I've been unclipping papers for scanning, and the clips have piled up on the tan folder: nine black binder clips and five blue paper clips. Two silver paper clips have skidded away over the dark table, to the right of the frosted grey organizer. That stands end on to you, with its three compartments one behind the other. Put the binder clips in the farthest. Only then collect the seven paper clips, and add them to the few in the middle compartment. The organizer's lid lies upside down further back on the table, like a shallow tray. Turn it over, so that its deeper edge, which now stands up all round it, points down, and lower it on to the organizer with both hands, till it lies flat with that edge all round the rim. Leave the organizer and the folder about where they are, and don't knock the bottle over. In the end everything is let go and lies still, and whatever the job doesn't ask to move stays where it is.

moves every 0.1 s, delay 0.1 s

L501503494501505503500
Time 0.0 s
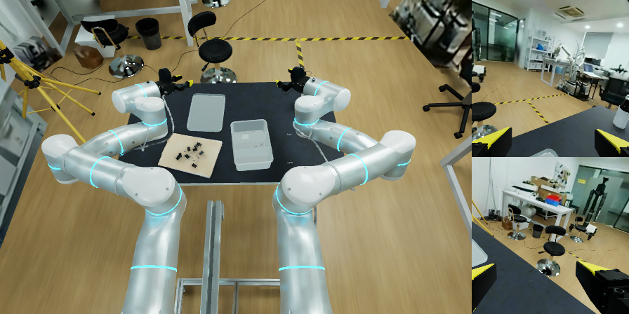C558 R549743522443530577575479563082e630703374 L432740514565528571576482437082e345698370

L502505487503509507500
L498512473506518516500
L499519461508527522500
L493523455509531527500
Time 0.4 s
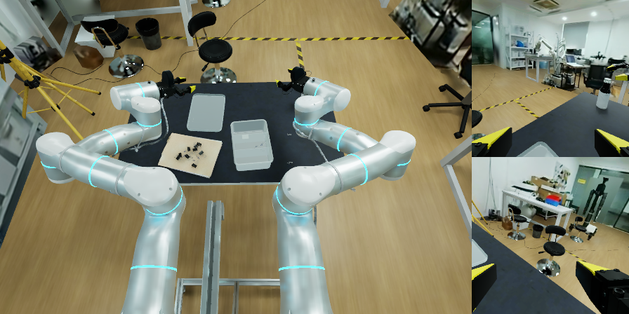C558 R549743522443530577575479563082e630703374 L437742505576533557561497421082e344689367

L492524453510533528500
L494523453510534529500
L496523453510534529500
L499521453511535526500
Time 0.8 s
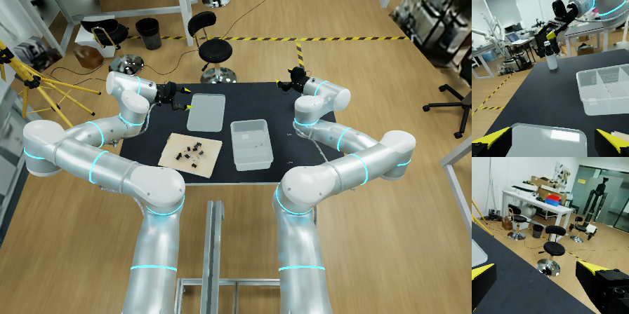C558 R549743522443530577575479563082e630703374 L437751484578558524510527404082e348669363

L503520453512537524500
L504518455514539520460
L507517454514541517460
L508518453513540515471
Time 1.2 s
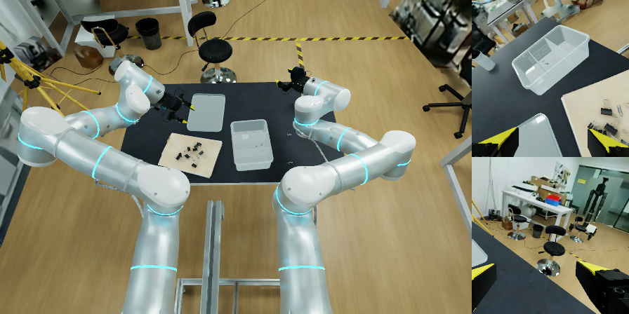C558 R549743522443530577575479563082e630703374 L437759467563577501455538419069e353656363

L508518452514541515491
L508520453514541515500
L508522453514541516500
L508526458514541516500
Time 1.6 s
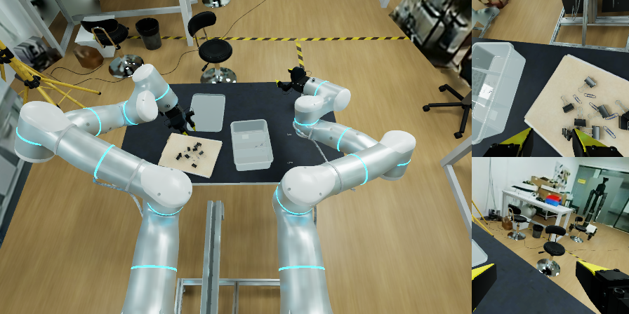C558 R549743522443530577575479563082e630703374 L438769447536592487408533476040e357649363

L508529460513542515500
L508531465512540514500
L507532469511538514500
L506526476507527510500
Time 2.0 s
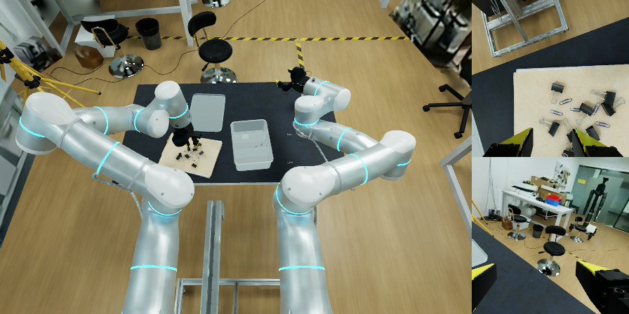C558 R549743522443530577575479563082e630703374 L438780435509600495407510537040e362643366

L506519483504517506500
L503510492502508503500
L501504495500503501500
L501501498
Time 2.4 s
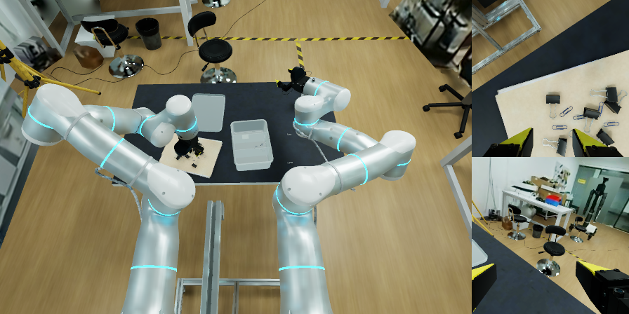C558 R549743522443530577575479563082e630703374 L440786429500600500417500556040e366642371

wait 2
L498508496
L496515493
L491530486
L488541483499499500500
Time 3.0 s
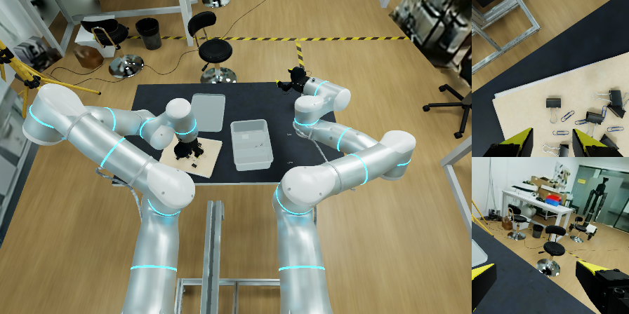C558 R549743522443530577575479563082e630703374 L439790428500600502417499556040e366643373

L491539485
L495531492
L499521498
L500517499
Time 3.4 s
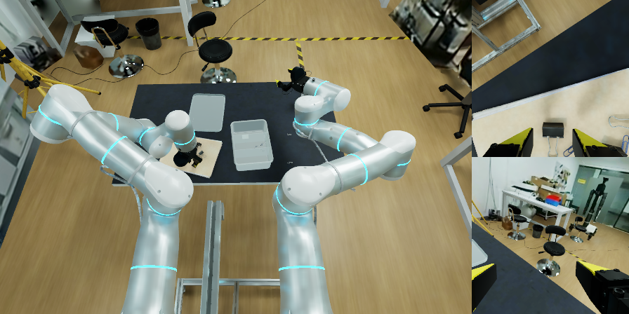C558 R549743522443530577575479563082e630703374 L436802424500600501416500555040e365650379

L500509500499500500460
L500504500499500500460
L500501501500500500474
L500501500500500500477
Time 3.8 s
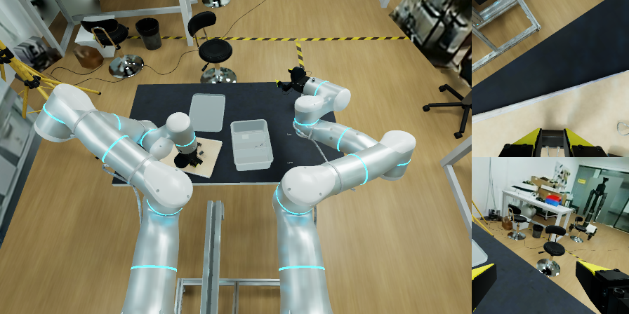C558 R549743522443530577575479563082e630703374 L436805424500600500417500555024e365652382

L500501500500500500477
L500501500500500500477
L500490500
L500479500
L500470501
L500469502
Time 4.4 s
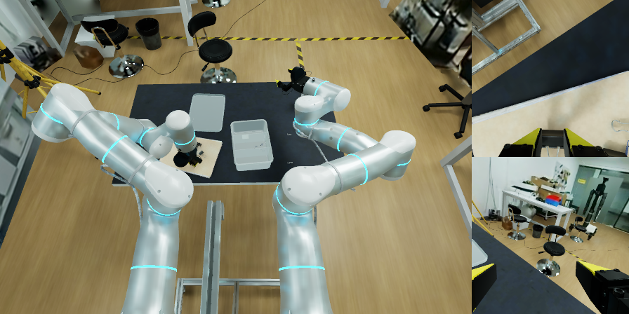C558 R549743522443530577575479563082e630703374 L436801423500600499417501556024e365649379

L500480502
L501491502
L500497501
hold
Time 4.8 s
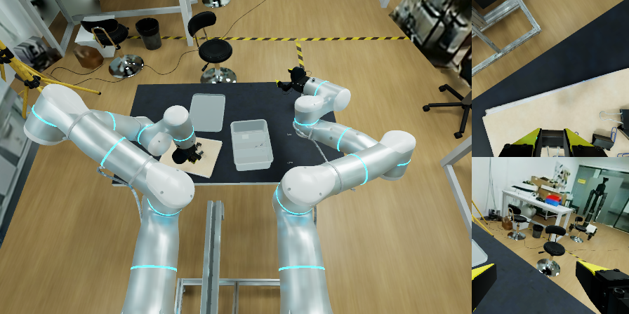C558 R549743522443530577575479563082e630703374 L436795424500600500417500555024e365645374

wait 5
L507498504
L514495508500498500490
L533489518500495500490
L548485527500494500490
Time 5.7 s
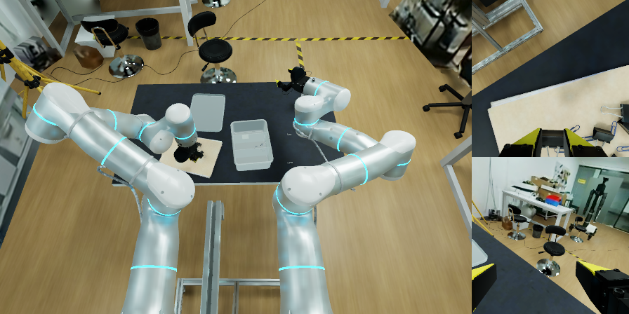C558 R549743522443530577575479563082e630703374 L439793425500600499414500551023e368644376

L562481535501494500490
L567480537501494500490
L570480539501494500490
L570481539501493499490
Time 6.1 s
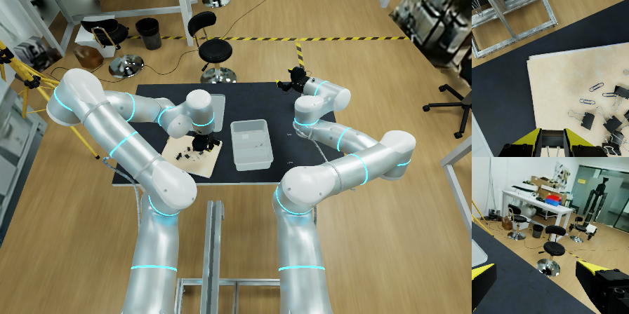C558 R549743522443530577575479563082e630703374 L460786437499600499408500539024e379642389

L571485539502493499490
L571488539501493499490
L573493538501494499490
L574497540501493499490
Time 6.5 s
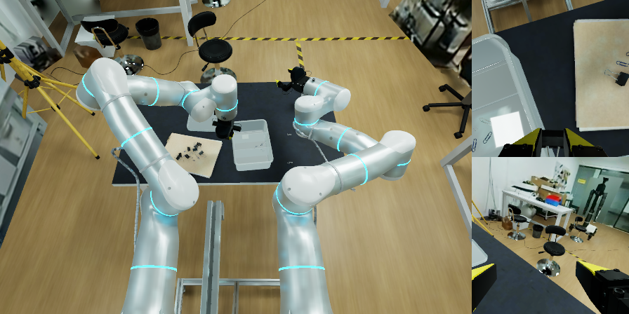C558 R549743522443530577575479563082e630703374 L484780451499600500404499526024e395644404

L574501538500492499490
L575502538500492499490
L561520530500494499490e539543536
L549538523501496498490e532549533
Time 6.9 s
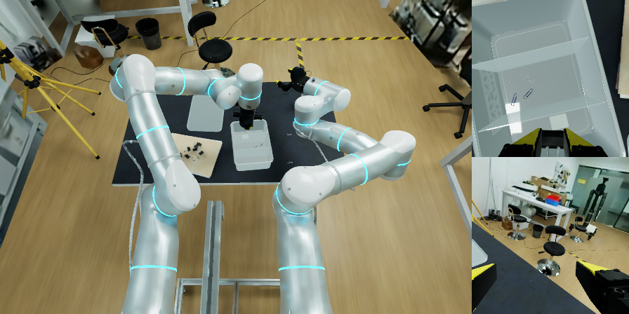C558 R549743522443530577575479563082e630703374 L509780466499600500401499514024e412653417

L527556509
L511564499
L500553495
L497539495
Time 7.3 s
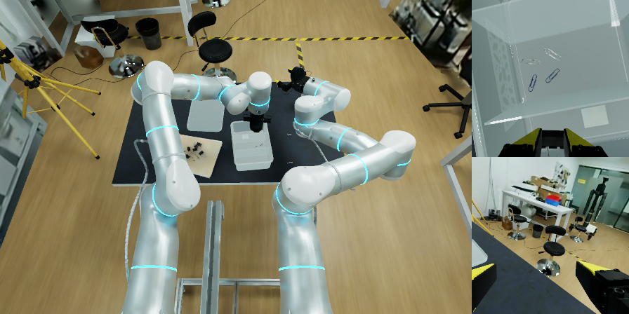C558 R549743522443530577575479563082e630703374 L519795470502600501401502511024e421665425

L500519498499500501514e503515505
L499509500499500501510e499510503
L502503501500500500508
L500502500
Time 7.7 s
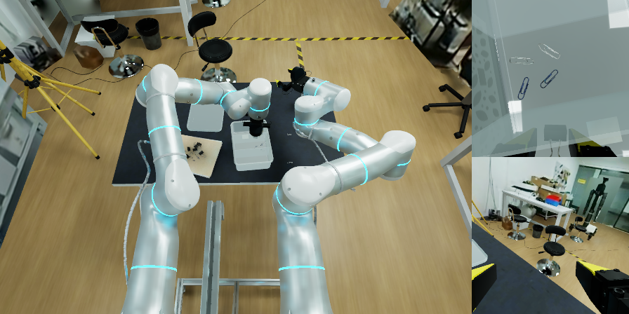C558 R549743522443530577575479563082e630703374 L518804469500600500401500512033e423671427

hold
hold
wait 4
L500492500
L500484500
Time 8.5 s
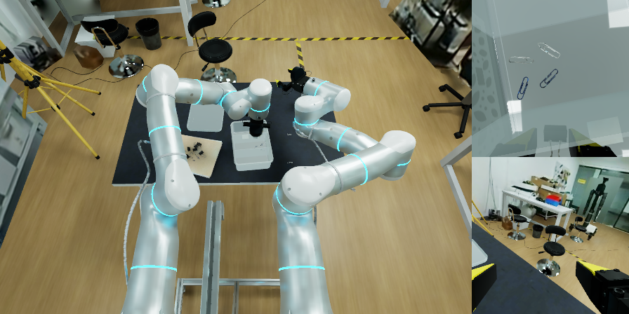C558 R549743522443530577575479563082e630703374 L518804469499600500401499512033e423670427

L501460502
L501441504
L483440500501505498500
L462449493502510498500
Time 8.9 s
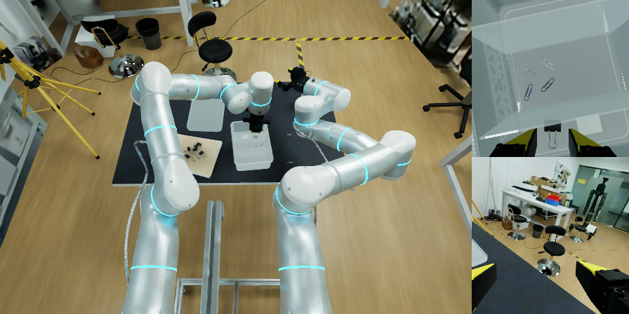C558 R549743522443530577575479563082e630703374 L517791467499600499401499514033e417665424

L436474484501512500500
L425490479501514500500
L419501476500514501500
L419504475500514501500
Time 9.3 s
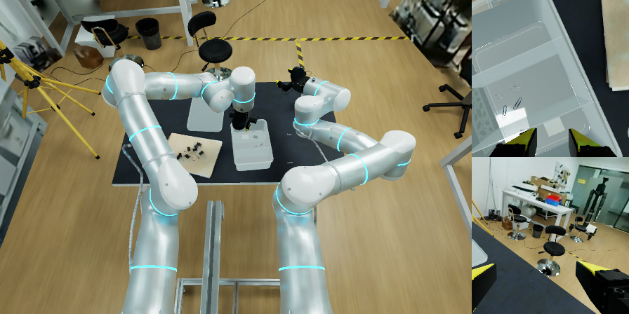C558 R549743522443530577575479563082e630703374 L498782461501600500407501535033e399655414

L421507476500514501505
L421510475500514501505
L422513475499513500500
L423515474499513500500
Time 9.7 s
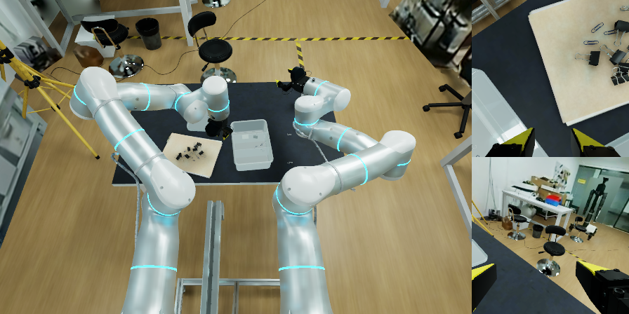C558 R549743522443530577575479563082e630703374 L470785453500600501419500558038e380652399

L423516475500513501500
L424516474500512501500
L429515476499511500500
L432514478499510500500
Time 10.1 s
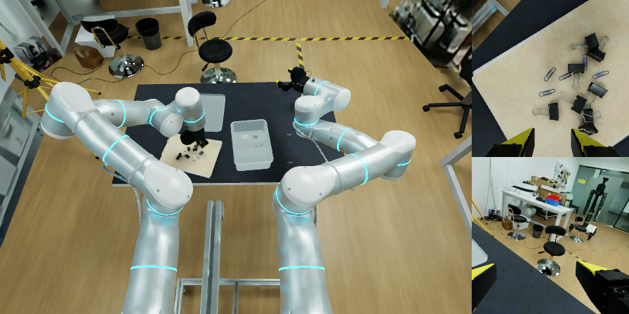C558 R549743522443530577575479563082e630703374 L443792444500600500435500576038e365652383

L450509484500506500500
L466506489500502500500
L484501496
L493500499
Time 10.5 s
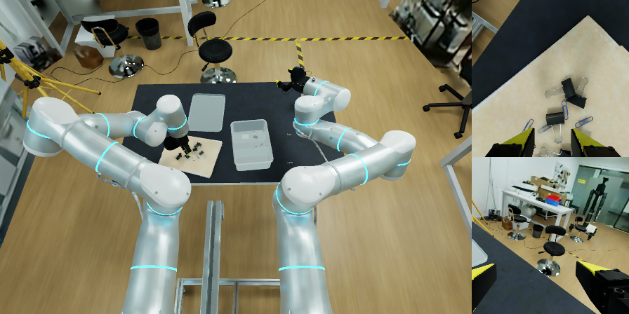C558 R549743522443530577575479563082e630703374 L427796438500600500443500582038e357654370

L498499501
hold
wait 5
L500505500500495500500
L499511499500490500500
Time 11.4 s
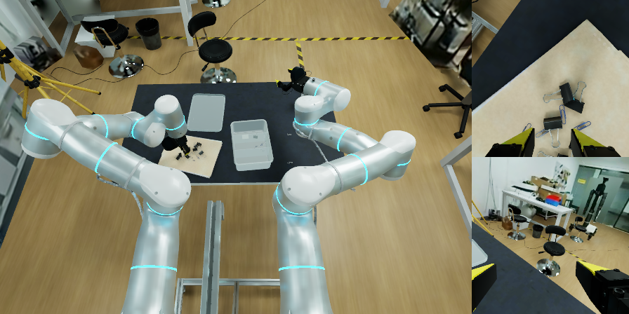C558 R549743522443530577575479563082e630703374 L425796438500600500441500581038e356655369

L499519499500492500500
L500523499500496500500
L500521499
L500517499
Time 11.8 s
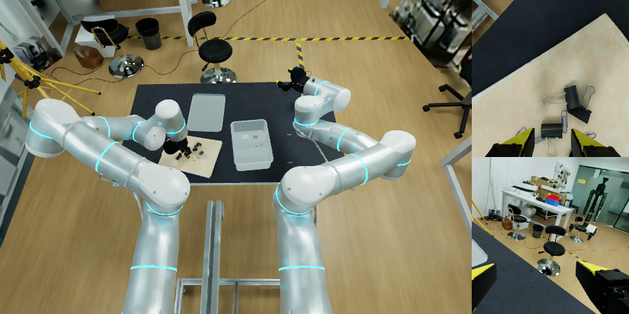C558 R549743522443530577575479563082e630703374 L425802438500600501434500575038e356658372

L500509500499500500462
L500504500499501500462
L500501500500500500476
L501501500500500500477
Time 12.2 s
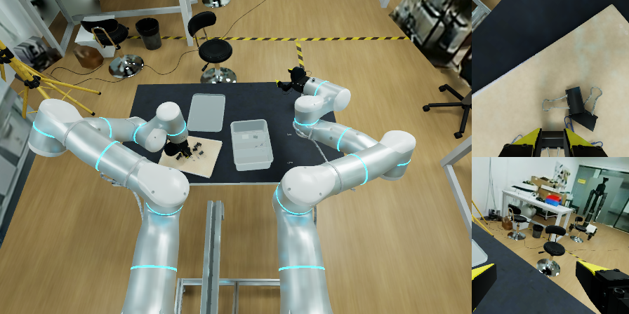C558 R549743522443530577575479563082e630703374 L425805438500600500434500575024e356660374

L501501500500500500477
L500490500
L500479500
L501471501
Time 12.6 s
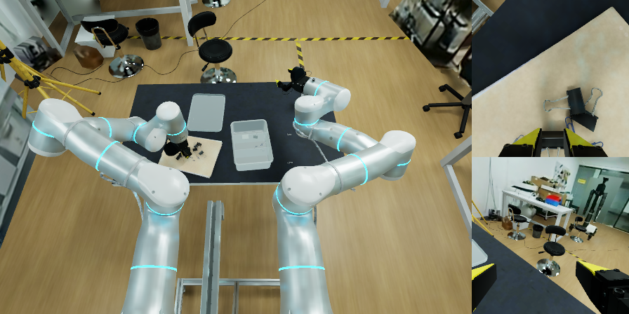C558 R549743522443530577575479563082e630703374 L425803437500600500434500575024e356659373

L501470502
L500480501
L500491502
L500497500
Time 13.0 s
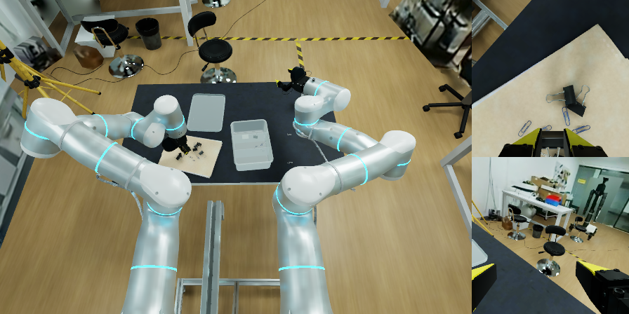C558 R549743522443530577575479563082e630703374 L425795438500600500434500575024e357653369

hold
hold
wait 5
L507498503500498500490
L515495506500496500490
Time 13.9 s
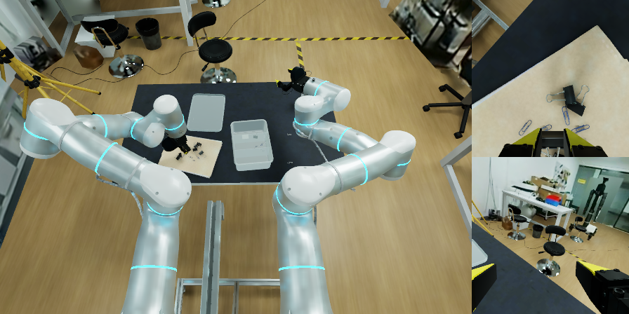C558 R549743522443530577575479563082e630703374 L425794438500600500433500574024e358652369

L535489515500492500490
L551485521500488500490
L565481527500488500490
L571479528500487500490
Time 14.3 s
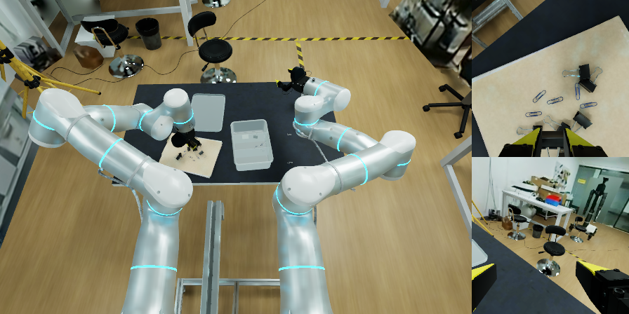C558 R549743522443530577575479563082e630703374 L438789443500600500420500561024e364650377

L574480530501487500490
L575481530501487500490
L575486530501487500490
L576490531501486500490
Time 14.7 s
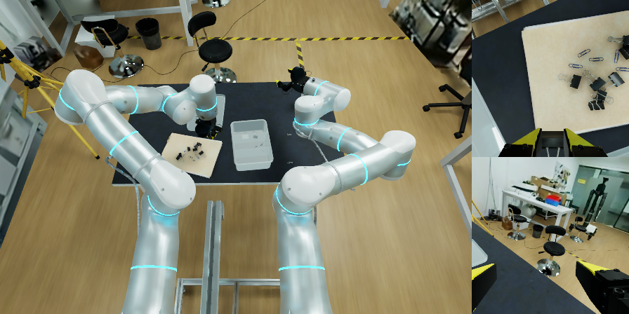C558 R549743522443530577575479563082e630703374 L463782454500600499408500539024e379647394

L577496530500485500490
L578500530500485499490
L564520524501490499490
L549539517501494499490e548526537
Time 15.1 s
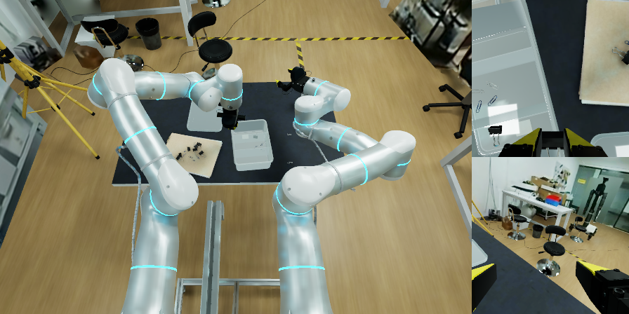C558 R549743522443530577575479563082e630703374 L489780465500600500401500515024e398650410

L525556506e538528531
L511563499
L500552496
L498539495
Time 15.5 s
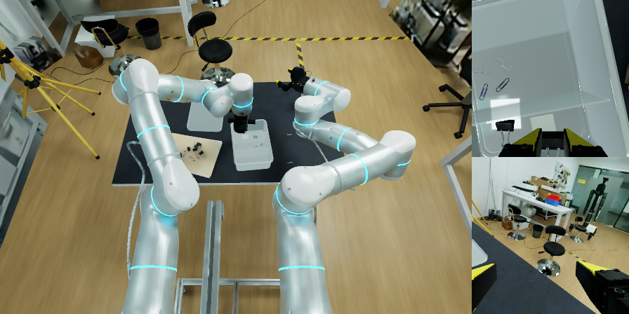C558 R549743522443530577575479563082e630703374 L499797468501600501401501511024e411659420

L500519498499500501514
L499509499499500501510
L500503500500500500508
hold
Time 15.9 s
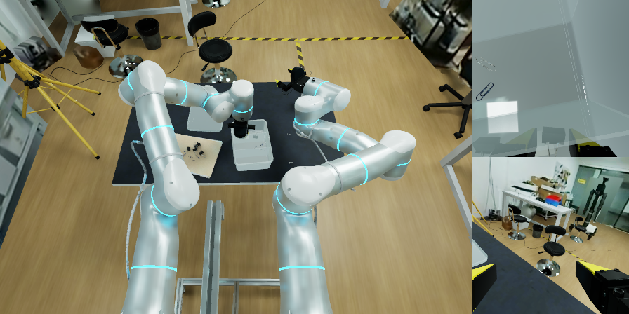C558 R549743522443530577575479563082e630703374 L499804468500600500401500511033e414662422

hold
hold
hold
hold
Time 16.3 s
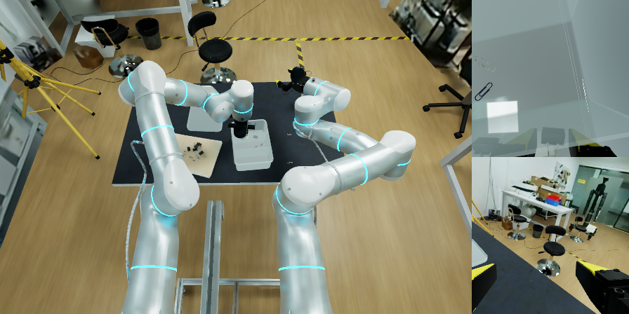C558 R549743522443530577575479563082e630703374 L499804468500600500401500511033e414662422

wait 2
L500490501
L500481501
L500456501
L499436501
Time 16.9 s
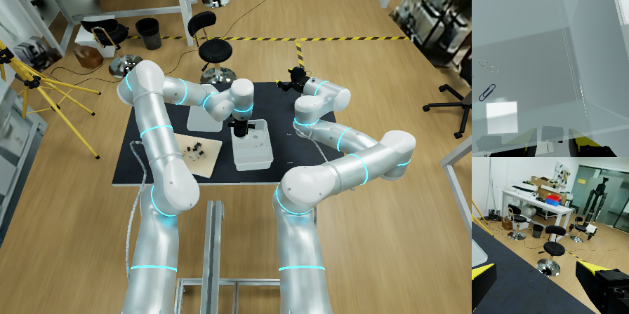C558 R549743522443530577575479563082e630703374 L499802467499600500401500511033e413661422

L477440493501488498500
L453455484502476498500
L429482473501471501500
L422497468500469501500
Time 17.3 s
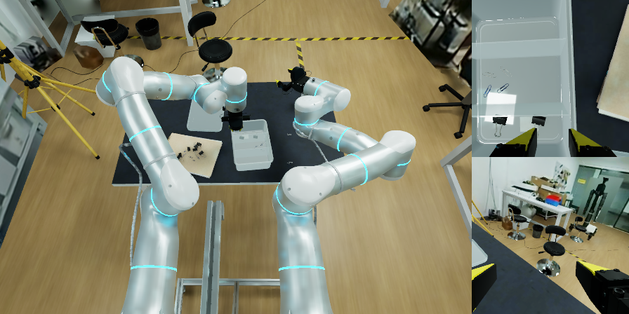C558 R549743522443530577575479563082e630703374 L489783463501600500401501490033e400649410

L420511465499468501500
L421519464499468501500
L426525466498470502500
L432529467498472502500
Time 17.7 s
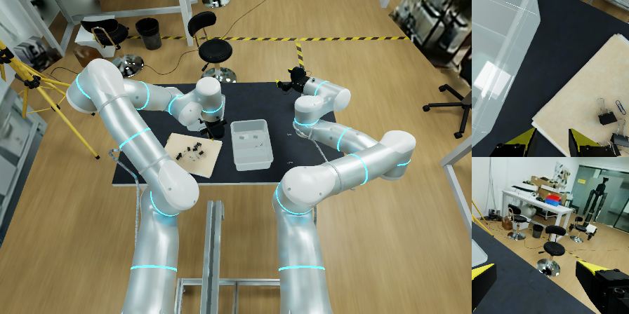C558 R549743522443530577575479563082e630703374 L461787452501600501415502447033e389641397

L450523476499480501500
L465516481498487501500
L484507490499494500500
L494502496
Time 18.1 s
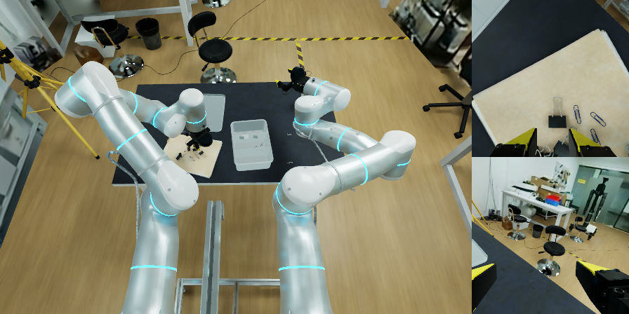C558 R549743522443530577575479563082e630703374 L445795444500600500431500428033e385640393

hold
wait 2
L501506499500499500500
L503513499500498500500
L502519498
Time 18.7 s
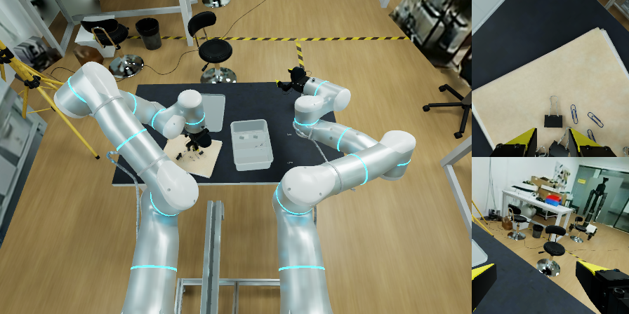C558 R549743522443530577575479563082e630703374 L444796444501600500433501426033e385640393

L502520498
L500516499
L500511499
L500508500
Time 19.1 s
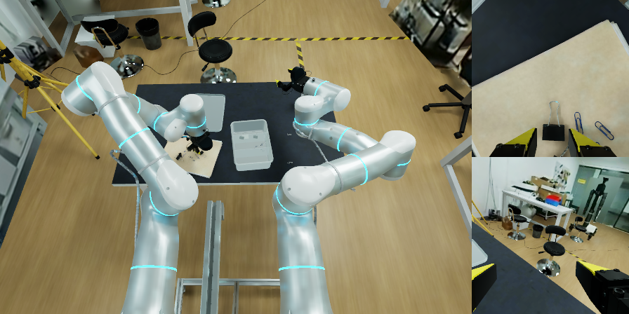C558 R549743522443530577575479563082e630703374 L445802443500600500433500426033e387644398

L500508500
L500506500500500501467
L500503499500500501466
L500501500500500500477
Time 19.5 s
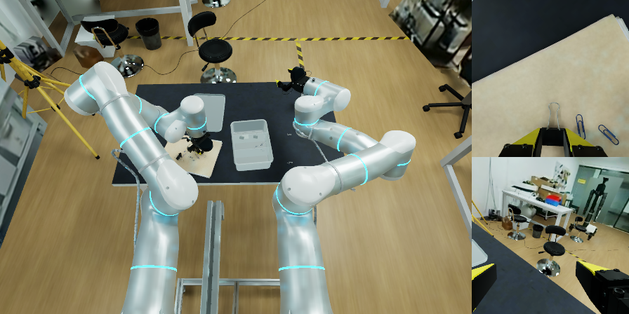C558 R549743522443530577575479563082e630703374 L444804443500600500433500426023e388645400

L500501500500500500477
L500501500500500500477
L500491500
L500480500
L501472501
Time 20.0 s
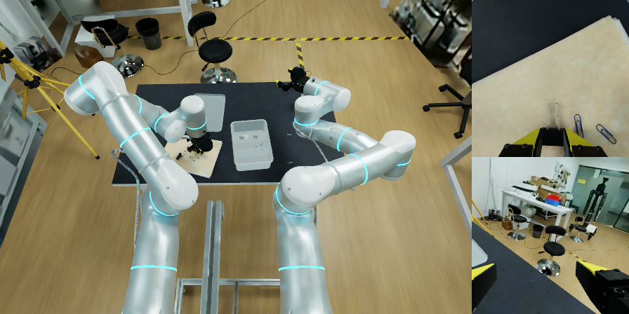C558 R549743522443530577575479563082e630703374 L444804443500600500433500426023e388644399

L501469502
L501480502
L500490503
L500498501
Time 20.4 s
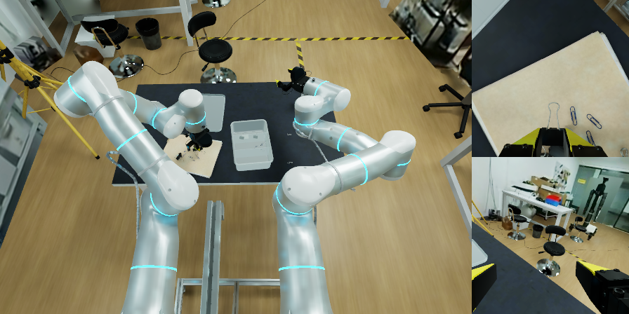C558 R549743522443530577575479563082e630703374 L444795443500600500433500426023e386639392

hold
hold
L508495503500502500490
L516491506500504500490
L537481516500509500490
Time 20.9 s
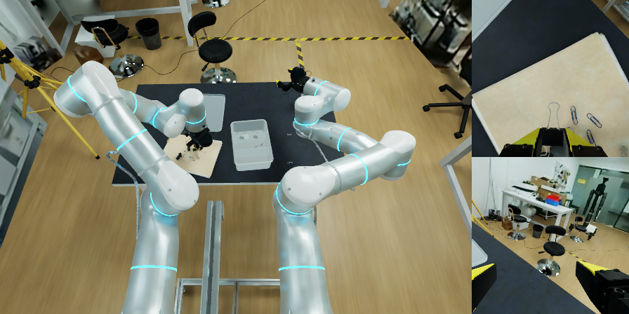C558 R549743522443530577575479563082e630703374 L445794443500600500433500426023e386638392

L552473523500512500490
L568470532501515498490
L573472534502516498490
L577480535502516499490
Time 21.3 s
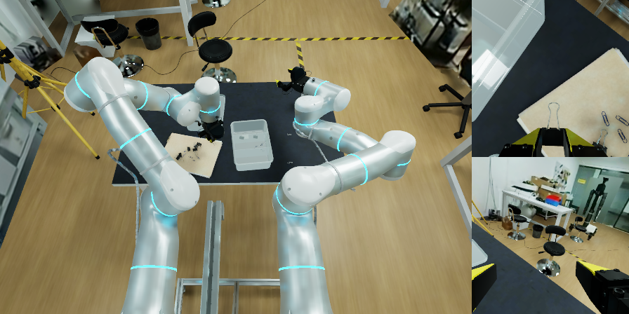C558 R549743522443530577575479563082e630703374 L464784451499600499421499439023e393638397

L580486535501517499490
L582494534500517499490e531534543
L582499534500516498490e532541544
L577513530500514497490
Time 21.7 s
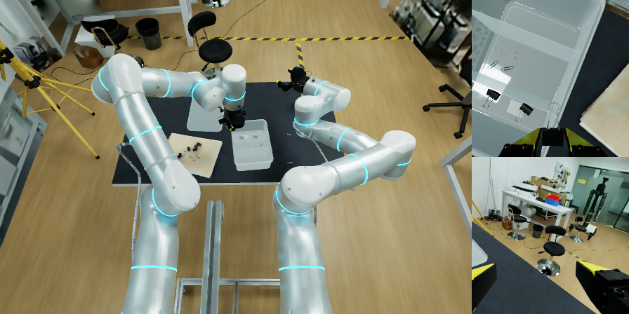C558 R549743522443530577575479563082e630703374 L491779464498600499409498458023e404646410

L567527526500512498490
L539549512500507500490
L519562502e524542525
L502556495e513535517
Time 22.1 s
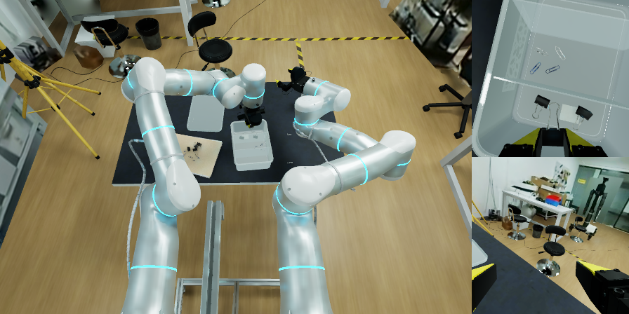C558 R549743522443530577575479563082e630703374 L511789473501600502405502470023e417659422

L500542495
L501521498499500500514
L500509499499500500510
L501502500500500500508
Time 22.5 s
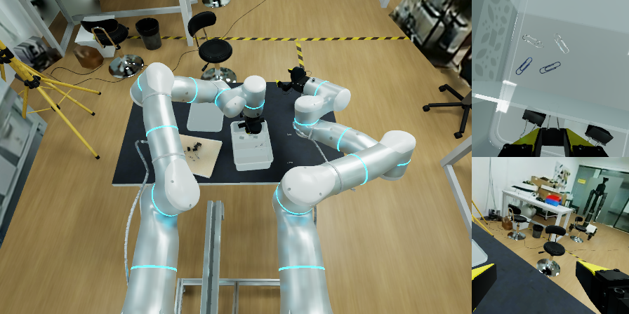C558 R549743522443530577575479563082e630703374 L511802471500600500405500470029e420667426

hold
hold
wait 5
L500492500
L500483500
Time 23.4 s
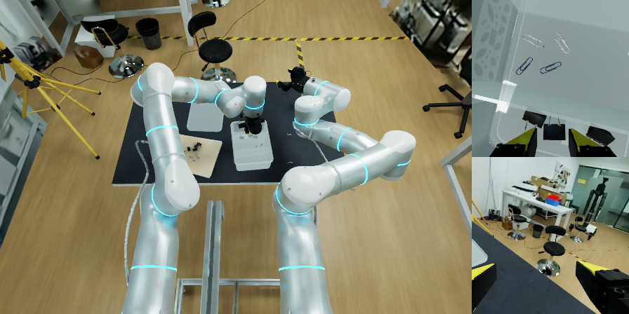C558 R549743522443530577575479563082e630703374 L512803471500600500405500470033e420667426

L499459500
L497440502
L475444498501487499500
L450458492501473499500
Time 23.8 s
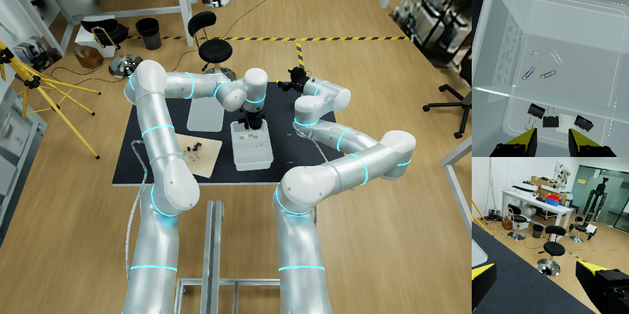C558 R549743522443530577575479563082e630703374 L511789470500600499406499467033e414661422

L426481485501468501500
L418494482501467501500
L415503478499466501500
L415506478499465501500
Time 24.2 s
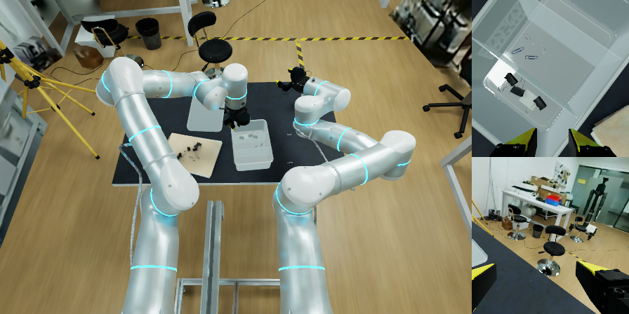C558 R549743522443530577575479563082e630703374 L488782465501600501429501429033e400649410

L416511478499465502509
L417515477499465501509
L419518477499465501505
L419520476498465501500
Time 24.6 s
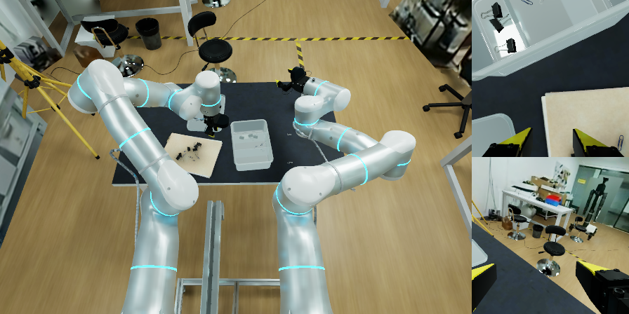C558 R549743522443530577575479563082e630703374 L459786459501600501472502404041e388642398

L425520477498467501500
L428520478499469501500
L447515483499478501500
L463510486498485500500
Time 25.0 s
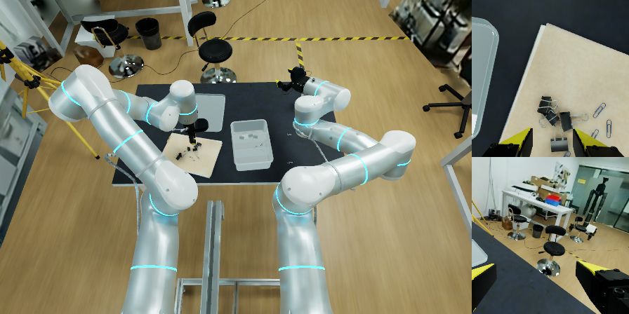C558 R549743522443530577575479563082e630703374 L433794452500600501515501401041e381640390

L484504493499493500500
L493501496e500498498
L498500499
hold
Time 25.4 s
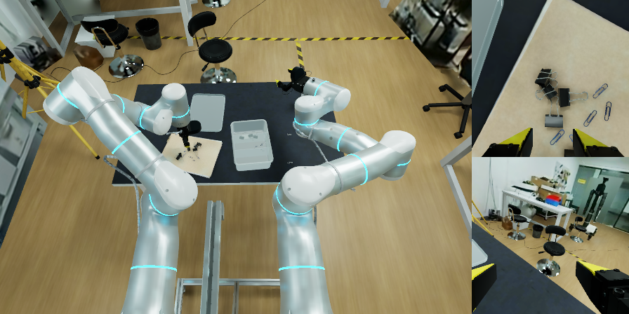C558 R549743522443530577575479563082e630703374 L426795450500600500524500403041e379640388

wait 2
L501508499
L502515500500502499500
L502521499
L500522499
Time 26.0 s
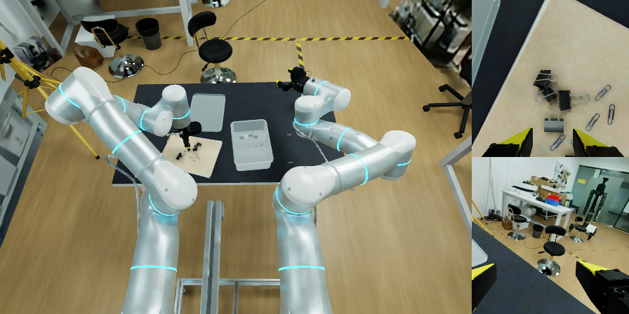C558 R549743522443530577575479563082e630703374 L427798450501600500523500403041e379642389

L499519499
L499516499
L500509499500500501460
L500504499500500501460
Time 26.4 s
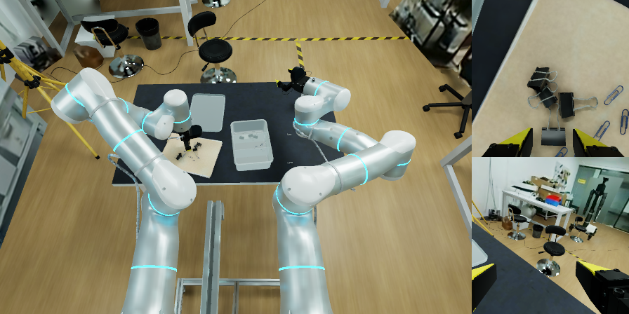C558 R549743522443530577575479563082e630703374 L427805450501600500523500403034e379646394

L500501500500500500473
L500501500500500500477
L500501500500500500477
L500501500500500500477
L500490500
L500479500
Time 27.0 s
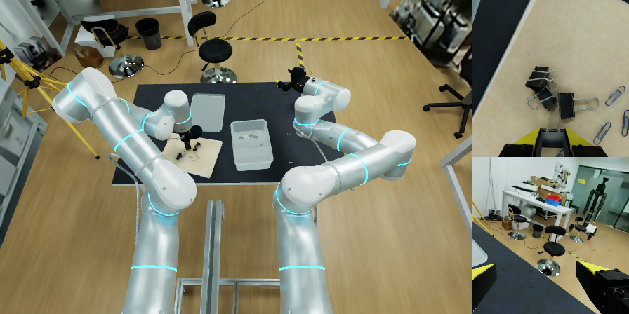C558 R549743522443530577575479563082e630703374 L427805450500600500522500403023e380646394

L500470502
L500468503
L500479503
L500490502
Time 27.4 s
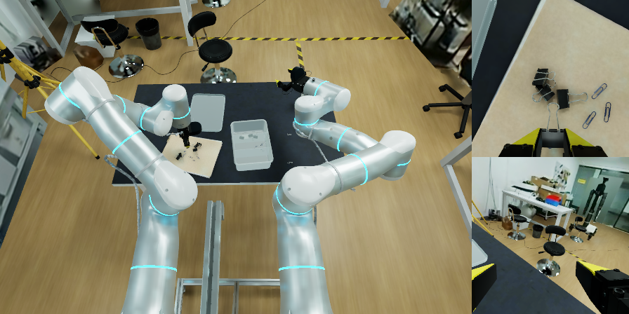C558 R549743522443530577575479563082e630703374 L427796450500600500522500403023e379641388

L500497500
hold
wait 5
L508497502500504500490
L516495505500509500490
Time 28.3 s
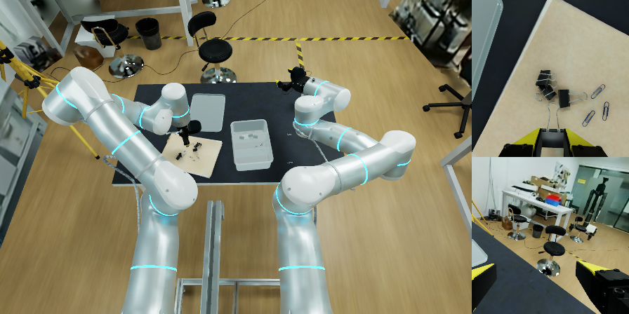C558 R549743522443530577575479563082e630703374 L427794450500600500522500402023e379639387

L536488512500519500490
L552483517500528500490
L567478524501534499490
L573476525501536499490
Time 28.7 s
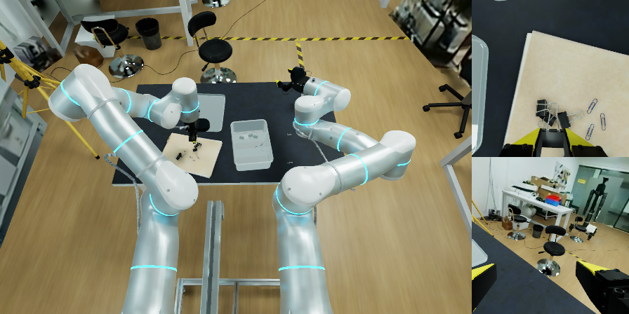C558 R549743522443530577575479563082e630703374 L440789453499600499492499400023e383639391

L576478526501536499490
L578480527502536498490
L578486527501536498490
L578491525501536499490e535518538
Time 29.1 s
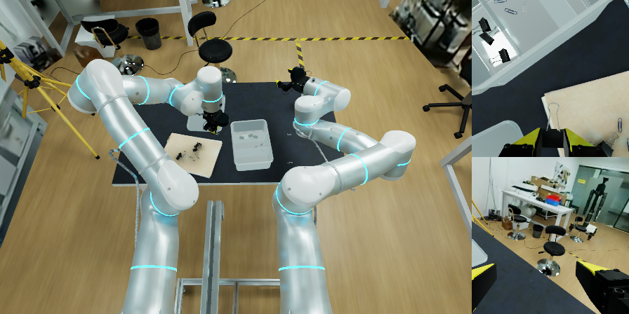C558 R549743522443530577575479563082e630703374 L466781462499600499443499418023e391643400

L580496525501536499490e540523540
L581500523500537499490
L570517520500530499490
L559533517500523499490
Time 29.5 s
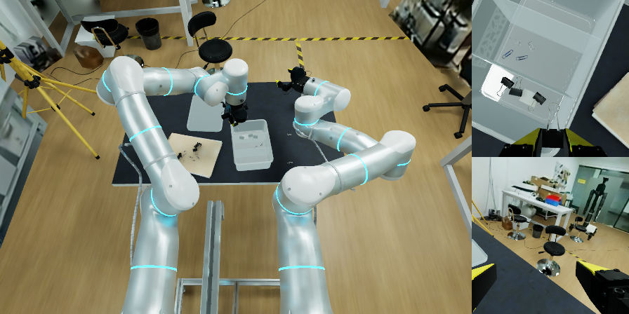C558 R549743522443530577575479563082e630703374 L493779471499600500410499456023e404651413

L533552506500512500490
L516561500499503499490
L500553495
L496539496
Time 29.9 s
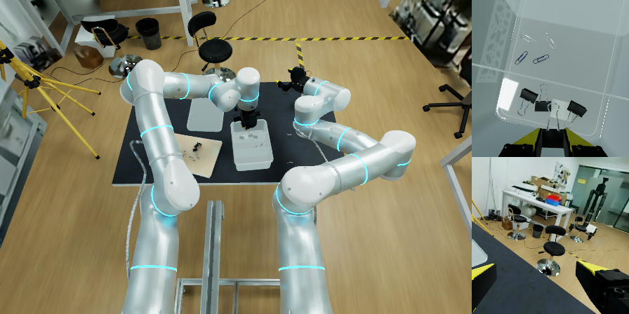C558 R549743522443530577575479563082e630703374 L505796474501600501405501470023e415662422

L500519498500500501514
L500508499500500501510
L501503500500500500508
hold
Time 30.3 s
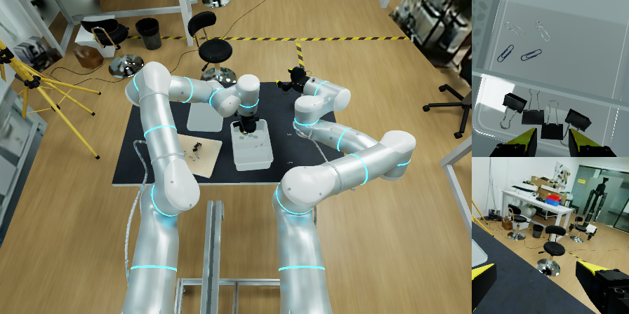C558 R549743522443530577575479563082e630703374 L505803474500600500405500470033e418665425

hold
hold
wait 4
L500491500
L500482500
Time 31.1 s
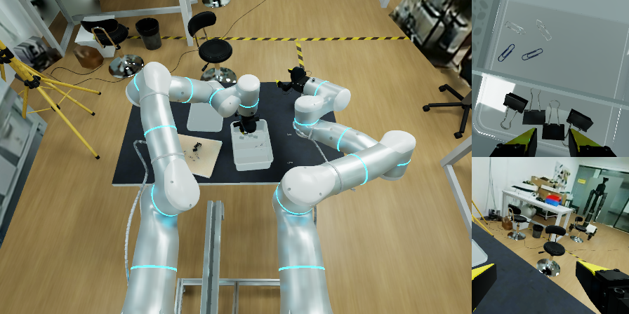C558 R549743522443530577575479563082e630703374 L505803474500600500405500470033e417665424

L499457501
L498438501
L475443495
L451459487
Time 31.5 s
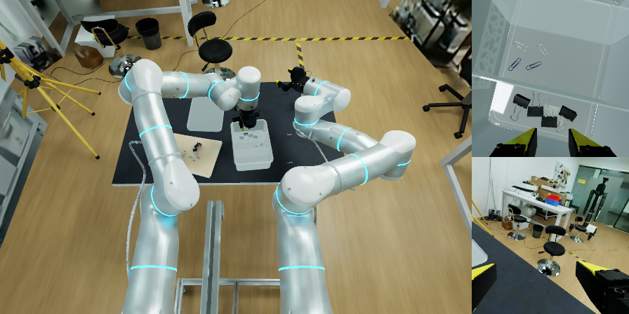C558 R549743522443530577575479563082e630703374 L504789472500600499404499470033e411659420

L426483477
L419495473500497501500
L418505471500496502506
L419510470500497502506
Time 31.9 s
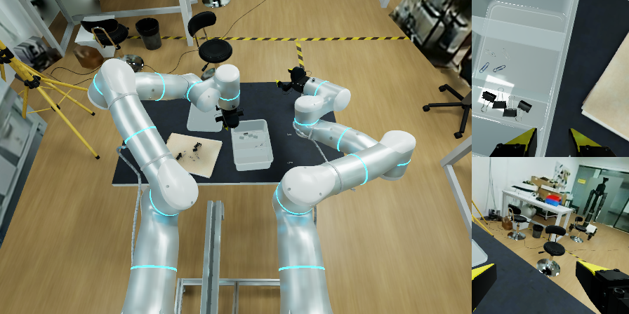C558 R549743522443530577575479563082e630703374 L481782464501600500405501470034e394649407

L421517470499497501500
L422521470499496501500
L426524471499496501500
L431524472499497501500
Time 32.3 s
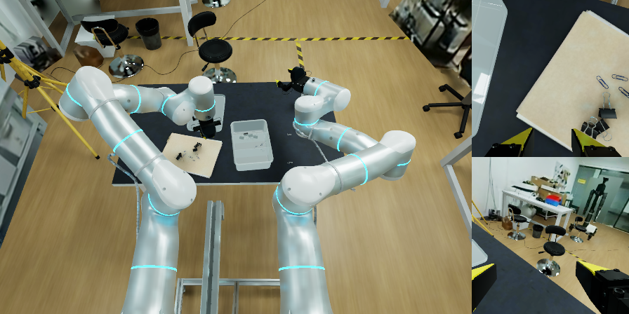C558 R549743522443530577575479563082e630703374 L456788456501600501405501469039e381646395

L449518479
L465511485
L484504493
L493501497
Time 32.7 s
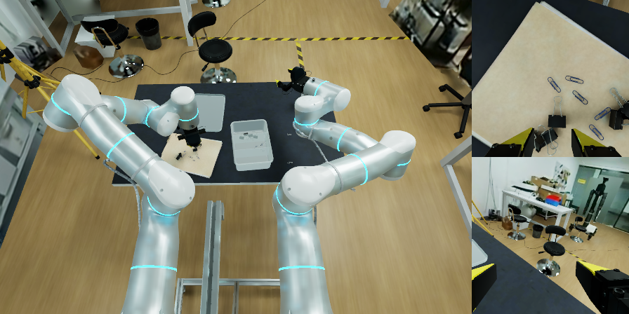C558 R549743522443530577575479563082e630703374 L436795448500600500406500467039e372647387

hold
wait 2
L502506497
L504514495500502500500
L504521494
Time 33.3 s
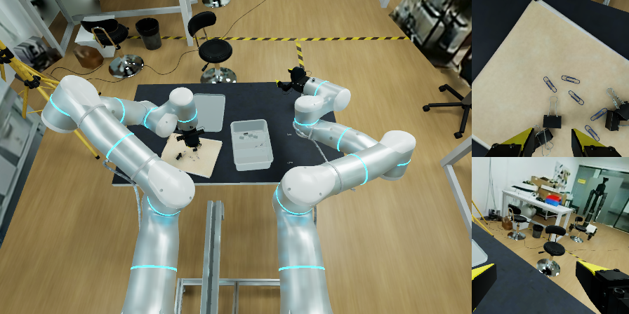C558 R549743522443530577575479563082e630703374 L435796448500600500406500467039e371648387

L502523496
L500520498
L500516499
L500509500500500500461
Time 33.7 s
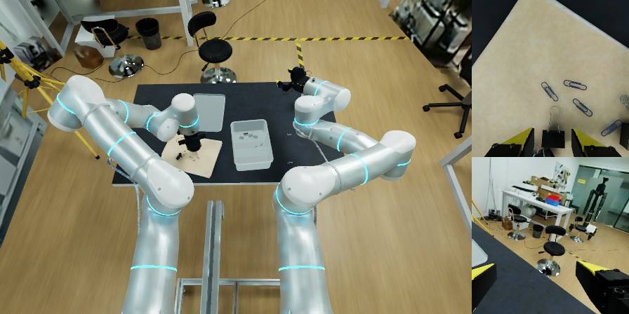C558 R549743522443530577575479563082e630703374 L436803447500600500405500468039e372652391

L500505500500500500461
L499502500500500500475
L499501500500500500477
L499501500500500501477
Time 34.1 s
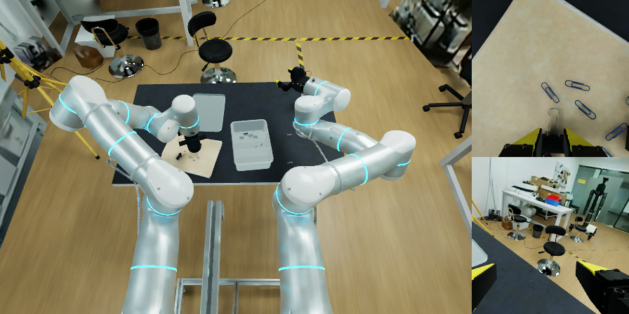C558 R549743522443530577575479563082e630703374 L436805447501600500405501468023e372653392

L499501500500500501477
L499491500
L499480500
L501471501
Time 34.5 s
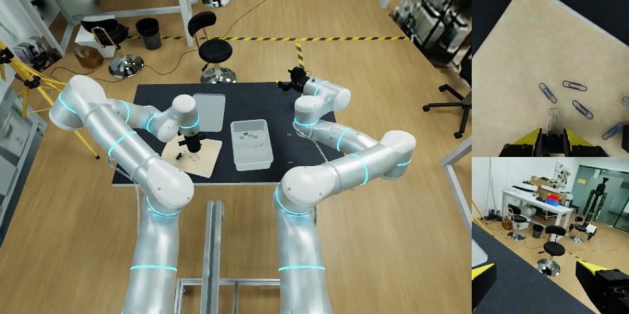C558 R549743522443530577575479563082e630703374 L436803446499600500405499468023e372651391

L501468502
L501479502
L500490502
L500498500
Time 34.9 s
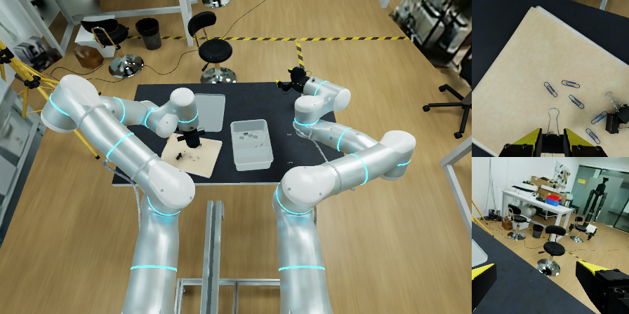C558 R549743522443530577575479563082e630703374 L436795447500600500405500468023e372646386

hold
hold
L508496502
L515494505
L536487513
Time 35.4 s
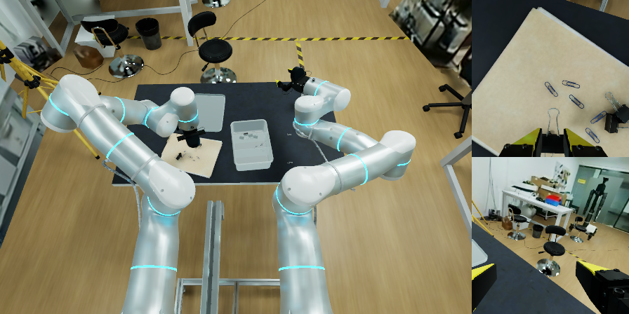C558 R549743522443530577575479563082e630703374 L437794447499600500405500467023e373646386

L552483518
L567478525
L572477527500503499490
L575479528501503499490
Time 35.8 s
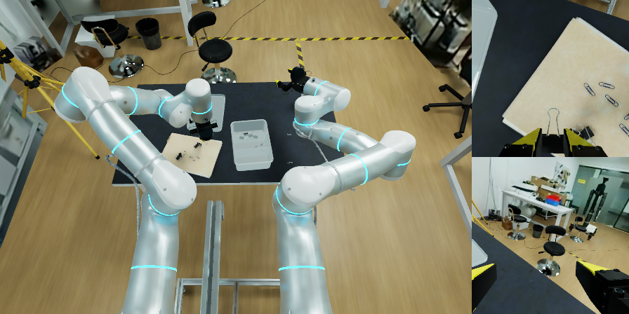C558 R549743522443530577575479563082e630703374 L455787453499600499406499466023e381645394

L576481529501503499490
L577487527501503499490
L579491528
L579496527
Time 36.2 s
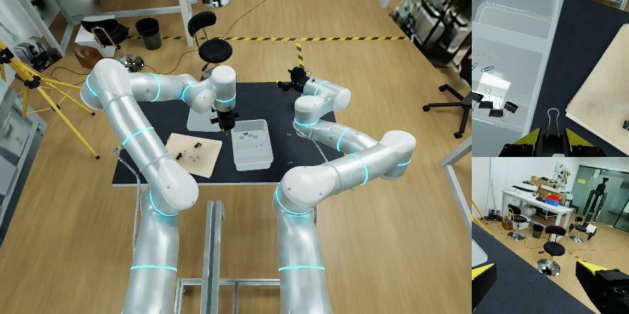C558 R549743522443530577575479563082e630703374 L481780463499600500405499467023e395647407

L580499527500503499490
L574511524
L569522521
L543543511
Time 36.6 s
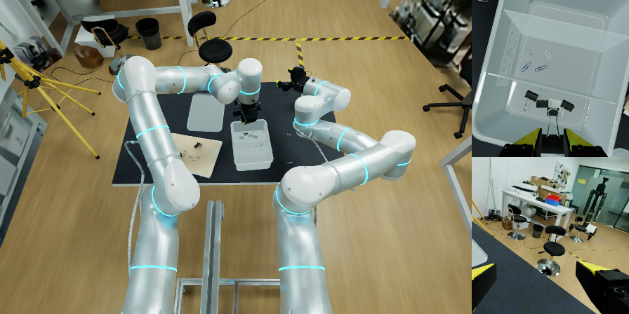C558 R549743522443530577575479563082e630703374 L508781473499600501405500469023e412656419

L522556503e524539521
L503551497e512531514
L500539495
L501519498499500500514
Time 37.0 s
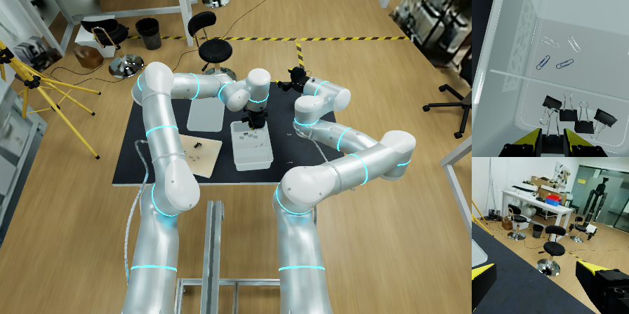C558 R549743522443530577575479563082e630703374 L516797475500600501405500470023e421667426

L500508499499500500510
L501502500500500500508
hold
hold
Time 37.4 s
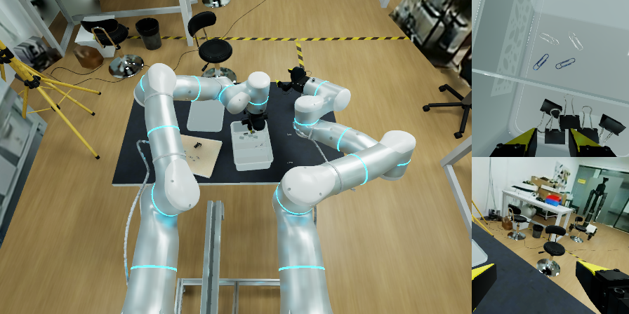C558 R549743522443530577575479563082e630703374 L516800475500600500405500470033e422669427

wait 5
L500491500
L500482500
L496459500
L492440501
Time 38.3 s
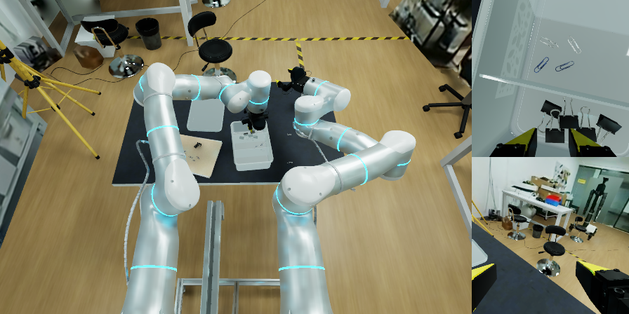C558 R549743522443530577575479563082e630703374 L516797474499600499405499470033e420667426

L466450497501507498500
L441469491501514498500
L416492483500514501500
L413500480500513502500
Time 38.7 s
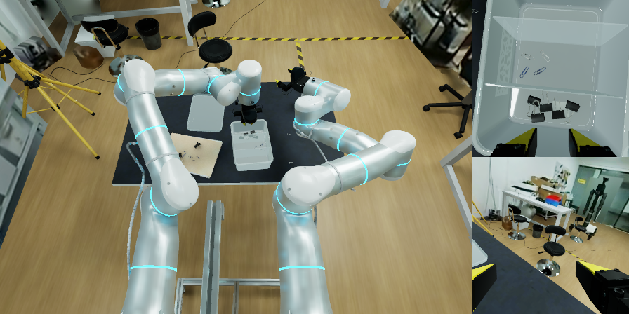C558 R549743522443530577575479563082e630703374 L507782472502600500402502482033e409659420

L413507480500512502507
L415511479499512501507
L416518479499513501500
L417522479499512501500
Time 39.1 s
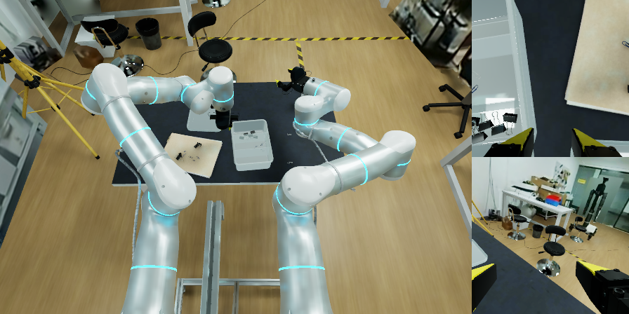C558 R549743522443530577575479563082e630703374 L478784466501600500400501506039e389653407

L423525479499511501500
L428524480499510500500
L446518484499507500500
L462513488499503501500
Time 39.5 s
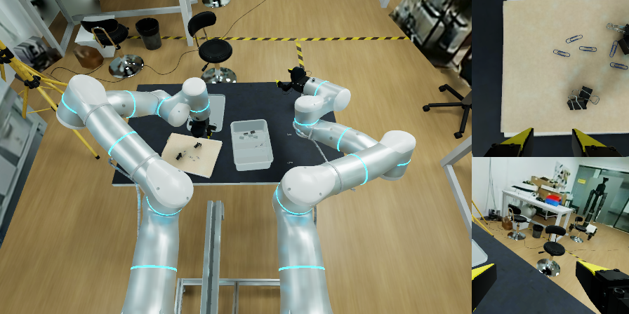C558 R549743522443530577575479563082e630703374 L448793459501600501404500528040e373654394

L483506494
L494502497
L498500499
hold
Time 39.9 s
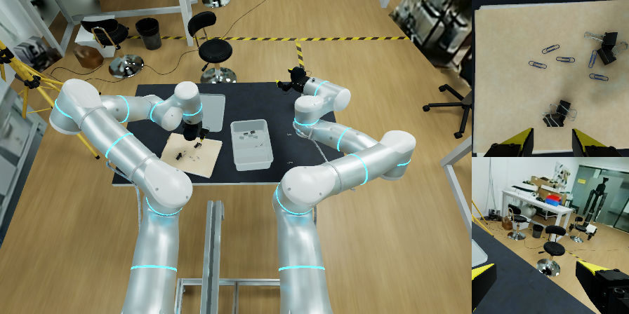C558 R549743522443530577575479563082e630703374 L441795458500600500404500530040e369655390

hold
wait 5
L502506504500498500500
L504512508500496500500
L504520508
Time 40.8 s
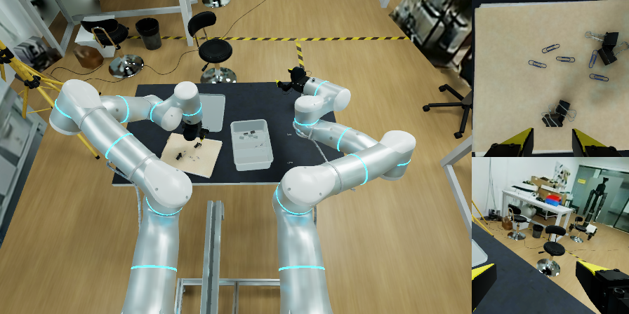C558 R549743522443530577575479563082e630703374 L441796458500600500404500527040e369656391

L503523505
L500521499
L499517497
L498510493
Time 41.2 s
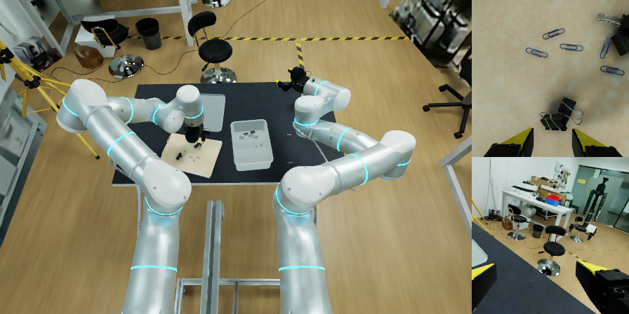C558 R549743522443530577575479563082e630703374 L442802460500600500403500526040e371660395

L498504490
L499501493500500500460
L499500497500500500460
L499500500500499500472
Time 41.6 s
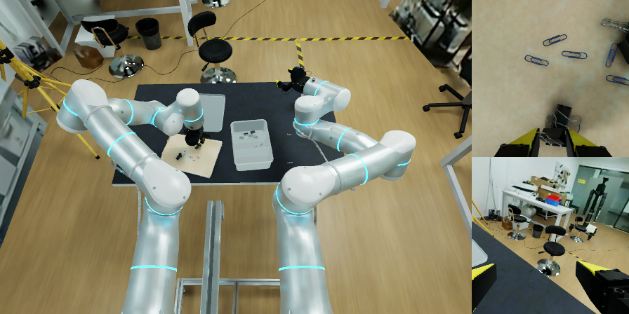C558 R549743522443530577575479563082e630703374 L441805457500600500404500526028e371660396

L499500500500500500473
L499500500500500500473
L499489500
L500479500
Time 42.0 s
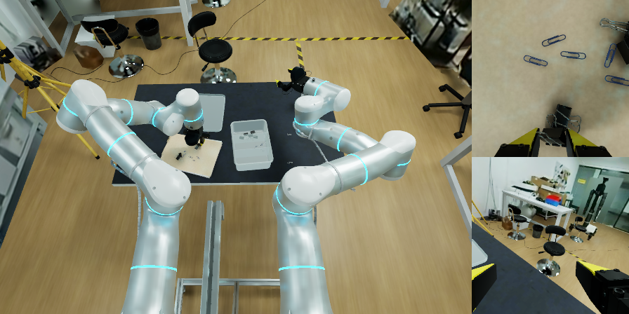C558 R549743522443530577575479563082e630703374 L441805456500600500403500526028e370660395

L501471502
L501469503
L501480503
L501491503
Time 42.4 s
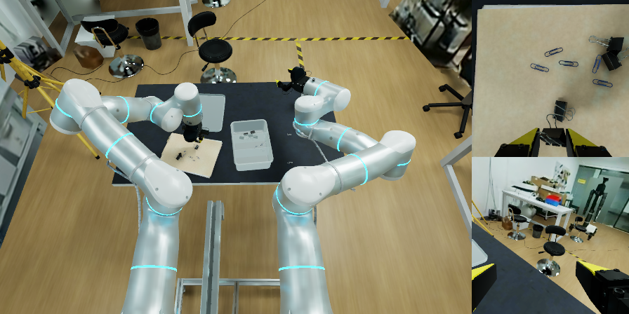C558 R549743522443530577575479563082e630703374 L441796457500600499403500526028e369655391

L500498500
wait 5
L509495503
L517491505500499500490
L539481512500498500490
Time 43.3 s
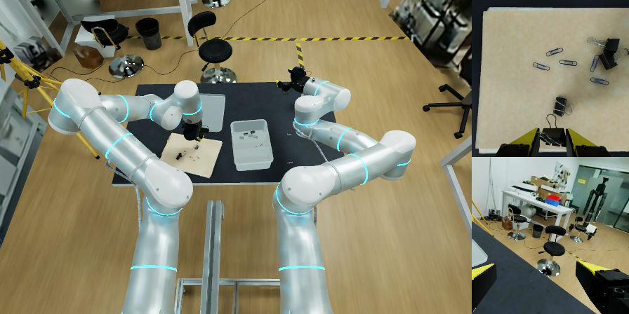C558 R549743522443530577575479563082e630703374 L441794457500600500403500525028e369654390

L556473515500497500490
L573470522501498499490
L579473523501498499490
L583482524501498499490
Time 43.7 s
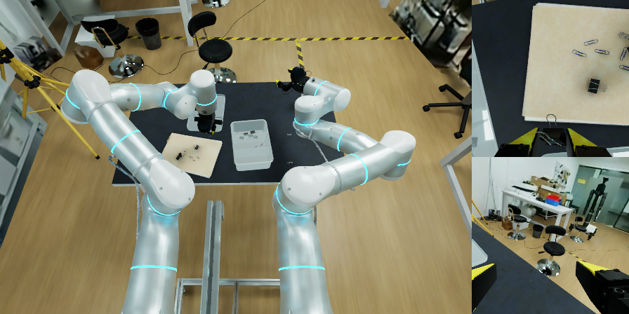C558 R549743522443530577575479563082e630703374 L461784463499600499402499518028e380651398

L585489524501498499490
L582504522501498499490
L579515521501498499490
L552539511e549525535
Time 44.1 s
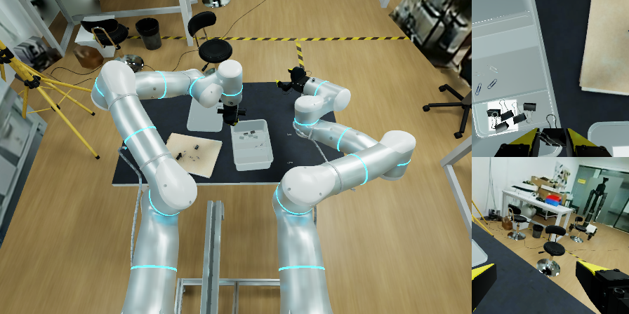C558 R549743522443530577575479563082e630703374 L490780472500600500401500511028e397654412

L528557503e539526528
L505555496
L499543495
L500521498499500501514
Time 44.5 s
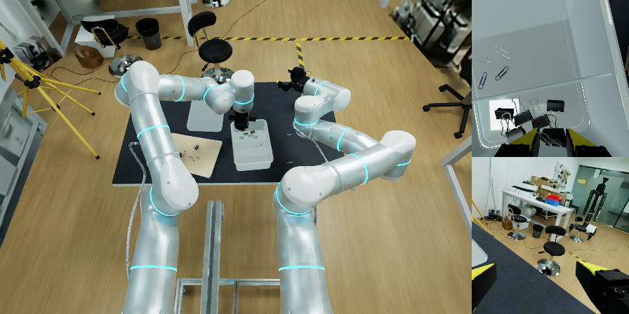C558 R549743522443530577575479563082e630703374 L500796473501600501401501512028e410662421

L500510499499500501510
L500503500500500500508
hold
hold
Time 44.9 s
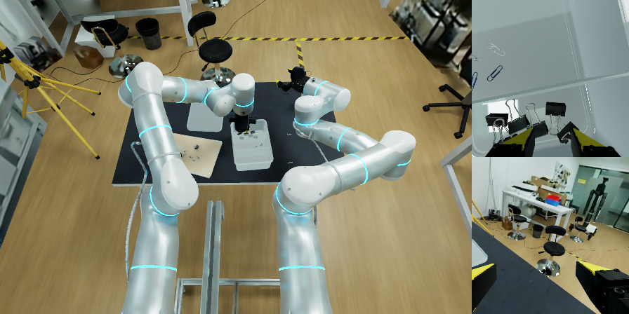C558 R549743522443530577575479563082e630703374 L500800473500600500401500512038e412664423

hold
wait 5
L501492500
L500485500
L500464501
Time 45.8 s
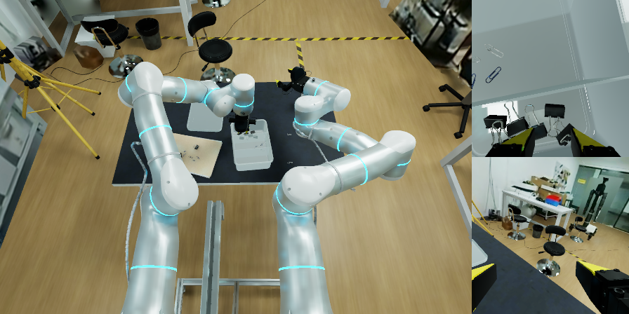C558 R549743522443530577575479563082e630703374 L500799473500600500401500512038e411663422

L497447502
L477449497501486499500
L456461491502473499500
L434483483501468500500
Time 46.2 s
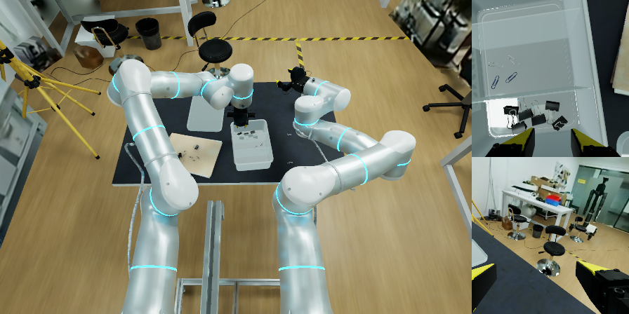C558 R549743522443530577575479563082e630703374 L496785471500600499400500499038e404656416

L427495479500467500500
L423506476499466501504
L425510476499465501500
L427517475499466501500
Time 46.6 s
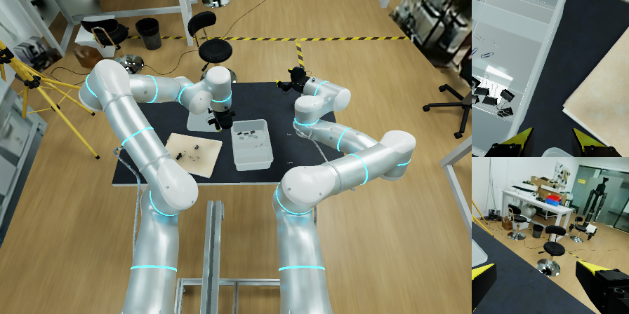C558 R549743522443530577575479563082e630703374 L471784464501600501412501453040e391647404

L428521475499466501500
L434523476499469502500e489488480
L439522478498471501500e492491484
L456516483498480501500
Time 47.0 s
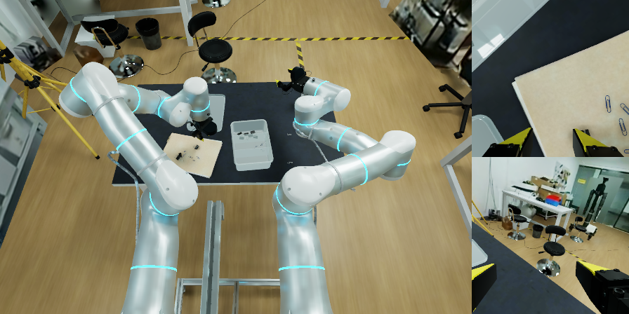C558 R549743522443530577575479563082e630703374 L448791456501600501442502418041e385642395

L468512488499487501500
L487505495500494500500
L494501497
L498499500
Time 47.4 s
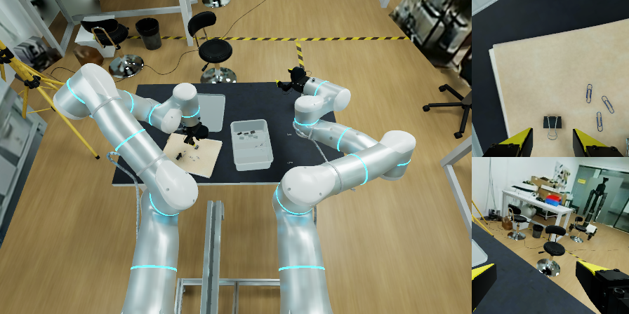C558 R549743522443530577575479563082e630703374 L437796452500600500456500410041e384641393

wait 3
L501506501
L503514500500501501500
L503520499
L503523498
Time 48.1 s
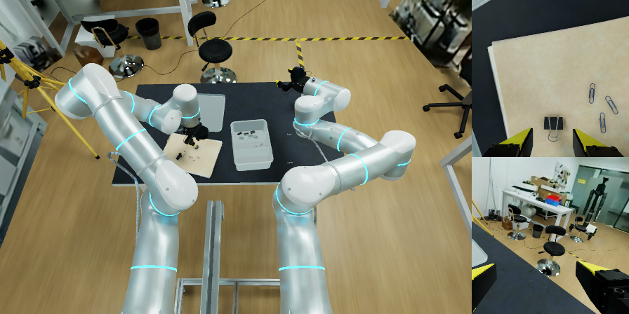C558 R549743522443530577575479563082e630703374 L438798452500600500456501410041e384643395

L501520499
L500517499
L500509499500500500460
L500505499500500500460
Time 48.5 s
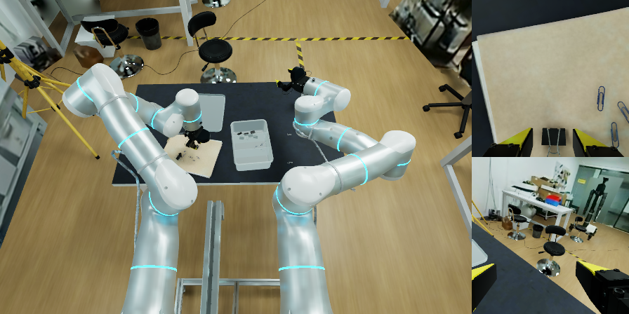C558 R549743522443530577575479563082e630703374 L438804452500600500456500410041e386646399

L500502500500500500473
L500501500500500500477
L500501500500500500477
L500501500500500500477
L500490500
L500480500
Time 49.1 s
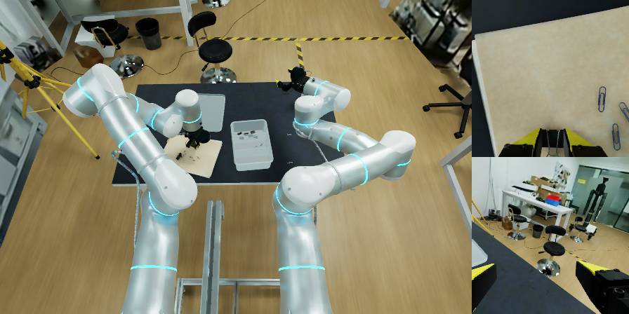C558 R549743522443530577575479563082e630703374 L438804452500600500456500410023e385646399

L501471502
L501469502
L501479502
L500490502
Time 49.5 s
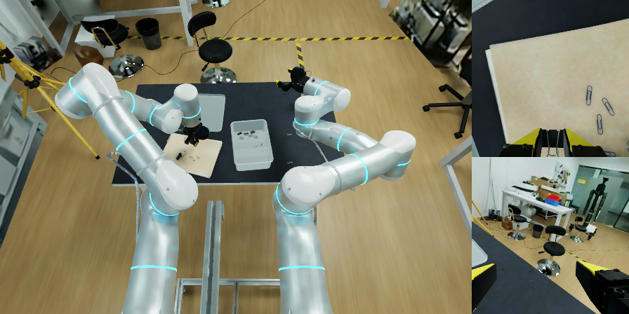C558 R549743522443530577575479563082e630703374 L438796452500600500456500410023e384642394

L500498501
hold
hold
L508496502499503500490
L516492504500506500490
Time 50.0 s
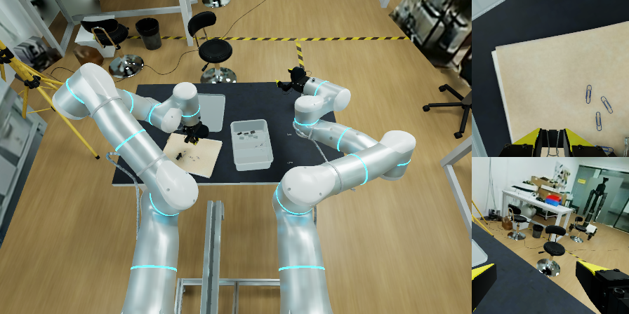C558 R549743522443530577575479563082e630703374 L438794452500600500456500410023e384640392

L537482511501512500490
L553476513500518500490
L570473517501522499490
L576473520501523499490
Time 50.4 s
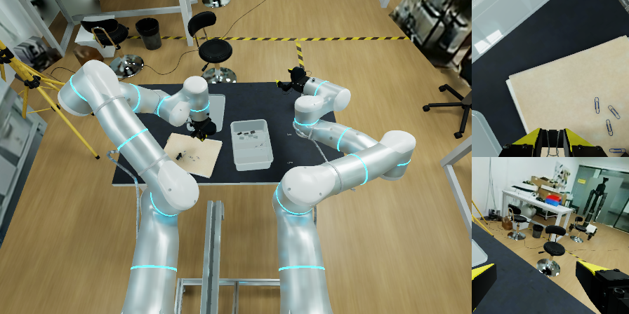C558 R549743522443530577575479563082e630703374 L451788455499600499440498420023e388639395

L579479521501523499490
L582484522501523498490
L583492520500523498490
L584497519500523499490
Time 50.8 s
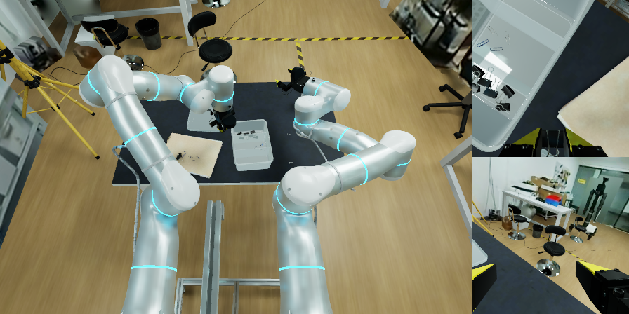C558 R549743522443530577575479563082e630703374 L479780462499600499418499443023e398643405

L579510517500522499490
L575519516501521498490e535544540
L546541508500512499490e526545533
L526555501499503499490
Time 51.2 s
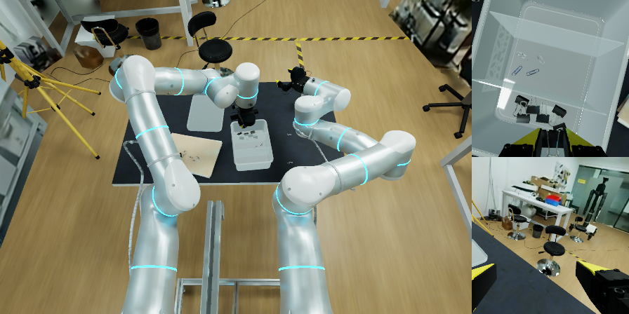C558 R549743522443530577575479563082e630703374 L502782468499600501405499467023e410652417

L505553496
L500540495
L501520498499500500514
L500509499500500500510e499508503
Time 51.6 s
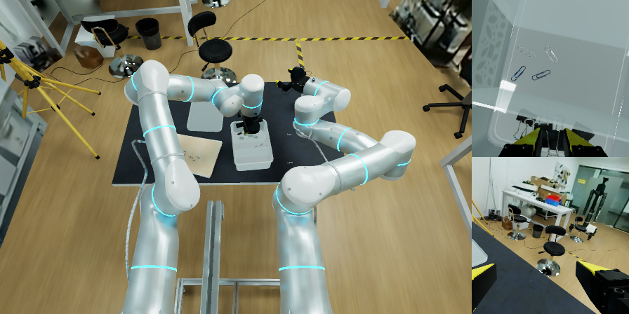C558 R549743522443530577575479563082e630703374 L509799469500600500405500470024e417663424

L500503500500500500508
hold
hold
hold
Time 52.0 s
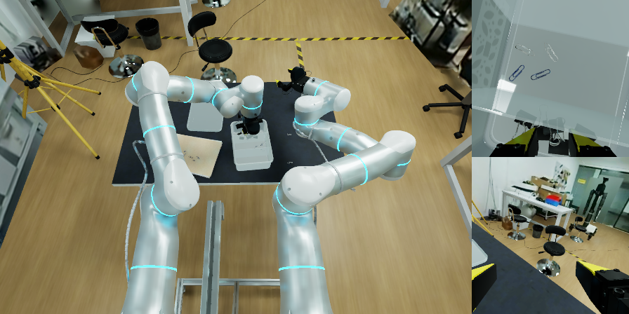C558 R549743522443530577575479563082e630703374 L509800469500600500405500470033e417665424

hold
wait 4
L500492500
L500484500
L499461501
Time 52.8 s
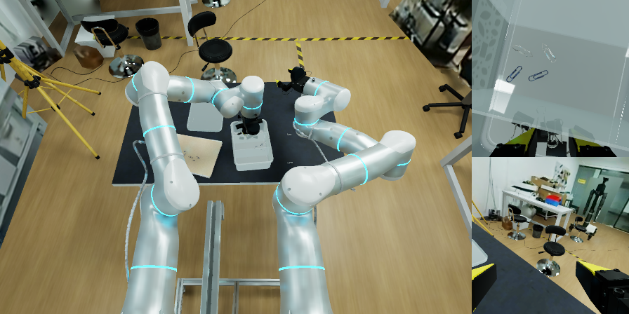C558 R549743522443530577575479563082e630703374 L508799468499600499405499470033e416664424

L497444501
L474449495502494498500
L451465487502488498500
L428486478500485501500
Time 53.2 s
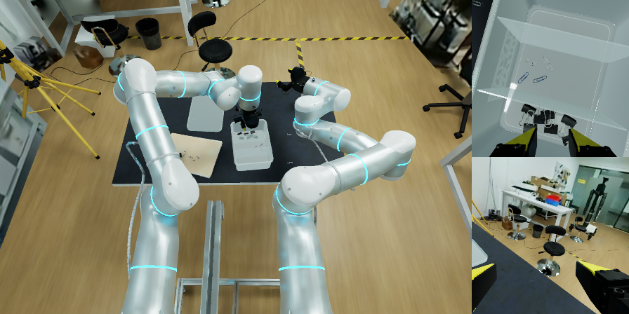C558 R549743522443530577575479563082e630703374 L504784466501600500406501465033e407657418

L423495475500485501500
L423500474500485501500
L423503473500484501500
L424507474500484501500
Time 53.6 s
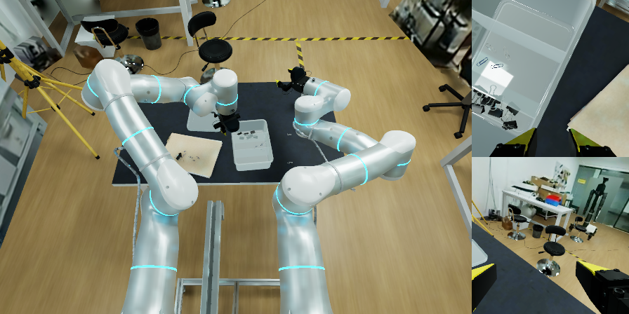C558 R549743522443530577575479563082e630703374 L481782458501600500414501450033e393648406

L424510473500484501500
L425513473499484501500
L426515473499484501500
L427516473500484501500
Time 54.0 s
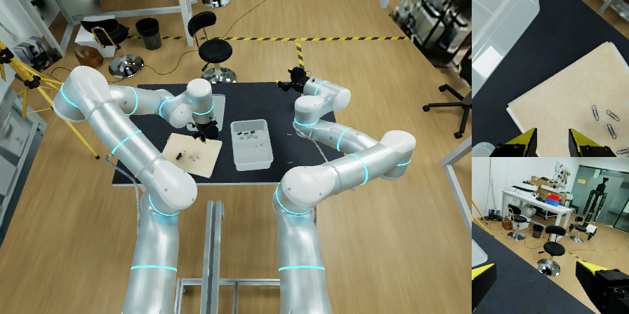C558 R549743522443530577575479563082e630703374 L451787448500600500428500431033e379643390

L427517472500484500500
L431516473499484500500
L435514475499485501500e483496468
L453509483500489501500e490496477
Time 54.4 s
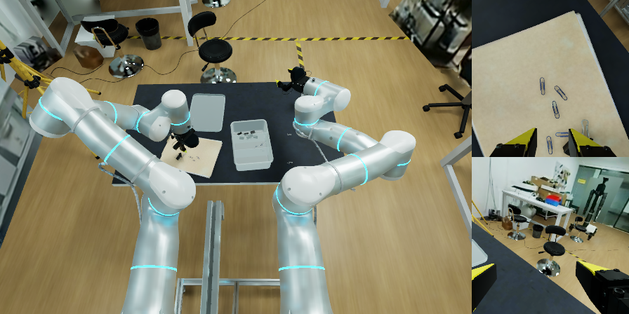C558 R549743522443530577575479563082e630703374 L425793439500600500443500418033e370642377

L468507487500493500500
L486502494500497500500
L494500498
L499499501
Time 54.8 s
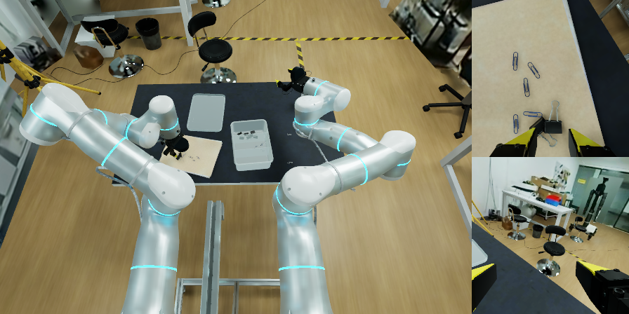C558 R549743522443530577575479563082e630703374 L415796435500600499449499414033e367641372

hold
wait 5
L506504497
L512508493
L515517491
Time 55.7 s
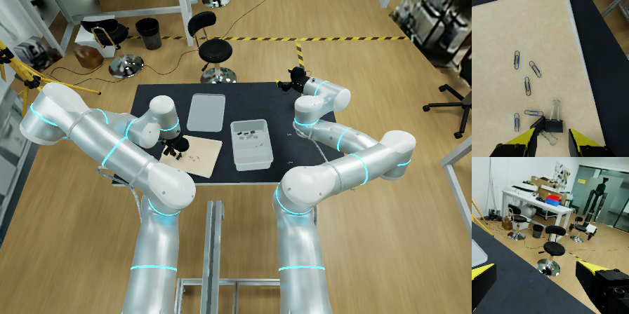C558 R549743522443530577575479563082e630703374 L416796435499600500450500413033e367642373

L514524490
L507523493
L502519497
L494511502
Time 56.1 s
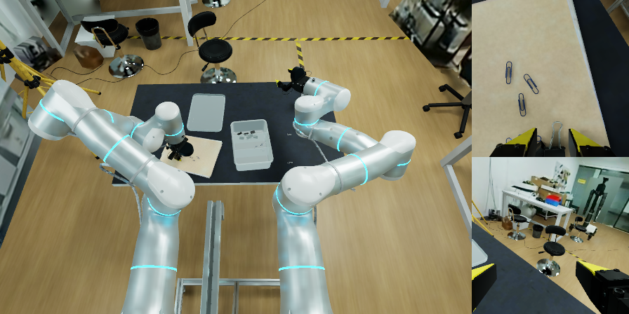C558 R549743522443530577575479563082e630703374 L420802433500600500450500414033e368645379

L490506504
L488502506
L488501506
L492500503500499499467
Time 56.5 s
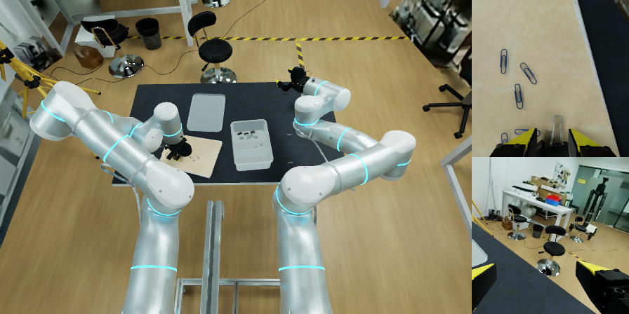C558 R549743522443530577575479563082e630703374 L417805434499600500449500414033e367647380

L496500500500499499467
L498500499500499500481
hold
hold
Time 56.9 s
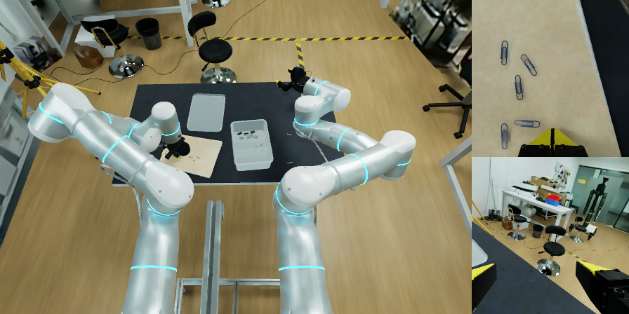C558 R549743522443530577575479563082e630703374 L415805436500600500450500414002e366648378

hold
L500490499
L500479500
L501472501
L501470502
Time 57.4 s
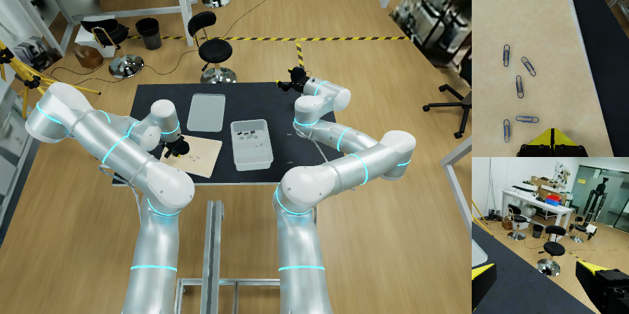C558 R549743522443530577575479563082e630703374 L415801435499600499449499414002e366645376

L501481501
L501491501
L501498500
hold
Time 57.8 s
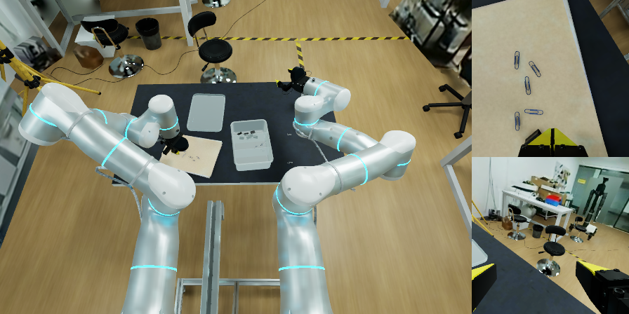C558 R549743522443530577575479563082e630703374 L415795435500600500450500414002e367641371

L500499500500500500534
L500499500500500500534
L500499500500500500525
L500500500500500500506
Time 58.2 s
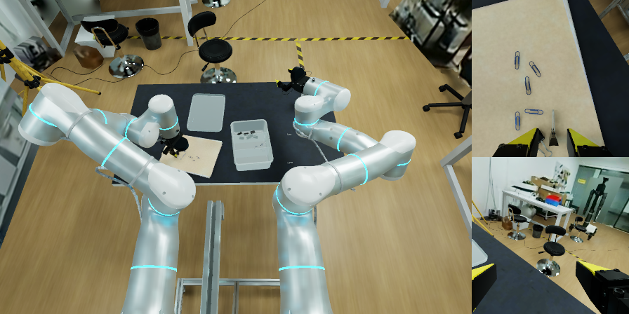C558 R549743522443530577575479563082e630703374 L415795435500600500450500414033e367641371

hold
hold
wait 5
L496503502
L492506504
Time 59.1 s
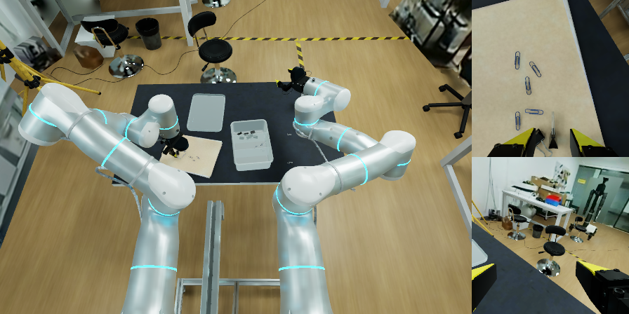C558 R549743522443530577575479563082e630703374 L415795435500600500450500414036e367641371

L487515507500499500490
L484522509500499500490
L489521505500500500494
L494516502
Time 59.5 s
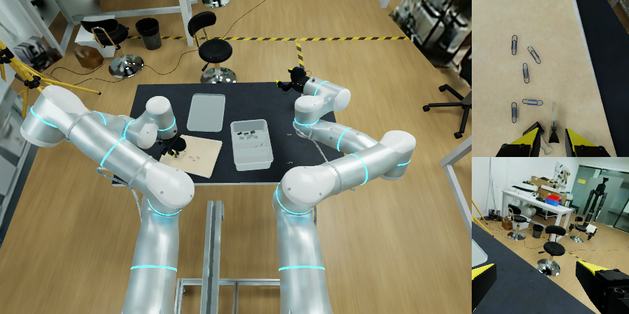C558 R549743522443530577575479563082e630703374 L411799438500600500450500413027e364645373

L499509500499500500474
L500504500499500500474
L500501501500500500487
L500501500500500500490
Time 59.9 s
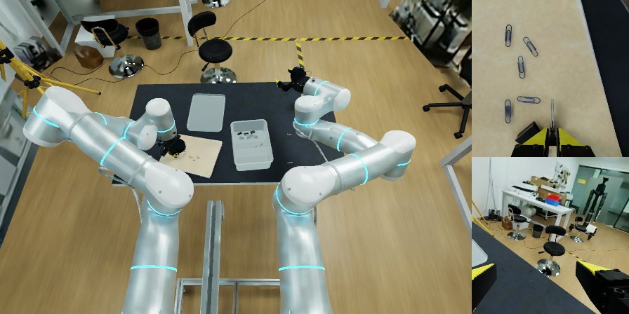C558 R549743522443530577575479563082e630703374 L410803438500600500450500413010e364647374

L500501500500500500490
L500501500500500500490
L500492500
L500484500
L500477501
L501475502
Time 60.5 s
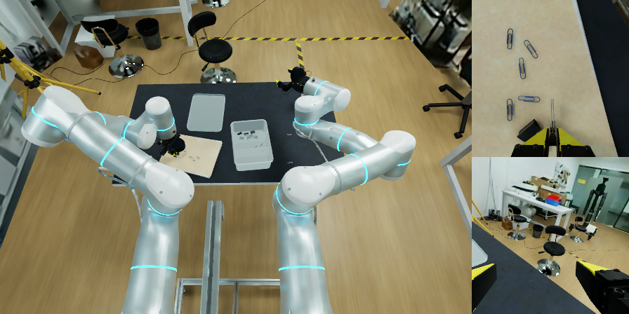C558 R549743522443530577575479563082e630703374 L410800438500600499450499413010e364645373

L501484501
L501492501
L500498500
hold
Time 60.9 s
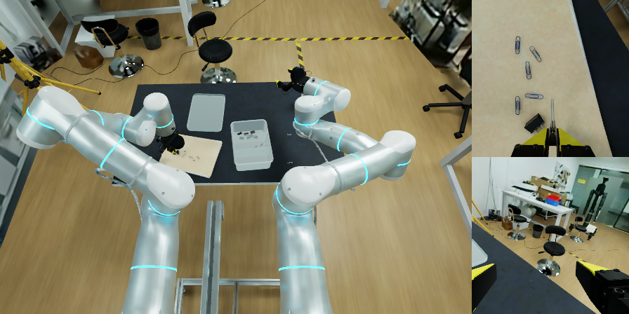C558 R549743522443530577575479563082e630703374 L410795438500600500450500413010e365642369

hold
L507497503500502500490
L515495505500503500490
L535491512500507500490
L551488517500511500490
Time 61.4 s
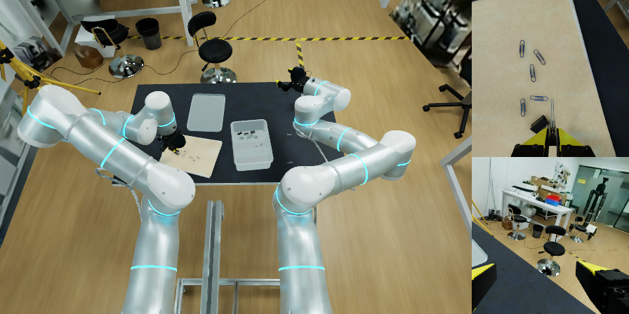C558 R549743522443530577575479563082e630703374 L411794439500600500449500414010e365642370

L565485523500514500490
L571484524500515500490
L574483525501515499490
L574483526501515499490
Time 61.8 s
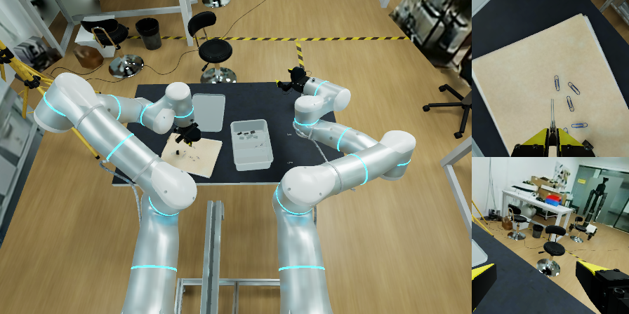C558 R549743522443530577575479563082e630703374 L435788447499600499435499424010e375640382

L573483526500515499490e534501537
L574483527501515499490e536503537
L573486526501515500490
L574488525500515500490
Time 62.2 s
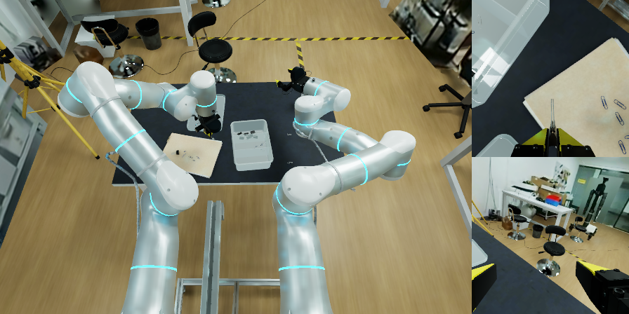C558 R549743522443530577575479563082e630703374 L460781456499600500422499438010e387640395

L576491526500515499490
L577494527501514498490
L577498526500514499490
L577501525500514499490
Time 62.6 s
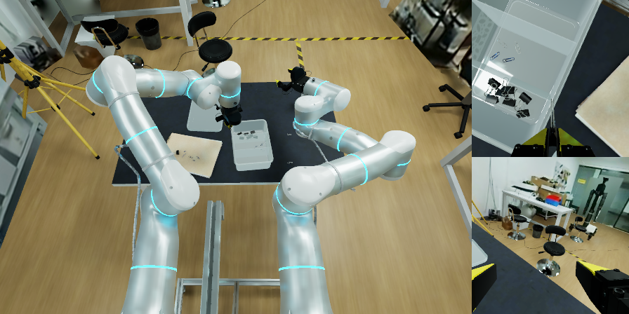C558 R549743522443530577575479563082e630703374 L486777466499600500411499454010e400646408

L572512523500513499490
L565523520500512499490e537543536
L540542510500507499490e527543529
L523554502
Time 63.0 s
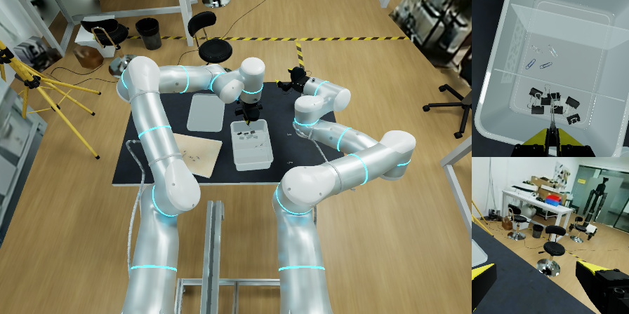C558 R549743522443530577575479563082e630703374 L510782475500600501405500469010e414657420

L503550496
L498537495
L500518498499500501520
L500508499499500501520
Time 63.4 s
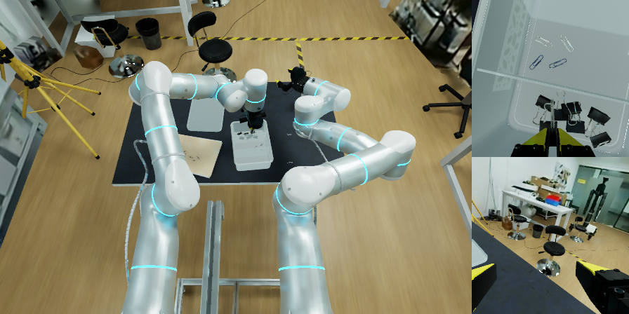C558 R549743522443530577575479563082e630703374 L513796475500600500405501470012e420665425

L500502500500500500516
hold
hold
hold
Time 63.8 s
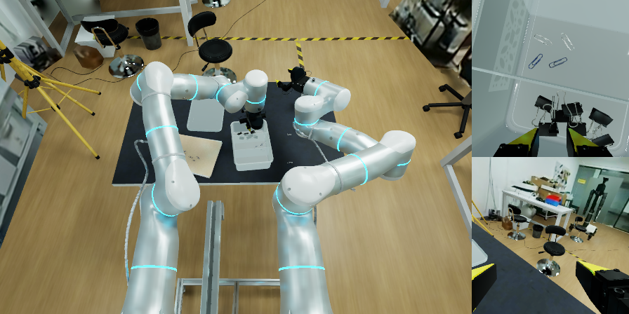C558 R549743522443530577575479563082e630703374 L513797475500600500405500470029e420666425

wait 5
L500492500
L500484500
L494463499500498500500
L488446499501496500500
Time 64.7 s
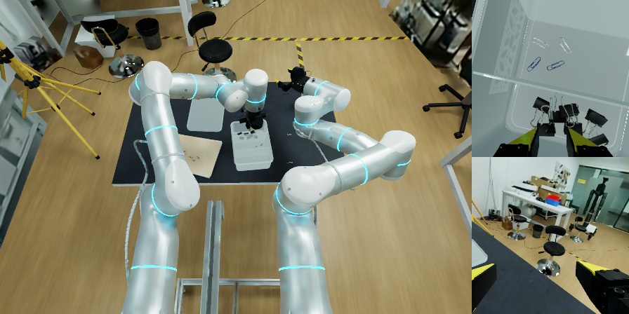C558 R549743522443530577575479563082e630703374 L512794473499600499405499470029e418664424

L464456494501485499500
L442475488502475499500e454469469
L421495480500472501500e453470465
L418501477500473501500
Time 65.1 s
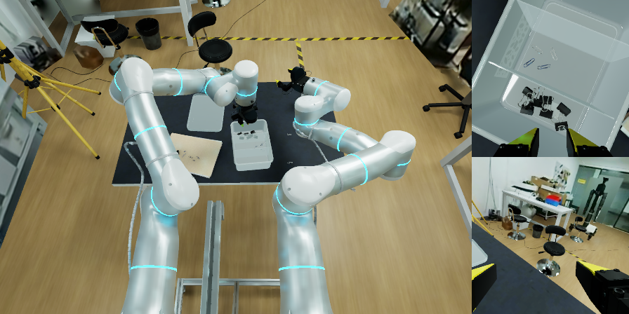C558 R549743522443530577575479563082e630703374 L499782470501600500415501447029e406654416

L418504477500472502500
L419505476499472502500
L421509476499473501512
L421511477499473501512
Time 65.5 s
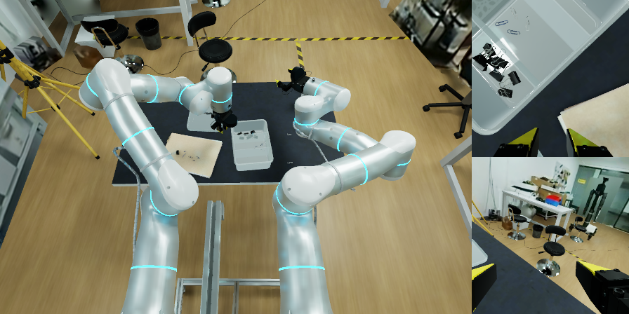C558 R549743522443530577575479563082e630703374 L471784462501600501441501419032e392645403

L421514476499472501507
L422515477499471501500
L423515475499472501500
L423515475499472501500
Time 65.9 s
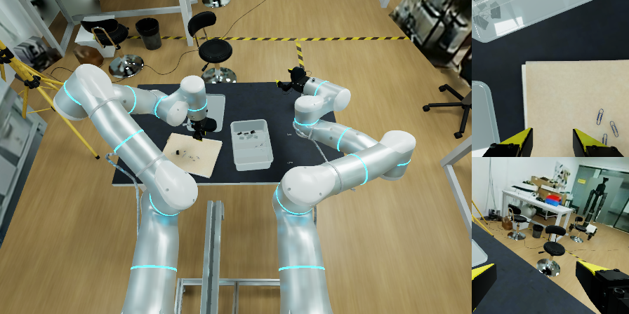C558 R549743522443530577575479563082e630703374 L447788455501600500472501404041e382641392

L428514476499473501500e483492472
L431514478499475501500e486494475
L449510483499482501500
L465507488500488500500
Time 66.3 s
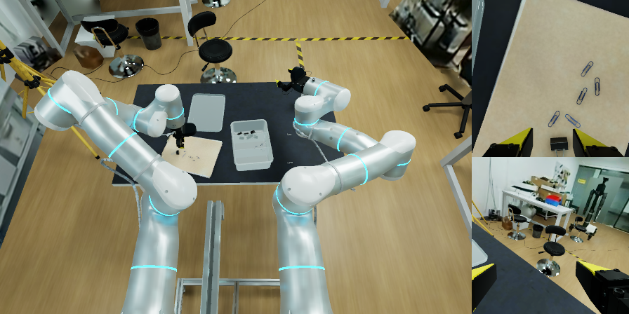C558 R549743522443530577575479563082e630703374 L421794447500600500508500400041e375639382

L484502496501494500500
L492500498
hold
hold
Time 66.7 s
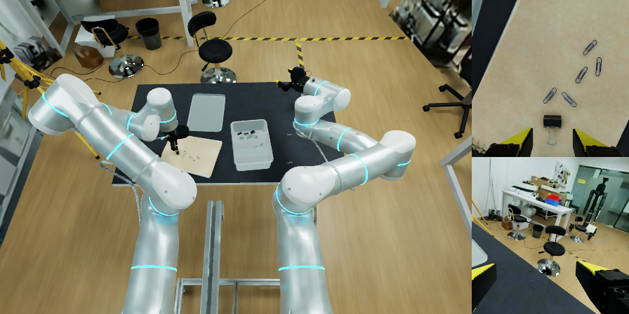C558 R549743522443530577575479563082e630703374 L412796444500600500518500402041e373639379

hold
L501507501500501500500
L503514502500502500500
L503521501
L502523500
L500520499
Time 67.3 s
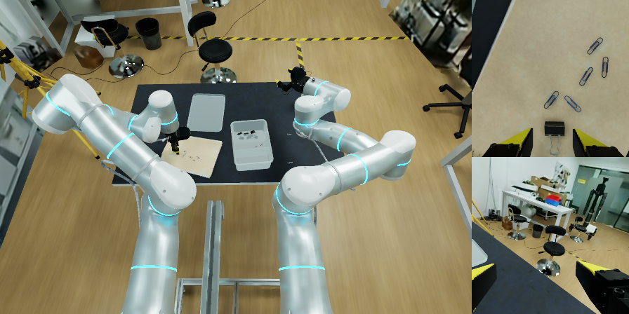C558 R549743522443530577575479563082e630703374 L413800445500600501517501401041e372642382

L500516499
L500509500499501500460
L500505500499501500460
L499502500500500501473
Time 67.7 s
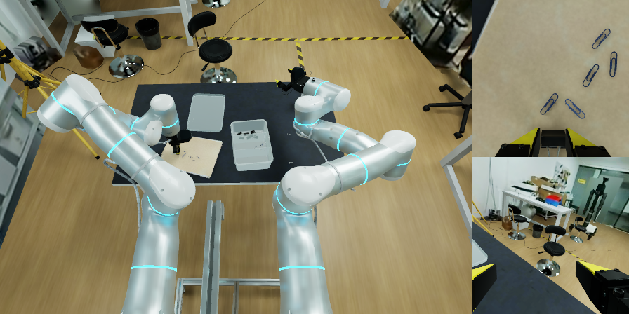C558 R549743522443530577575479563082e630703374 L413805445500600500516500401025e372646386

L499501500500500501477
L500501500500501500477
L500501500500500500477
L500490500
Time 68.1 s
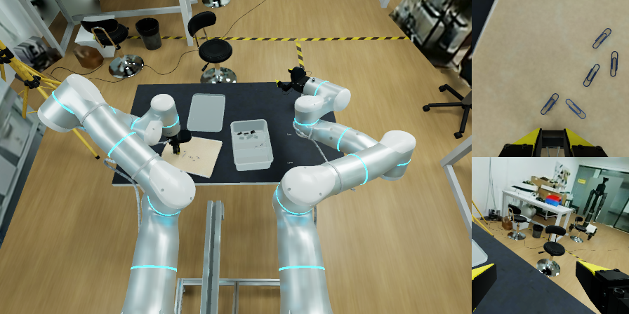C558 R549743522443530577575479563082e630703374 L413805445500600500516500401024e373645385

L500479499
L500471501
L500470502
L501480503
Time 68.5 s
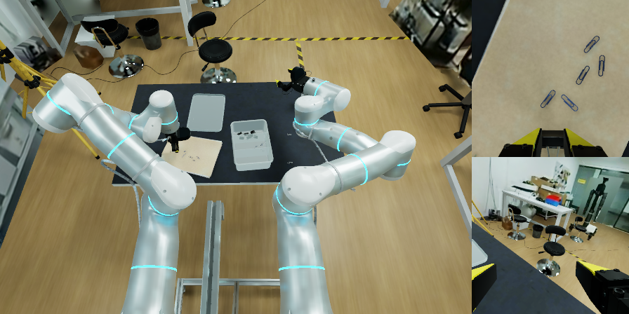C558 R549743522443530577575479563082e630703374 L413798444500600500516500401024e373641381

L501491502
L501498500
hold
hold
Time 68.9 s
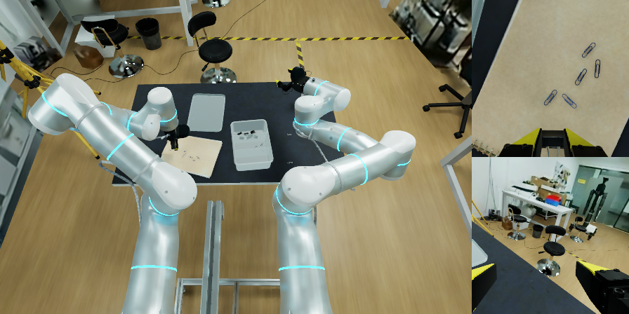C558 R549743522443530577575479563082e630703374 L413795445500600500517500401024e374638379

hold
L509497503499505500490
L518495505499509500490
L541489513500517500490
L559486516500525500490
L575483520501531499490
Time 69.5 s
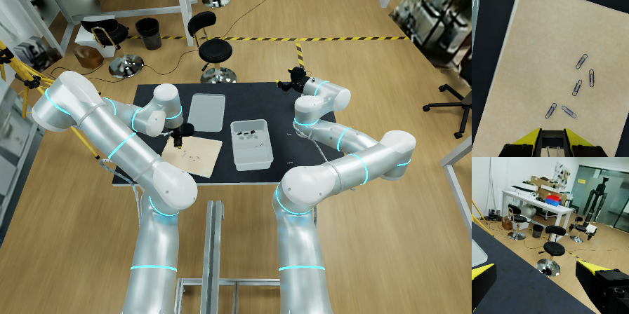C558 R549743522443530577575479563082e630703374 L421792447499600499500499400024e376638381

L580482521501533499490
L582481521500533499490
L583481523501533499490
L583484524501533498490
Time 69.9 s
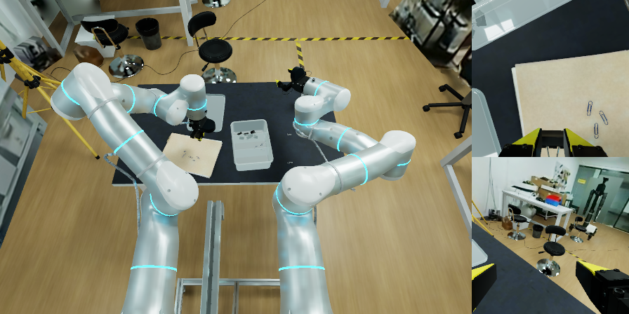C558 R549743522443530577575479563082e630703374 L445786453499600499461498408024e383638390

L584487523501533499490
L584492523501533499490e537518541
L586495523500533499490
L583506520500532499490
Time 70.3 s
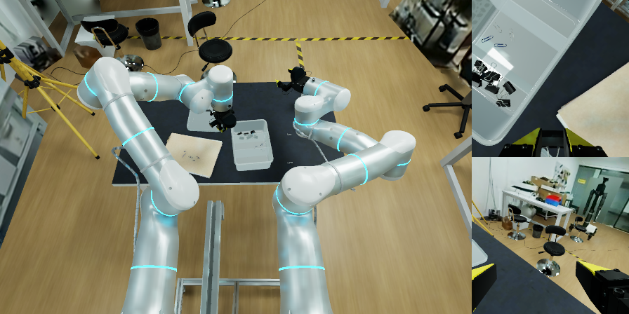C558 R549743522443530577575479563082e630703374 L478780462499600500420499440024e396644404

L582513520500533498490
L554536511499519499490
L531555504499505499490
L508554498
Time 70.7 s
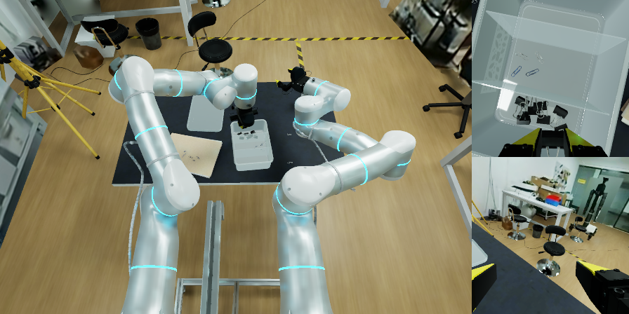C558 R549743522443530577575479563082e630703374 L503786469501600501405501470024e409655418

L500542495
L500521498500500500514e503514507
L499509499500500500510e499509503
L501503499500500500508
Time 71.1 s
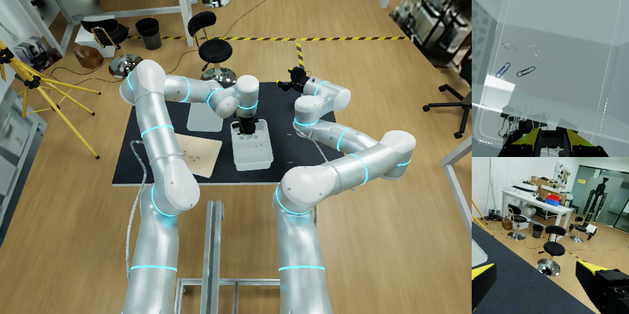C558 R549743522443530577575479563082e630703374 L503798468500600500404500470024e415661422

L500502500
hold
hold
hold
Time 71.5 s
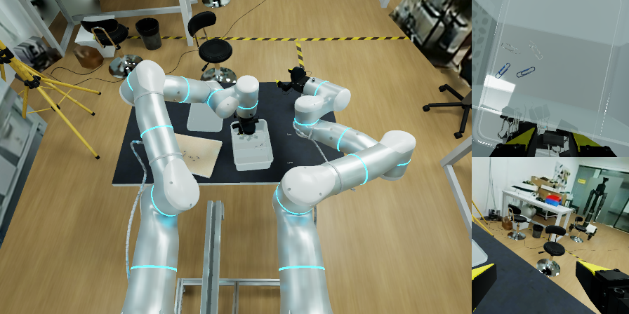C558 R549743522443530577575479563082e630703374 L504799468500600500405500470033e414662422

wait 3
L500492500
L500484500
L497461501
L494444500
L471452494501508498500
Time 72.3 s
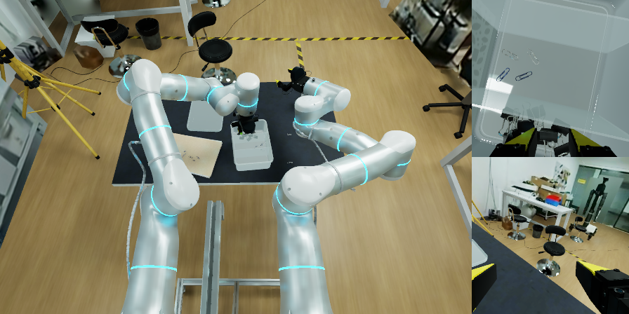C558 R549743522443530577575479563082e630703374 L502792466498600499404498471033e410659420

L447469487501518498500
L425491478500518501500
L421499475500516501500
L422505474500517500500
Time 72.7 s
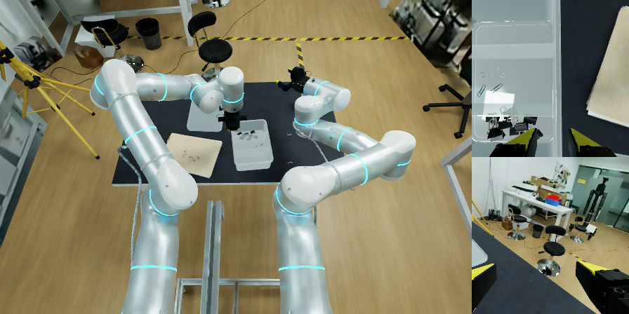C558 R549743522443530577575479563082e630703374 L488782463500600500400500493033e396651410

L422508474500516500500
L423512473499516501483
L425515473499516500483
L426517474500516500491
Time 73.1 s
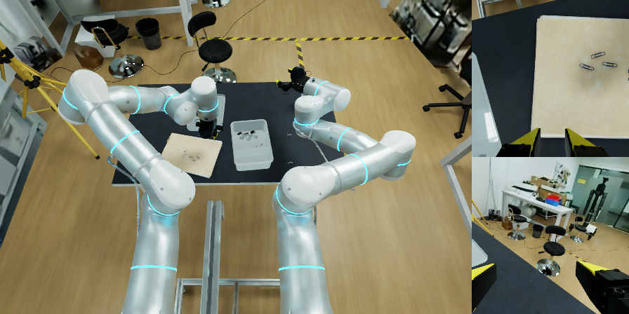C558 R549743522443530577575479563082e630703374 L457786453500600500403500526022e376649392

L425518473500515500500
L430517475499514500500
L434516476499512500500
L452511483500507500500
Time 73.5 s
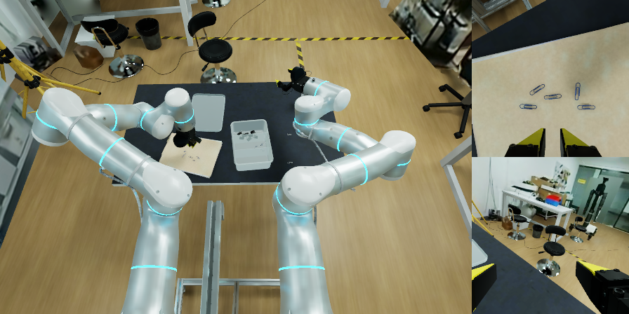C558 R549743522443530577575479563082e630703374 L431793444499600500414500551017e362652377

L468507488500503499500
L486502495
L494500497e500497496
Le503496501
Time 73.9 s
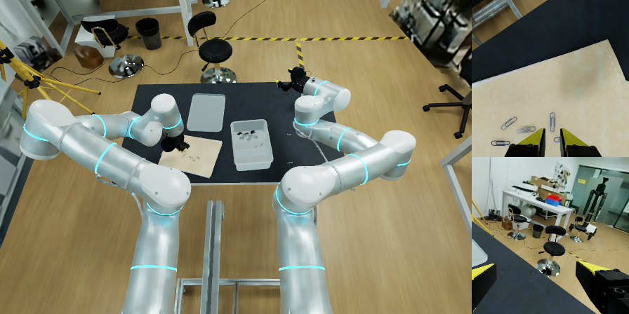C558 R549743522443530577575479563082e630703374 L420796440500600500417500556017e356654368

hold
L502501499
hold
hold
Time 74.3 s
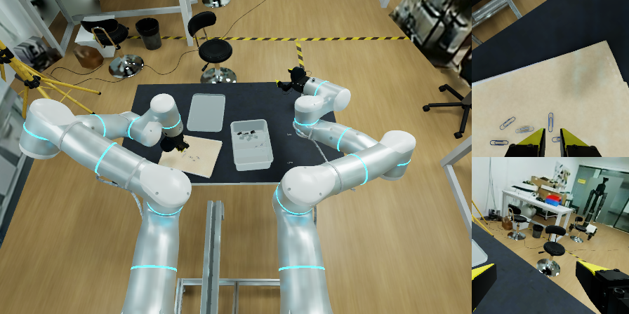C558 R549743522443530577575479563082e630703374 L420796440500600500417500555017e357653368

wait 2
L499507499500501500507
L498513498500501500507
L497521498
L497525499
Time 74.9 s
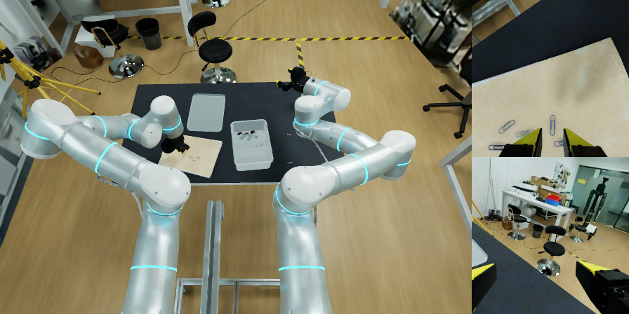C558 R549743522443530577575479563082e630703374 L420799440501600500417500556023e356655369

L497520500
L498514500
L498507501
L499504501
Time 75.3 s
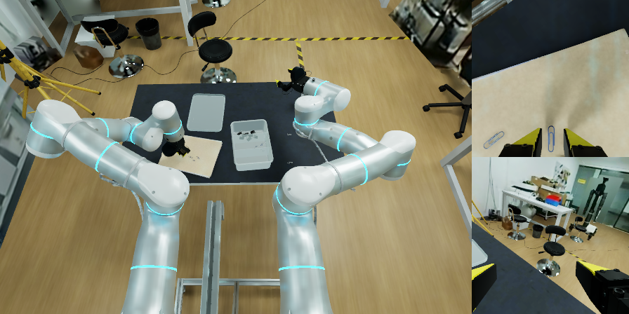C558 R549743522443530577575479563082e630703374 L420805439501600500417501556023e355659373

L499502501
L499501501
L498501501
L498500502
L499500502
hold
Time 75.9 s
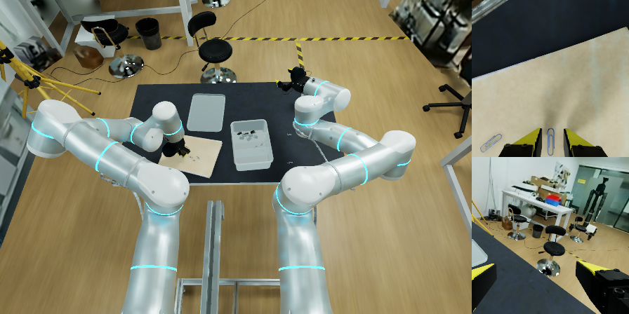C558 R549743522443530577575479563082e630703374 L420806439500600500417500556023e355660373

hold
L500500500
L500501500
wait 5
L500501500
hold
hold
hold
hold
L500500500
L500499500
hold
hold
L500499500500501500482
L500499500500501500482
L500499500500500500492
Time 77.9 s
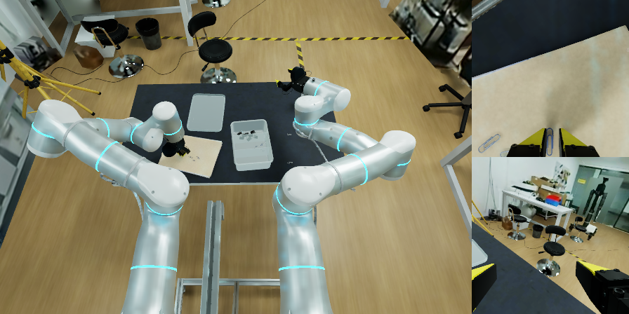C558 R549743522443530577575479563082e630703374 L420806440500600500418500557015e355660373

hold
hold
hold
L499489500
L499478500
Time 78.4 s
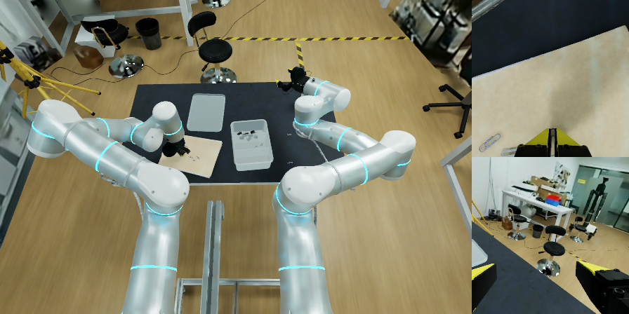C558 R549743522443530577575479563082e630703374 L420806439500600500418500557006e356659373

L500470501
L501469501
L501480501
L500492501
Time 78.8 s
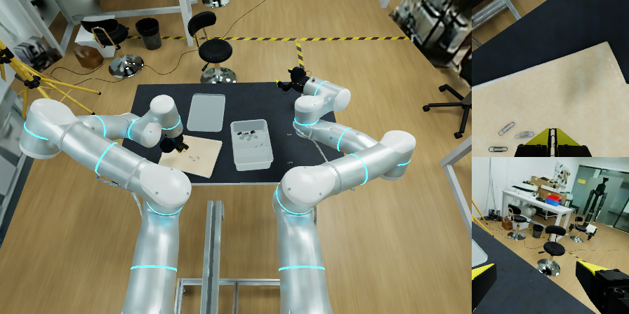C558 R549743522443530577575479563082e630703374 L419796440500600500418500557006e357653368

hold
hold
hold
L508498501500499500500
L517495502500497500500
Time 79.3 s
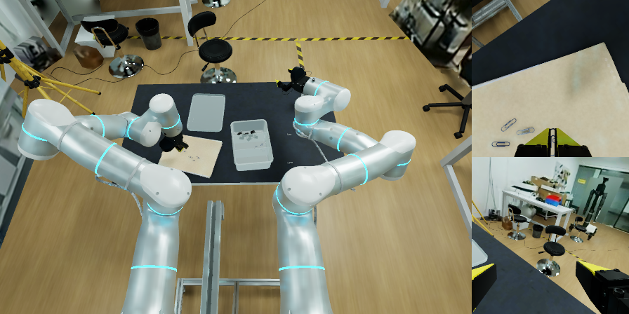C558 R549743522443530577575479563082e630703374 L420795440500600500418500557006e357652367

L539489505500495500500
L557485507500493500500
L573482508500493500500
L579481508500493500500
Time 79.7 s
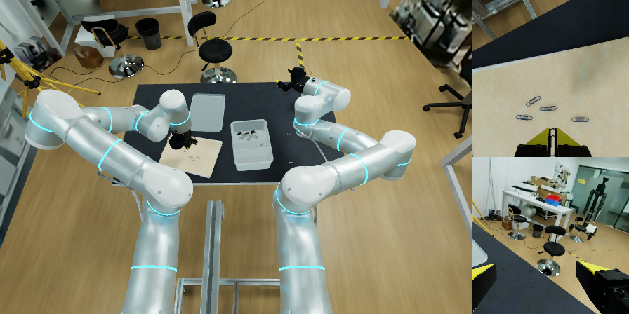C558 R549743522443530577575479563082e630703374 L433790442500600500410500544006e363648375

L581481508500494499500
L582481509500493499500
L581485509500492500500e548493546
L583488510500493500500e552497546
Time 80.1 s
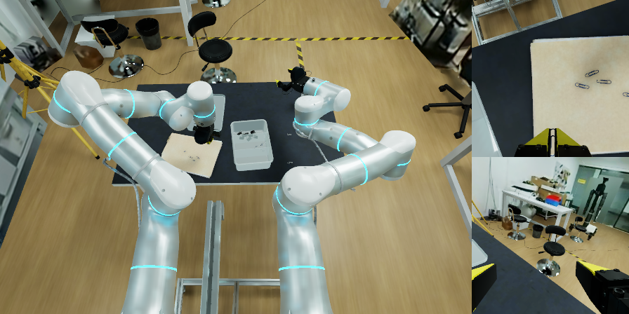C558 R549743522443530577575479563082e630703374 L461782445500600500404500529006e378645390

L583495509500493499500
L584498509501492499500
L571517507500494499500
L561532505500496499500
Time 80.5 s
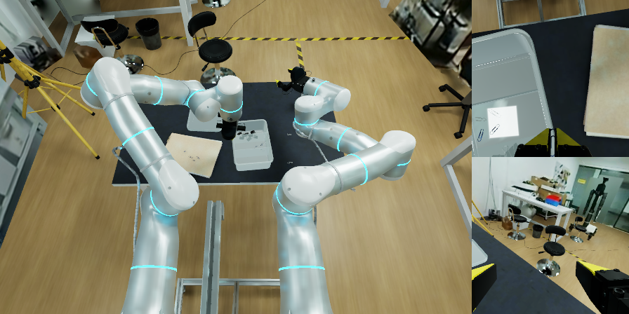C558 R549743522443530577575479563082e630703374 L490780448500600500401500514006e396646406

L533552500
L516560497
L501552495
L498539495e510524515
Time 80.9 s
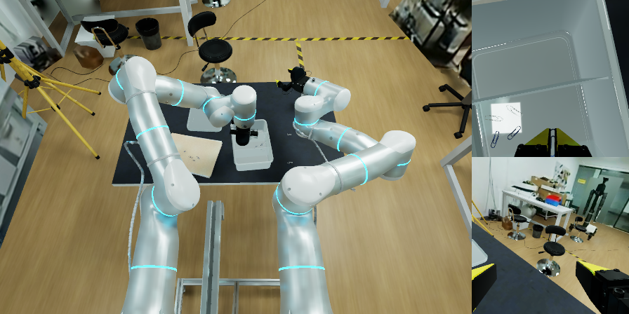C558 R549743522443530577575479563082e630703374 L502797450501600501401501511006e410655418

L501519498499500500509e502516508
L501508499499500500509
L500503500500500500506
hold
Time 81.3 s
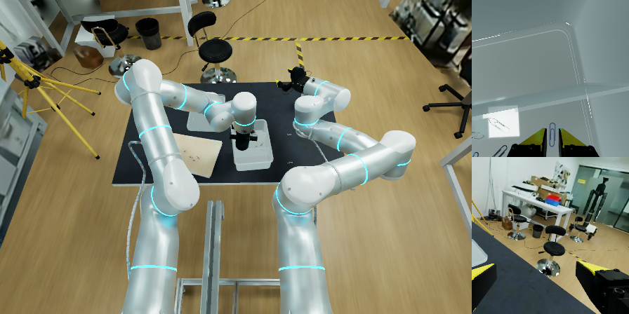C558 R549743522443530577575479563082e630703374 L501803449500600500401500512014e412660421

hold
hold
hold
hold
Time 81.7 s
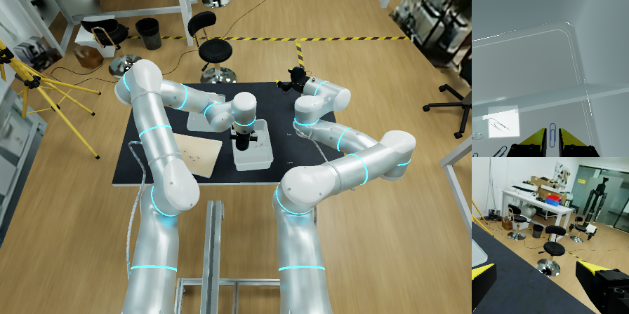C558 R549743522443530577575479563082e630703374 L501804449500600500401500512015e412659421

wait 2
L500492500
L500484500
L501462501
L501444502
L482443504501490499500
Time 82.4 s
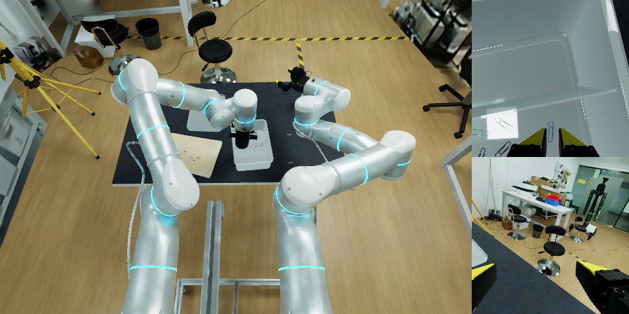C558 R549743522443530577575479563082e630703374 L501796448499600499401499512015e408656418

L459452504502481499500
L434475502501474500500
L424491500501470501500
L418504498500468502500
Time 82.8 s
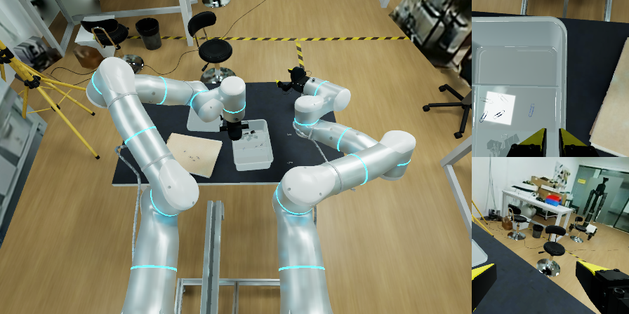C558 R549743522443530577575479563082e630703374 L490782448501600500401501490015e397647407

L420508496499469501500
L420512496499469501505
L421515496500469501505
L422518495499469501500
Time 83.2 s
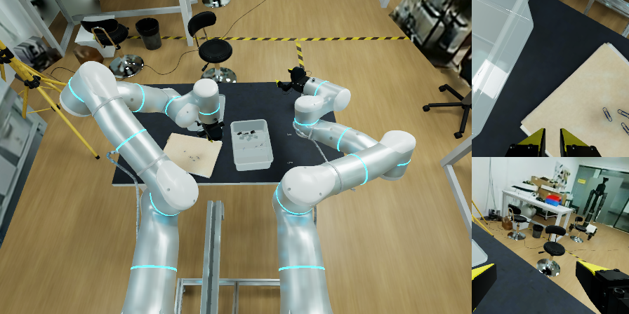C558 R549743522443530577575479563082e630703374 L458786449501600500417501444018e385641394

L422519494499469501500
L427518496499471501500
L431517496499473501500
L450512498500480501500
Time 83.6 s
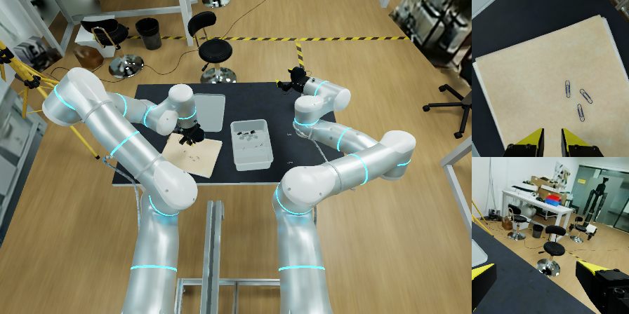C558 R549743522443530577575479563082e630703374 L432793447501600500446500416019e378640386

L465508498500487501500
L484503499500494500500
L493500500
L498499501
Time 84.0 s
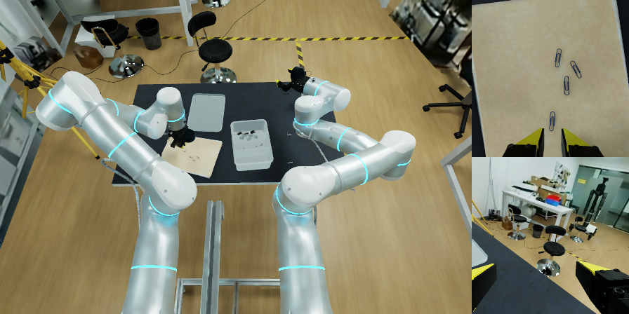C558 R549743522443530577575479563082e630703374 L420796447500600500460500408019e375641383

L500498501
L500498501
L501506501500504500500
L502513500500507500500
L503522499500506500500
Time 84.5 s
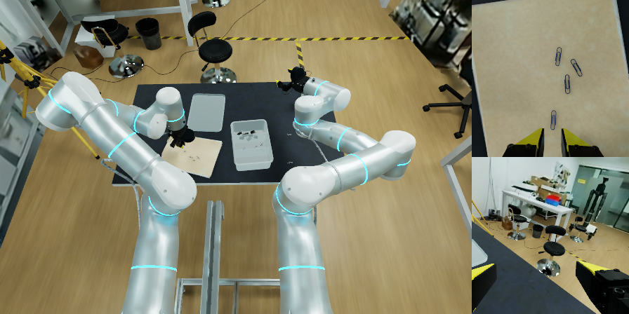C558 R549743522443530577575479563082e630703374 L420796447500600500459500409019e374641383

L502527498499504500500
L501522498
L500515498
L500508499
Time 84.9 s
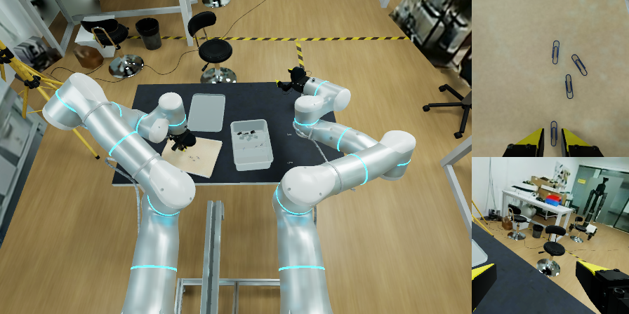C558 R549743522443530577575479563082e630703374 L421804447500600500453500412019e374647389

L500505499
L500503500500500500487
L501501500500500500487
L500501499500500500493
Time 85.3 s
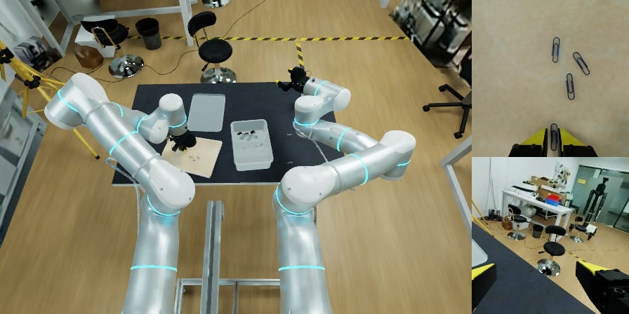C558 R549743522443530577575479563082e630703374 L421806447500600500453500412009e374648390

hold
hold
hold
L501489499
L501477499
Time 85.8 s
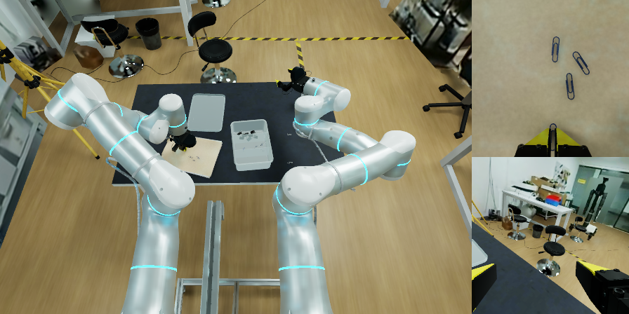C558 R549743522443530577575479563082e630703374 L421806447500600500453500412006e374647389

L501468502
L500466503
L500478503
L500490502
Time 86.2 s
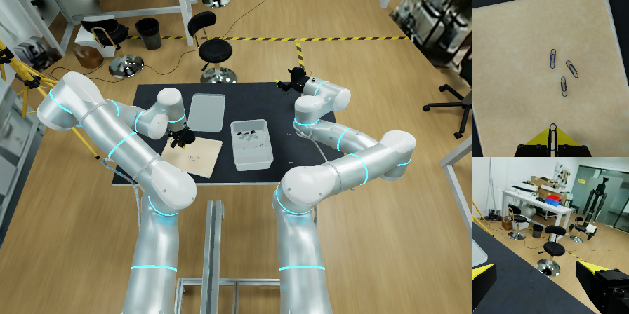C558 R549743522443530577575479563082e630703374 L421796447500600499453499412006e374642384

L500497500
hold
hold
hold
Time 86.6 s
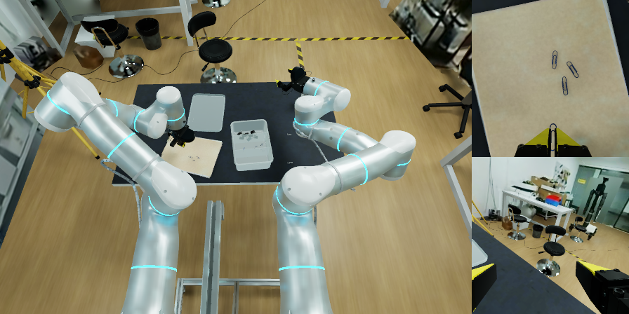C558 R549743522443530577575479563082e630703374 L421795447500600500453500412006e374641382

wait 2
L509497500500502500500
L517495501500505500500
L539489502500511500500
L557485502500515500500
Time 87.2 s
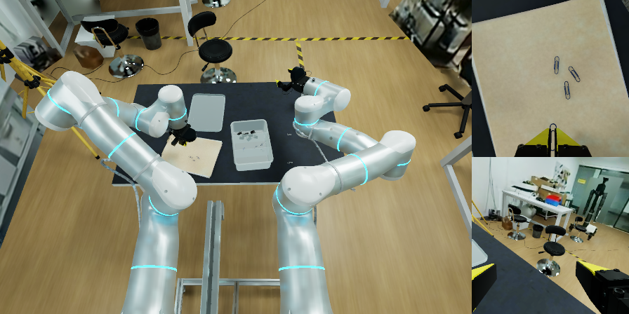C558 R549743522443530577575479563082e630703374 L423793447500600500451500413006e375640382

L574480503500519499500
L579479502500521499500
L582479503501521499500
L582480503501521499500
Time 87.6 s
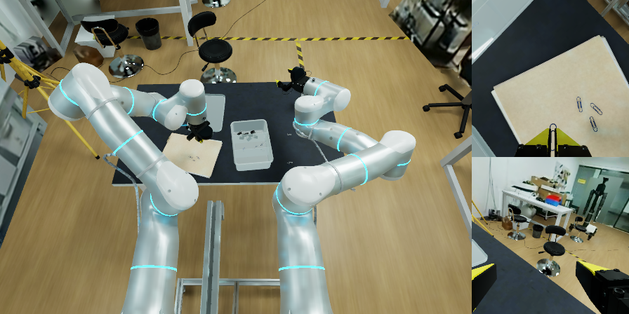C558 R549743522443530577575479563082e630703374 L449785448499600499431499428006e384637390

L583485502500521499500
L584489503500521499500
L585495504500521499500
L585498503500521499500
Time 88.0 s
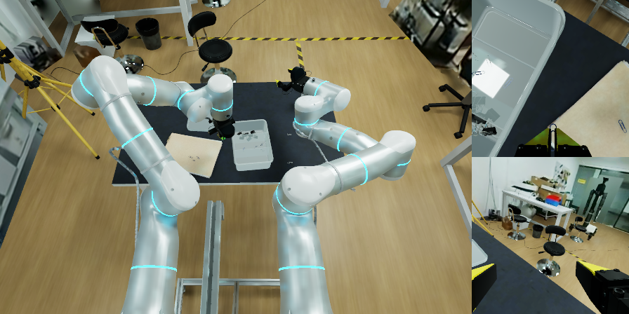C558 R549743522443530577575479563082e630703374 L478780449499600499414499450006e395640400

L574516502500517499500e532535543
L562532501500514498500e530543543
L537551498499508499500
L517561496499503499500
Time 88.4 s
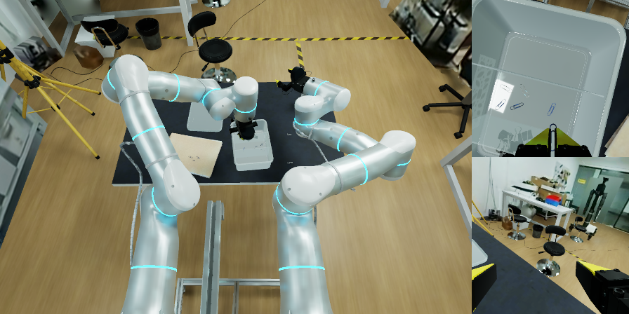C558 R549743522443530577575479563082e630703374 L503786450500600501405500469006e407650414

L502553495
L497540495e509525514
L500519498499500501509e502516508
L501508499499500500509
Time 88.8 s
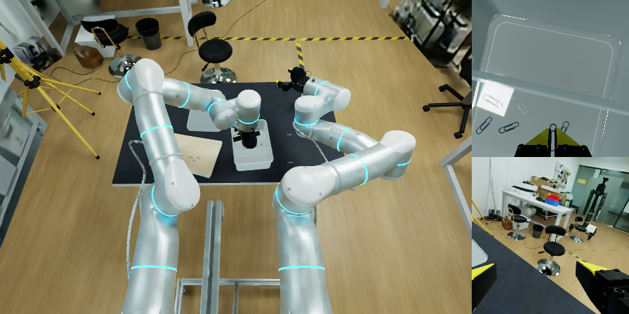C558 R549743522443530577575479563082e630703374 L505801449500600501404500470006e414659421

L501503500500500500506
hold
hold
hold
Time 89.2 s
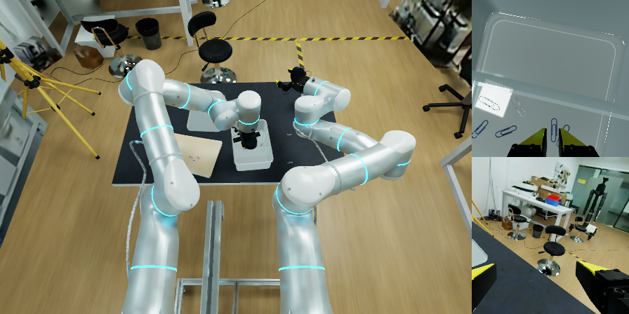C558 R549743522443530577575479563082e630703374 L505803449500600500405500470014e414660422

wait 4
L500491500
L500481500
L499456500
L499437501
L474443500502490498500
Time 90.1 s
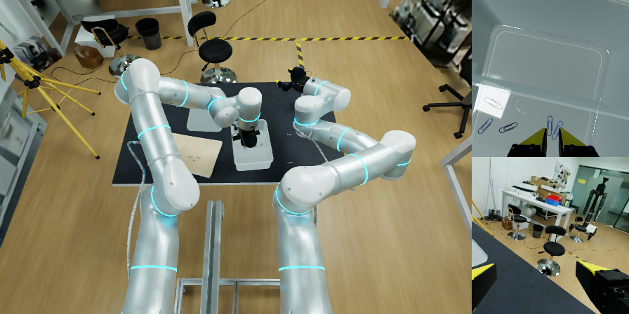C558 R549743522443530577575479563082e630703374 L504795448498600498404498471014e409657418

L448459497502481498500
L421484491500477501500
L415496489500475501500
L413506487500475502506
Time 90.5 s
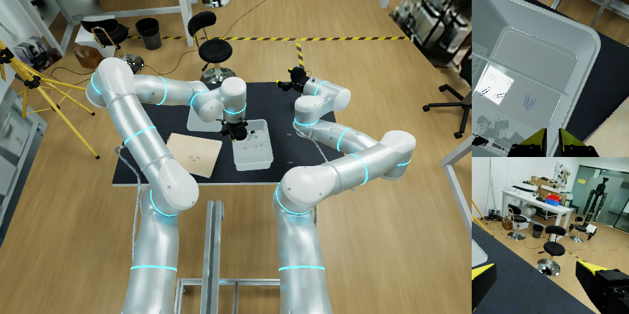C558 R549743522443530577575479563082e630703374 L486782446501600500415501448014e394646405

L414511485500474501505
L416517485499474501500
L417522485499475501500
L422523486499476501500
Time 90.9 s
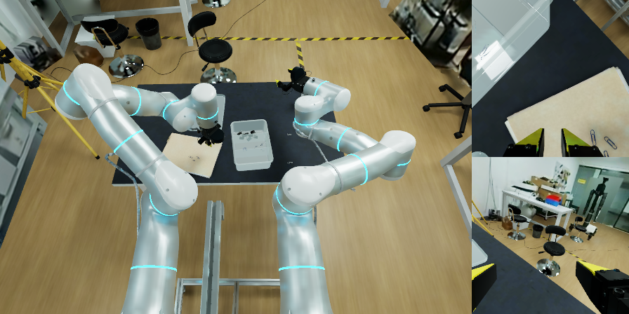C558 R549743522443530577575479563082e630703374 L456787442501600501437501422019e382641391

L426523485499477501500
L445517488499483501500
L461511492499489501500
L482504497500495500500
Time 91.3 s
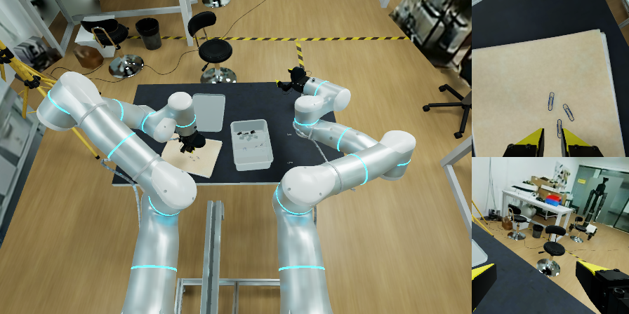C558 R549743522443530577575479563082e630703374 L434795438500600500459500409019e374641383

L492501499
L498499501e503497500
Le504497501
hold
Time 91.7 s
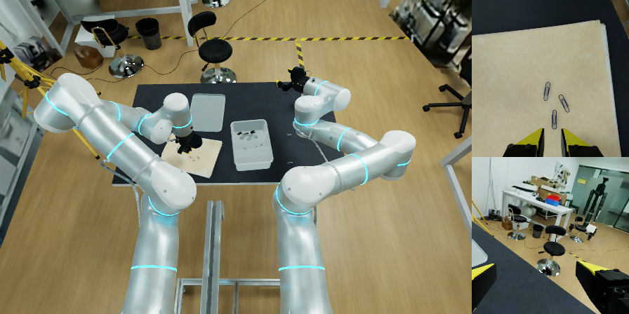C558 R549743522443530577575479563082e630703374 L430795438500600500463500407019e373641382

hold
hold
L501507499499499500500
L501515499499497500500
L500523500
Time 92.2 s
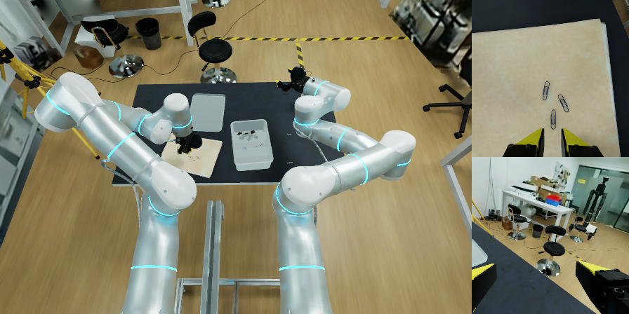C558 R549743522443530577575479563082e630703374 L430797438500600500464500407019e374642383

L499527499
L499521499
L500514499
L500507501
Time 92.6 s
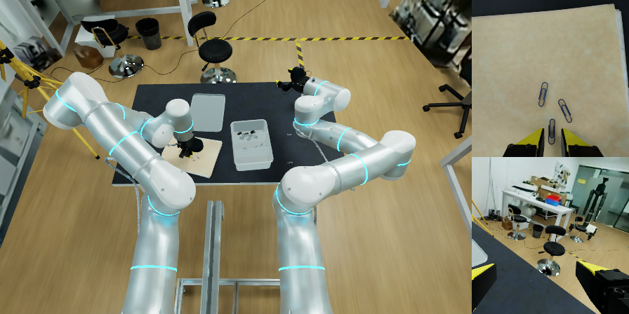C558 R549743522443530577575479563082e630703374 L430805437500600499465499406019e374646389

L500504501
L499502502501500500487
L500501502501500500487
L499500501500500500494
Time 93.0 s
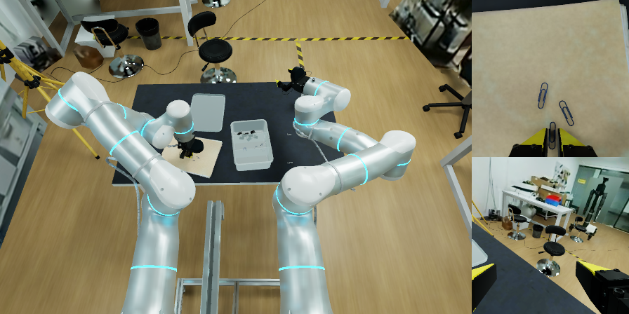C558 R549743522443530577575479563082e630703374 L430806437500600500465500406009e375647390

L499498500e503499502
L499498501
hold
L501488500
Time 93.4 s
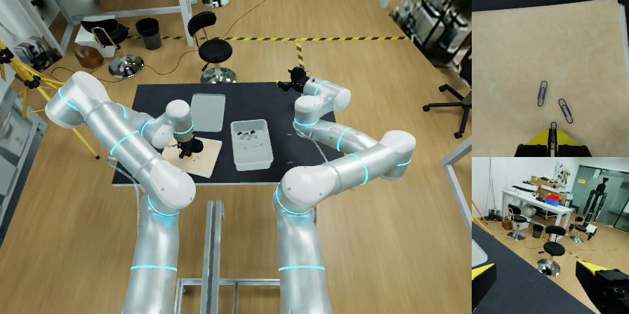C558 R549743522443530577575479563082e630703374 L430806437500600499465500406006e375647390

L501476500
L501468503
L500466504
L500477504
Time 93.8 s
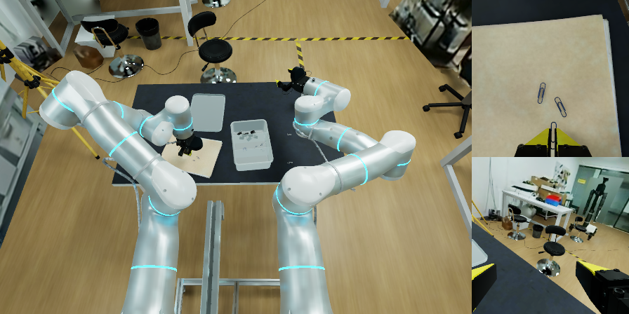C558 R549743522443530577575479563082e630703374 L430798437500600498464498407006e375642385

L500489503
L500497501
hold
L500498501
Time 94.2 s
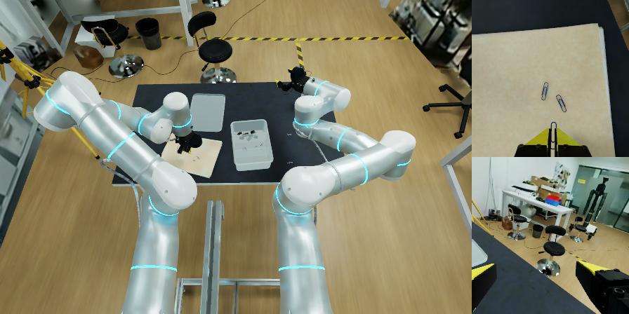C558 R549743522443530577575479563082e630703374 L430794437500600499465499406006e375639381

L500498502
L500499501
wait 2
L508497502500503500500
L517494503500506500500
L540487507501514500500
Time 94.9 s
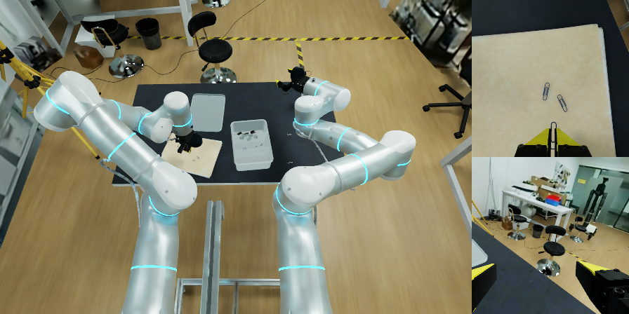C558 R549743522443530577575479563082e630703374 L430794437500600499464499407006e375639381

L558481509500521500500
L574477512500526499500
L579476513501527499500
L582479514501527499500
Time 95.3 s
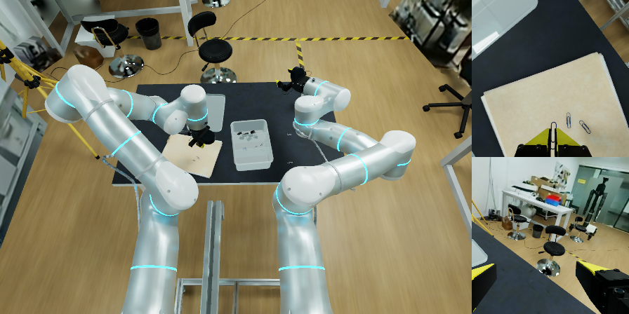C558 R549743522443530577575479563082e630703374 L451786441499600499439499421006e382638388

L584482514500528499500
L585488515500528498500
L586494515501528498500
L575513511500524499500
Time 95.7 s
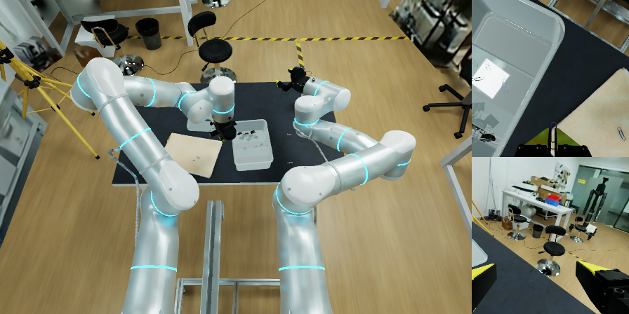C558 R549743522443530577575479563082e630703374 L480780446499600500414499450006e393642400

L565530508500520499500
L538551502499511500500
L518562498499504500500
L501554495
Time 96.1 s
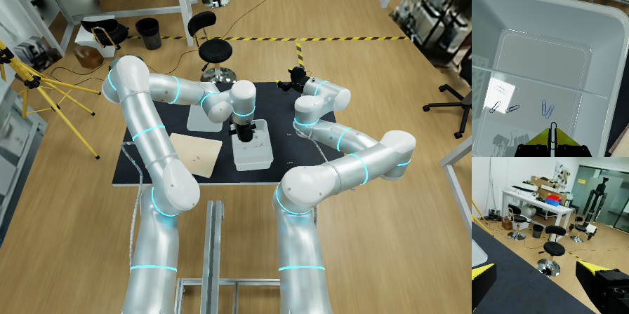C558 R549743522443530577575479563082e630703374 L500791450501600502405501469006e406652415

L498540494e511524515
L500520497499500500509e503515508
L501509498499500500509
L500503499500500500506
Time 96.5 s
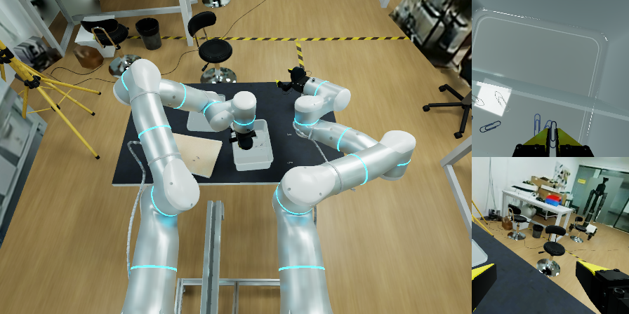C558 R549743522443530577575479563082e630703374 L500803449500600500405500470011e411659420

hold
hold
hold
hold
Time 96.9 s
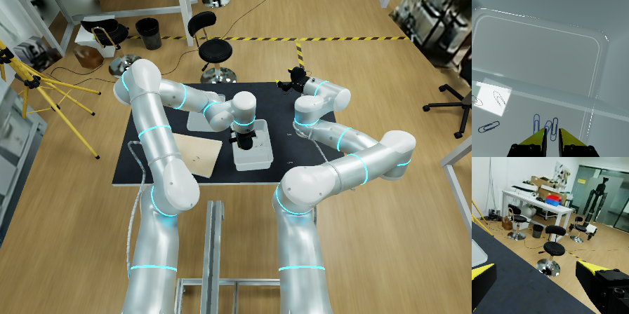C558 R549743522443530577575479563082e630703374 L500803449500600500405500470014e411659420

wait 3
L500492500
L500484500
L501462501
L501444503
L482443500501488498500
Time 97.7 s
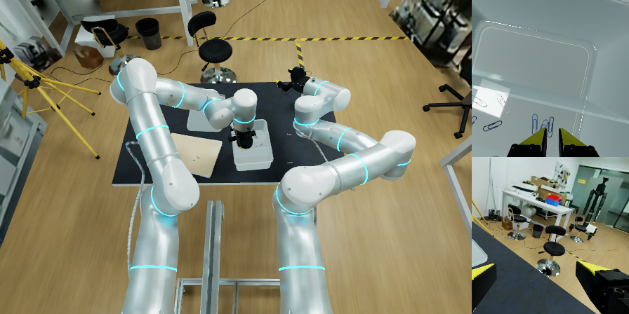C558 R549743522443530577575479563082e630703374 L499796447498600499405498470014e407655417

L461453495502476499500
L436477488501467501500
L427493484501462501500
L420506481500461501505
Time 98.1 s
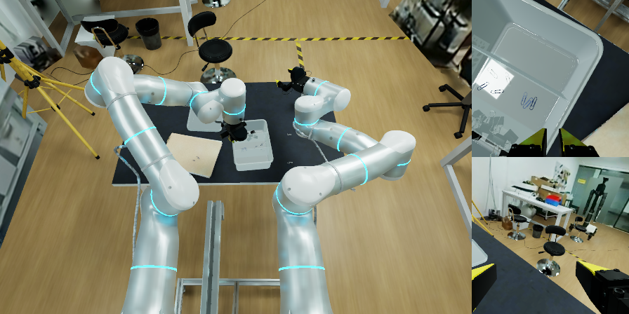C558 R549743522443530577575479563082e630703374 L485782445501600500422501438014e395645404

L421512479499462501505
L422518479499462501500
L424522479499463501500
L429523479498465501500
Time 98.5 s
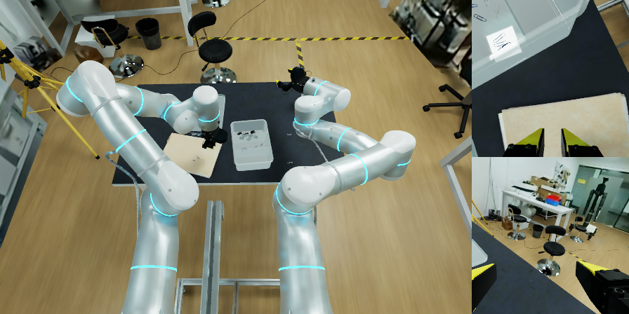C558 R549743522443530577575479563082e630703374 L458788438501600501465501406019e385638391

L434523480498467501500
L452517486499476501500e494496489
L467511489499485501500e498497493
L484505494499493501500
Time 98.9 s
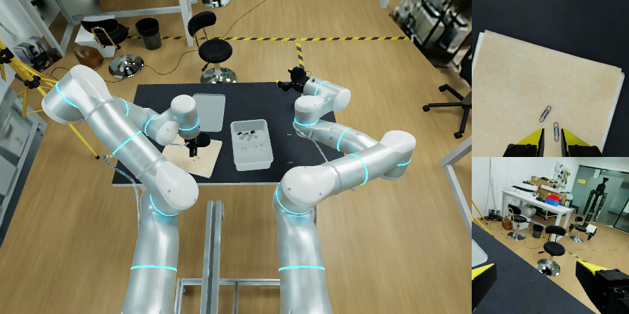C558 R549743522443530577575479563082e630703374 L438795433500600500503500400019e381637386

L493501497
hold
hold
L499506500
L499514501
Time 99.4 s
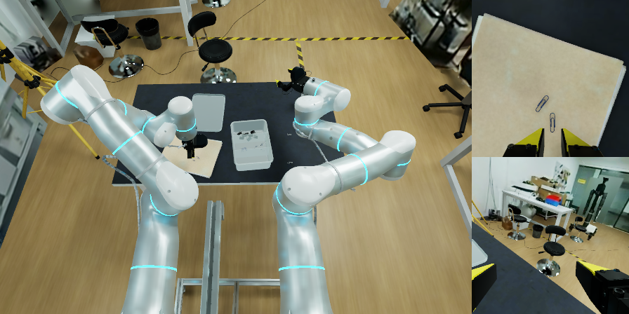C558 R549743522443530577575479563082e630703374 L435796432500600500508500400019e381637386

L499522500
L500527499
L500522498
L500515498
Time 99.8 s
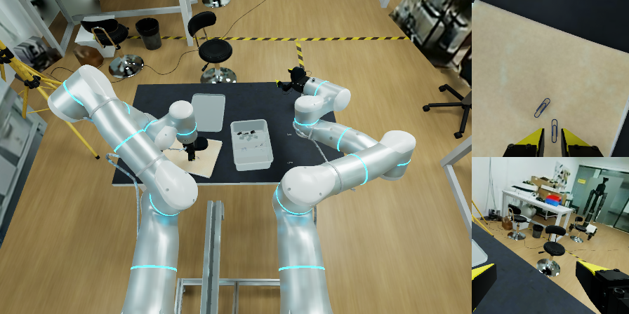C558 R549743522443530577575479563082e630703374 L435803432500600500508500400019e382641391

L500508500
L500505500
L500502500500500500487
L500501500500500500487
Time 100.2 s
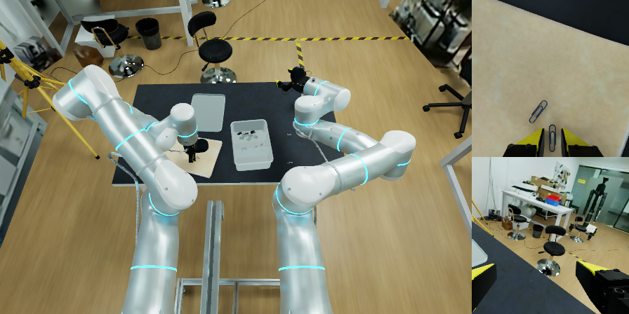C558 R549743522443530577575479563082e630703374 L435806432500600500508500400016e382643394

L500500501500500500494
hold
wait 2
L500489500
L500477500
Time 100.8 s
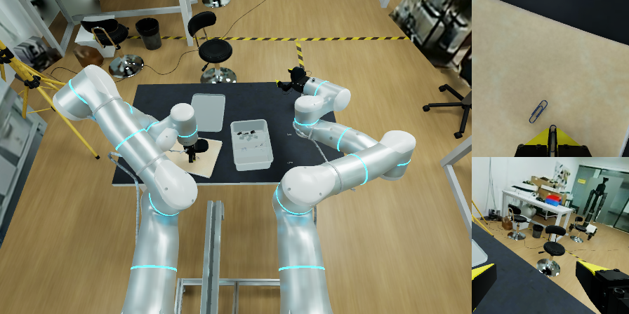C558 R549743522443530577575479563082e630703374 L435806432500600500508500400006e382644394

L500468502
L500466502
L501478502
L501489502
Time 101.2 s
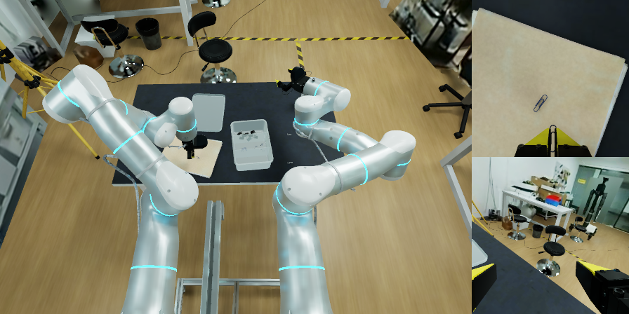C558 R549743522443530577575479563082e630703374 L435797432499600499507499400006e381637386

L500497500
hold
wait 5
L509496502500505500500
L517493504500510500500
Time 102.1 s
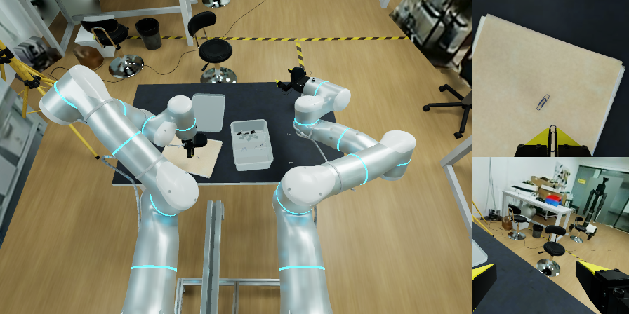C558 R549743522443530577575479563082e630703374 L435795432500600499507499400006e381636384

L539484511501521499500
L555478515501530499500
L571473519501536499500
L576472520501538499500
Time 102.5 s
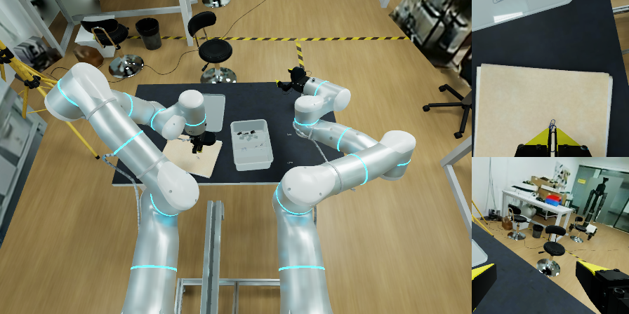C558 R549743522443530577575479563082e630703374 L448789435499600499474499403006e384635387

L581476523501539498500
L582481524501539498500
L584490523501539498500
L585496522501539498500
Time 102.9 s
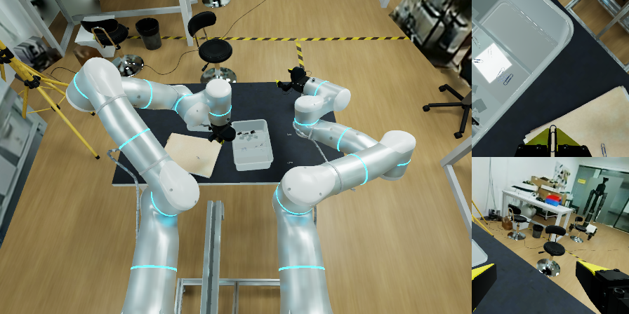C558 R549743522443530577575479563082e630703374 L472781442499600499432498427006e391638396

L574514517500533499500
L564530514500527499500
L536550505499515500500
L517562499499504500500
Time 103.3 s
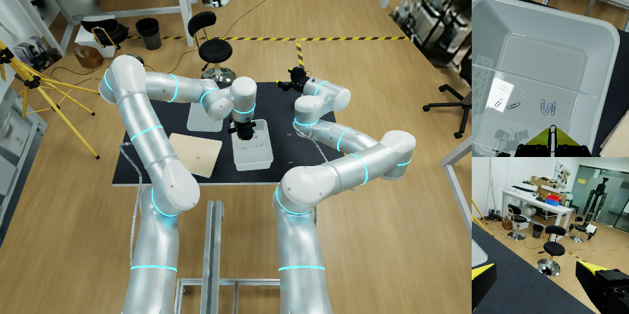C558 R549743522443530577575479563082e630703374 L499783449499600501406500466006e404649412

L501555496e518531522
L498541495e511525515
L502520497499500500509
L501509499500500500509
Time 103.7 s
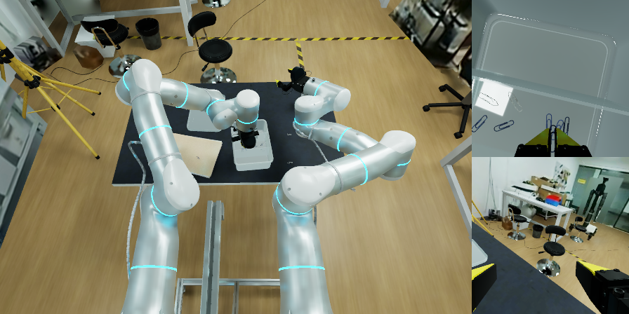C558 R549743522443530577575479563082e630703374 L503802449500600500405500470007e412659421

L501502500500500499506
hold
hold
hold
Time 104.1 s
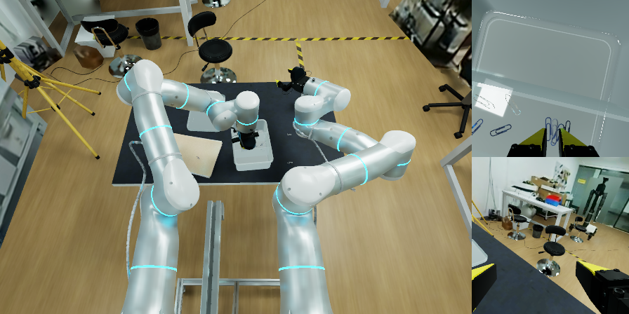C558 R549743522443530577575479563082e630703374 L503803449500600500405500470014e412660421

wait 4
L500493500
L500485500
L501464500
L501447501
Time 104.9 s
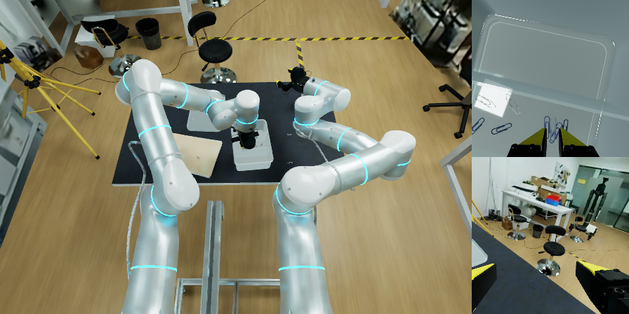C558 R549743522443530577575479563082e630703374 L503800448499600499405499470014e410659420

L484445500501494499500
L464451497502488499500
L440473492501482500500
L428490488501479501500
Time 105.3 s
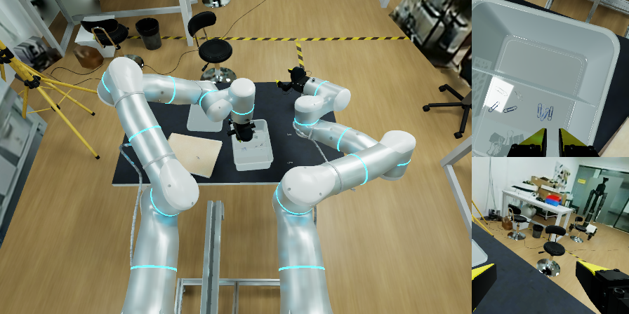C558 R549743522443530577575479563082e630703374 L496783447501600500408501460014e400650411

L421505485500478502505
L423510484500478501505
L424517484500478501500
L425522483499478501500
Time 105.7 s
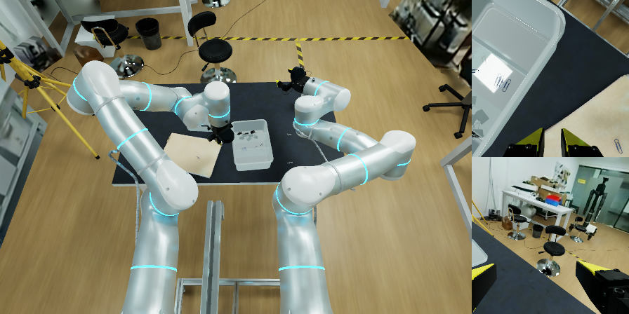C558 R549743522443530577575479563082e630703374 L470785443501600501424501435019e386643397

L432524483498479501500
L438525485499481501500
L455519488499487501500e492498489
L469513491499491501500e496498493
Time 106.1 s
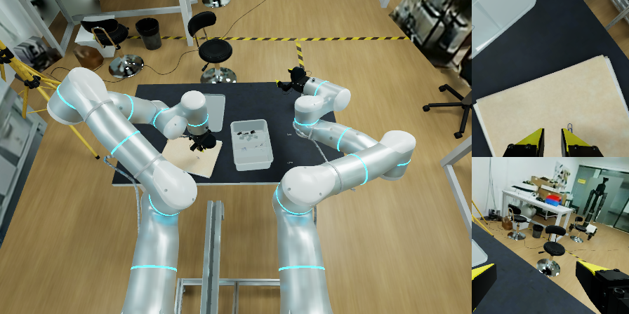C558 R549743522443530577575479563082e630703374 L447793438501600501444501417019e378642389

L485505496500495501500
L493501499
L498499501
hold
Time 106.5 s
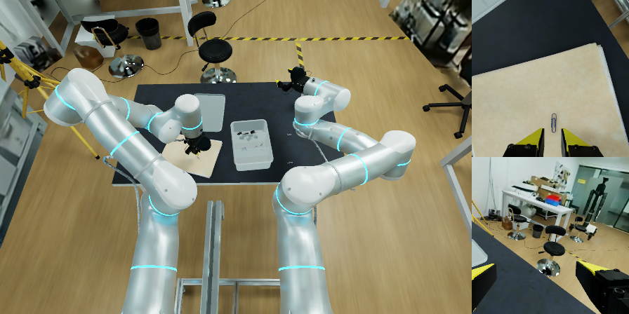C558 R549743522443530577575479563082e630703374 L441796436500600500449500414019e378642388

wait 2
L499507500
L499514499
L500523498
L501527497
L501522497
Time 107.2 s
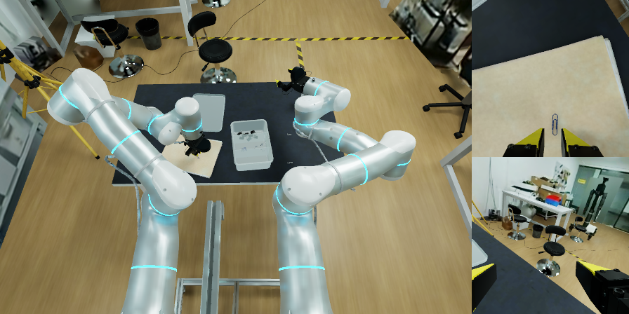C558 R549743522443530577575479563082e630703374 L441799437500600501450501414019e378644390

L500516497
L501509499
L501505499
L501503499499501500487
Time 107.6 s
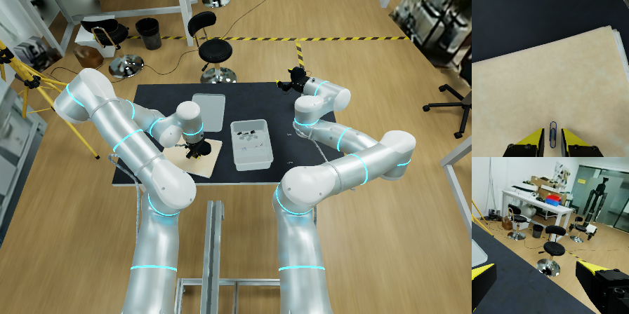C558 R549743522443530577575479563082e630703374 L441806436500600501449500414019e379648395

L501502499499501500487
L501501499500500500494
hold
hold
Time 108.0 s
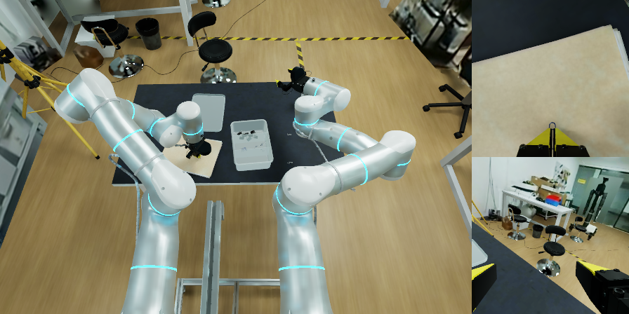C558 R549743522443530577575479563082e630703374 L441806436500600500449500414004e379648395

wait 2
L500489499
L500478499
L501469501
L501466503
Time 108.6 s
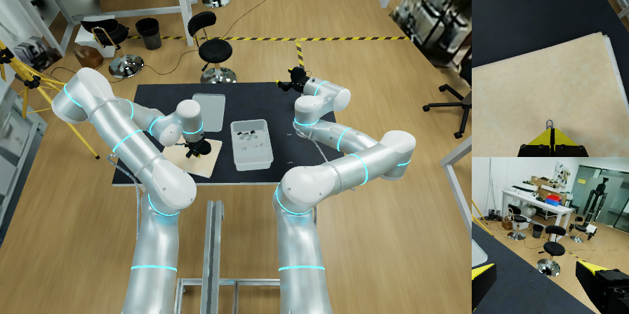C558 R549743522443530577575479563082e630703374 L441802435500600499448499415003e379645392

L501477503
L500489503
L499497501
L499498501
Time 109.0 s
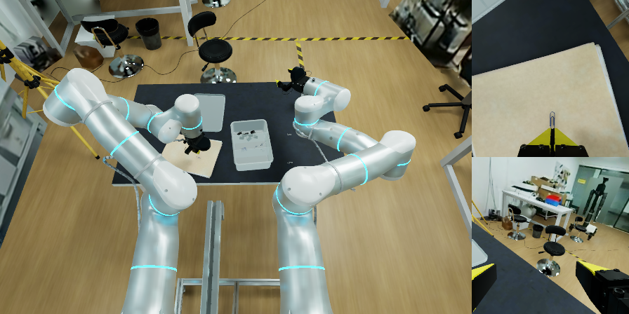C558 R549743522443530577575479563082e630703374 L441795436500600500448500414003e378641387

L500498501
hold
L500499501500500500516
L500499500500500500516
L500499500500500500510
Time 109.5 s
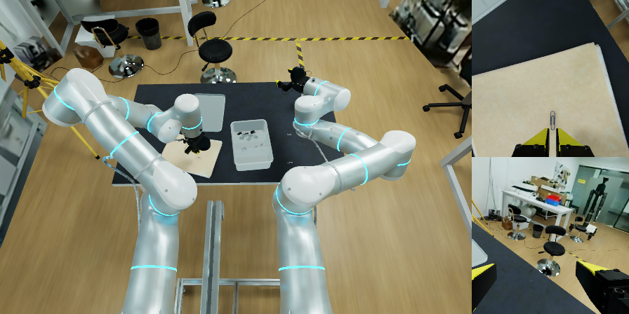C558 R549743522443530577575479563082e630703374 L441795436500600500449500414013e378641386

hold
hold
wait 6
L500508500
L501516500500499500500
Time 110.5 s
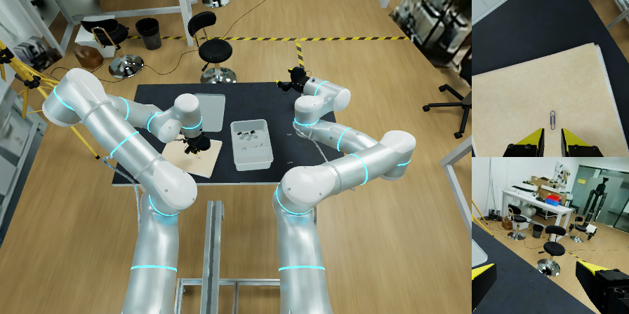C558 R549743522443530577575479563082e630703374 L441795436500600500449500414019e378641386

L501526499
L501531499
L500525498
L499517498
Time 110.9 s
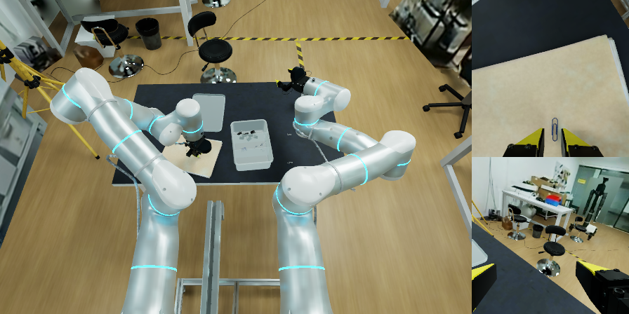C558 R549743522443530577575479563082e630703374 L441803436500600501450501414019e379645392

L500509499
L500506500
L500503500500499500487
L500502500500499500487
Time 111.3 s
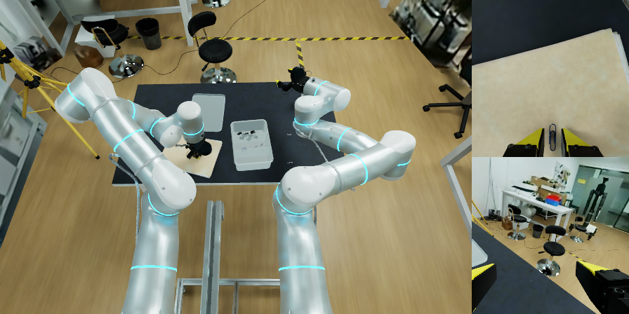C558 R549743522443530577575479563082e630703374 L441806436500600500450500414016e380648395

L500501500500500500494
hold
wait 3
L500489500
L500478500
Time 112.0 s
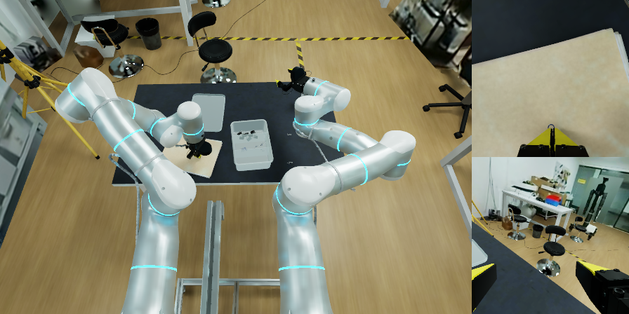C558 R549743522443530577575479563082e630703374 L441806436500600500450500413003e380648395

L501469502
L501467503
L501478502
L500489502
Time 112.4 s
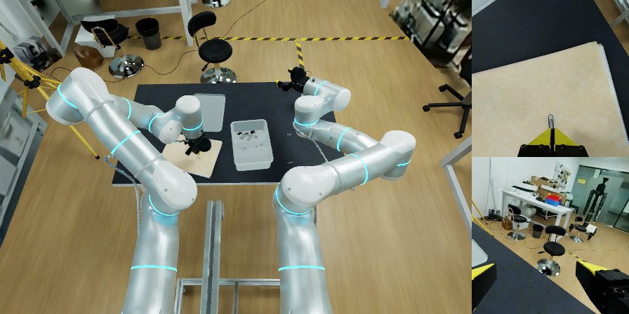C558 R549743522443530577575479563082e630703374 L441796436500600500450499414003e378642389

L499497500
hold
hold
L500499500500500500516
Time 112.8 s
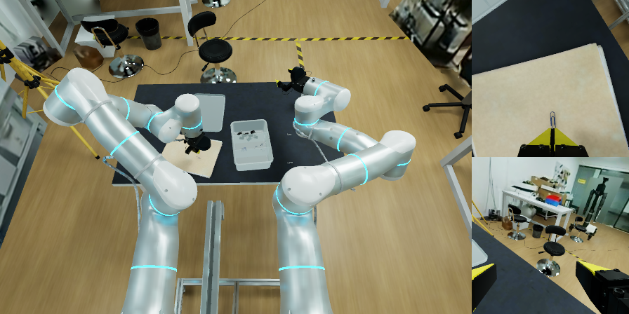C558 R549743522443530577575479563082e630703374 L441795436500600500450500414003e378641387

L500499500500500500516
L500499500500500500510
hold
hold
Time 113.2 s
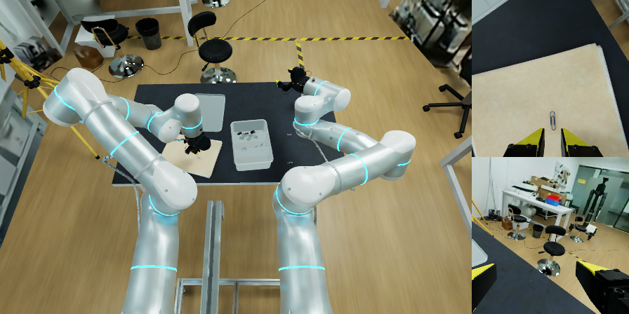C558 R549743522443530577575479563082e630703374 L441795436500600500450500413018e378641387

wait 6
L500508500500496500500
L500515500500493500500
L500524499499494501500
L500529498499496501500
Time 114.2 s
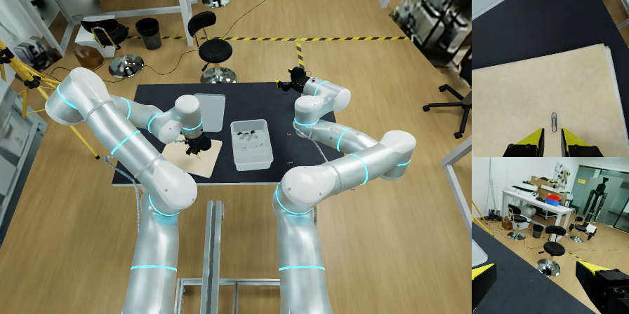C558 R549743522443530577575479563082e630703374 L441798437500600501456501410019e379642389

L501524498
L500517498
L500509500
L500506500
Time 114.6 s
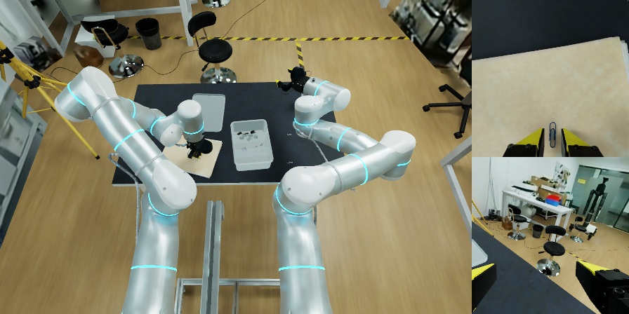C558 R549743522443530577575479563082e630703374 L441805436500600500458500409019e381646395

L500503500
L500502500
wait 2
L500502500
hold
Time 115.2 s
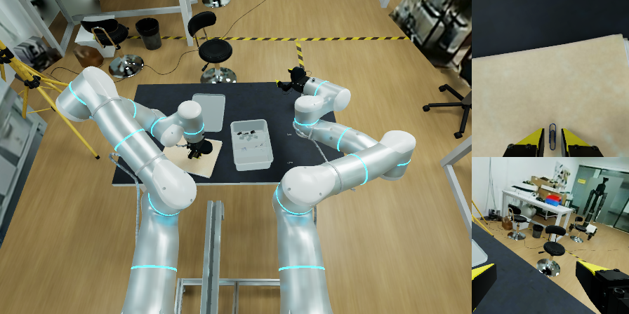C558 R549743522443530577575479563082e630703374 L441806436499600500458500409019e381647396

hold
hold
hold
hold
L500501500
hold
hold
hold
hold
hold
L500501500
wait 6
L500499500
hold
hold
L500499500500500500487
L500499500500500500487
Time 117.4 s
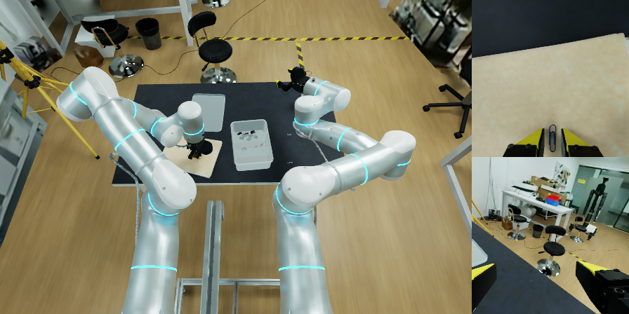C558 R549743522443530577575479563082e630703374 L441806436500600500458500409016e381647396

L500499500500500500494
L500499500
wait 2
L500488499
L500477499
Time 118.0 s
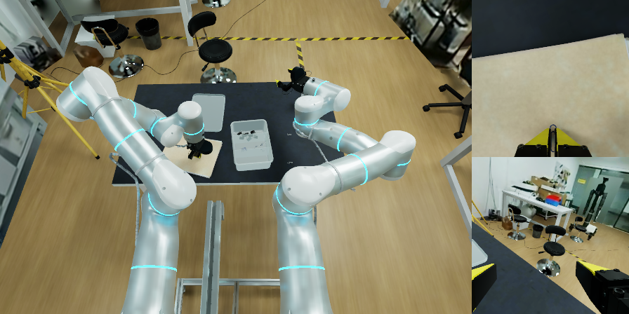C558 R549743522443530577575479563082e630703374 L441806436499600500458499409006e381646395

L501469502
L501468503
L501479503
L500491502
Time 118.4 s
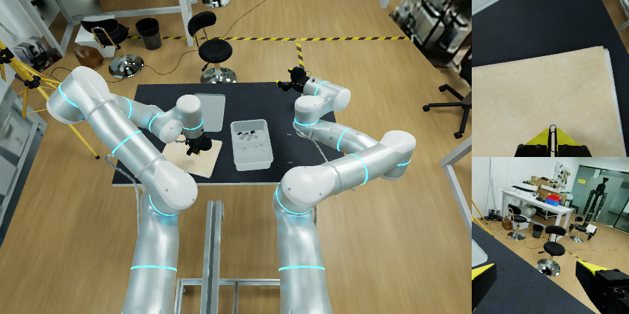C558 R549743522443530577575479563082e630703374 L441796436499600499458499409006e380641389

hold
hold
hold
L508496501500503500500
L515492503500506500500
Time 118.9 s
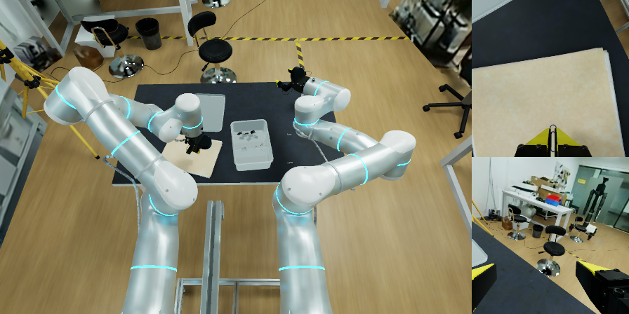C558 R549743522443530577575479563082e630703374 L441794436499600500457500409006e379640387

L536482508500513499500
L552475512500519499500
L569472515501523499500
L576473516501525499500
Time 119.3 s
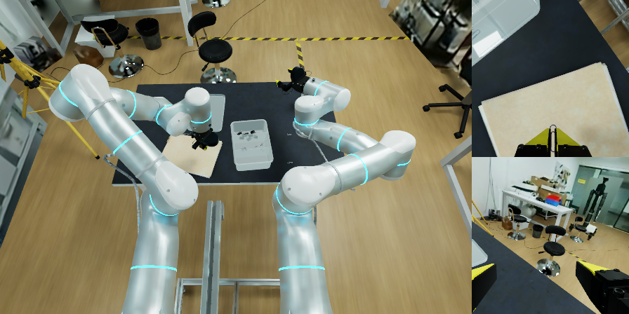C558 R549743522443530577575479563082e630703374 L454788439499600499441498419006e383639390

L580479517501526498500
L582484519501526498500
L582493517500525498500
L584498517500525498500
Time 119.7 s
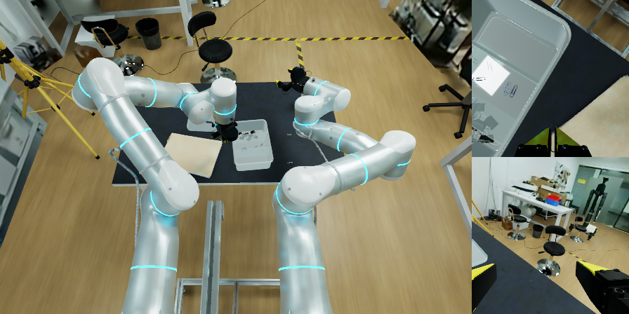C558 R549743522443530577575479563082e630703374 L481780445499600500416499445006e393642401

L572517513500521499500
L561532510500517499500
L534551502499509500500
L516560498499503499500
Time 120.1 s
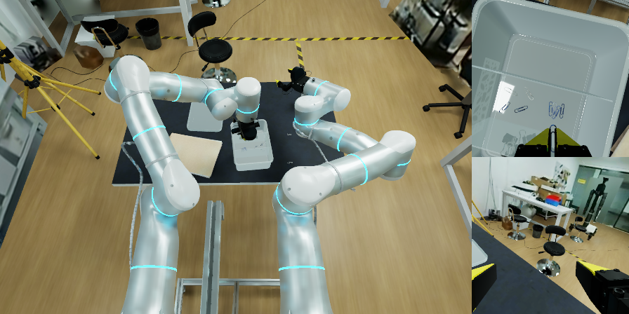C558 R549743522443530577575479563082e630703374 L505786450500600501405500469006e407652415

L501552495
L497539495e510524514
L501519498499500501509e503516508
L502509499499500500509
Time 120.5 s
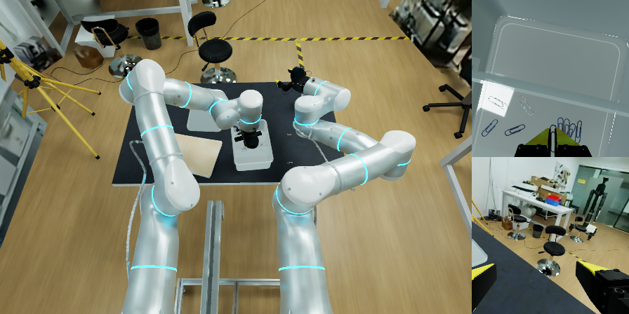C558 R549743522443530577575479563082e630703374 L507802449500600500404500470007e414661422

L501503500500500500506
hold
hold
hold
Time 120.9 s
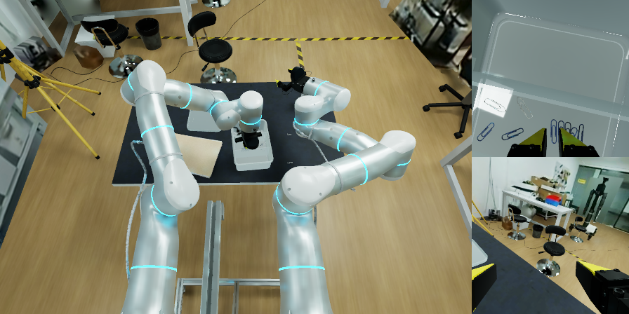C558 R549743522443530577575479563082e630703374 L507803449500600500404500470014e415662423

hold
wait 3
R501503491498498497500 L500491500
R503506482497497495500 L500482500
R508513459494494489500 L501458502
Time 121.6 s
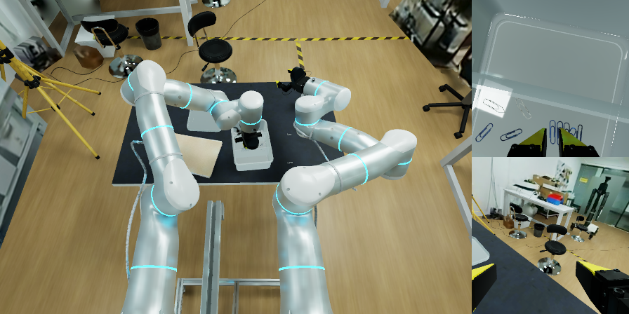C558 R549743520443532576573478565082e630698372 L507803449499600500404499470014e414662422

R510520441490490484500 L501439504
R514523428488489480500 L490443529501503499500
R515524424488488479500 L477457551502507499500
R513526421487488479500 L463479568502506501500
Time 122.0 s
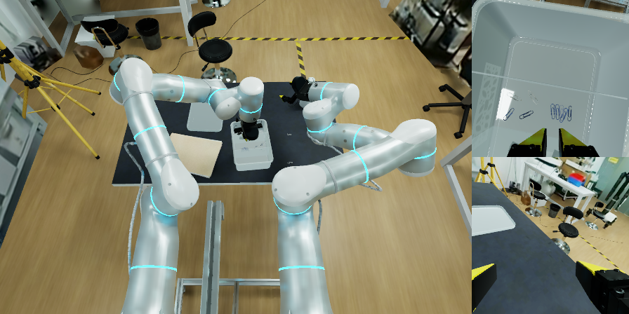C558 R552750498443554562558473577082e629671362 L505785453499600498403499477014e407656417

R516526422487488479500 L458492572501506502500
R515525422487488479460 L456499572501506503509
R515525423488489479460 L458501571501506502509
R513528424487488478460 L460501570500506502505
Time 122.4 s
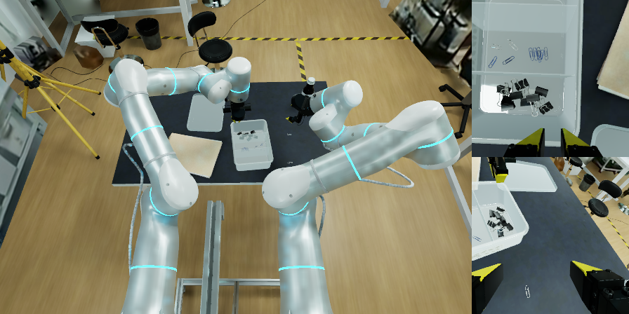C558 R557759468454579541535473590059e616640352 L491781480497600500401497490020e404656416

R511533424485486478471 L459502571500506502500
R508545432485486477483 L462505567500506502500
R505556439485486476494 L464509563500505502500
R498566449485486478500 L476514542500504502500
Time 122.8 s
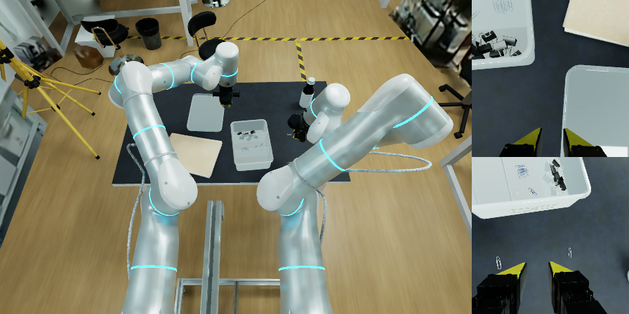C558 R562773443477595519511483598021e594622358 L476782505495600500400495502023e406662419

R495569457485487480500 L486517525501504502500
R494555470489491487500e458521574 L497512508500503501500
R495539480492493492500e475521549 L500506501
R502518495497497496500
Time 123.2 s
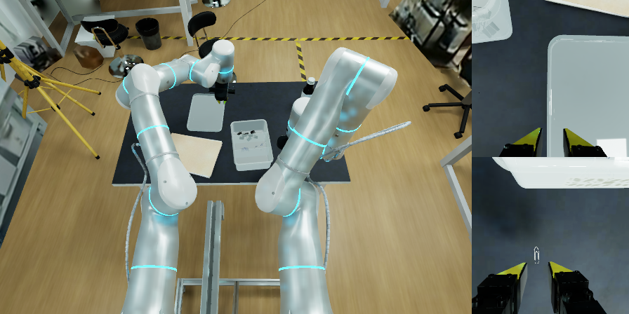C558 R560794428497600502494498600021e574623386 L471786514493600501401493507023e409666422

R503507500
hold
hold
hold
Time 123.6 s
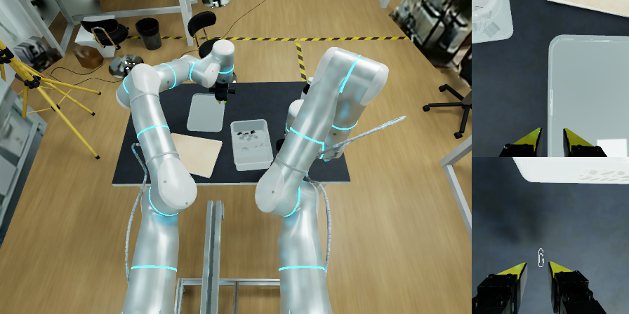C558 R561797428500600500493500600021e572626391 L471786514493600501400493507023e409666423

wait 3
R501507500
R502514500500502500500
R502521498
R501525497
R501520497
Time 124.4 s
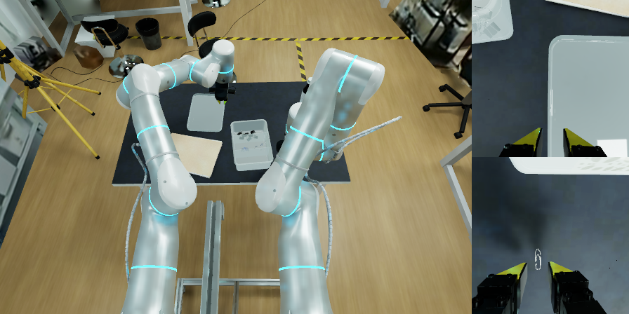C558 R561802429500600501495499600021e573630396 L471787514493600501400493507023e409666423

R501514496
R501507499
R500504499
Re505501499
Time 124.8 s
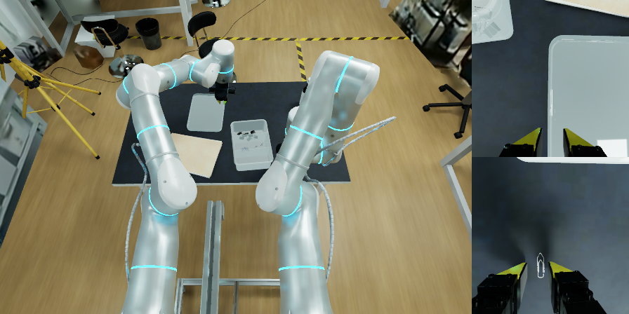C558 R562807428500600500494500600021e573635401 L471787514493600501400493507023e409666423

Re506501498
R501500502
hold
hold
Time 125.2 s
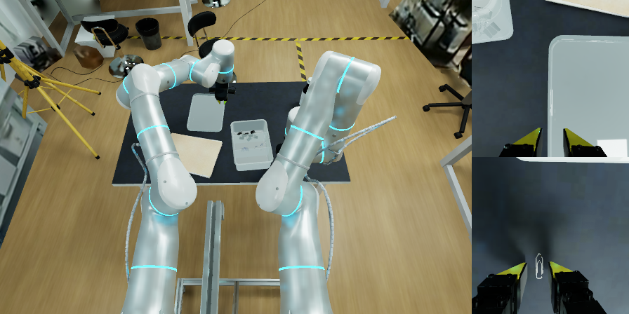C558 R562807428500600500495500600021e574635401 L471787514493600501400493507023e409666423

hold
hold
R500501500
hold
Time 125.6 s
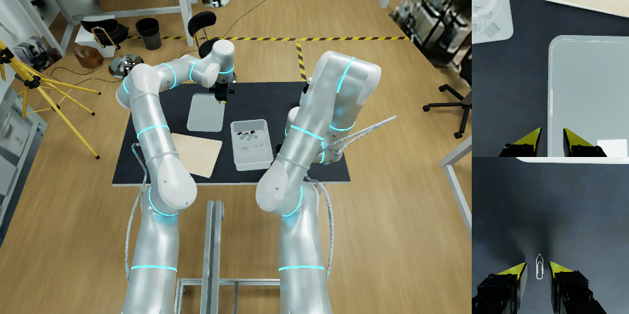C558 R561807428500600500494500600021e574635401 L471787514493600501400493507023e409666423

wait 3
R500501499
R500502499
hold
hold
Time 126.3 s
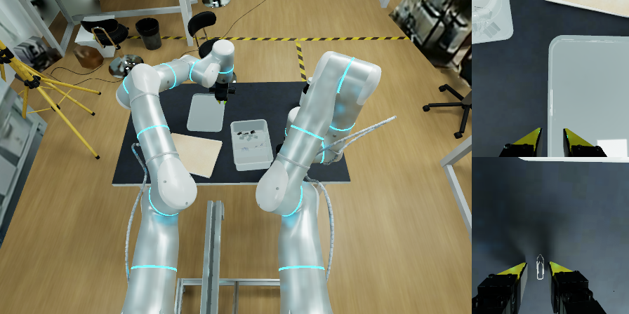C558 R561808428500600500494500600020e574636401 L471787514493600501400493507023e409666423

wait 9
R500500500
hold
hold
R500500500500501500486
R500500500500501500486
R500500500500500500494
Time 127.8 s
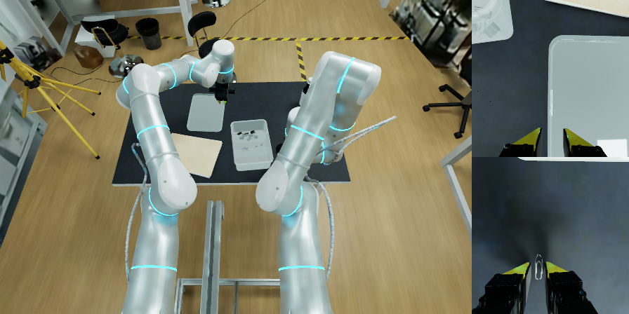C558 R562808428500600500495500600010e574636401 L471787514493600500400493507023e409666423

hold
hold
hold
R500489500
R500477500
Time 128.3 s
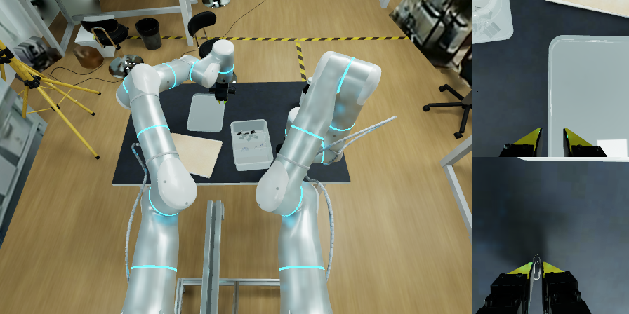C558 R562807428500600500495500600007e574635400 L471787514493600500400493507023e409666423

R499469503
R497468504
R497479504
R497490503e507493487
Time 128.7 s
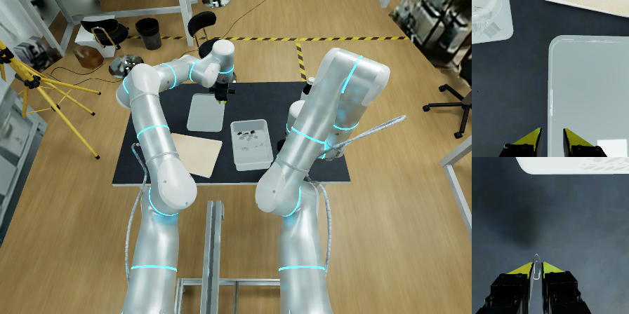C558 R562798428500600499495501600007e574627391 L471787514493600500400493507023e409666423

R498498500e507499495
R500498503
R502499503
R501499502
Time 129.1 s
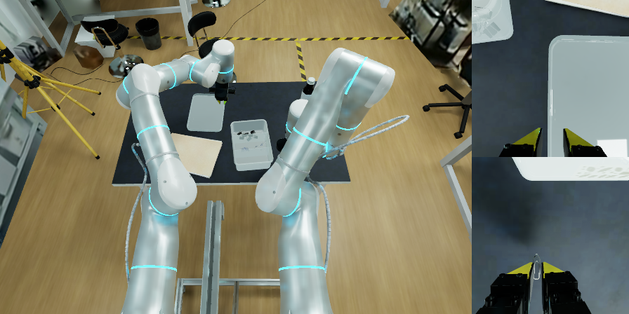C558 R561797428500600500495500600007e575625388 L471787514493600500400493507023e409666423

hold
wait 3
R497494502500495500500
R493488503500490500500
R482474511501478500500
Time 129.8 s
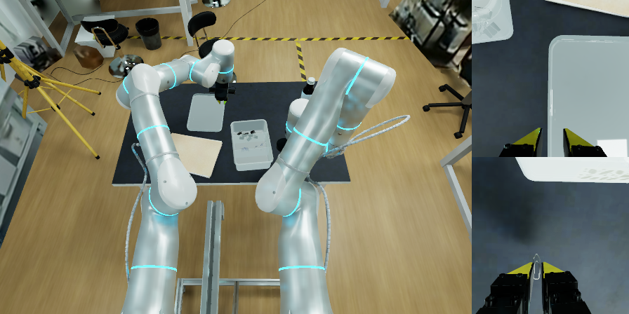C558 R561795428500600499490501599007e576624386 L471787514493600500400493507023e409666423

R472465515501468500500
R459463525502462501500e523489462
R452467529502459502500e532500471
R444474540504457503500
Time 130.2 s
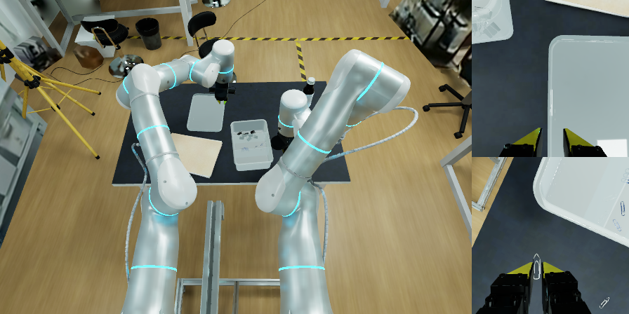C558 R553787429502600496452504588007e578619376 L471787514493600500400493507023e409666423

R441483540503457502500
R437494534501456501500e515525529
R436499533501457501500e514531536
R448516528502469502500
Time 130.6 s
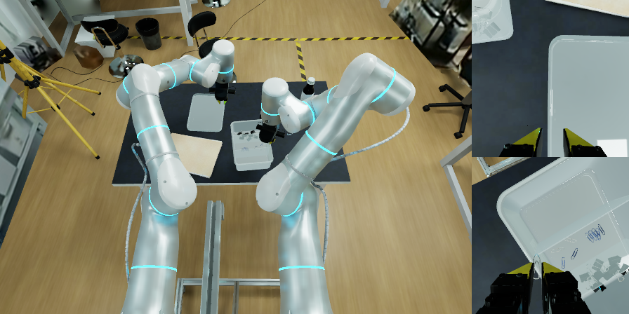C558 R530781444501600498407502536007e585625380 L471787514493600500400493507023e409666423

R463533520501481502500
R482551505499490500500
R494557500499497500500
R501547495
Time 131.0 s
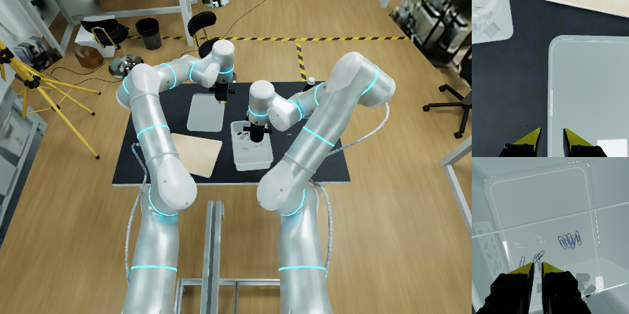C558 R517792452499600502401499512007e584637396 L471787514493600500400493507023e409666423

R502533495
R501516498499500499509
R500507499499500499509
R500502499500500500506
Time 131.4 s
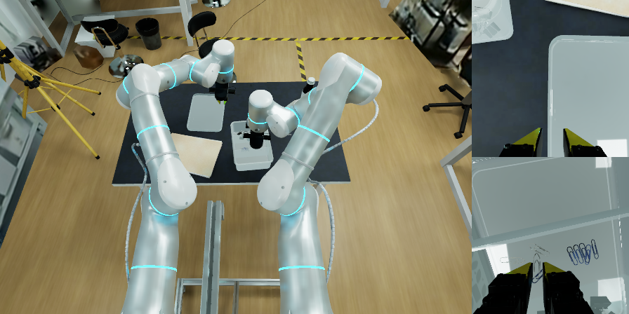C558 R518803450500600500401500512009e580643404 L471787514493600500400493507023e409666423

hold
hold
hold
hold
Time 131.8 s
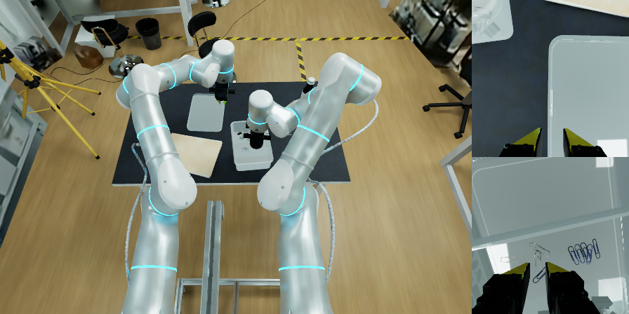C558 R518803451500600500401500512015e580643404 L471787514493600500400493507023e409666423

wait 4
R499491500
R499483500
R500461502
R501443503
R513445514502514501500
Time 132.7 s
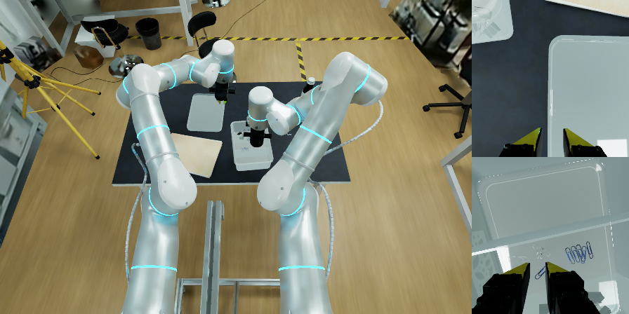C558 R518795449501600498401501511015e583639399 L471787514493600500400493507023e409666423

R526456523502527501500
R545478526501537499500e511488476
R553491530501542499500e508495487
R557503531501544499505
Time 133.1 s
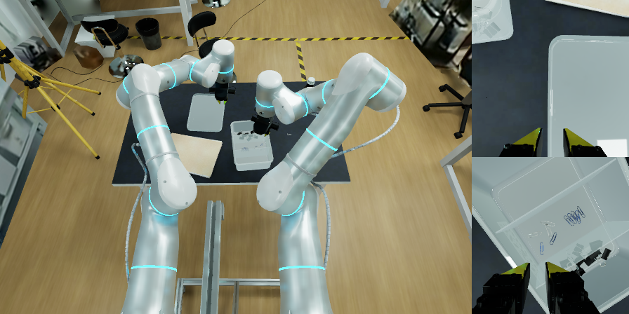C558 R529782456499600499414500551015e587631387 L471787514493600500400493507023e409666423

R557508531501545499505
R554517526500544499500
R551523525499544499500
R546530521499541498500
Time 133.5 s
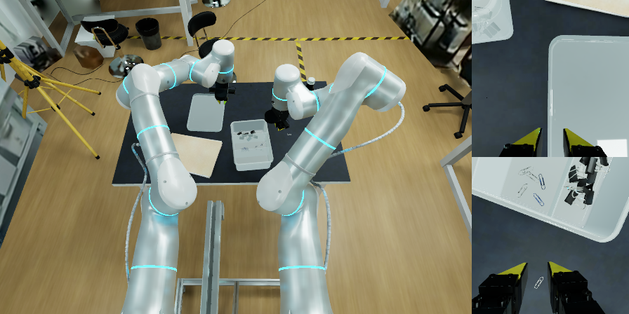C558 R548785467498600501464499593019e586632389 L471787514493600500400493507023e409666423

R541533520499538498500e496521526
R529528511499525499500e501519519
R520519509500515499500
R511509505500508499500
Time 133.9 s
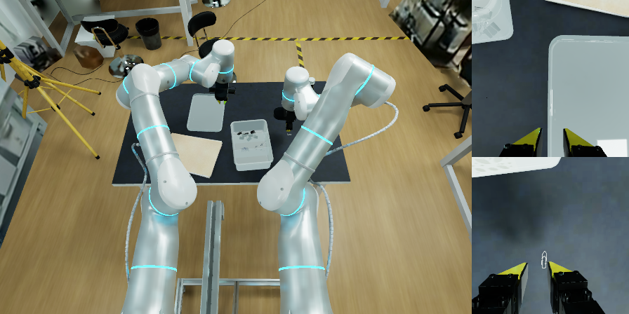C558 R561796473499600500509500600019e584638397 L471787514493600500400493507023e409666423

R504503502
R501500502
R501499502
R501499502
R501499502
hold
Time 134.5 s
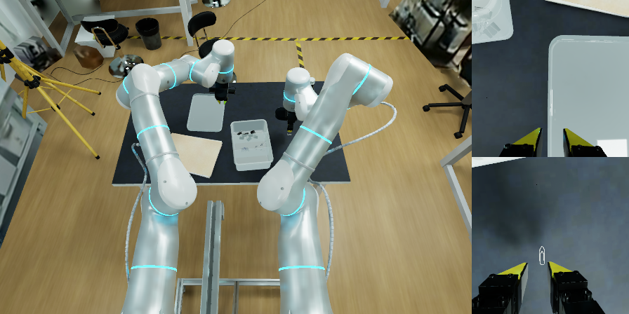C558 R563797474500600500514500599019e583639399 L471787514493600500400493507023e409666423

hold
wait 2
R500507501
R500514501500502500500
R500522499
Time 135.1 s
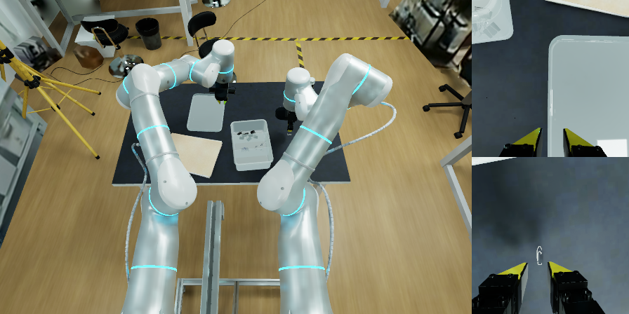C558 R563798475500600501514499599019e583640399 L471787514493600500400493507023e409666423

R500526498
R501521498
R501514498
R501507500
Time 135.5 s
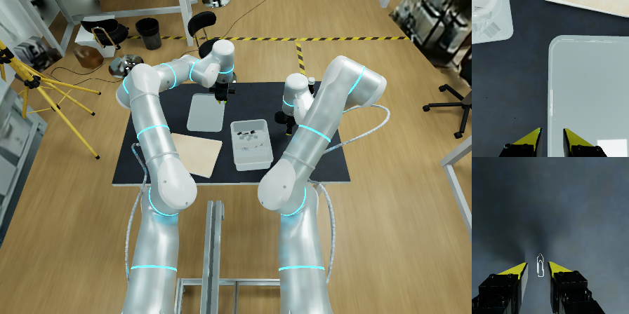C558 R563806474500600500515500599019e583644404 L471787514493600500400493507023e409666423

R501504500
R500502500
R500502500
R500501500500500500487
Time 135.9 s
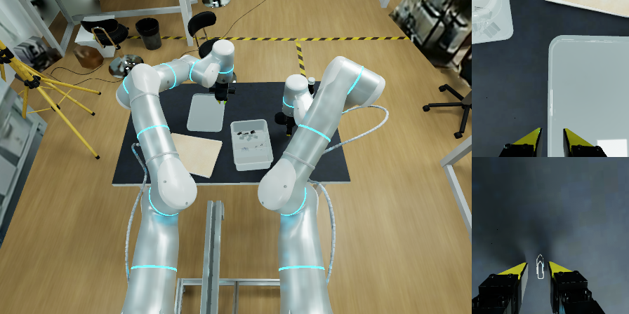C558 R563807474500600500515500599019e583646405 L471787514493600500400493507023e409666423

R500501500500501500487
R500501499500500500494
hold
hold
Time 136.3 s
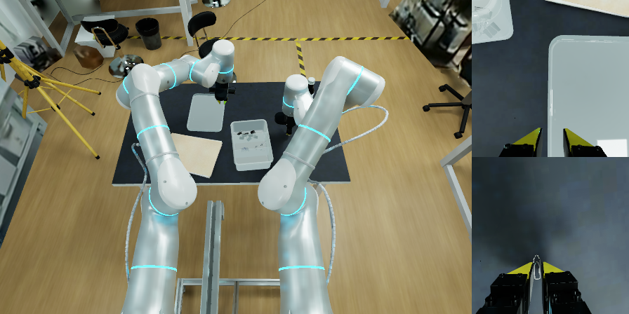C558 R563808475500600500516500599007e583645404 L471787514493600500400493507023e409666423

hold
R500489499
R500478499
R499469501
R498468502
R497479501
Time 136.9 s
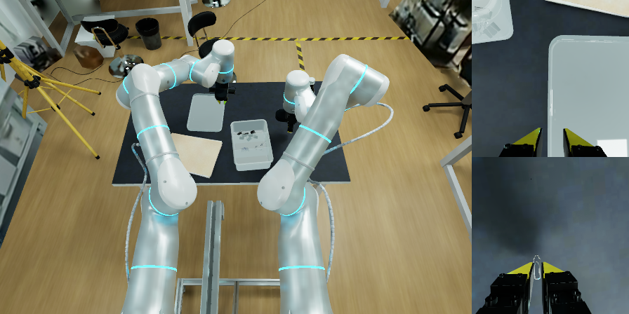C558 R564800474501600500516500599007e583641401 L471787514493600500400493507023e409666423

R497491501
R497499498
R498500498
R498500499
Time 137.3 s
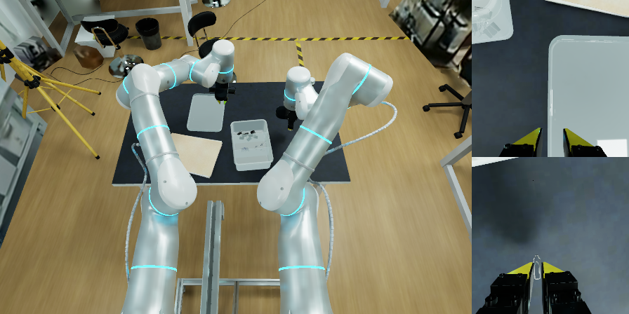C558 R564796475500600500516500599007e583638398 L471787514493600500400493507023e409666423

hold
hold
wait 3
R496494497500495500500
R491488495500489500500
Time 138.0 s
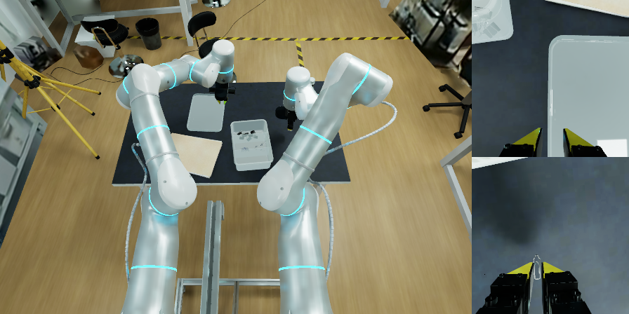C558 R563796474500600500514500599007e583638397 L471787514493600500400493507023e409666423

R477475490500475501500
R466466485500464501500
R455464482501458501500
R450467480502455502500
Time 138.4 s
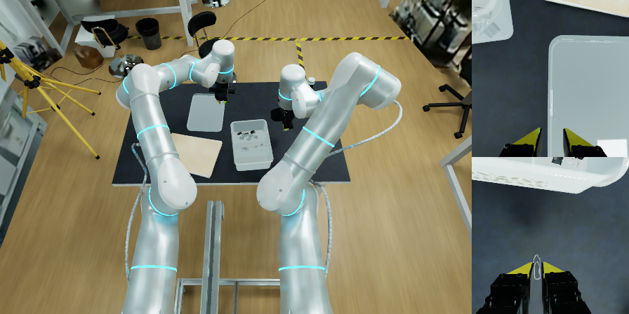C558 R554788469501600499473502596007e586634391 L471787514493600500400493507023e409666423

R444477476501455502500e516497482
R441484474500455502500
R437491472500454502500
R437495471501454502500
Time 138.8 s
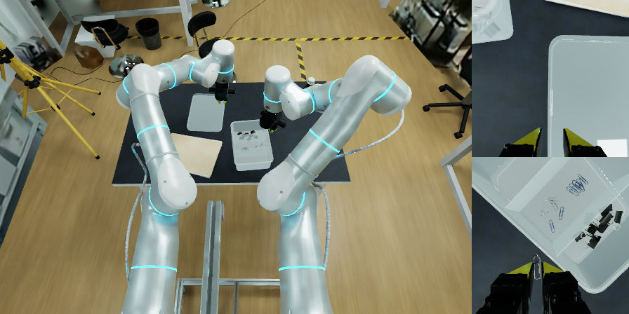C558 R534780459501600499418501558007e590632386 L471787514493600500400493507023e409666423

R448513475500463501500
R457528480500472501500
R476547488499485501500
R491558494499496500500
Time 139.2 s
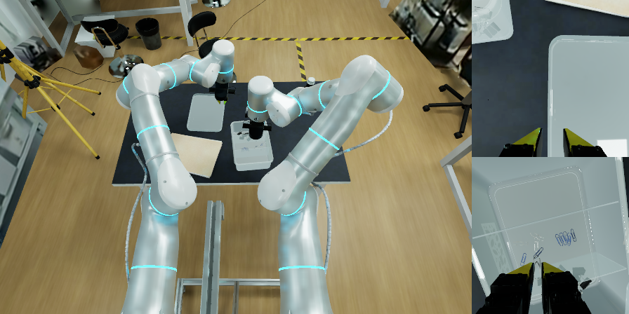C558 R515786451500600501401499513007e589637392 L471787514493600500400493507023e409666423

R503551497
R503537496
R502518500499500500509
R502507501499500500509
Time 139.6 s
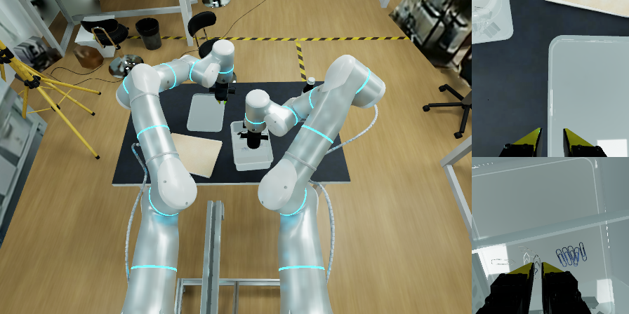C558 R514802449500600500401500511008e584645404 L471787514493600500400493507023e409666423

R501501503500501500506
R501501502
hold
hold
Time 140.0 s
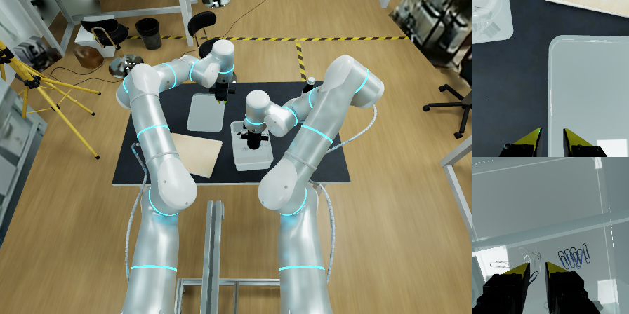C558 R514803450500600500401500512015e584646405 L471787514493600500400493507023e409666423

hold
hold
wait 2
R500492500
R500483500
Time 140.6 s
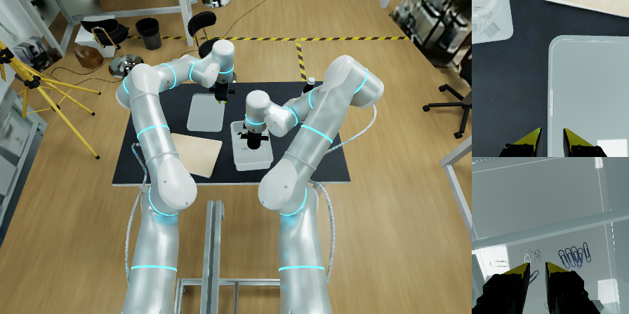C558 R515803450500600500401500512015e584646405 L471787514493600500400493507023e409666423

R499461501
R498445501
R495436521502495502500
R494437537502491501500
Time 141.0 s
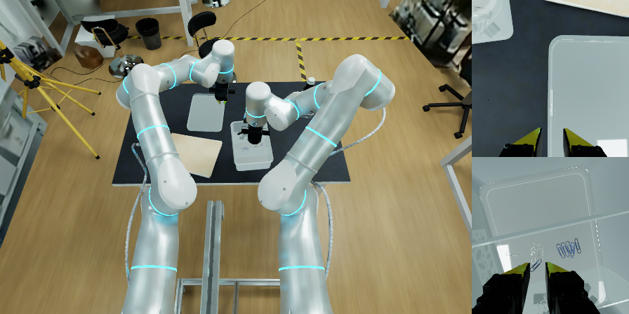C558 R515789450501600498400501510015e588640396 L471787514493600500400493507023e409666423

R493448552502490501513
R492458559502488501513
R494473546502491501508
R494483531502495501500
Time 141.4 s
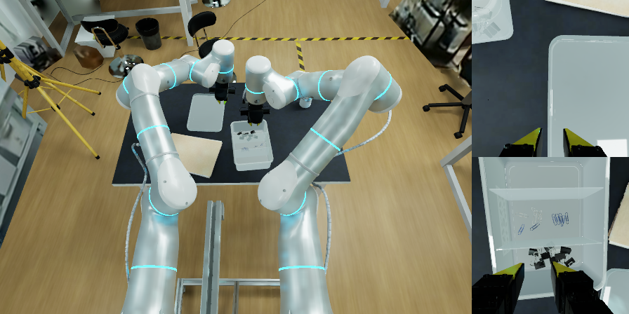C558 R515773465501600498400501495027e591637391 L471787514493600500400493507023e409666423

R497493512
R498497504
hold
hold
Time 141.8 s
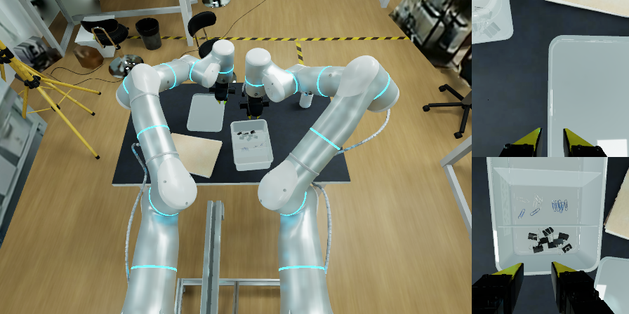C558 R513769473500600500400500491028e590638393 L471787514493600500400493507023e409666423

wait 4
L501508500
L501515500
L502533498
L503546497
L501544495
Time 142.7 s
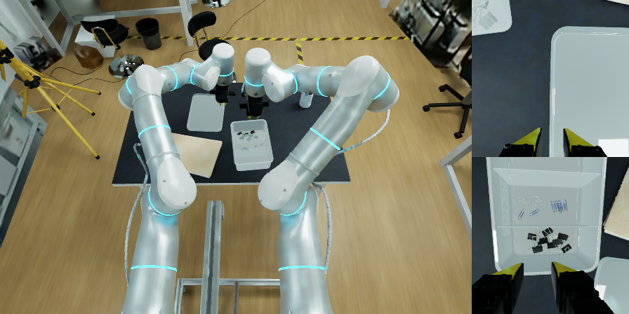C558 R513769472500600500400500491028e590638393 L472793515494600502400494506023e411669424

L500534495
L500521498
L499514499
L500507499500500500477
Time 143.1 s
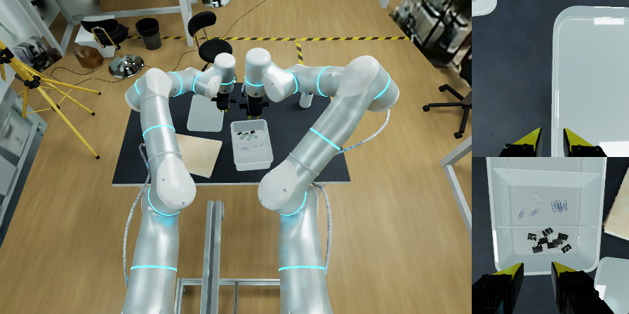C558 R513769472500600500400500491028e590638393 L472804514493600501400493506023e415674427

L501503500500500500477
L501501500500500500489
hold
hold
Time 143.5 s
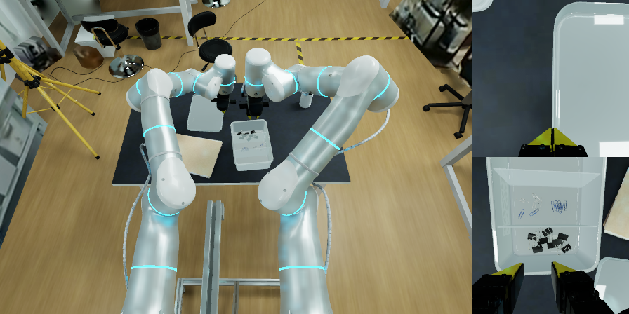C558 R513769472500600500400500491028e590638393 L472806514493600501400493507002e416674427

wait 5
L500498500
L500496500
L500491500
L499486500
L499475502
L499467502
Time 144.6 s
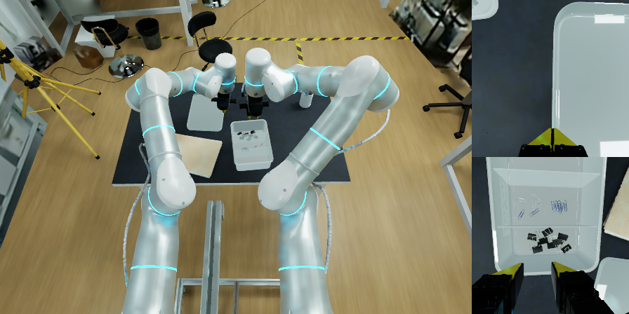C558 R513769472500600500400500491028e590638393 L473803513492600500401492507002e414673426

L501460501501499492499
L501457499501499486499
L496449494500498480499
L494444489500498477499
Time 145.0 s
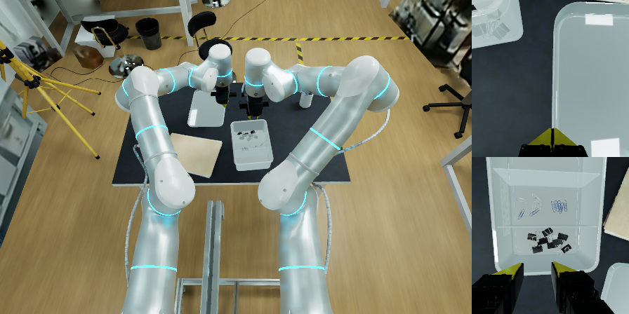C558 R513769472500600500400500491028e590638393 L476789512506600499400506508002e404669422

L492441488500497474499
L492442486499497473499
L492443486499497472499
L493444486500497472499
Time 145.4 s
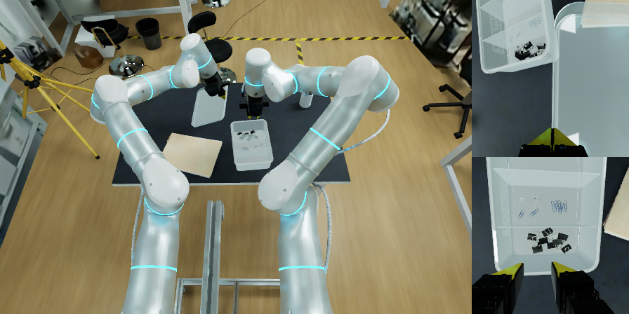C558 R513769472500600500400500491028e591639393 L478767507541591498409541506002e382672410

R496498503499501507500 L494444486500497472499
R493497506499501513500 L495444485499497472499
R490495513499503527500 L496444485499498472499e463535467
R487492518498503539500 L496443486499498472499e469538469
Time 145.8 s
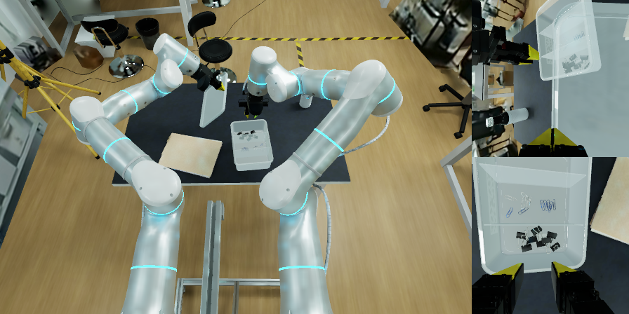C558 R510768473491600499401491490028e595642392 L479748502569572498428569504002e365683400

R489493520495505545500 L497444485499498473499
R488495521494506548500 L498443485500498472499
R484495521494506549500 L498446485500498474499
R483495521494505549500 L498450486500498475499
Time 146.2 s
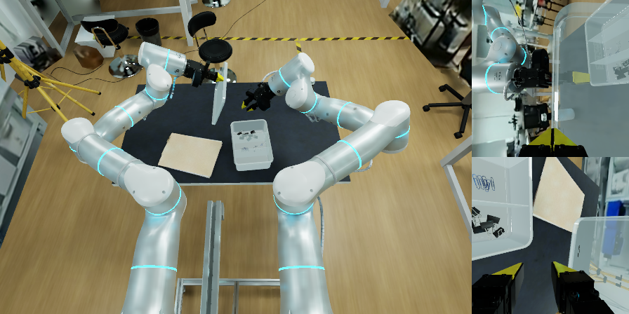C558 R500760482428570498431428492028e621685385 L480723496593536498464593501002e355702389

R483495521495504547500 L499459488500499480499
R484495521495504545500 L499467490500499484499
R490499516495503532500 L498477494500499489499
R495503511496503520500 L498485495500500493499
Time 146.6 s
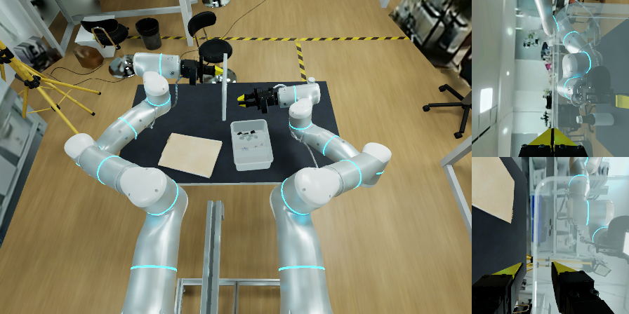C558 R492755489401512498488401498028e622732380 L480709492599511500489599500002e353716384

R499502507499502509500 L498493498501500497499
R500504503 L498496499
R502503502 L498498500
R502502501 L497498500
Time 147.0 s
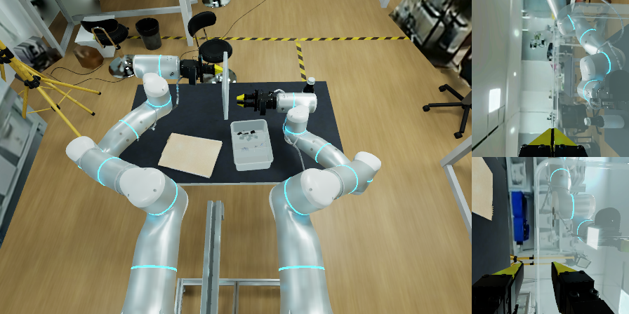C558 R490755491400499500501400500028e617743378 L480706491600507499493600500002e353719383

R501502501 L497499500
R501502501 L497499500
R501502501
hold
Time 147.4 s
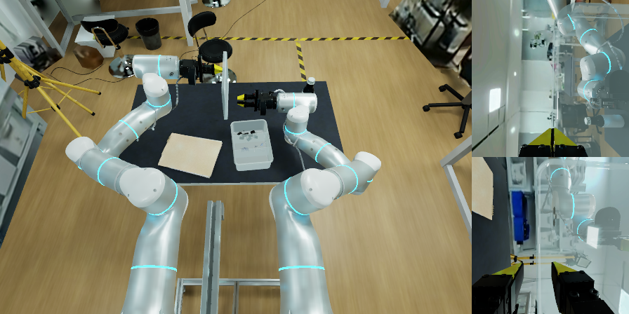C558 R491755491400499500501400500028e617743378 L480706491600507500493600500002e353719383

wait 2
R492501500
R484501500
R477500499
R475500498
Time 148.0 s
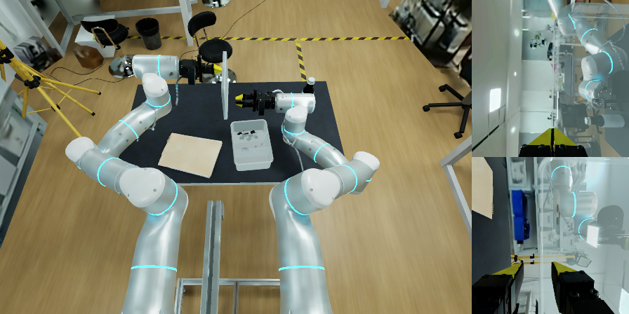C558 R488756492400500501500400500028e616744379 L480706491600507500493600500002e353719383

R480499497
R485499497
R489499499
R489499499
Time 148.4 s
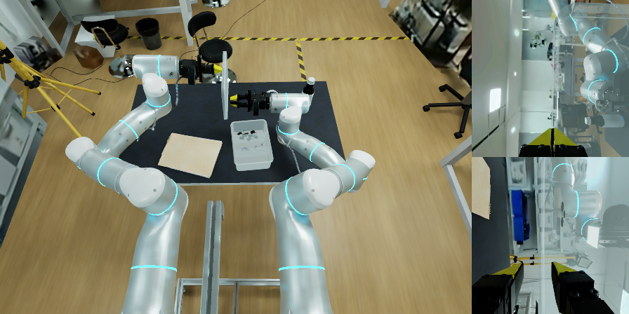C558 R481756492400500500500400500028e613746382 L480706491600507500493600500002e353719383

R492499499500500500472
R495499499500500500472
R498499499500500500485
hold
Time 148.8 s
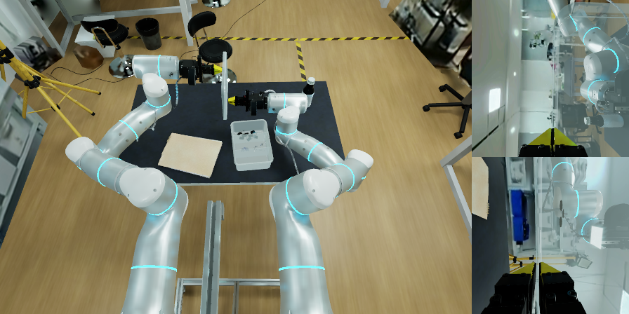C558 R479756492400499500501400500002e612747383 L480706491600507500493600500002e353719383

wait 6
L500499500500500500520
L500499500500500500521
L501500500500500500515
R501498501 L501503500
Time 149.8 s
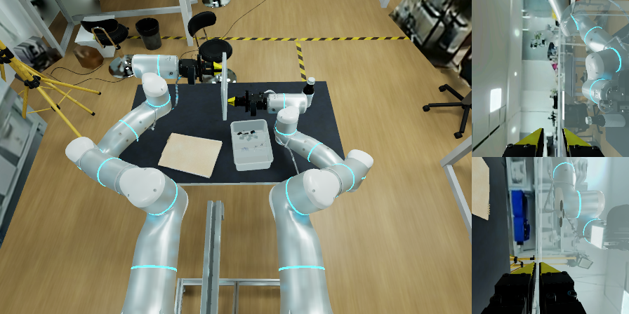C558 R479756491400500500500400500002e612747383 L479705491600507500493600501021e353719383

R501498501 L501503500
R501498501 L501502500
R500498501
L495501500
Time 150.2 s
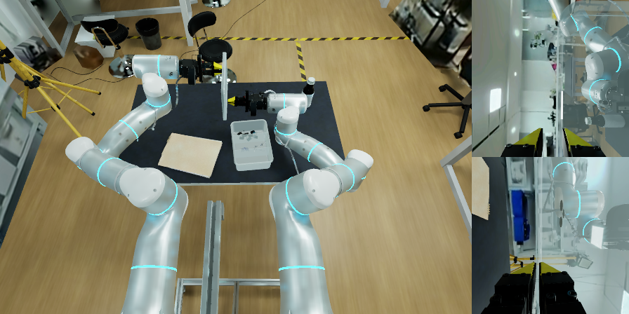C558 R479756491400500500500400500002e612747383 L480706491600507500493600500022e353719383

L490501500
L478501501
L467500503
R502500498500500498499 L459502502499498502500
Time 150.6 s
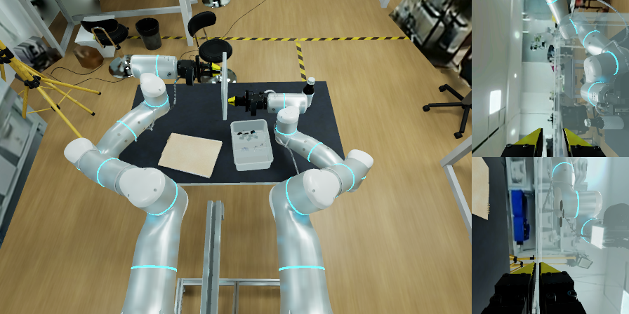C558 R479756491400500500500400500002e612747383 L478706490600507498493600500022e352719382

R505501497500499495499 L457504500499498504500
R511504492501499490499 L461506495500498509500
R515505489501499486499 L466509492500497513500
R520506483502499481499 L478510485499497519500
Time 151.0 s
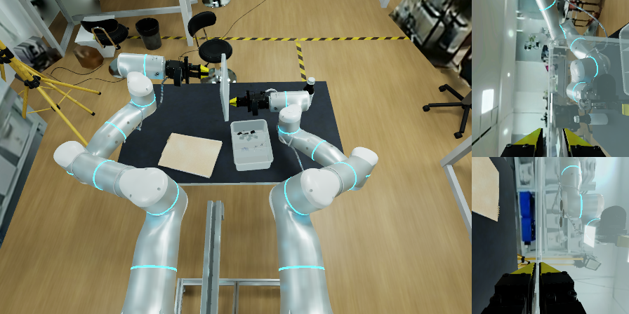C558 R481757490400507500493400500002e615742383 L464708489599513499487599499022e348714375

R525508481502498477499 L489511478499498522500
R528507479502498475499 L497509475500499524500
R528507479503498474499 L499509474499499525500
R528507477503498474499 L501510474499499525500
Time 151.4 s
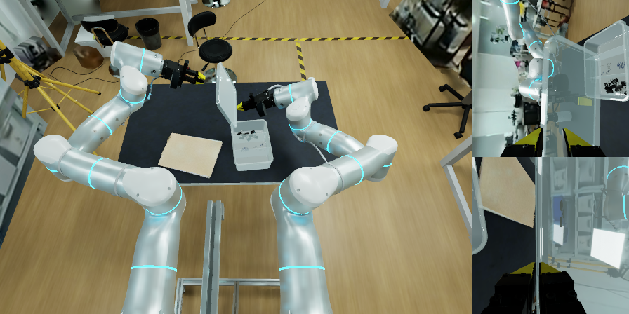C558 R492762482409541499459409499002e625715381 L459714481589545501455589496022e345691368

R528507478502498475499 L503512475500499525500
R528507478502498475499 L508517474500500525500
R529508479502497474499 L512519474499500525500
R528508478503497474499 L517526474499500525500
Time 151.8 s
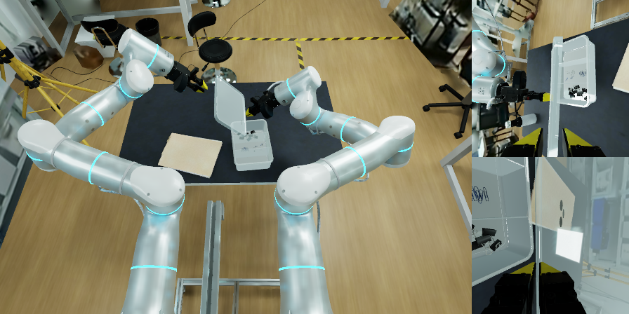C558 R504766474429571498429429497002e626686379 L461721472568573502427568493022e349667365

R528508479503497474499 L520531474499500525500
R528508478502497474499 L525541471499501525500
R529507478502498474499 L528547471498502525500
R528507478502498475499 L530554471497502524500
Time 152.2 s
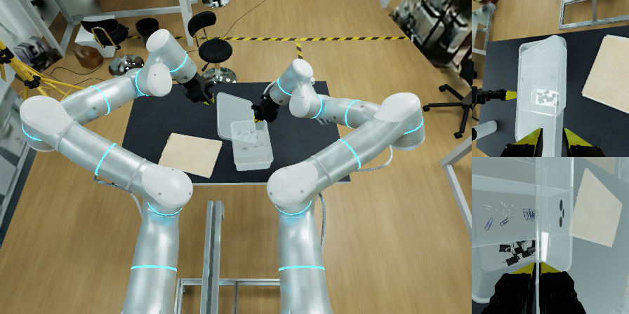C558 R516770466460592499409460494002e618659378 L466734463539592503408539490022e363646369

R527507478501497475499 L532557473498502524500
R523506482501497479499e460453502 L529554475498503521500
R518505486501498483499 L527547477498503517500
R512505489500499488499 L519533485498502511500
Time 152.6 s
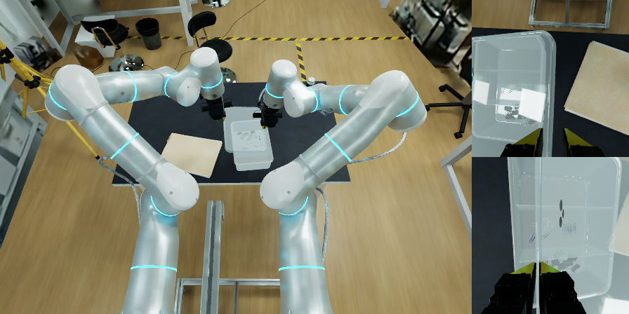C558 R527772458490600500401490492002e604639378 L475754454509600501401509488022e384632383

R507503493500498492499 L514521490498503507500
R503502497500499496499 L506510496499501503500e505506512
R501501498 L503503500e497507506
L502499502
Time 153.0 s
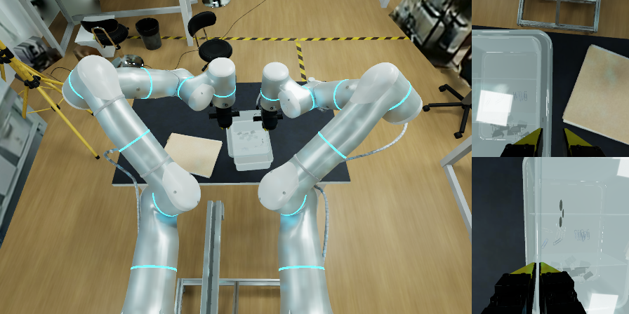C558 R529773456500600500400500491002e598633379 L479762451500600499401500490022e393631390

hold
hold
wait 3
L501507500
L501515500500501501500
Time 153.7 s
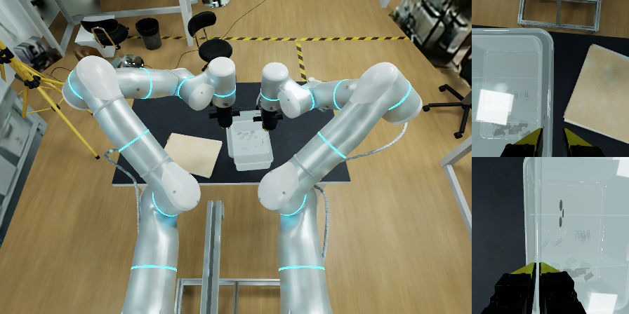C558 R529773456500600500400500490002e597633379 L480761451500600500401500490022e393632390

L501524499
L501528499498501502500e501518520
L500523498e497519517
L502516499
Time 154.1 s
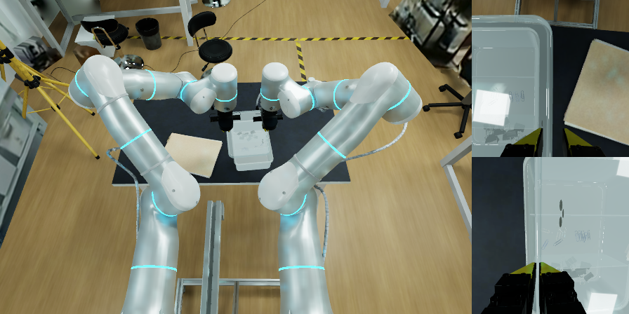C558 R529773456500600500400500490002e597633379 L480769451498600499400498491022e394635396

L500511500
L499510500
L500506500500500500478
L500503499500500500478e497504502
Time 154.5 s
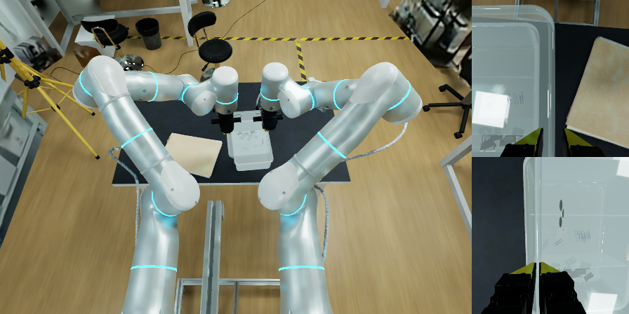C558 R529773456500600500400500490002e597633379 L480773451498600499400498491022e394638399

L499501500500500500490e496503501
hold
hold
hold
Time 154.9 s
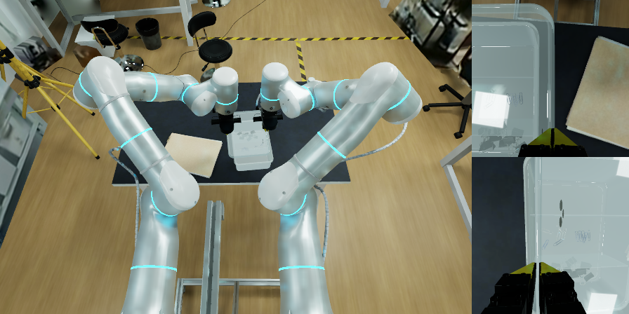C558 R529774456500600500400500490002e597633379 L480774451498600499400498492002e393639399

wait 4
R502502499 L502503498
R505503497500500499499 L504506496500500499498
R510507494499500497499 L510513493499500497498
R513511491499500496499 L513518489499500496498
R511513491499500496499 L511519490499500497498
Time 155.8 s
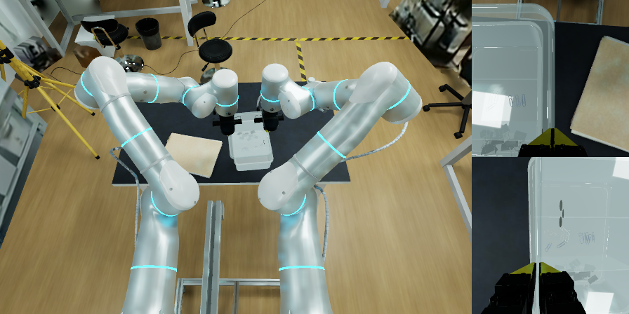C558 R532775455503600499400502490002e597632379 L483776450501600499400501491002e394641401

R507514493 L507517492
R503512496 L503514495
R502511498 L502511498
R501509500 L501509499
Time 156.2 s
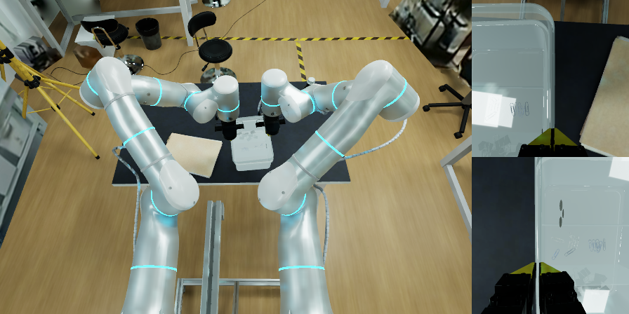C558 R534780452505600498401505490002e595633381 L485782448503600498400503491002e395644404

R501508501 L501508500
R502506499 L502505499
R504503498 L504503497
R505501497 L505501497
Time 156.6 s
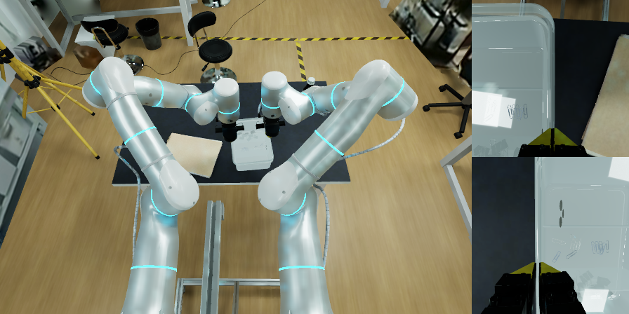C558 R534782452505600498401505490002e595634382 L485785447503600498400503491002e396645406

R505500497 L505500496
R504502498 L503500498
R502504499501500502499 L502501499501500501498
R501506499 L501501499502500502498
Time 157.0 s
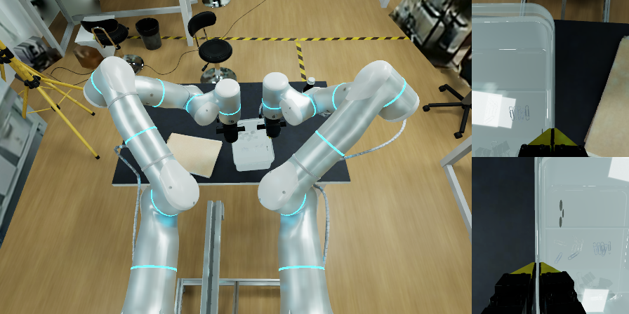C558 R535783452505600499401505490002e596634381 L486785447503600498400502491002e397645406

R502507498501500502499 L502501499
R502506499501500502499 L502501499501501502498
R502506499501500502499 L502502499
R502504499 Le499504502
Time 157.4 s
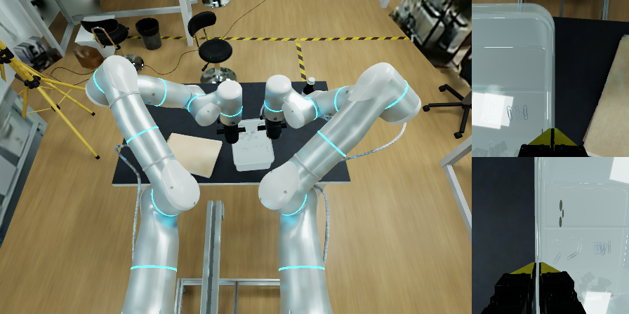C558 R535784451502600501401502490002e598636381 L486786447500600500400500491002e399645407

R501502499 Le497504501
R501501500
hold
hold
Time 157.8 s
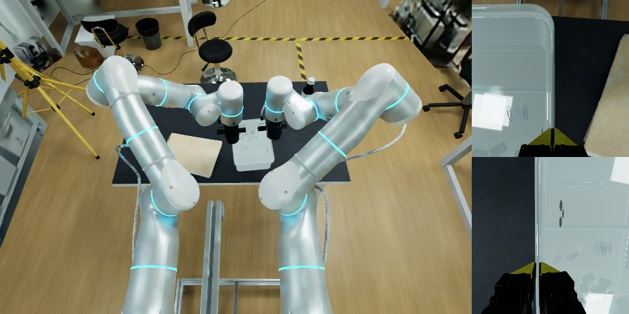C558 R535785451501600501401501490002e599636381 L487786446500600500400500491002e398645407

R501501500500500500517 L500499500501500501516
R501501500500500500517 L500500500501500501516
R500500500500500500512 L501499499500500500512
L500500500
hold
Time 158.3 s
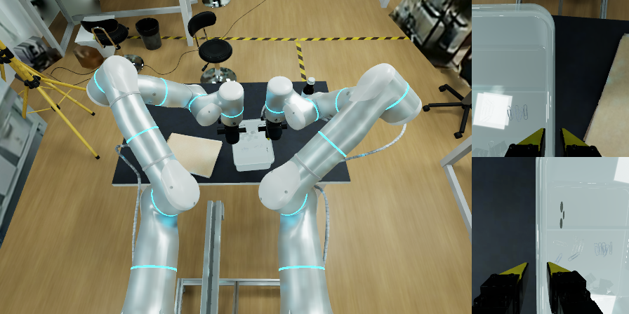C558 R536785451501600501401501490018e599636381 L487786447499600500400499491017e399645407

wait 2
R500493501 L500494500
R500487501 L500487500
R503476502 L498475502
R505468502 L496466505
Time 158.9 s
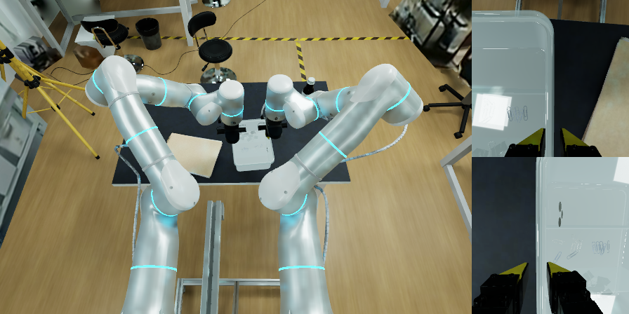C558 R536782451501600500401501490018e599635379 L486784446499600499400499491017e397644405

R509459506 L491457508
R513455509 L488453511
R511465509 L489462510
R508476507 L492473509
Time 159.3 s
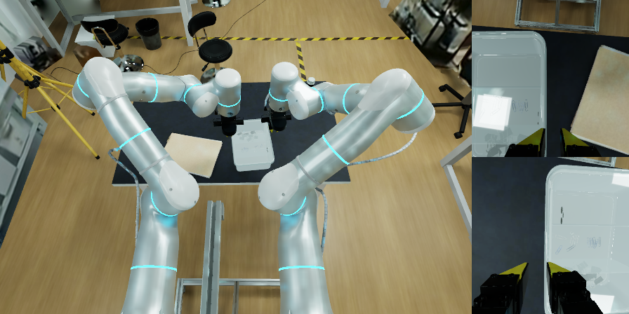C558 R539769453501600500401501489018e601630369 L483770447499600499400499492017e392639398

R504489502 L496487504
R502495501 L499494502
L500497500
L500498500
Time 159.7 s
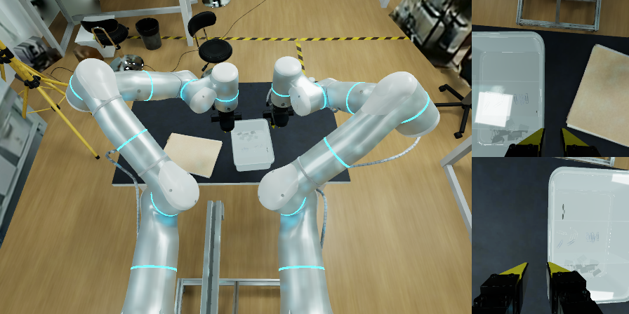C558 R540764454501600501401501490018e601629365 L482765449499600500400499491017e389637394

L500498500
hold
hold
hold
hold
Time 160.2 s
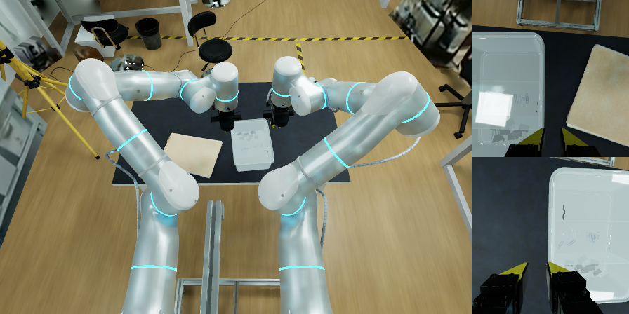C558 R541764454501600501401501490018e601629365 L482765449499600500400499491017e389637394

hold
hold
hold
hold
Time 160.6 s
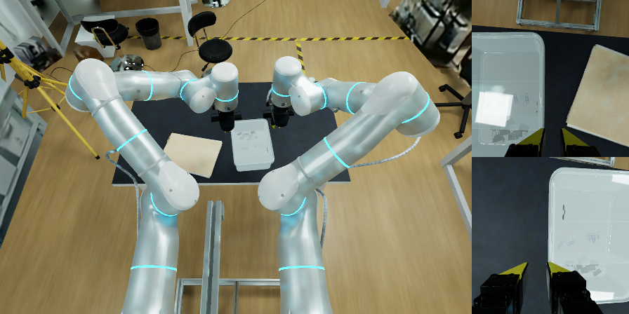C558 R541764454501600501401501490018e601629365 L482765449499600500400499491017e389637394

hold
hold
hold
hold
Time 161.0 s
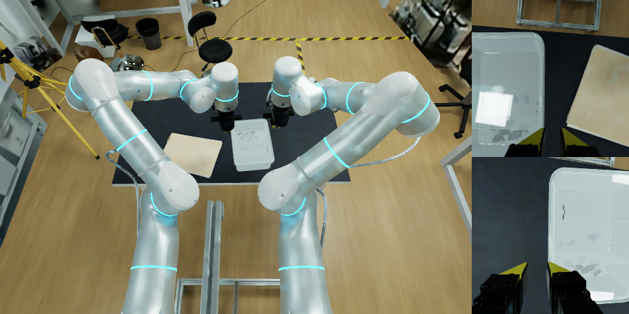C558 R541764454501600501401501490018e601629365 L482765449499600500400499491017e389637394

done
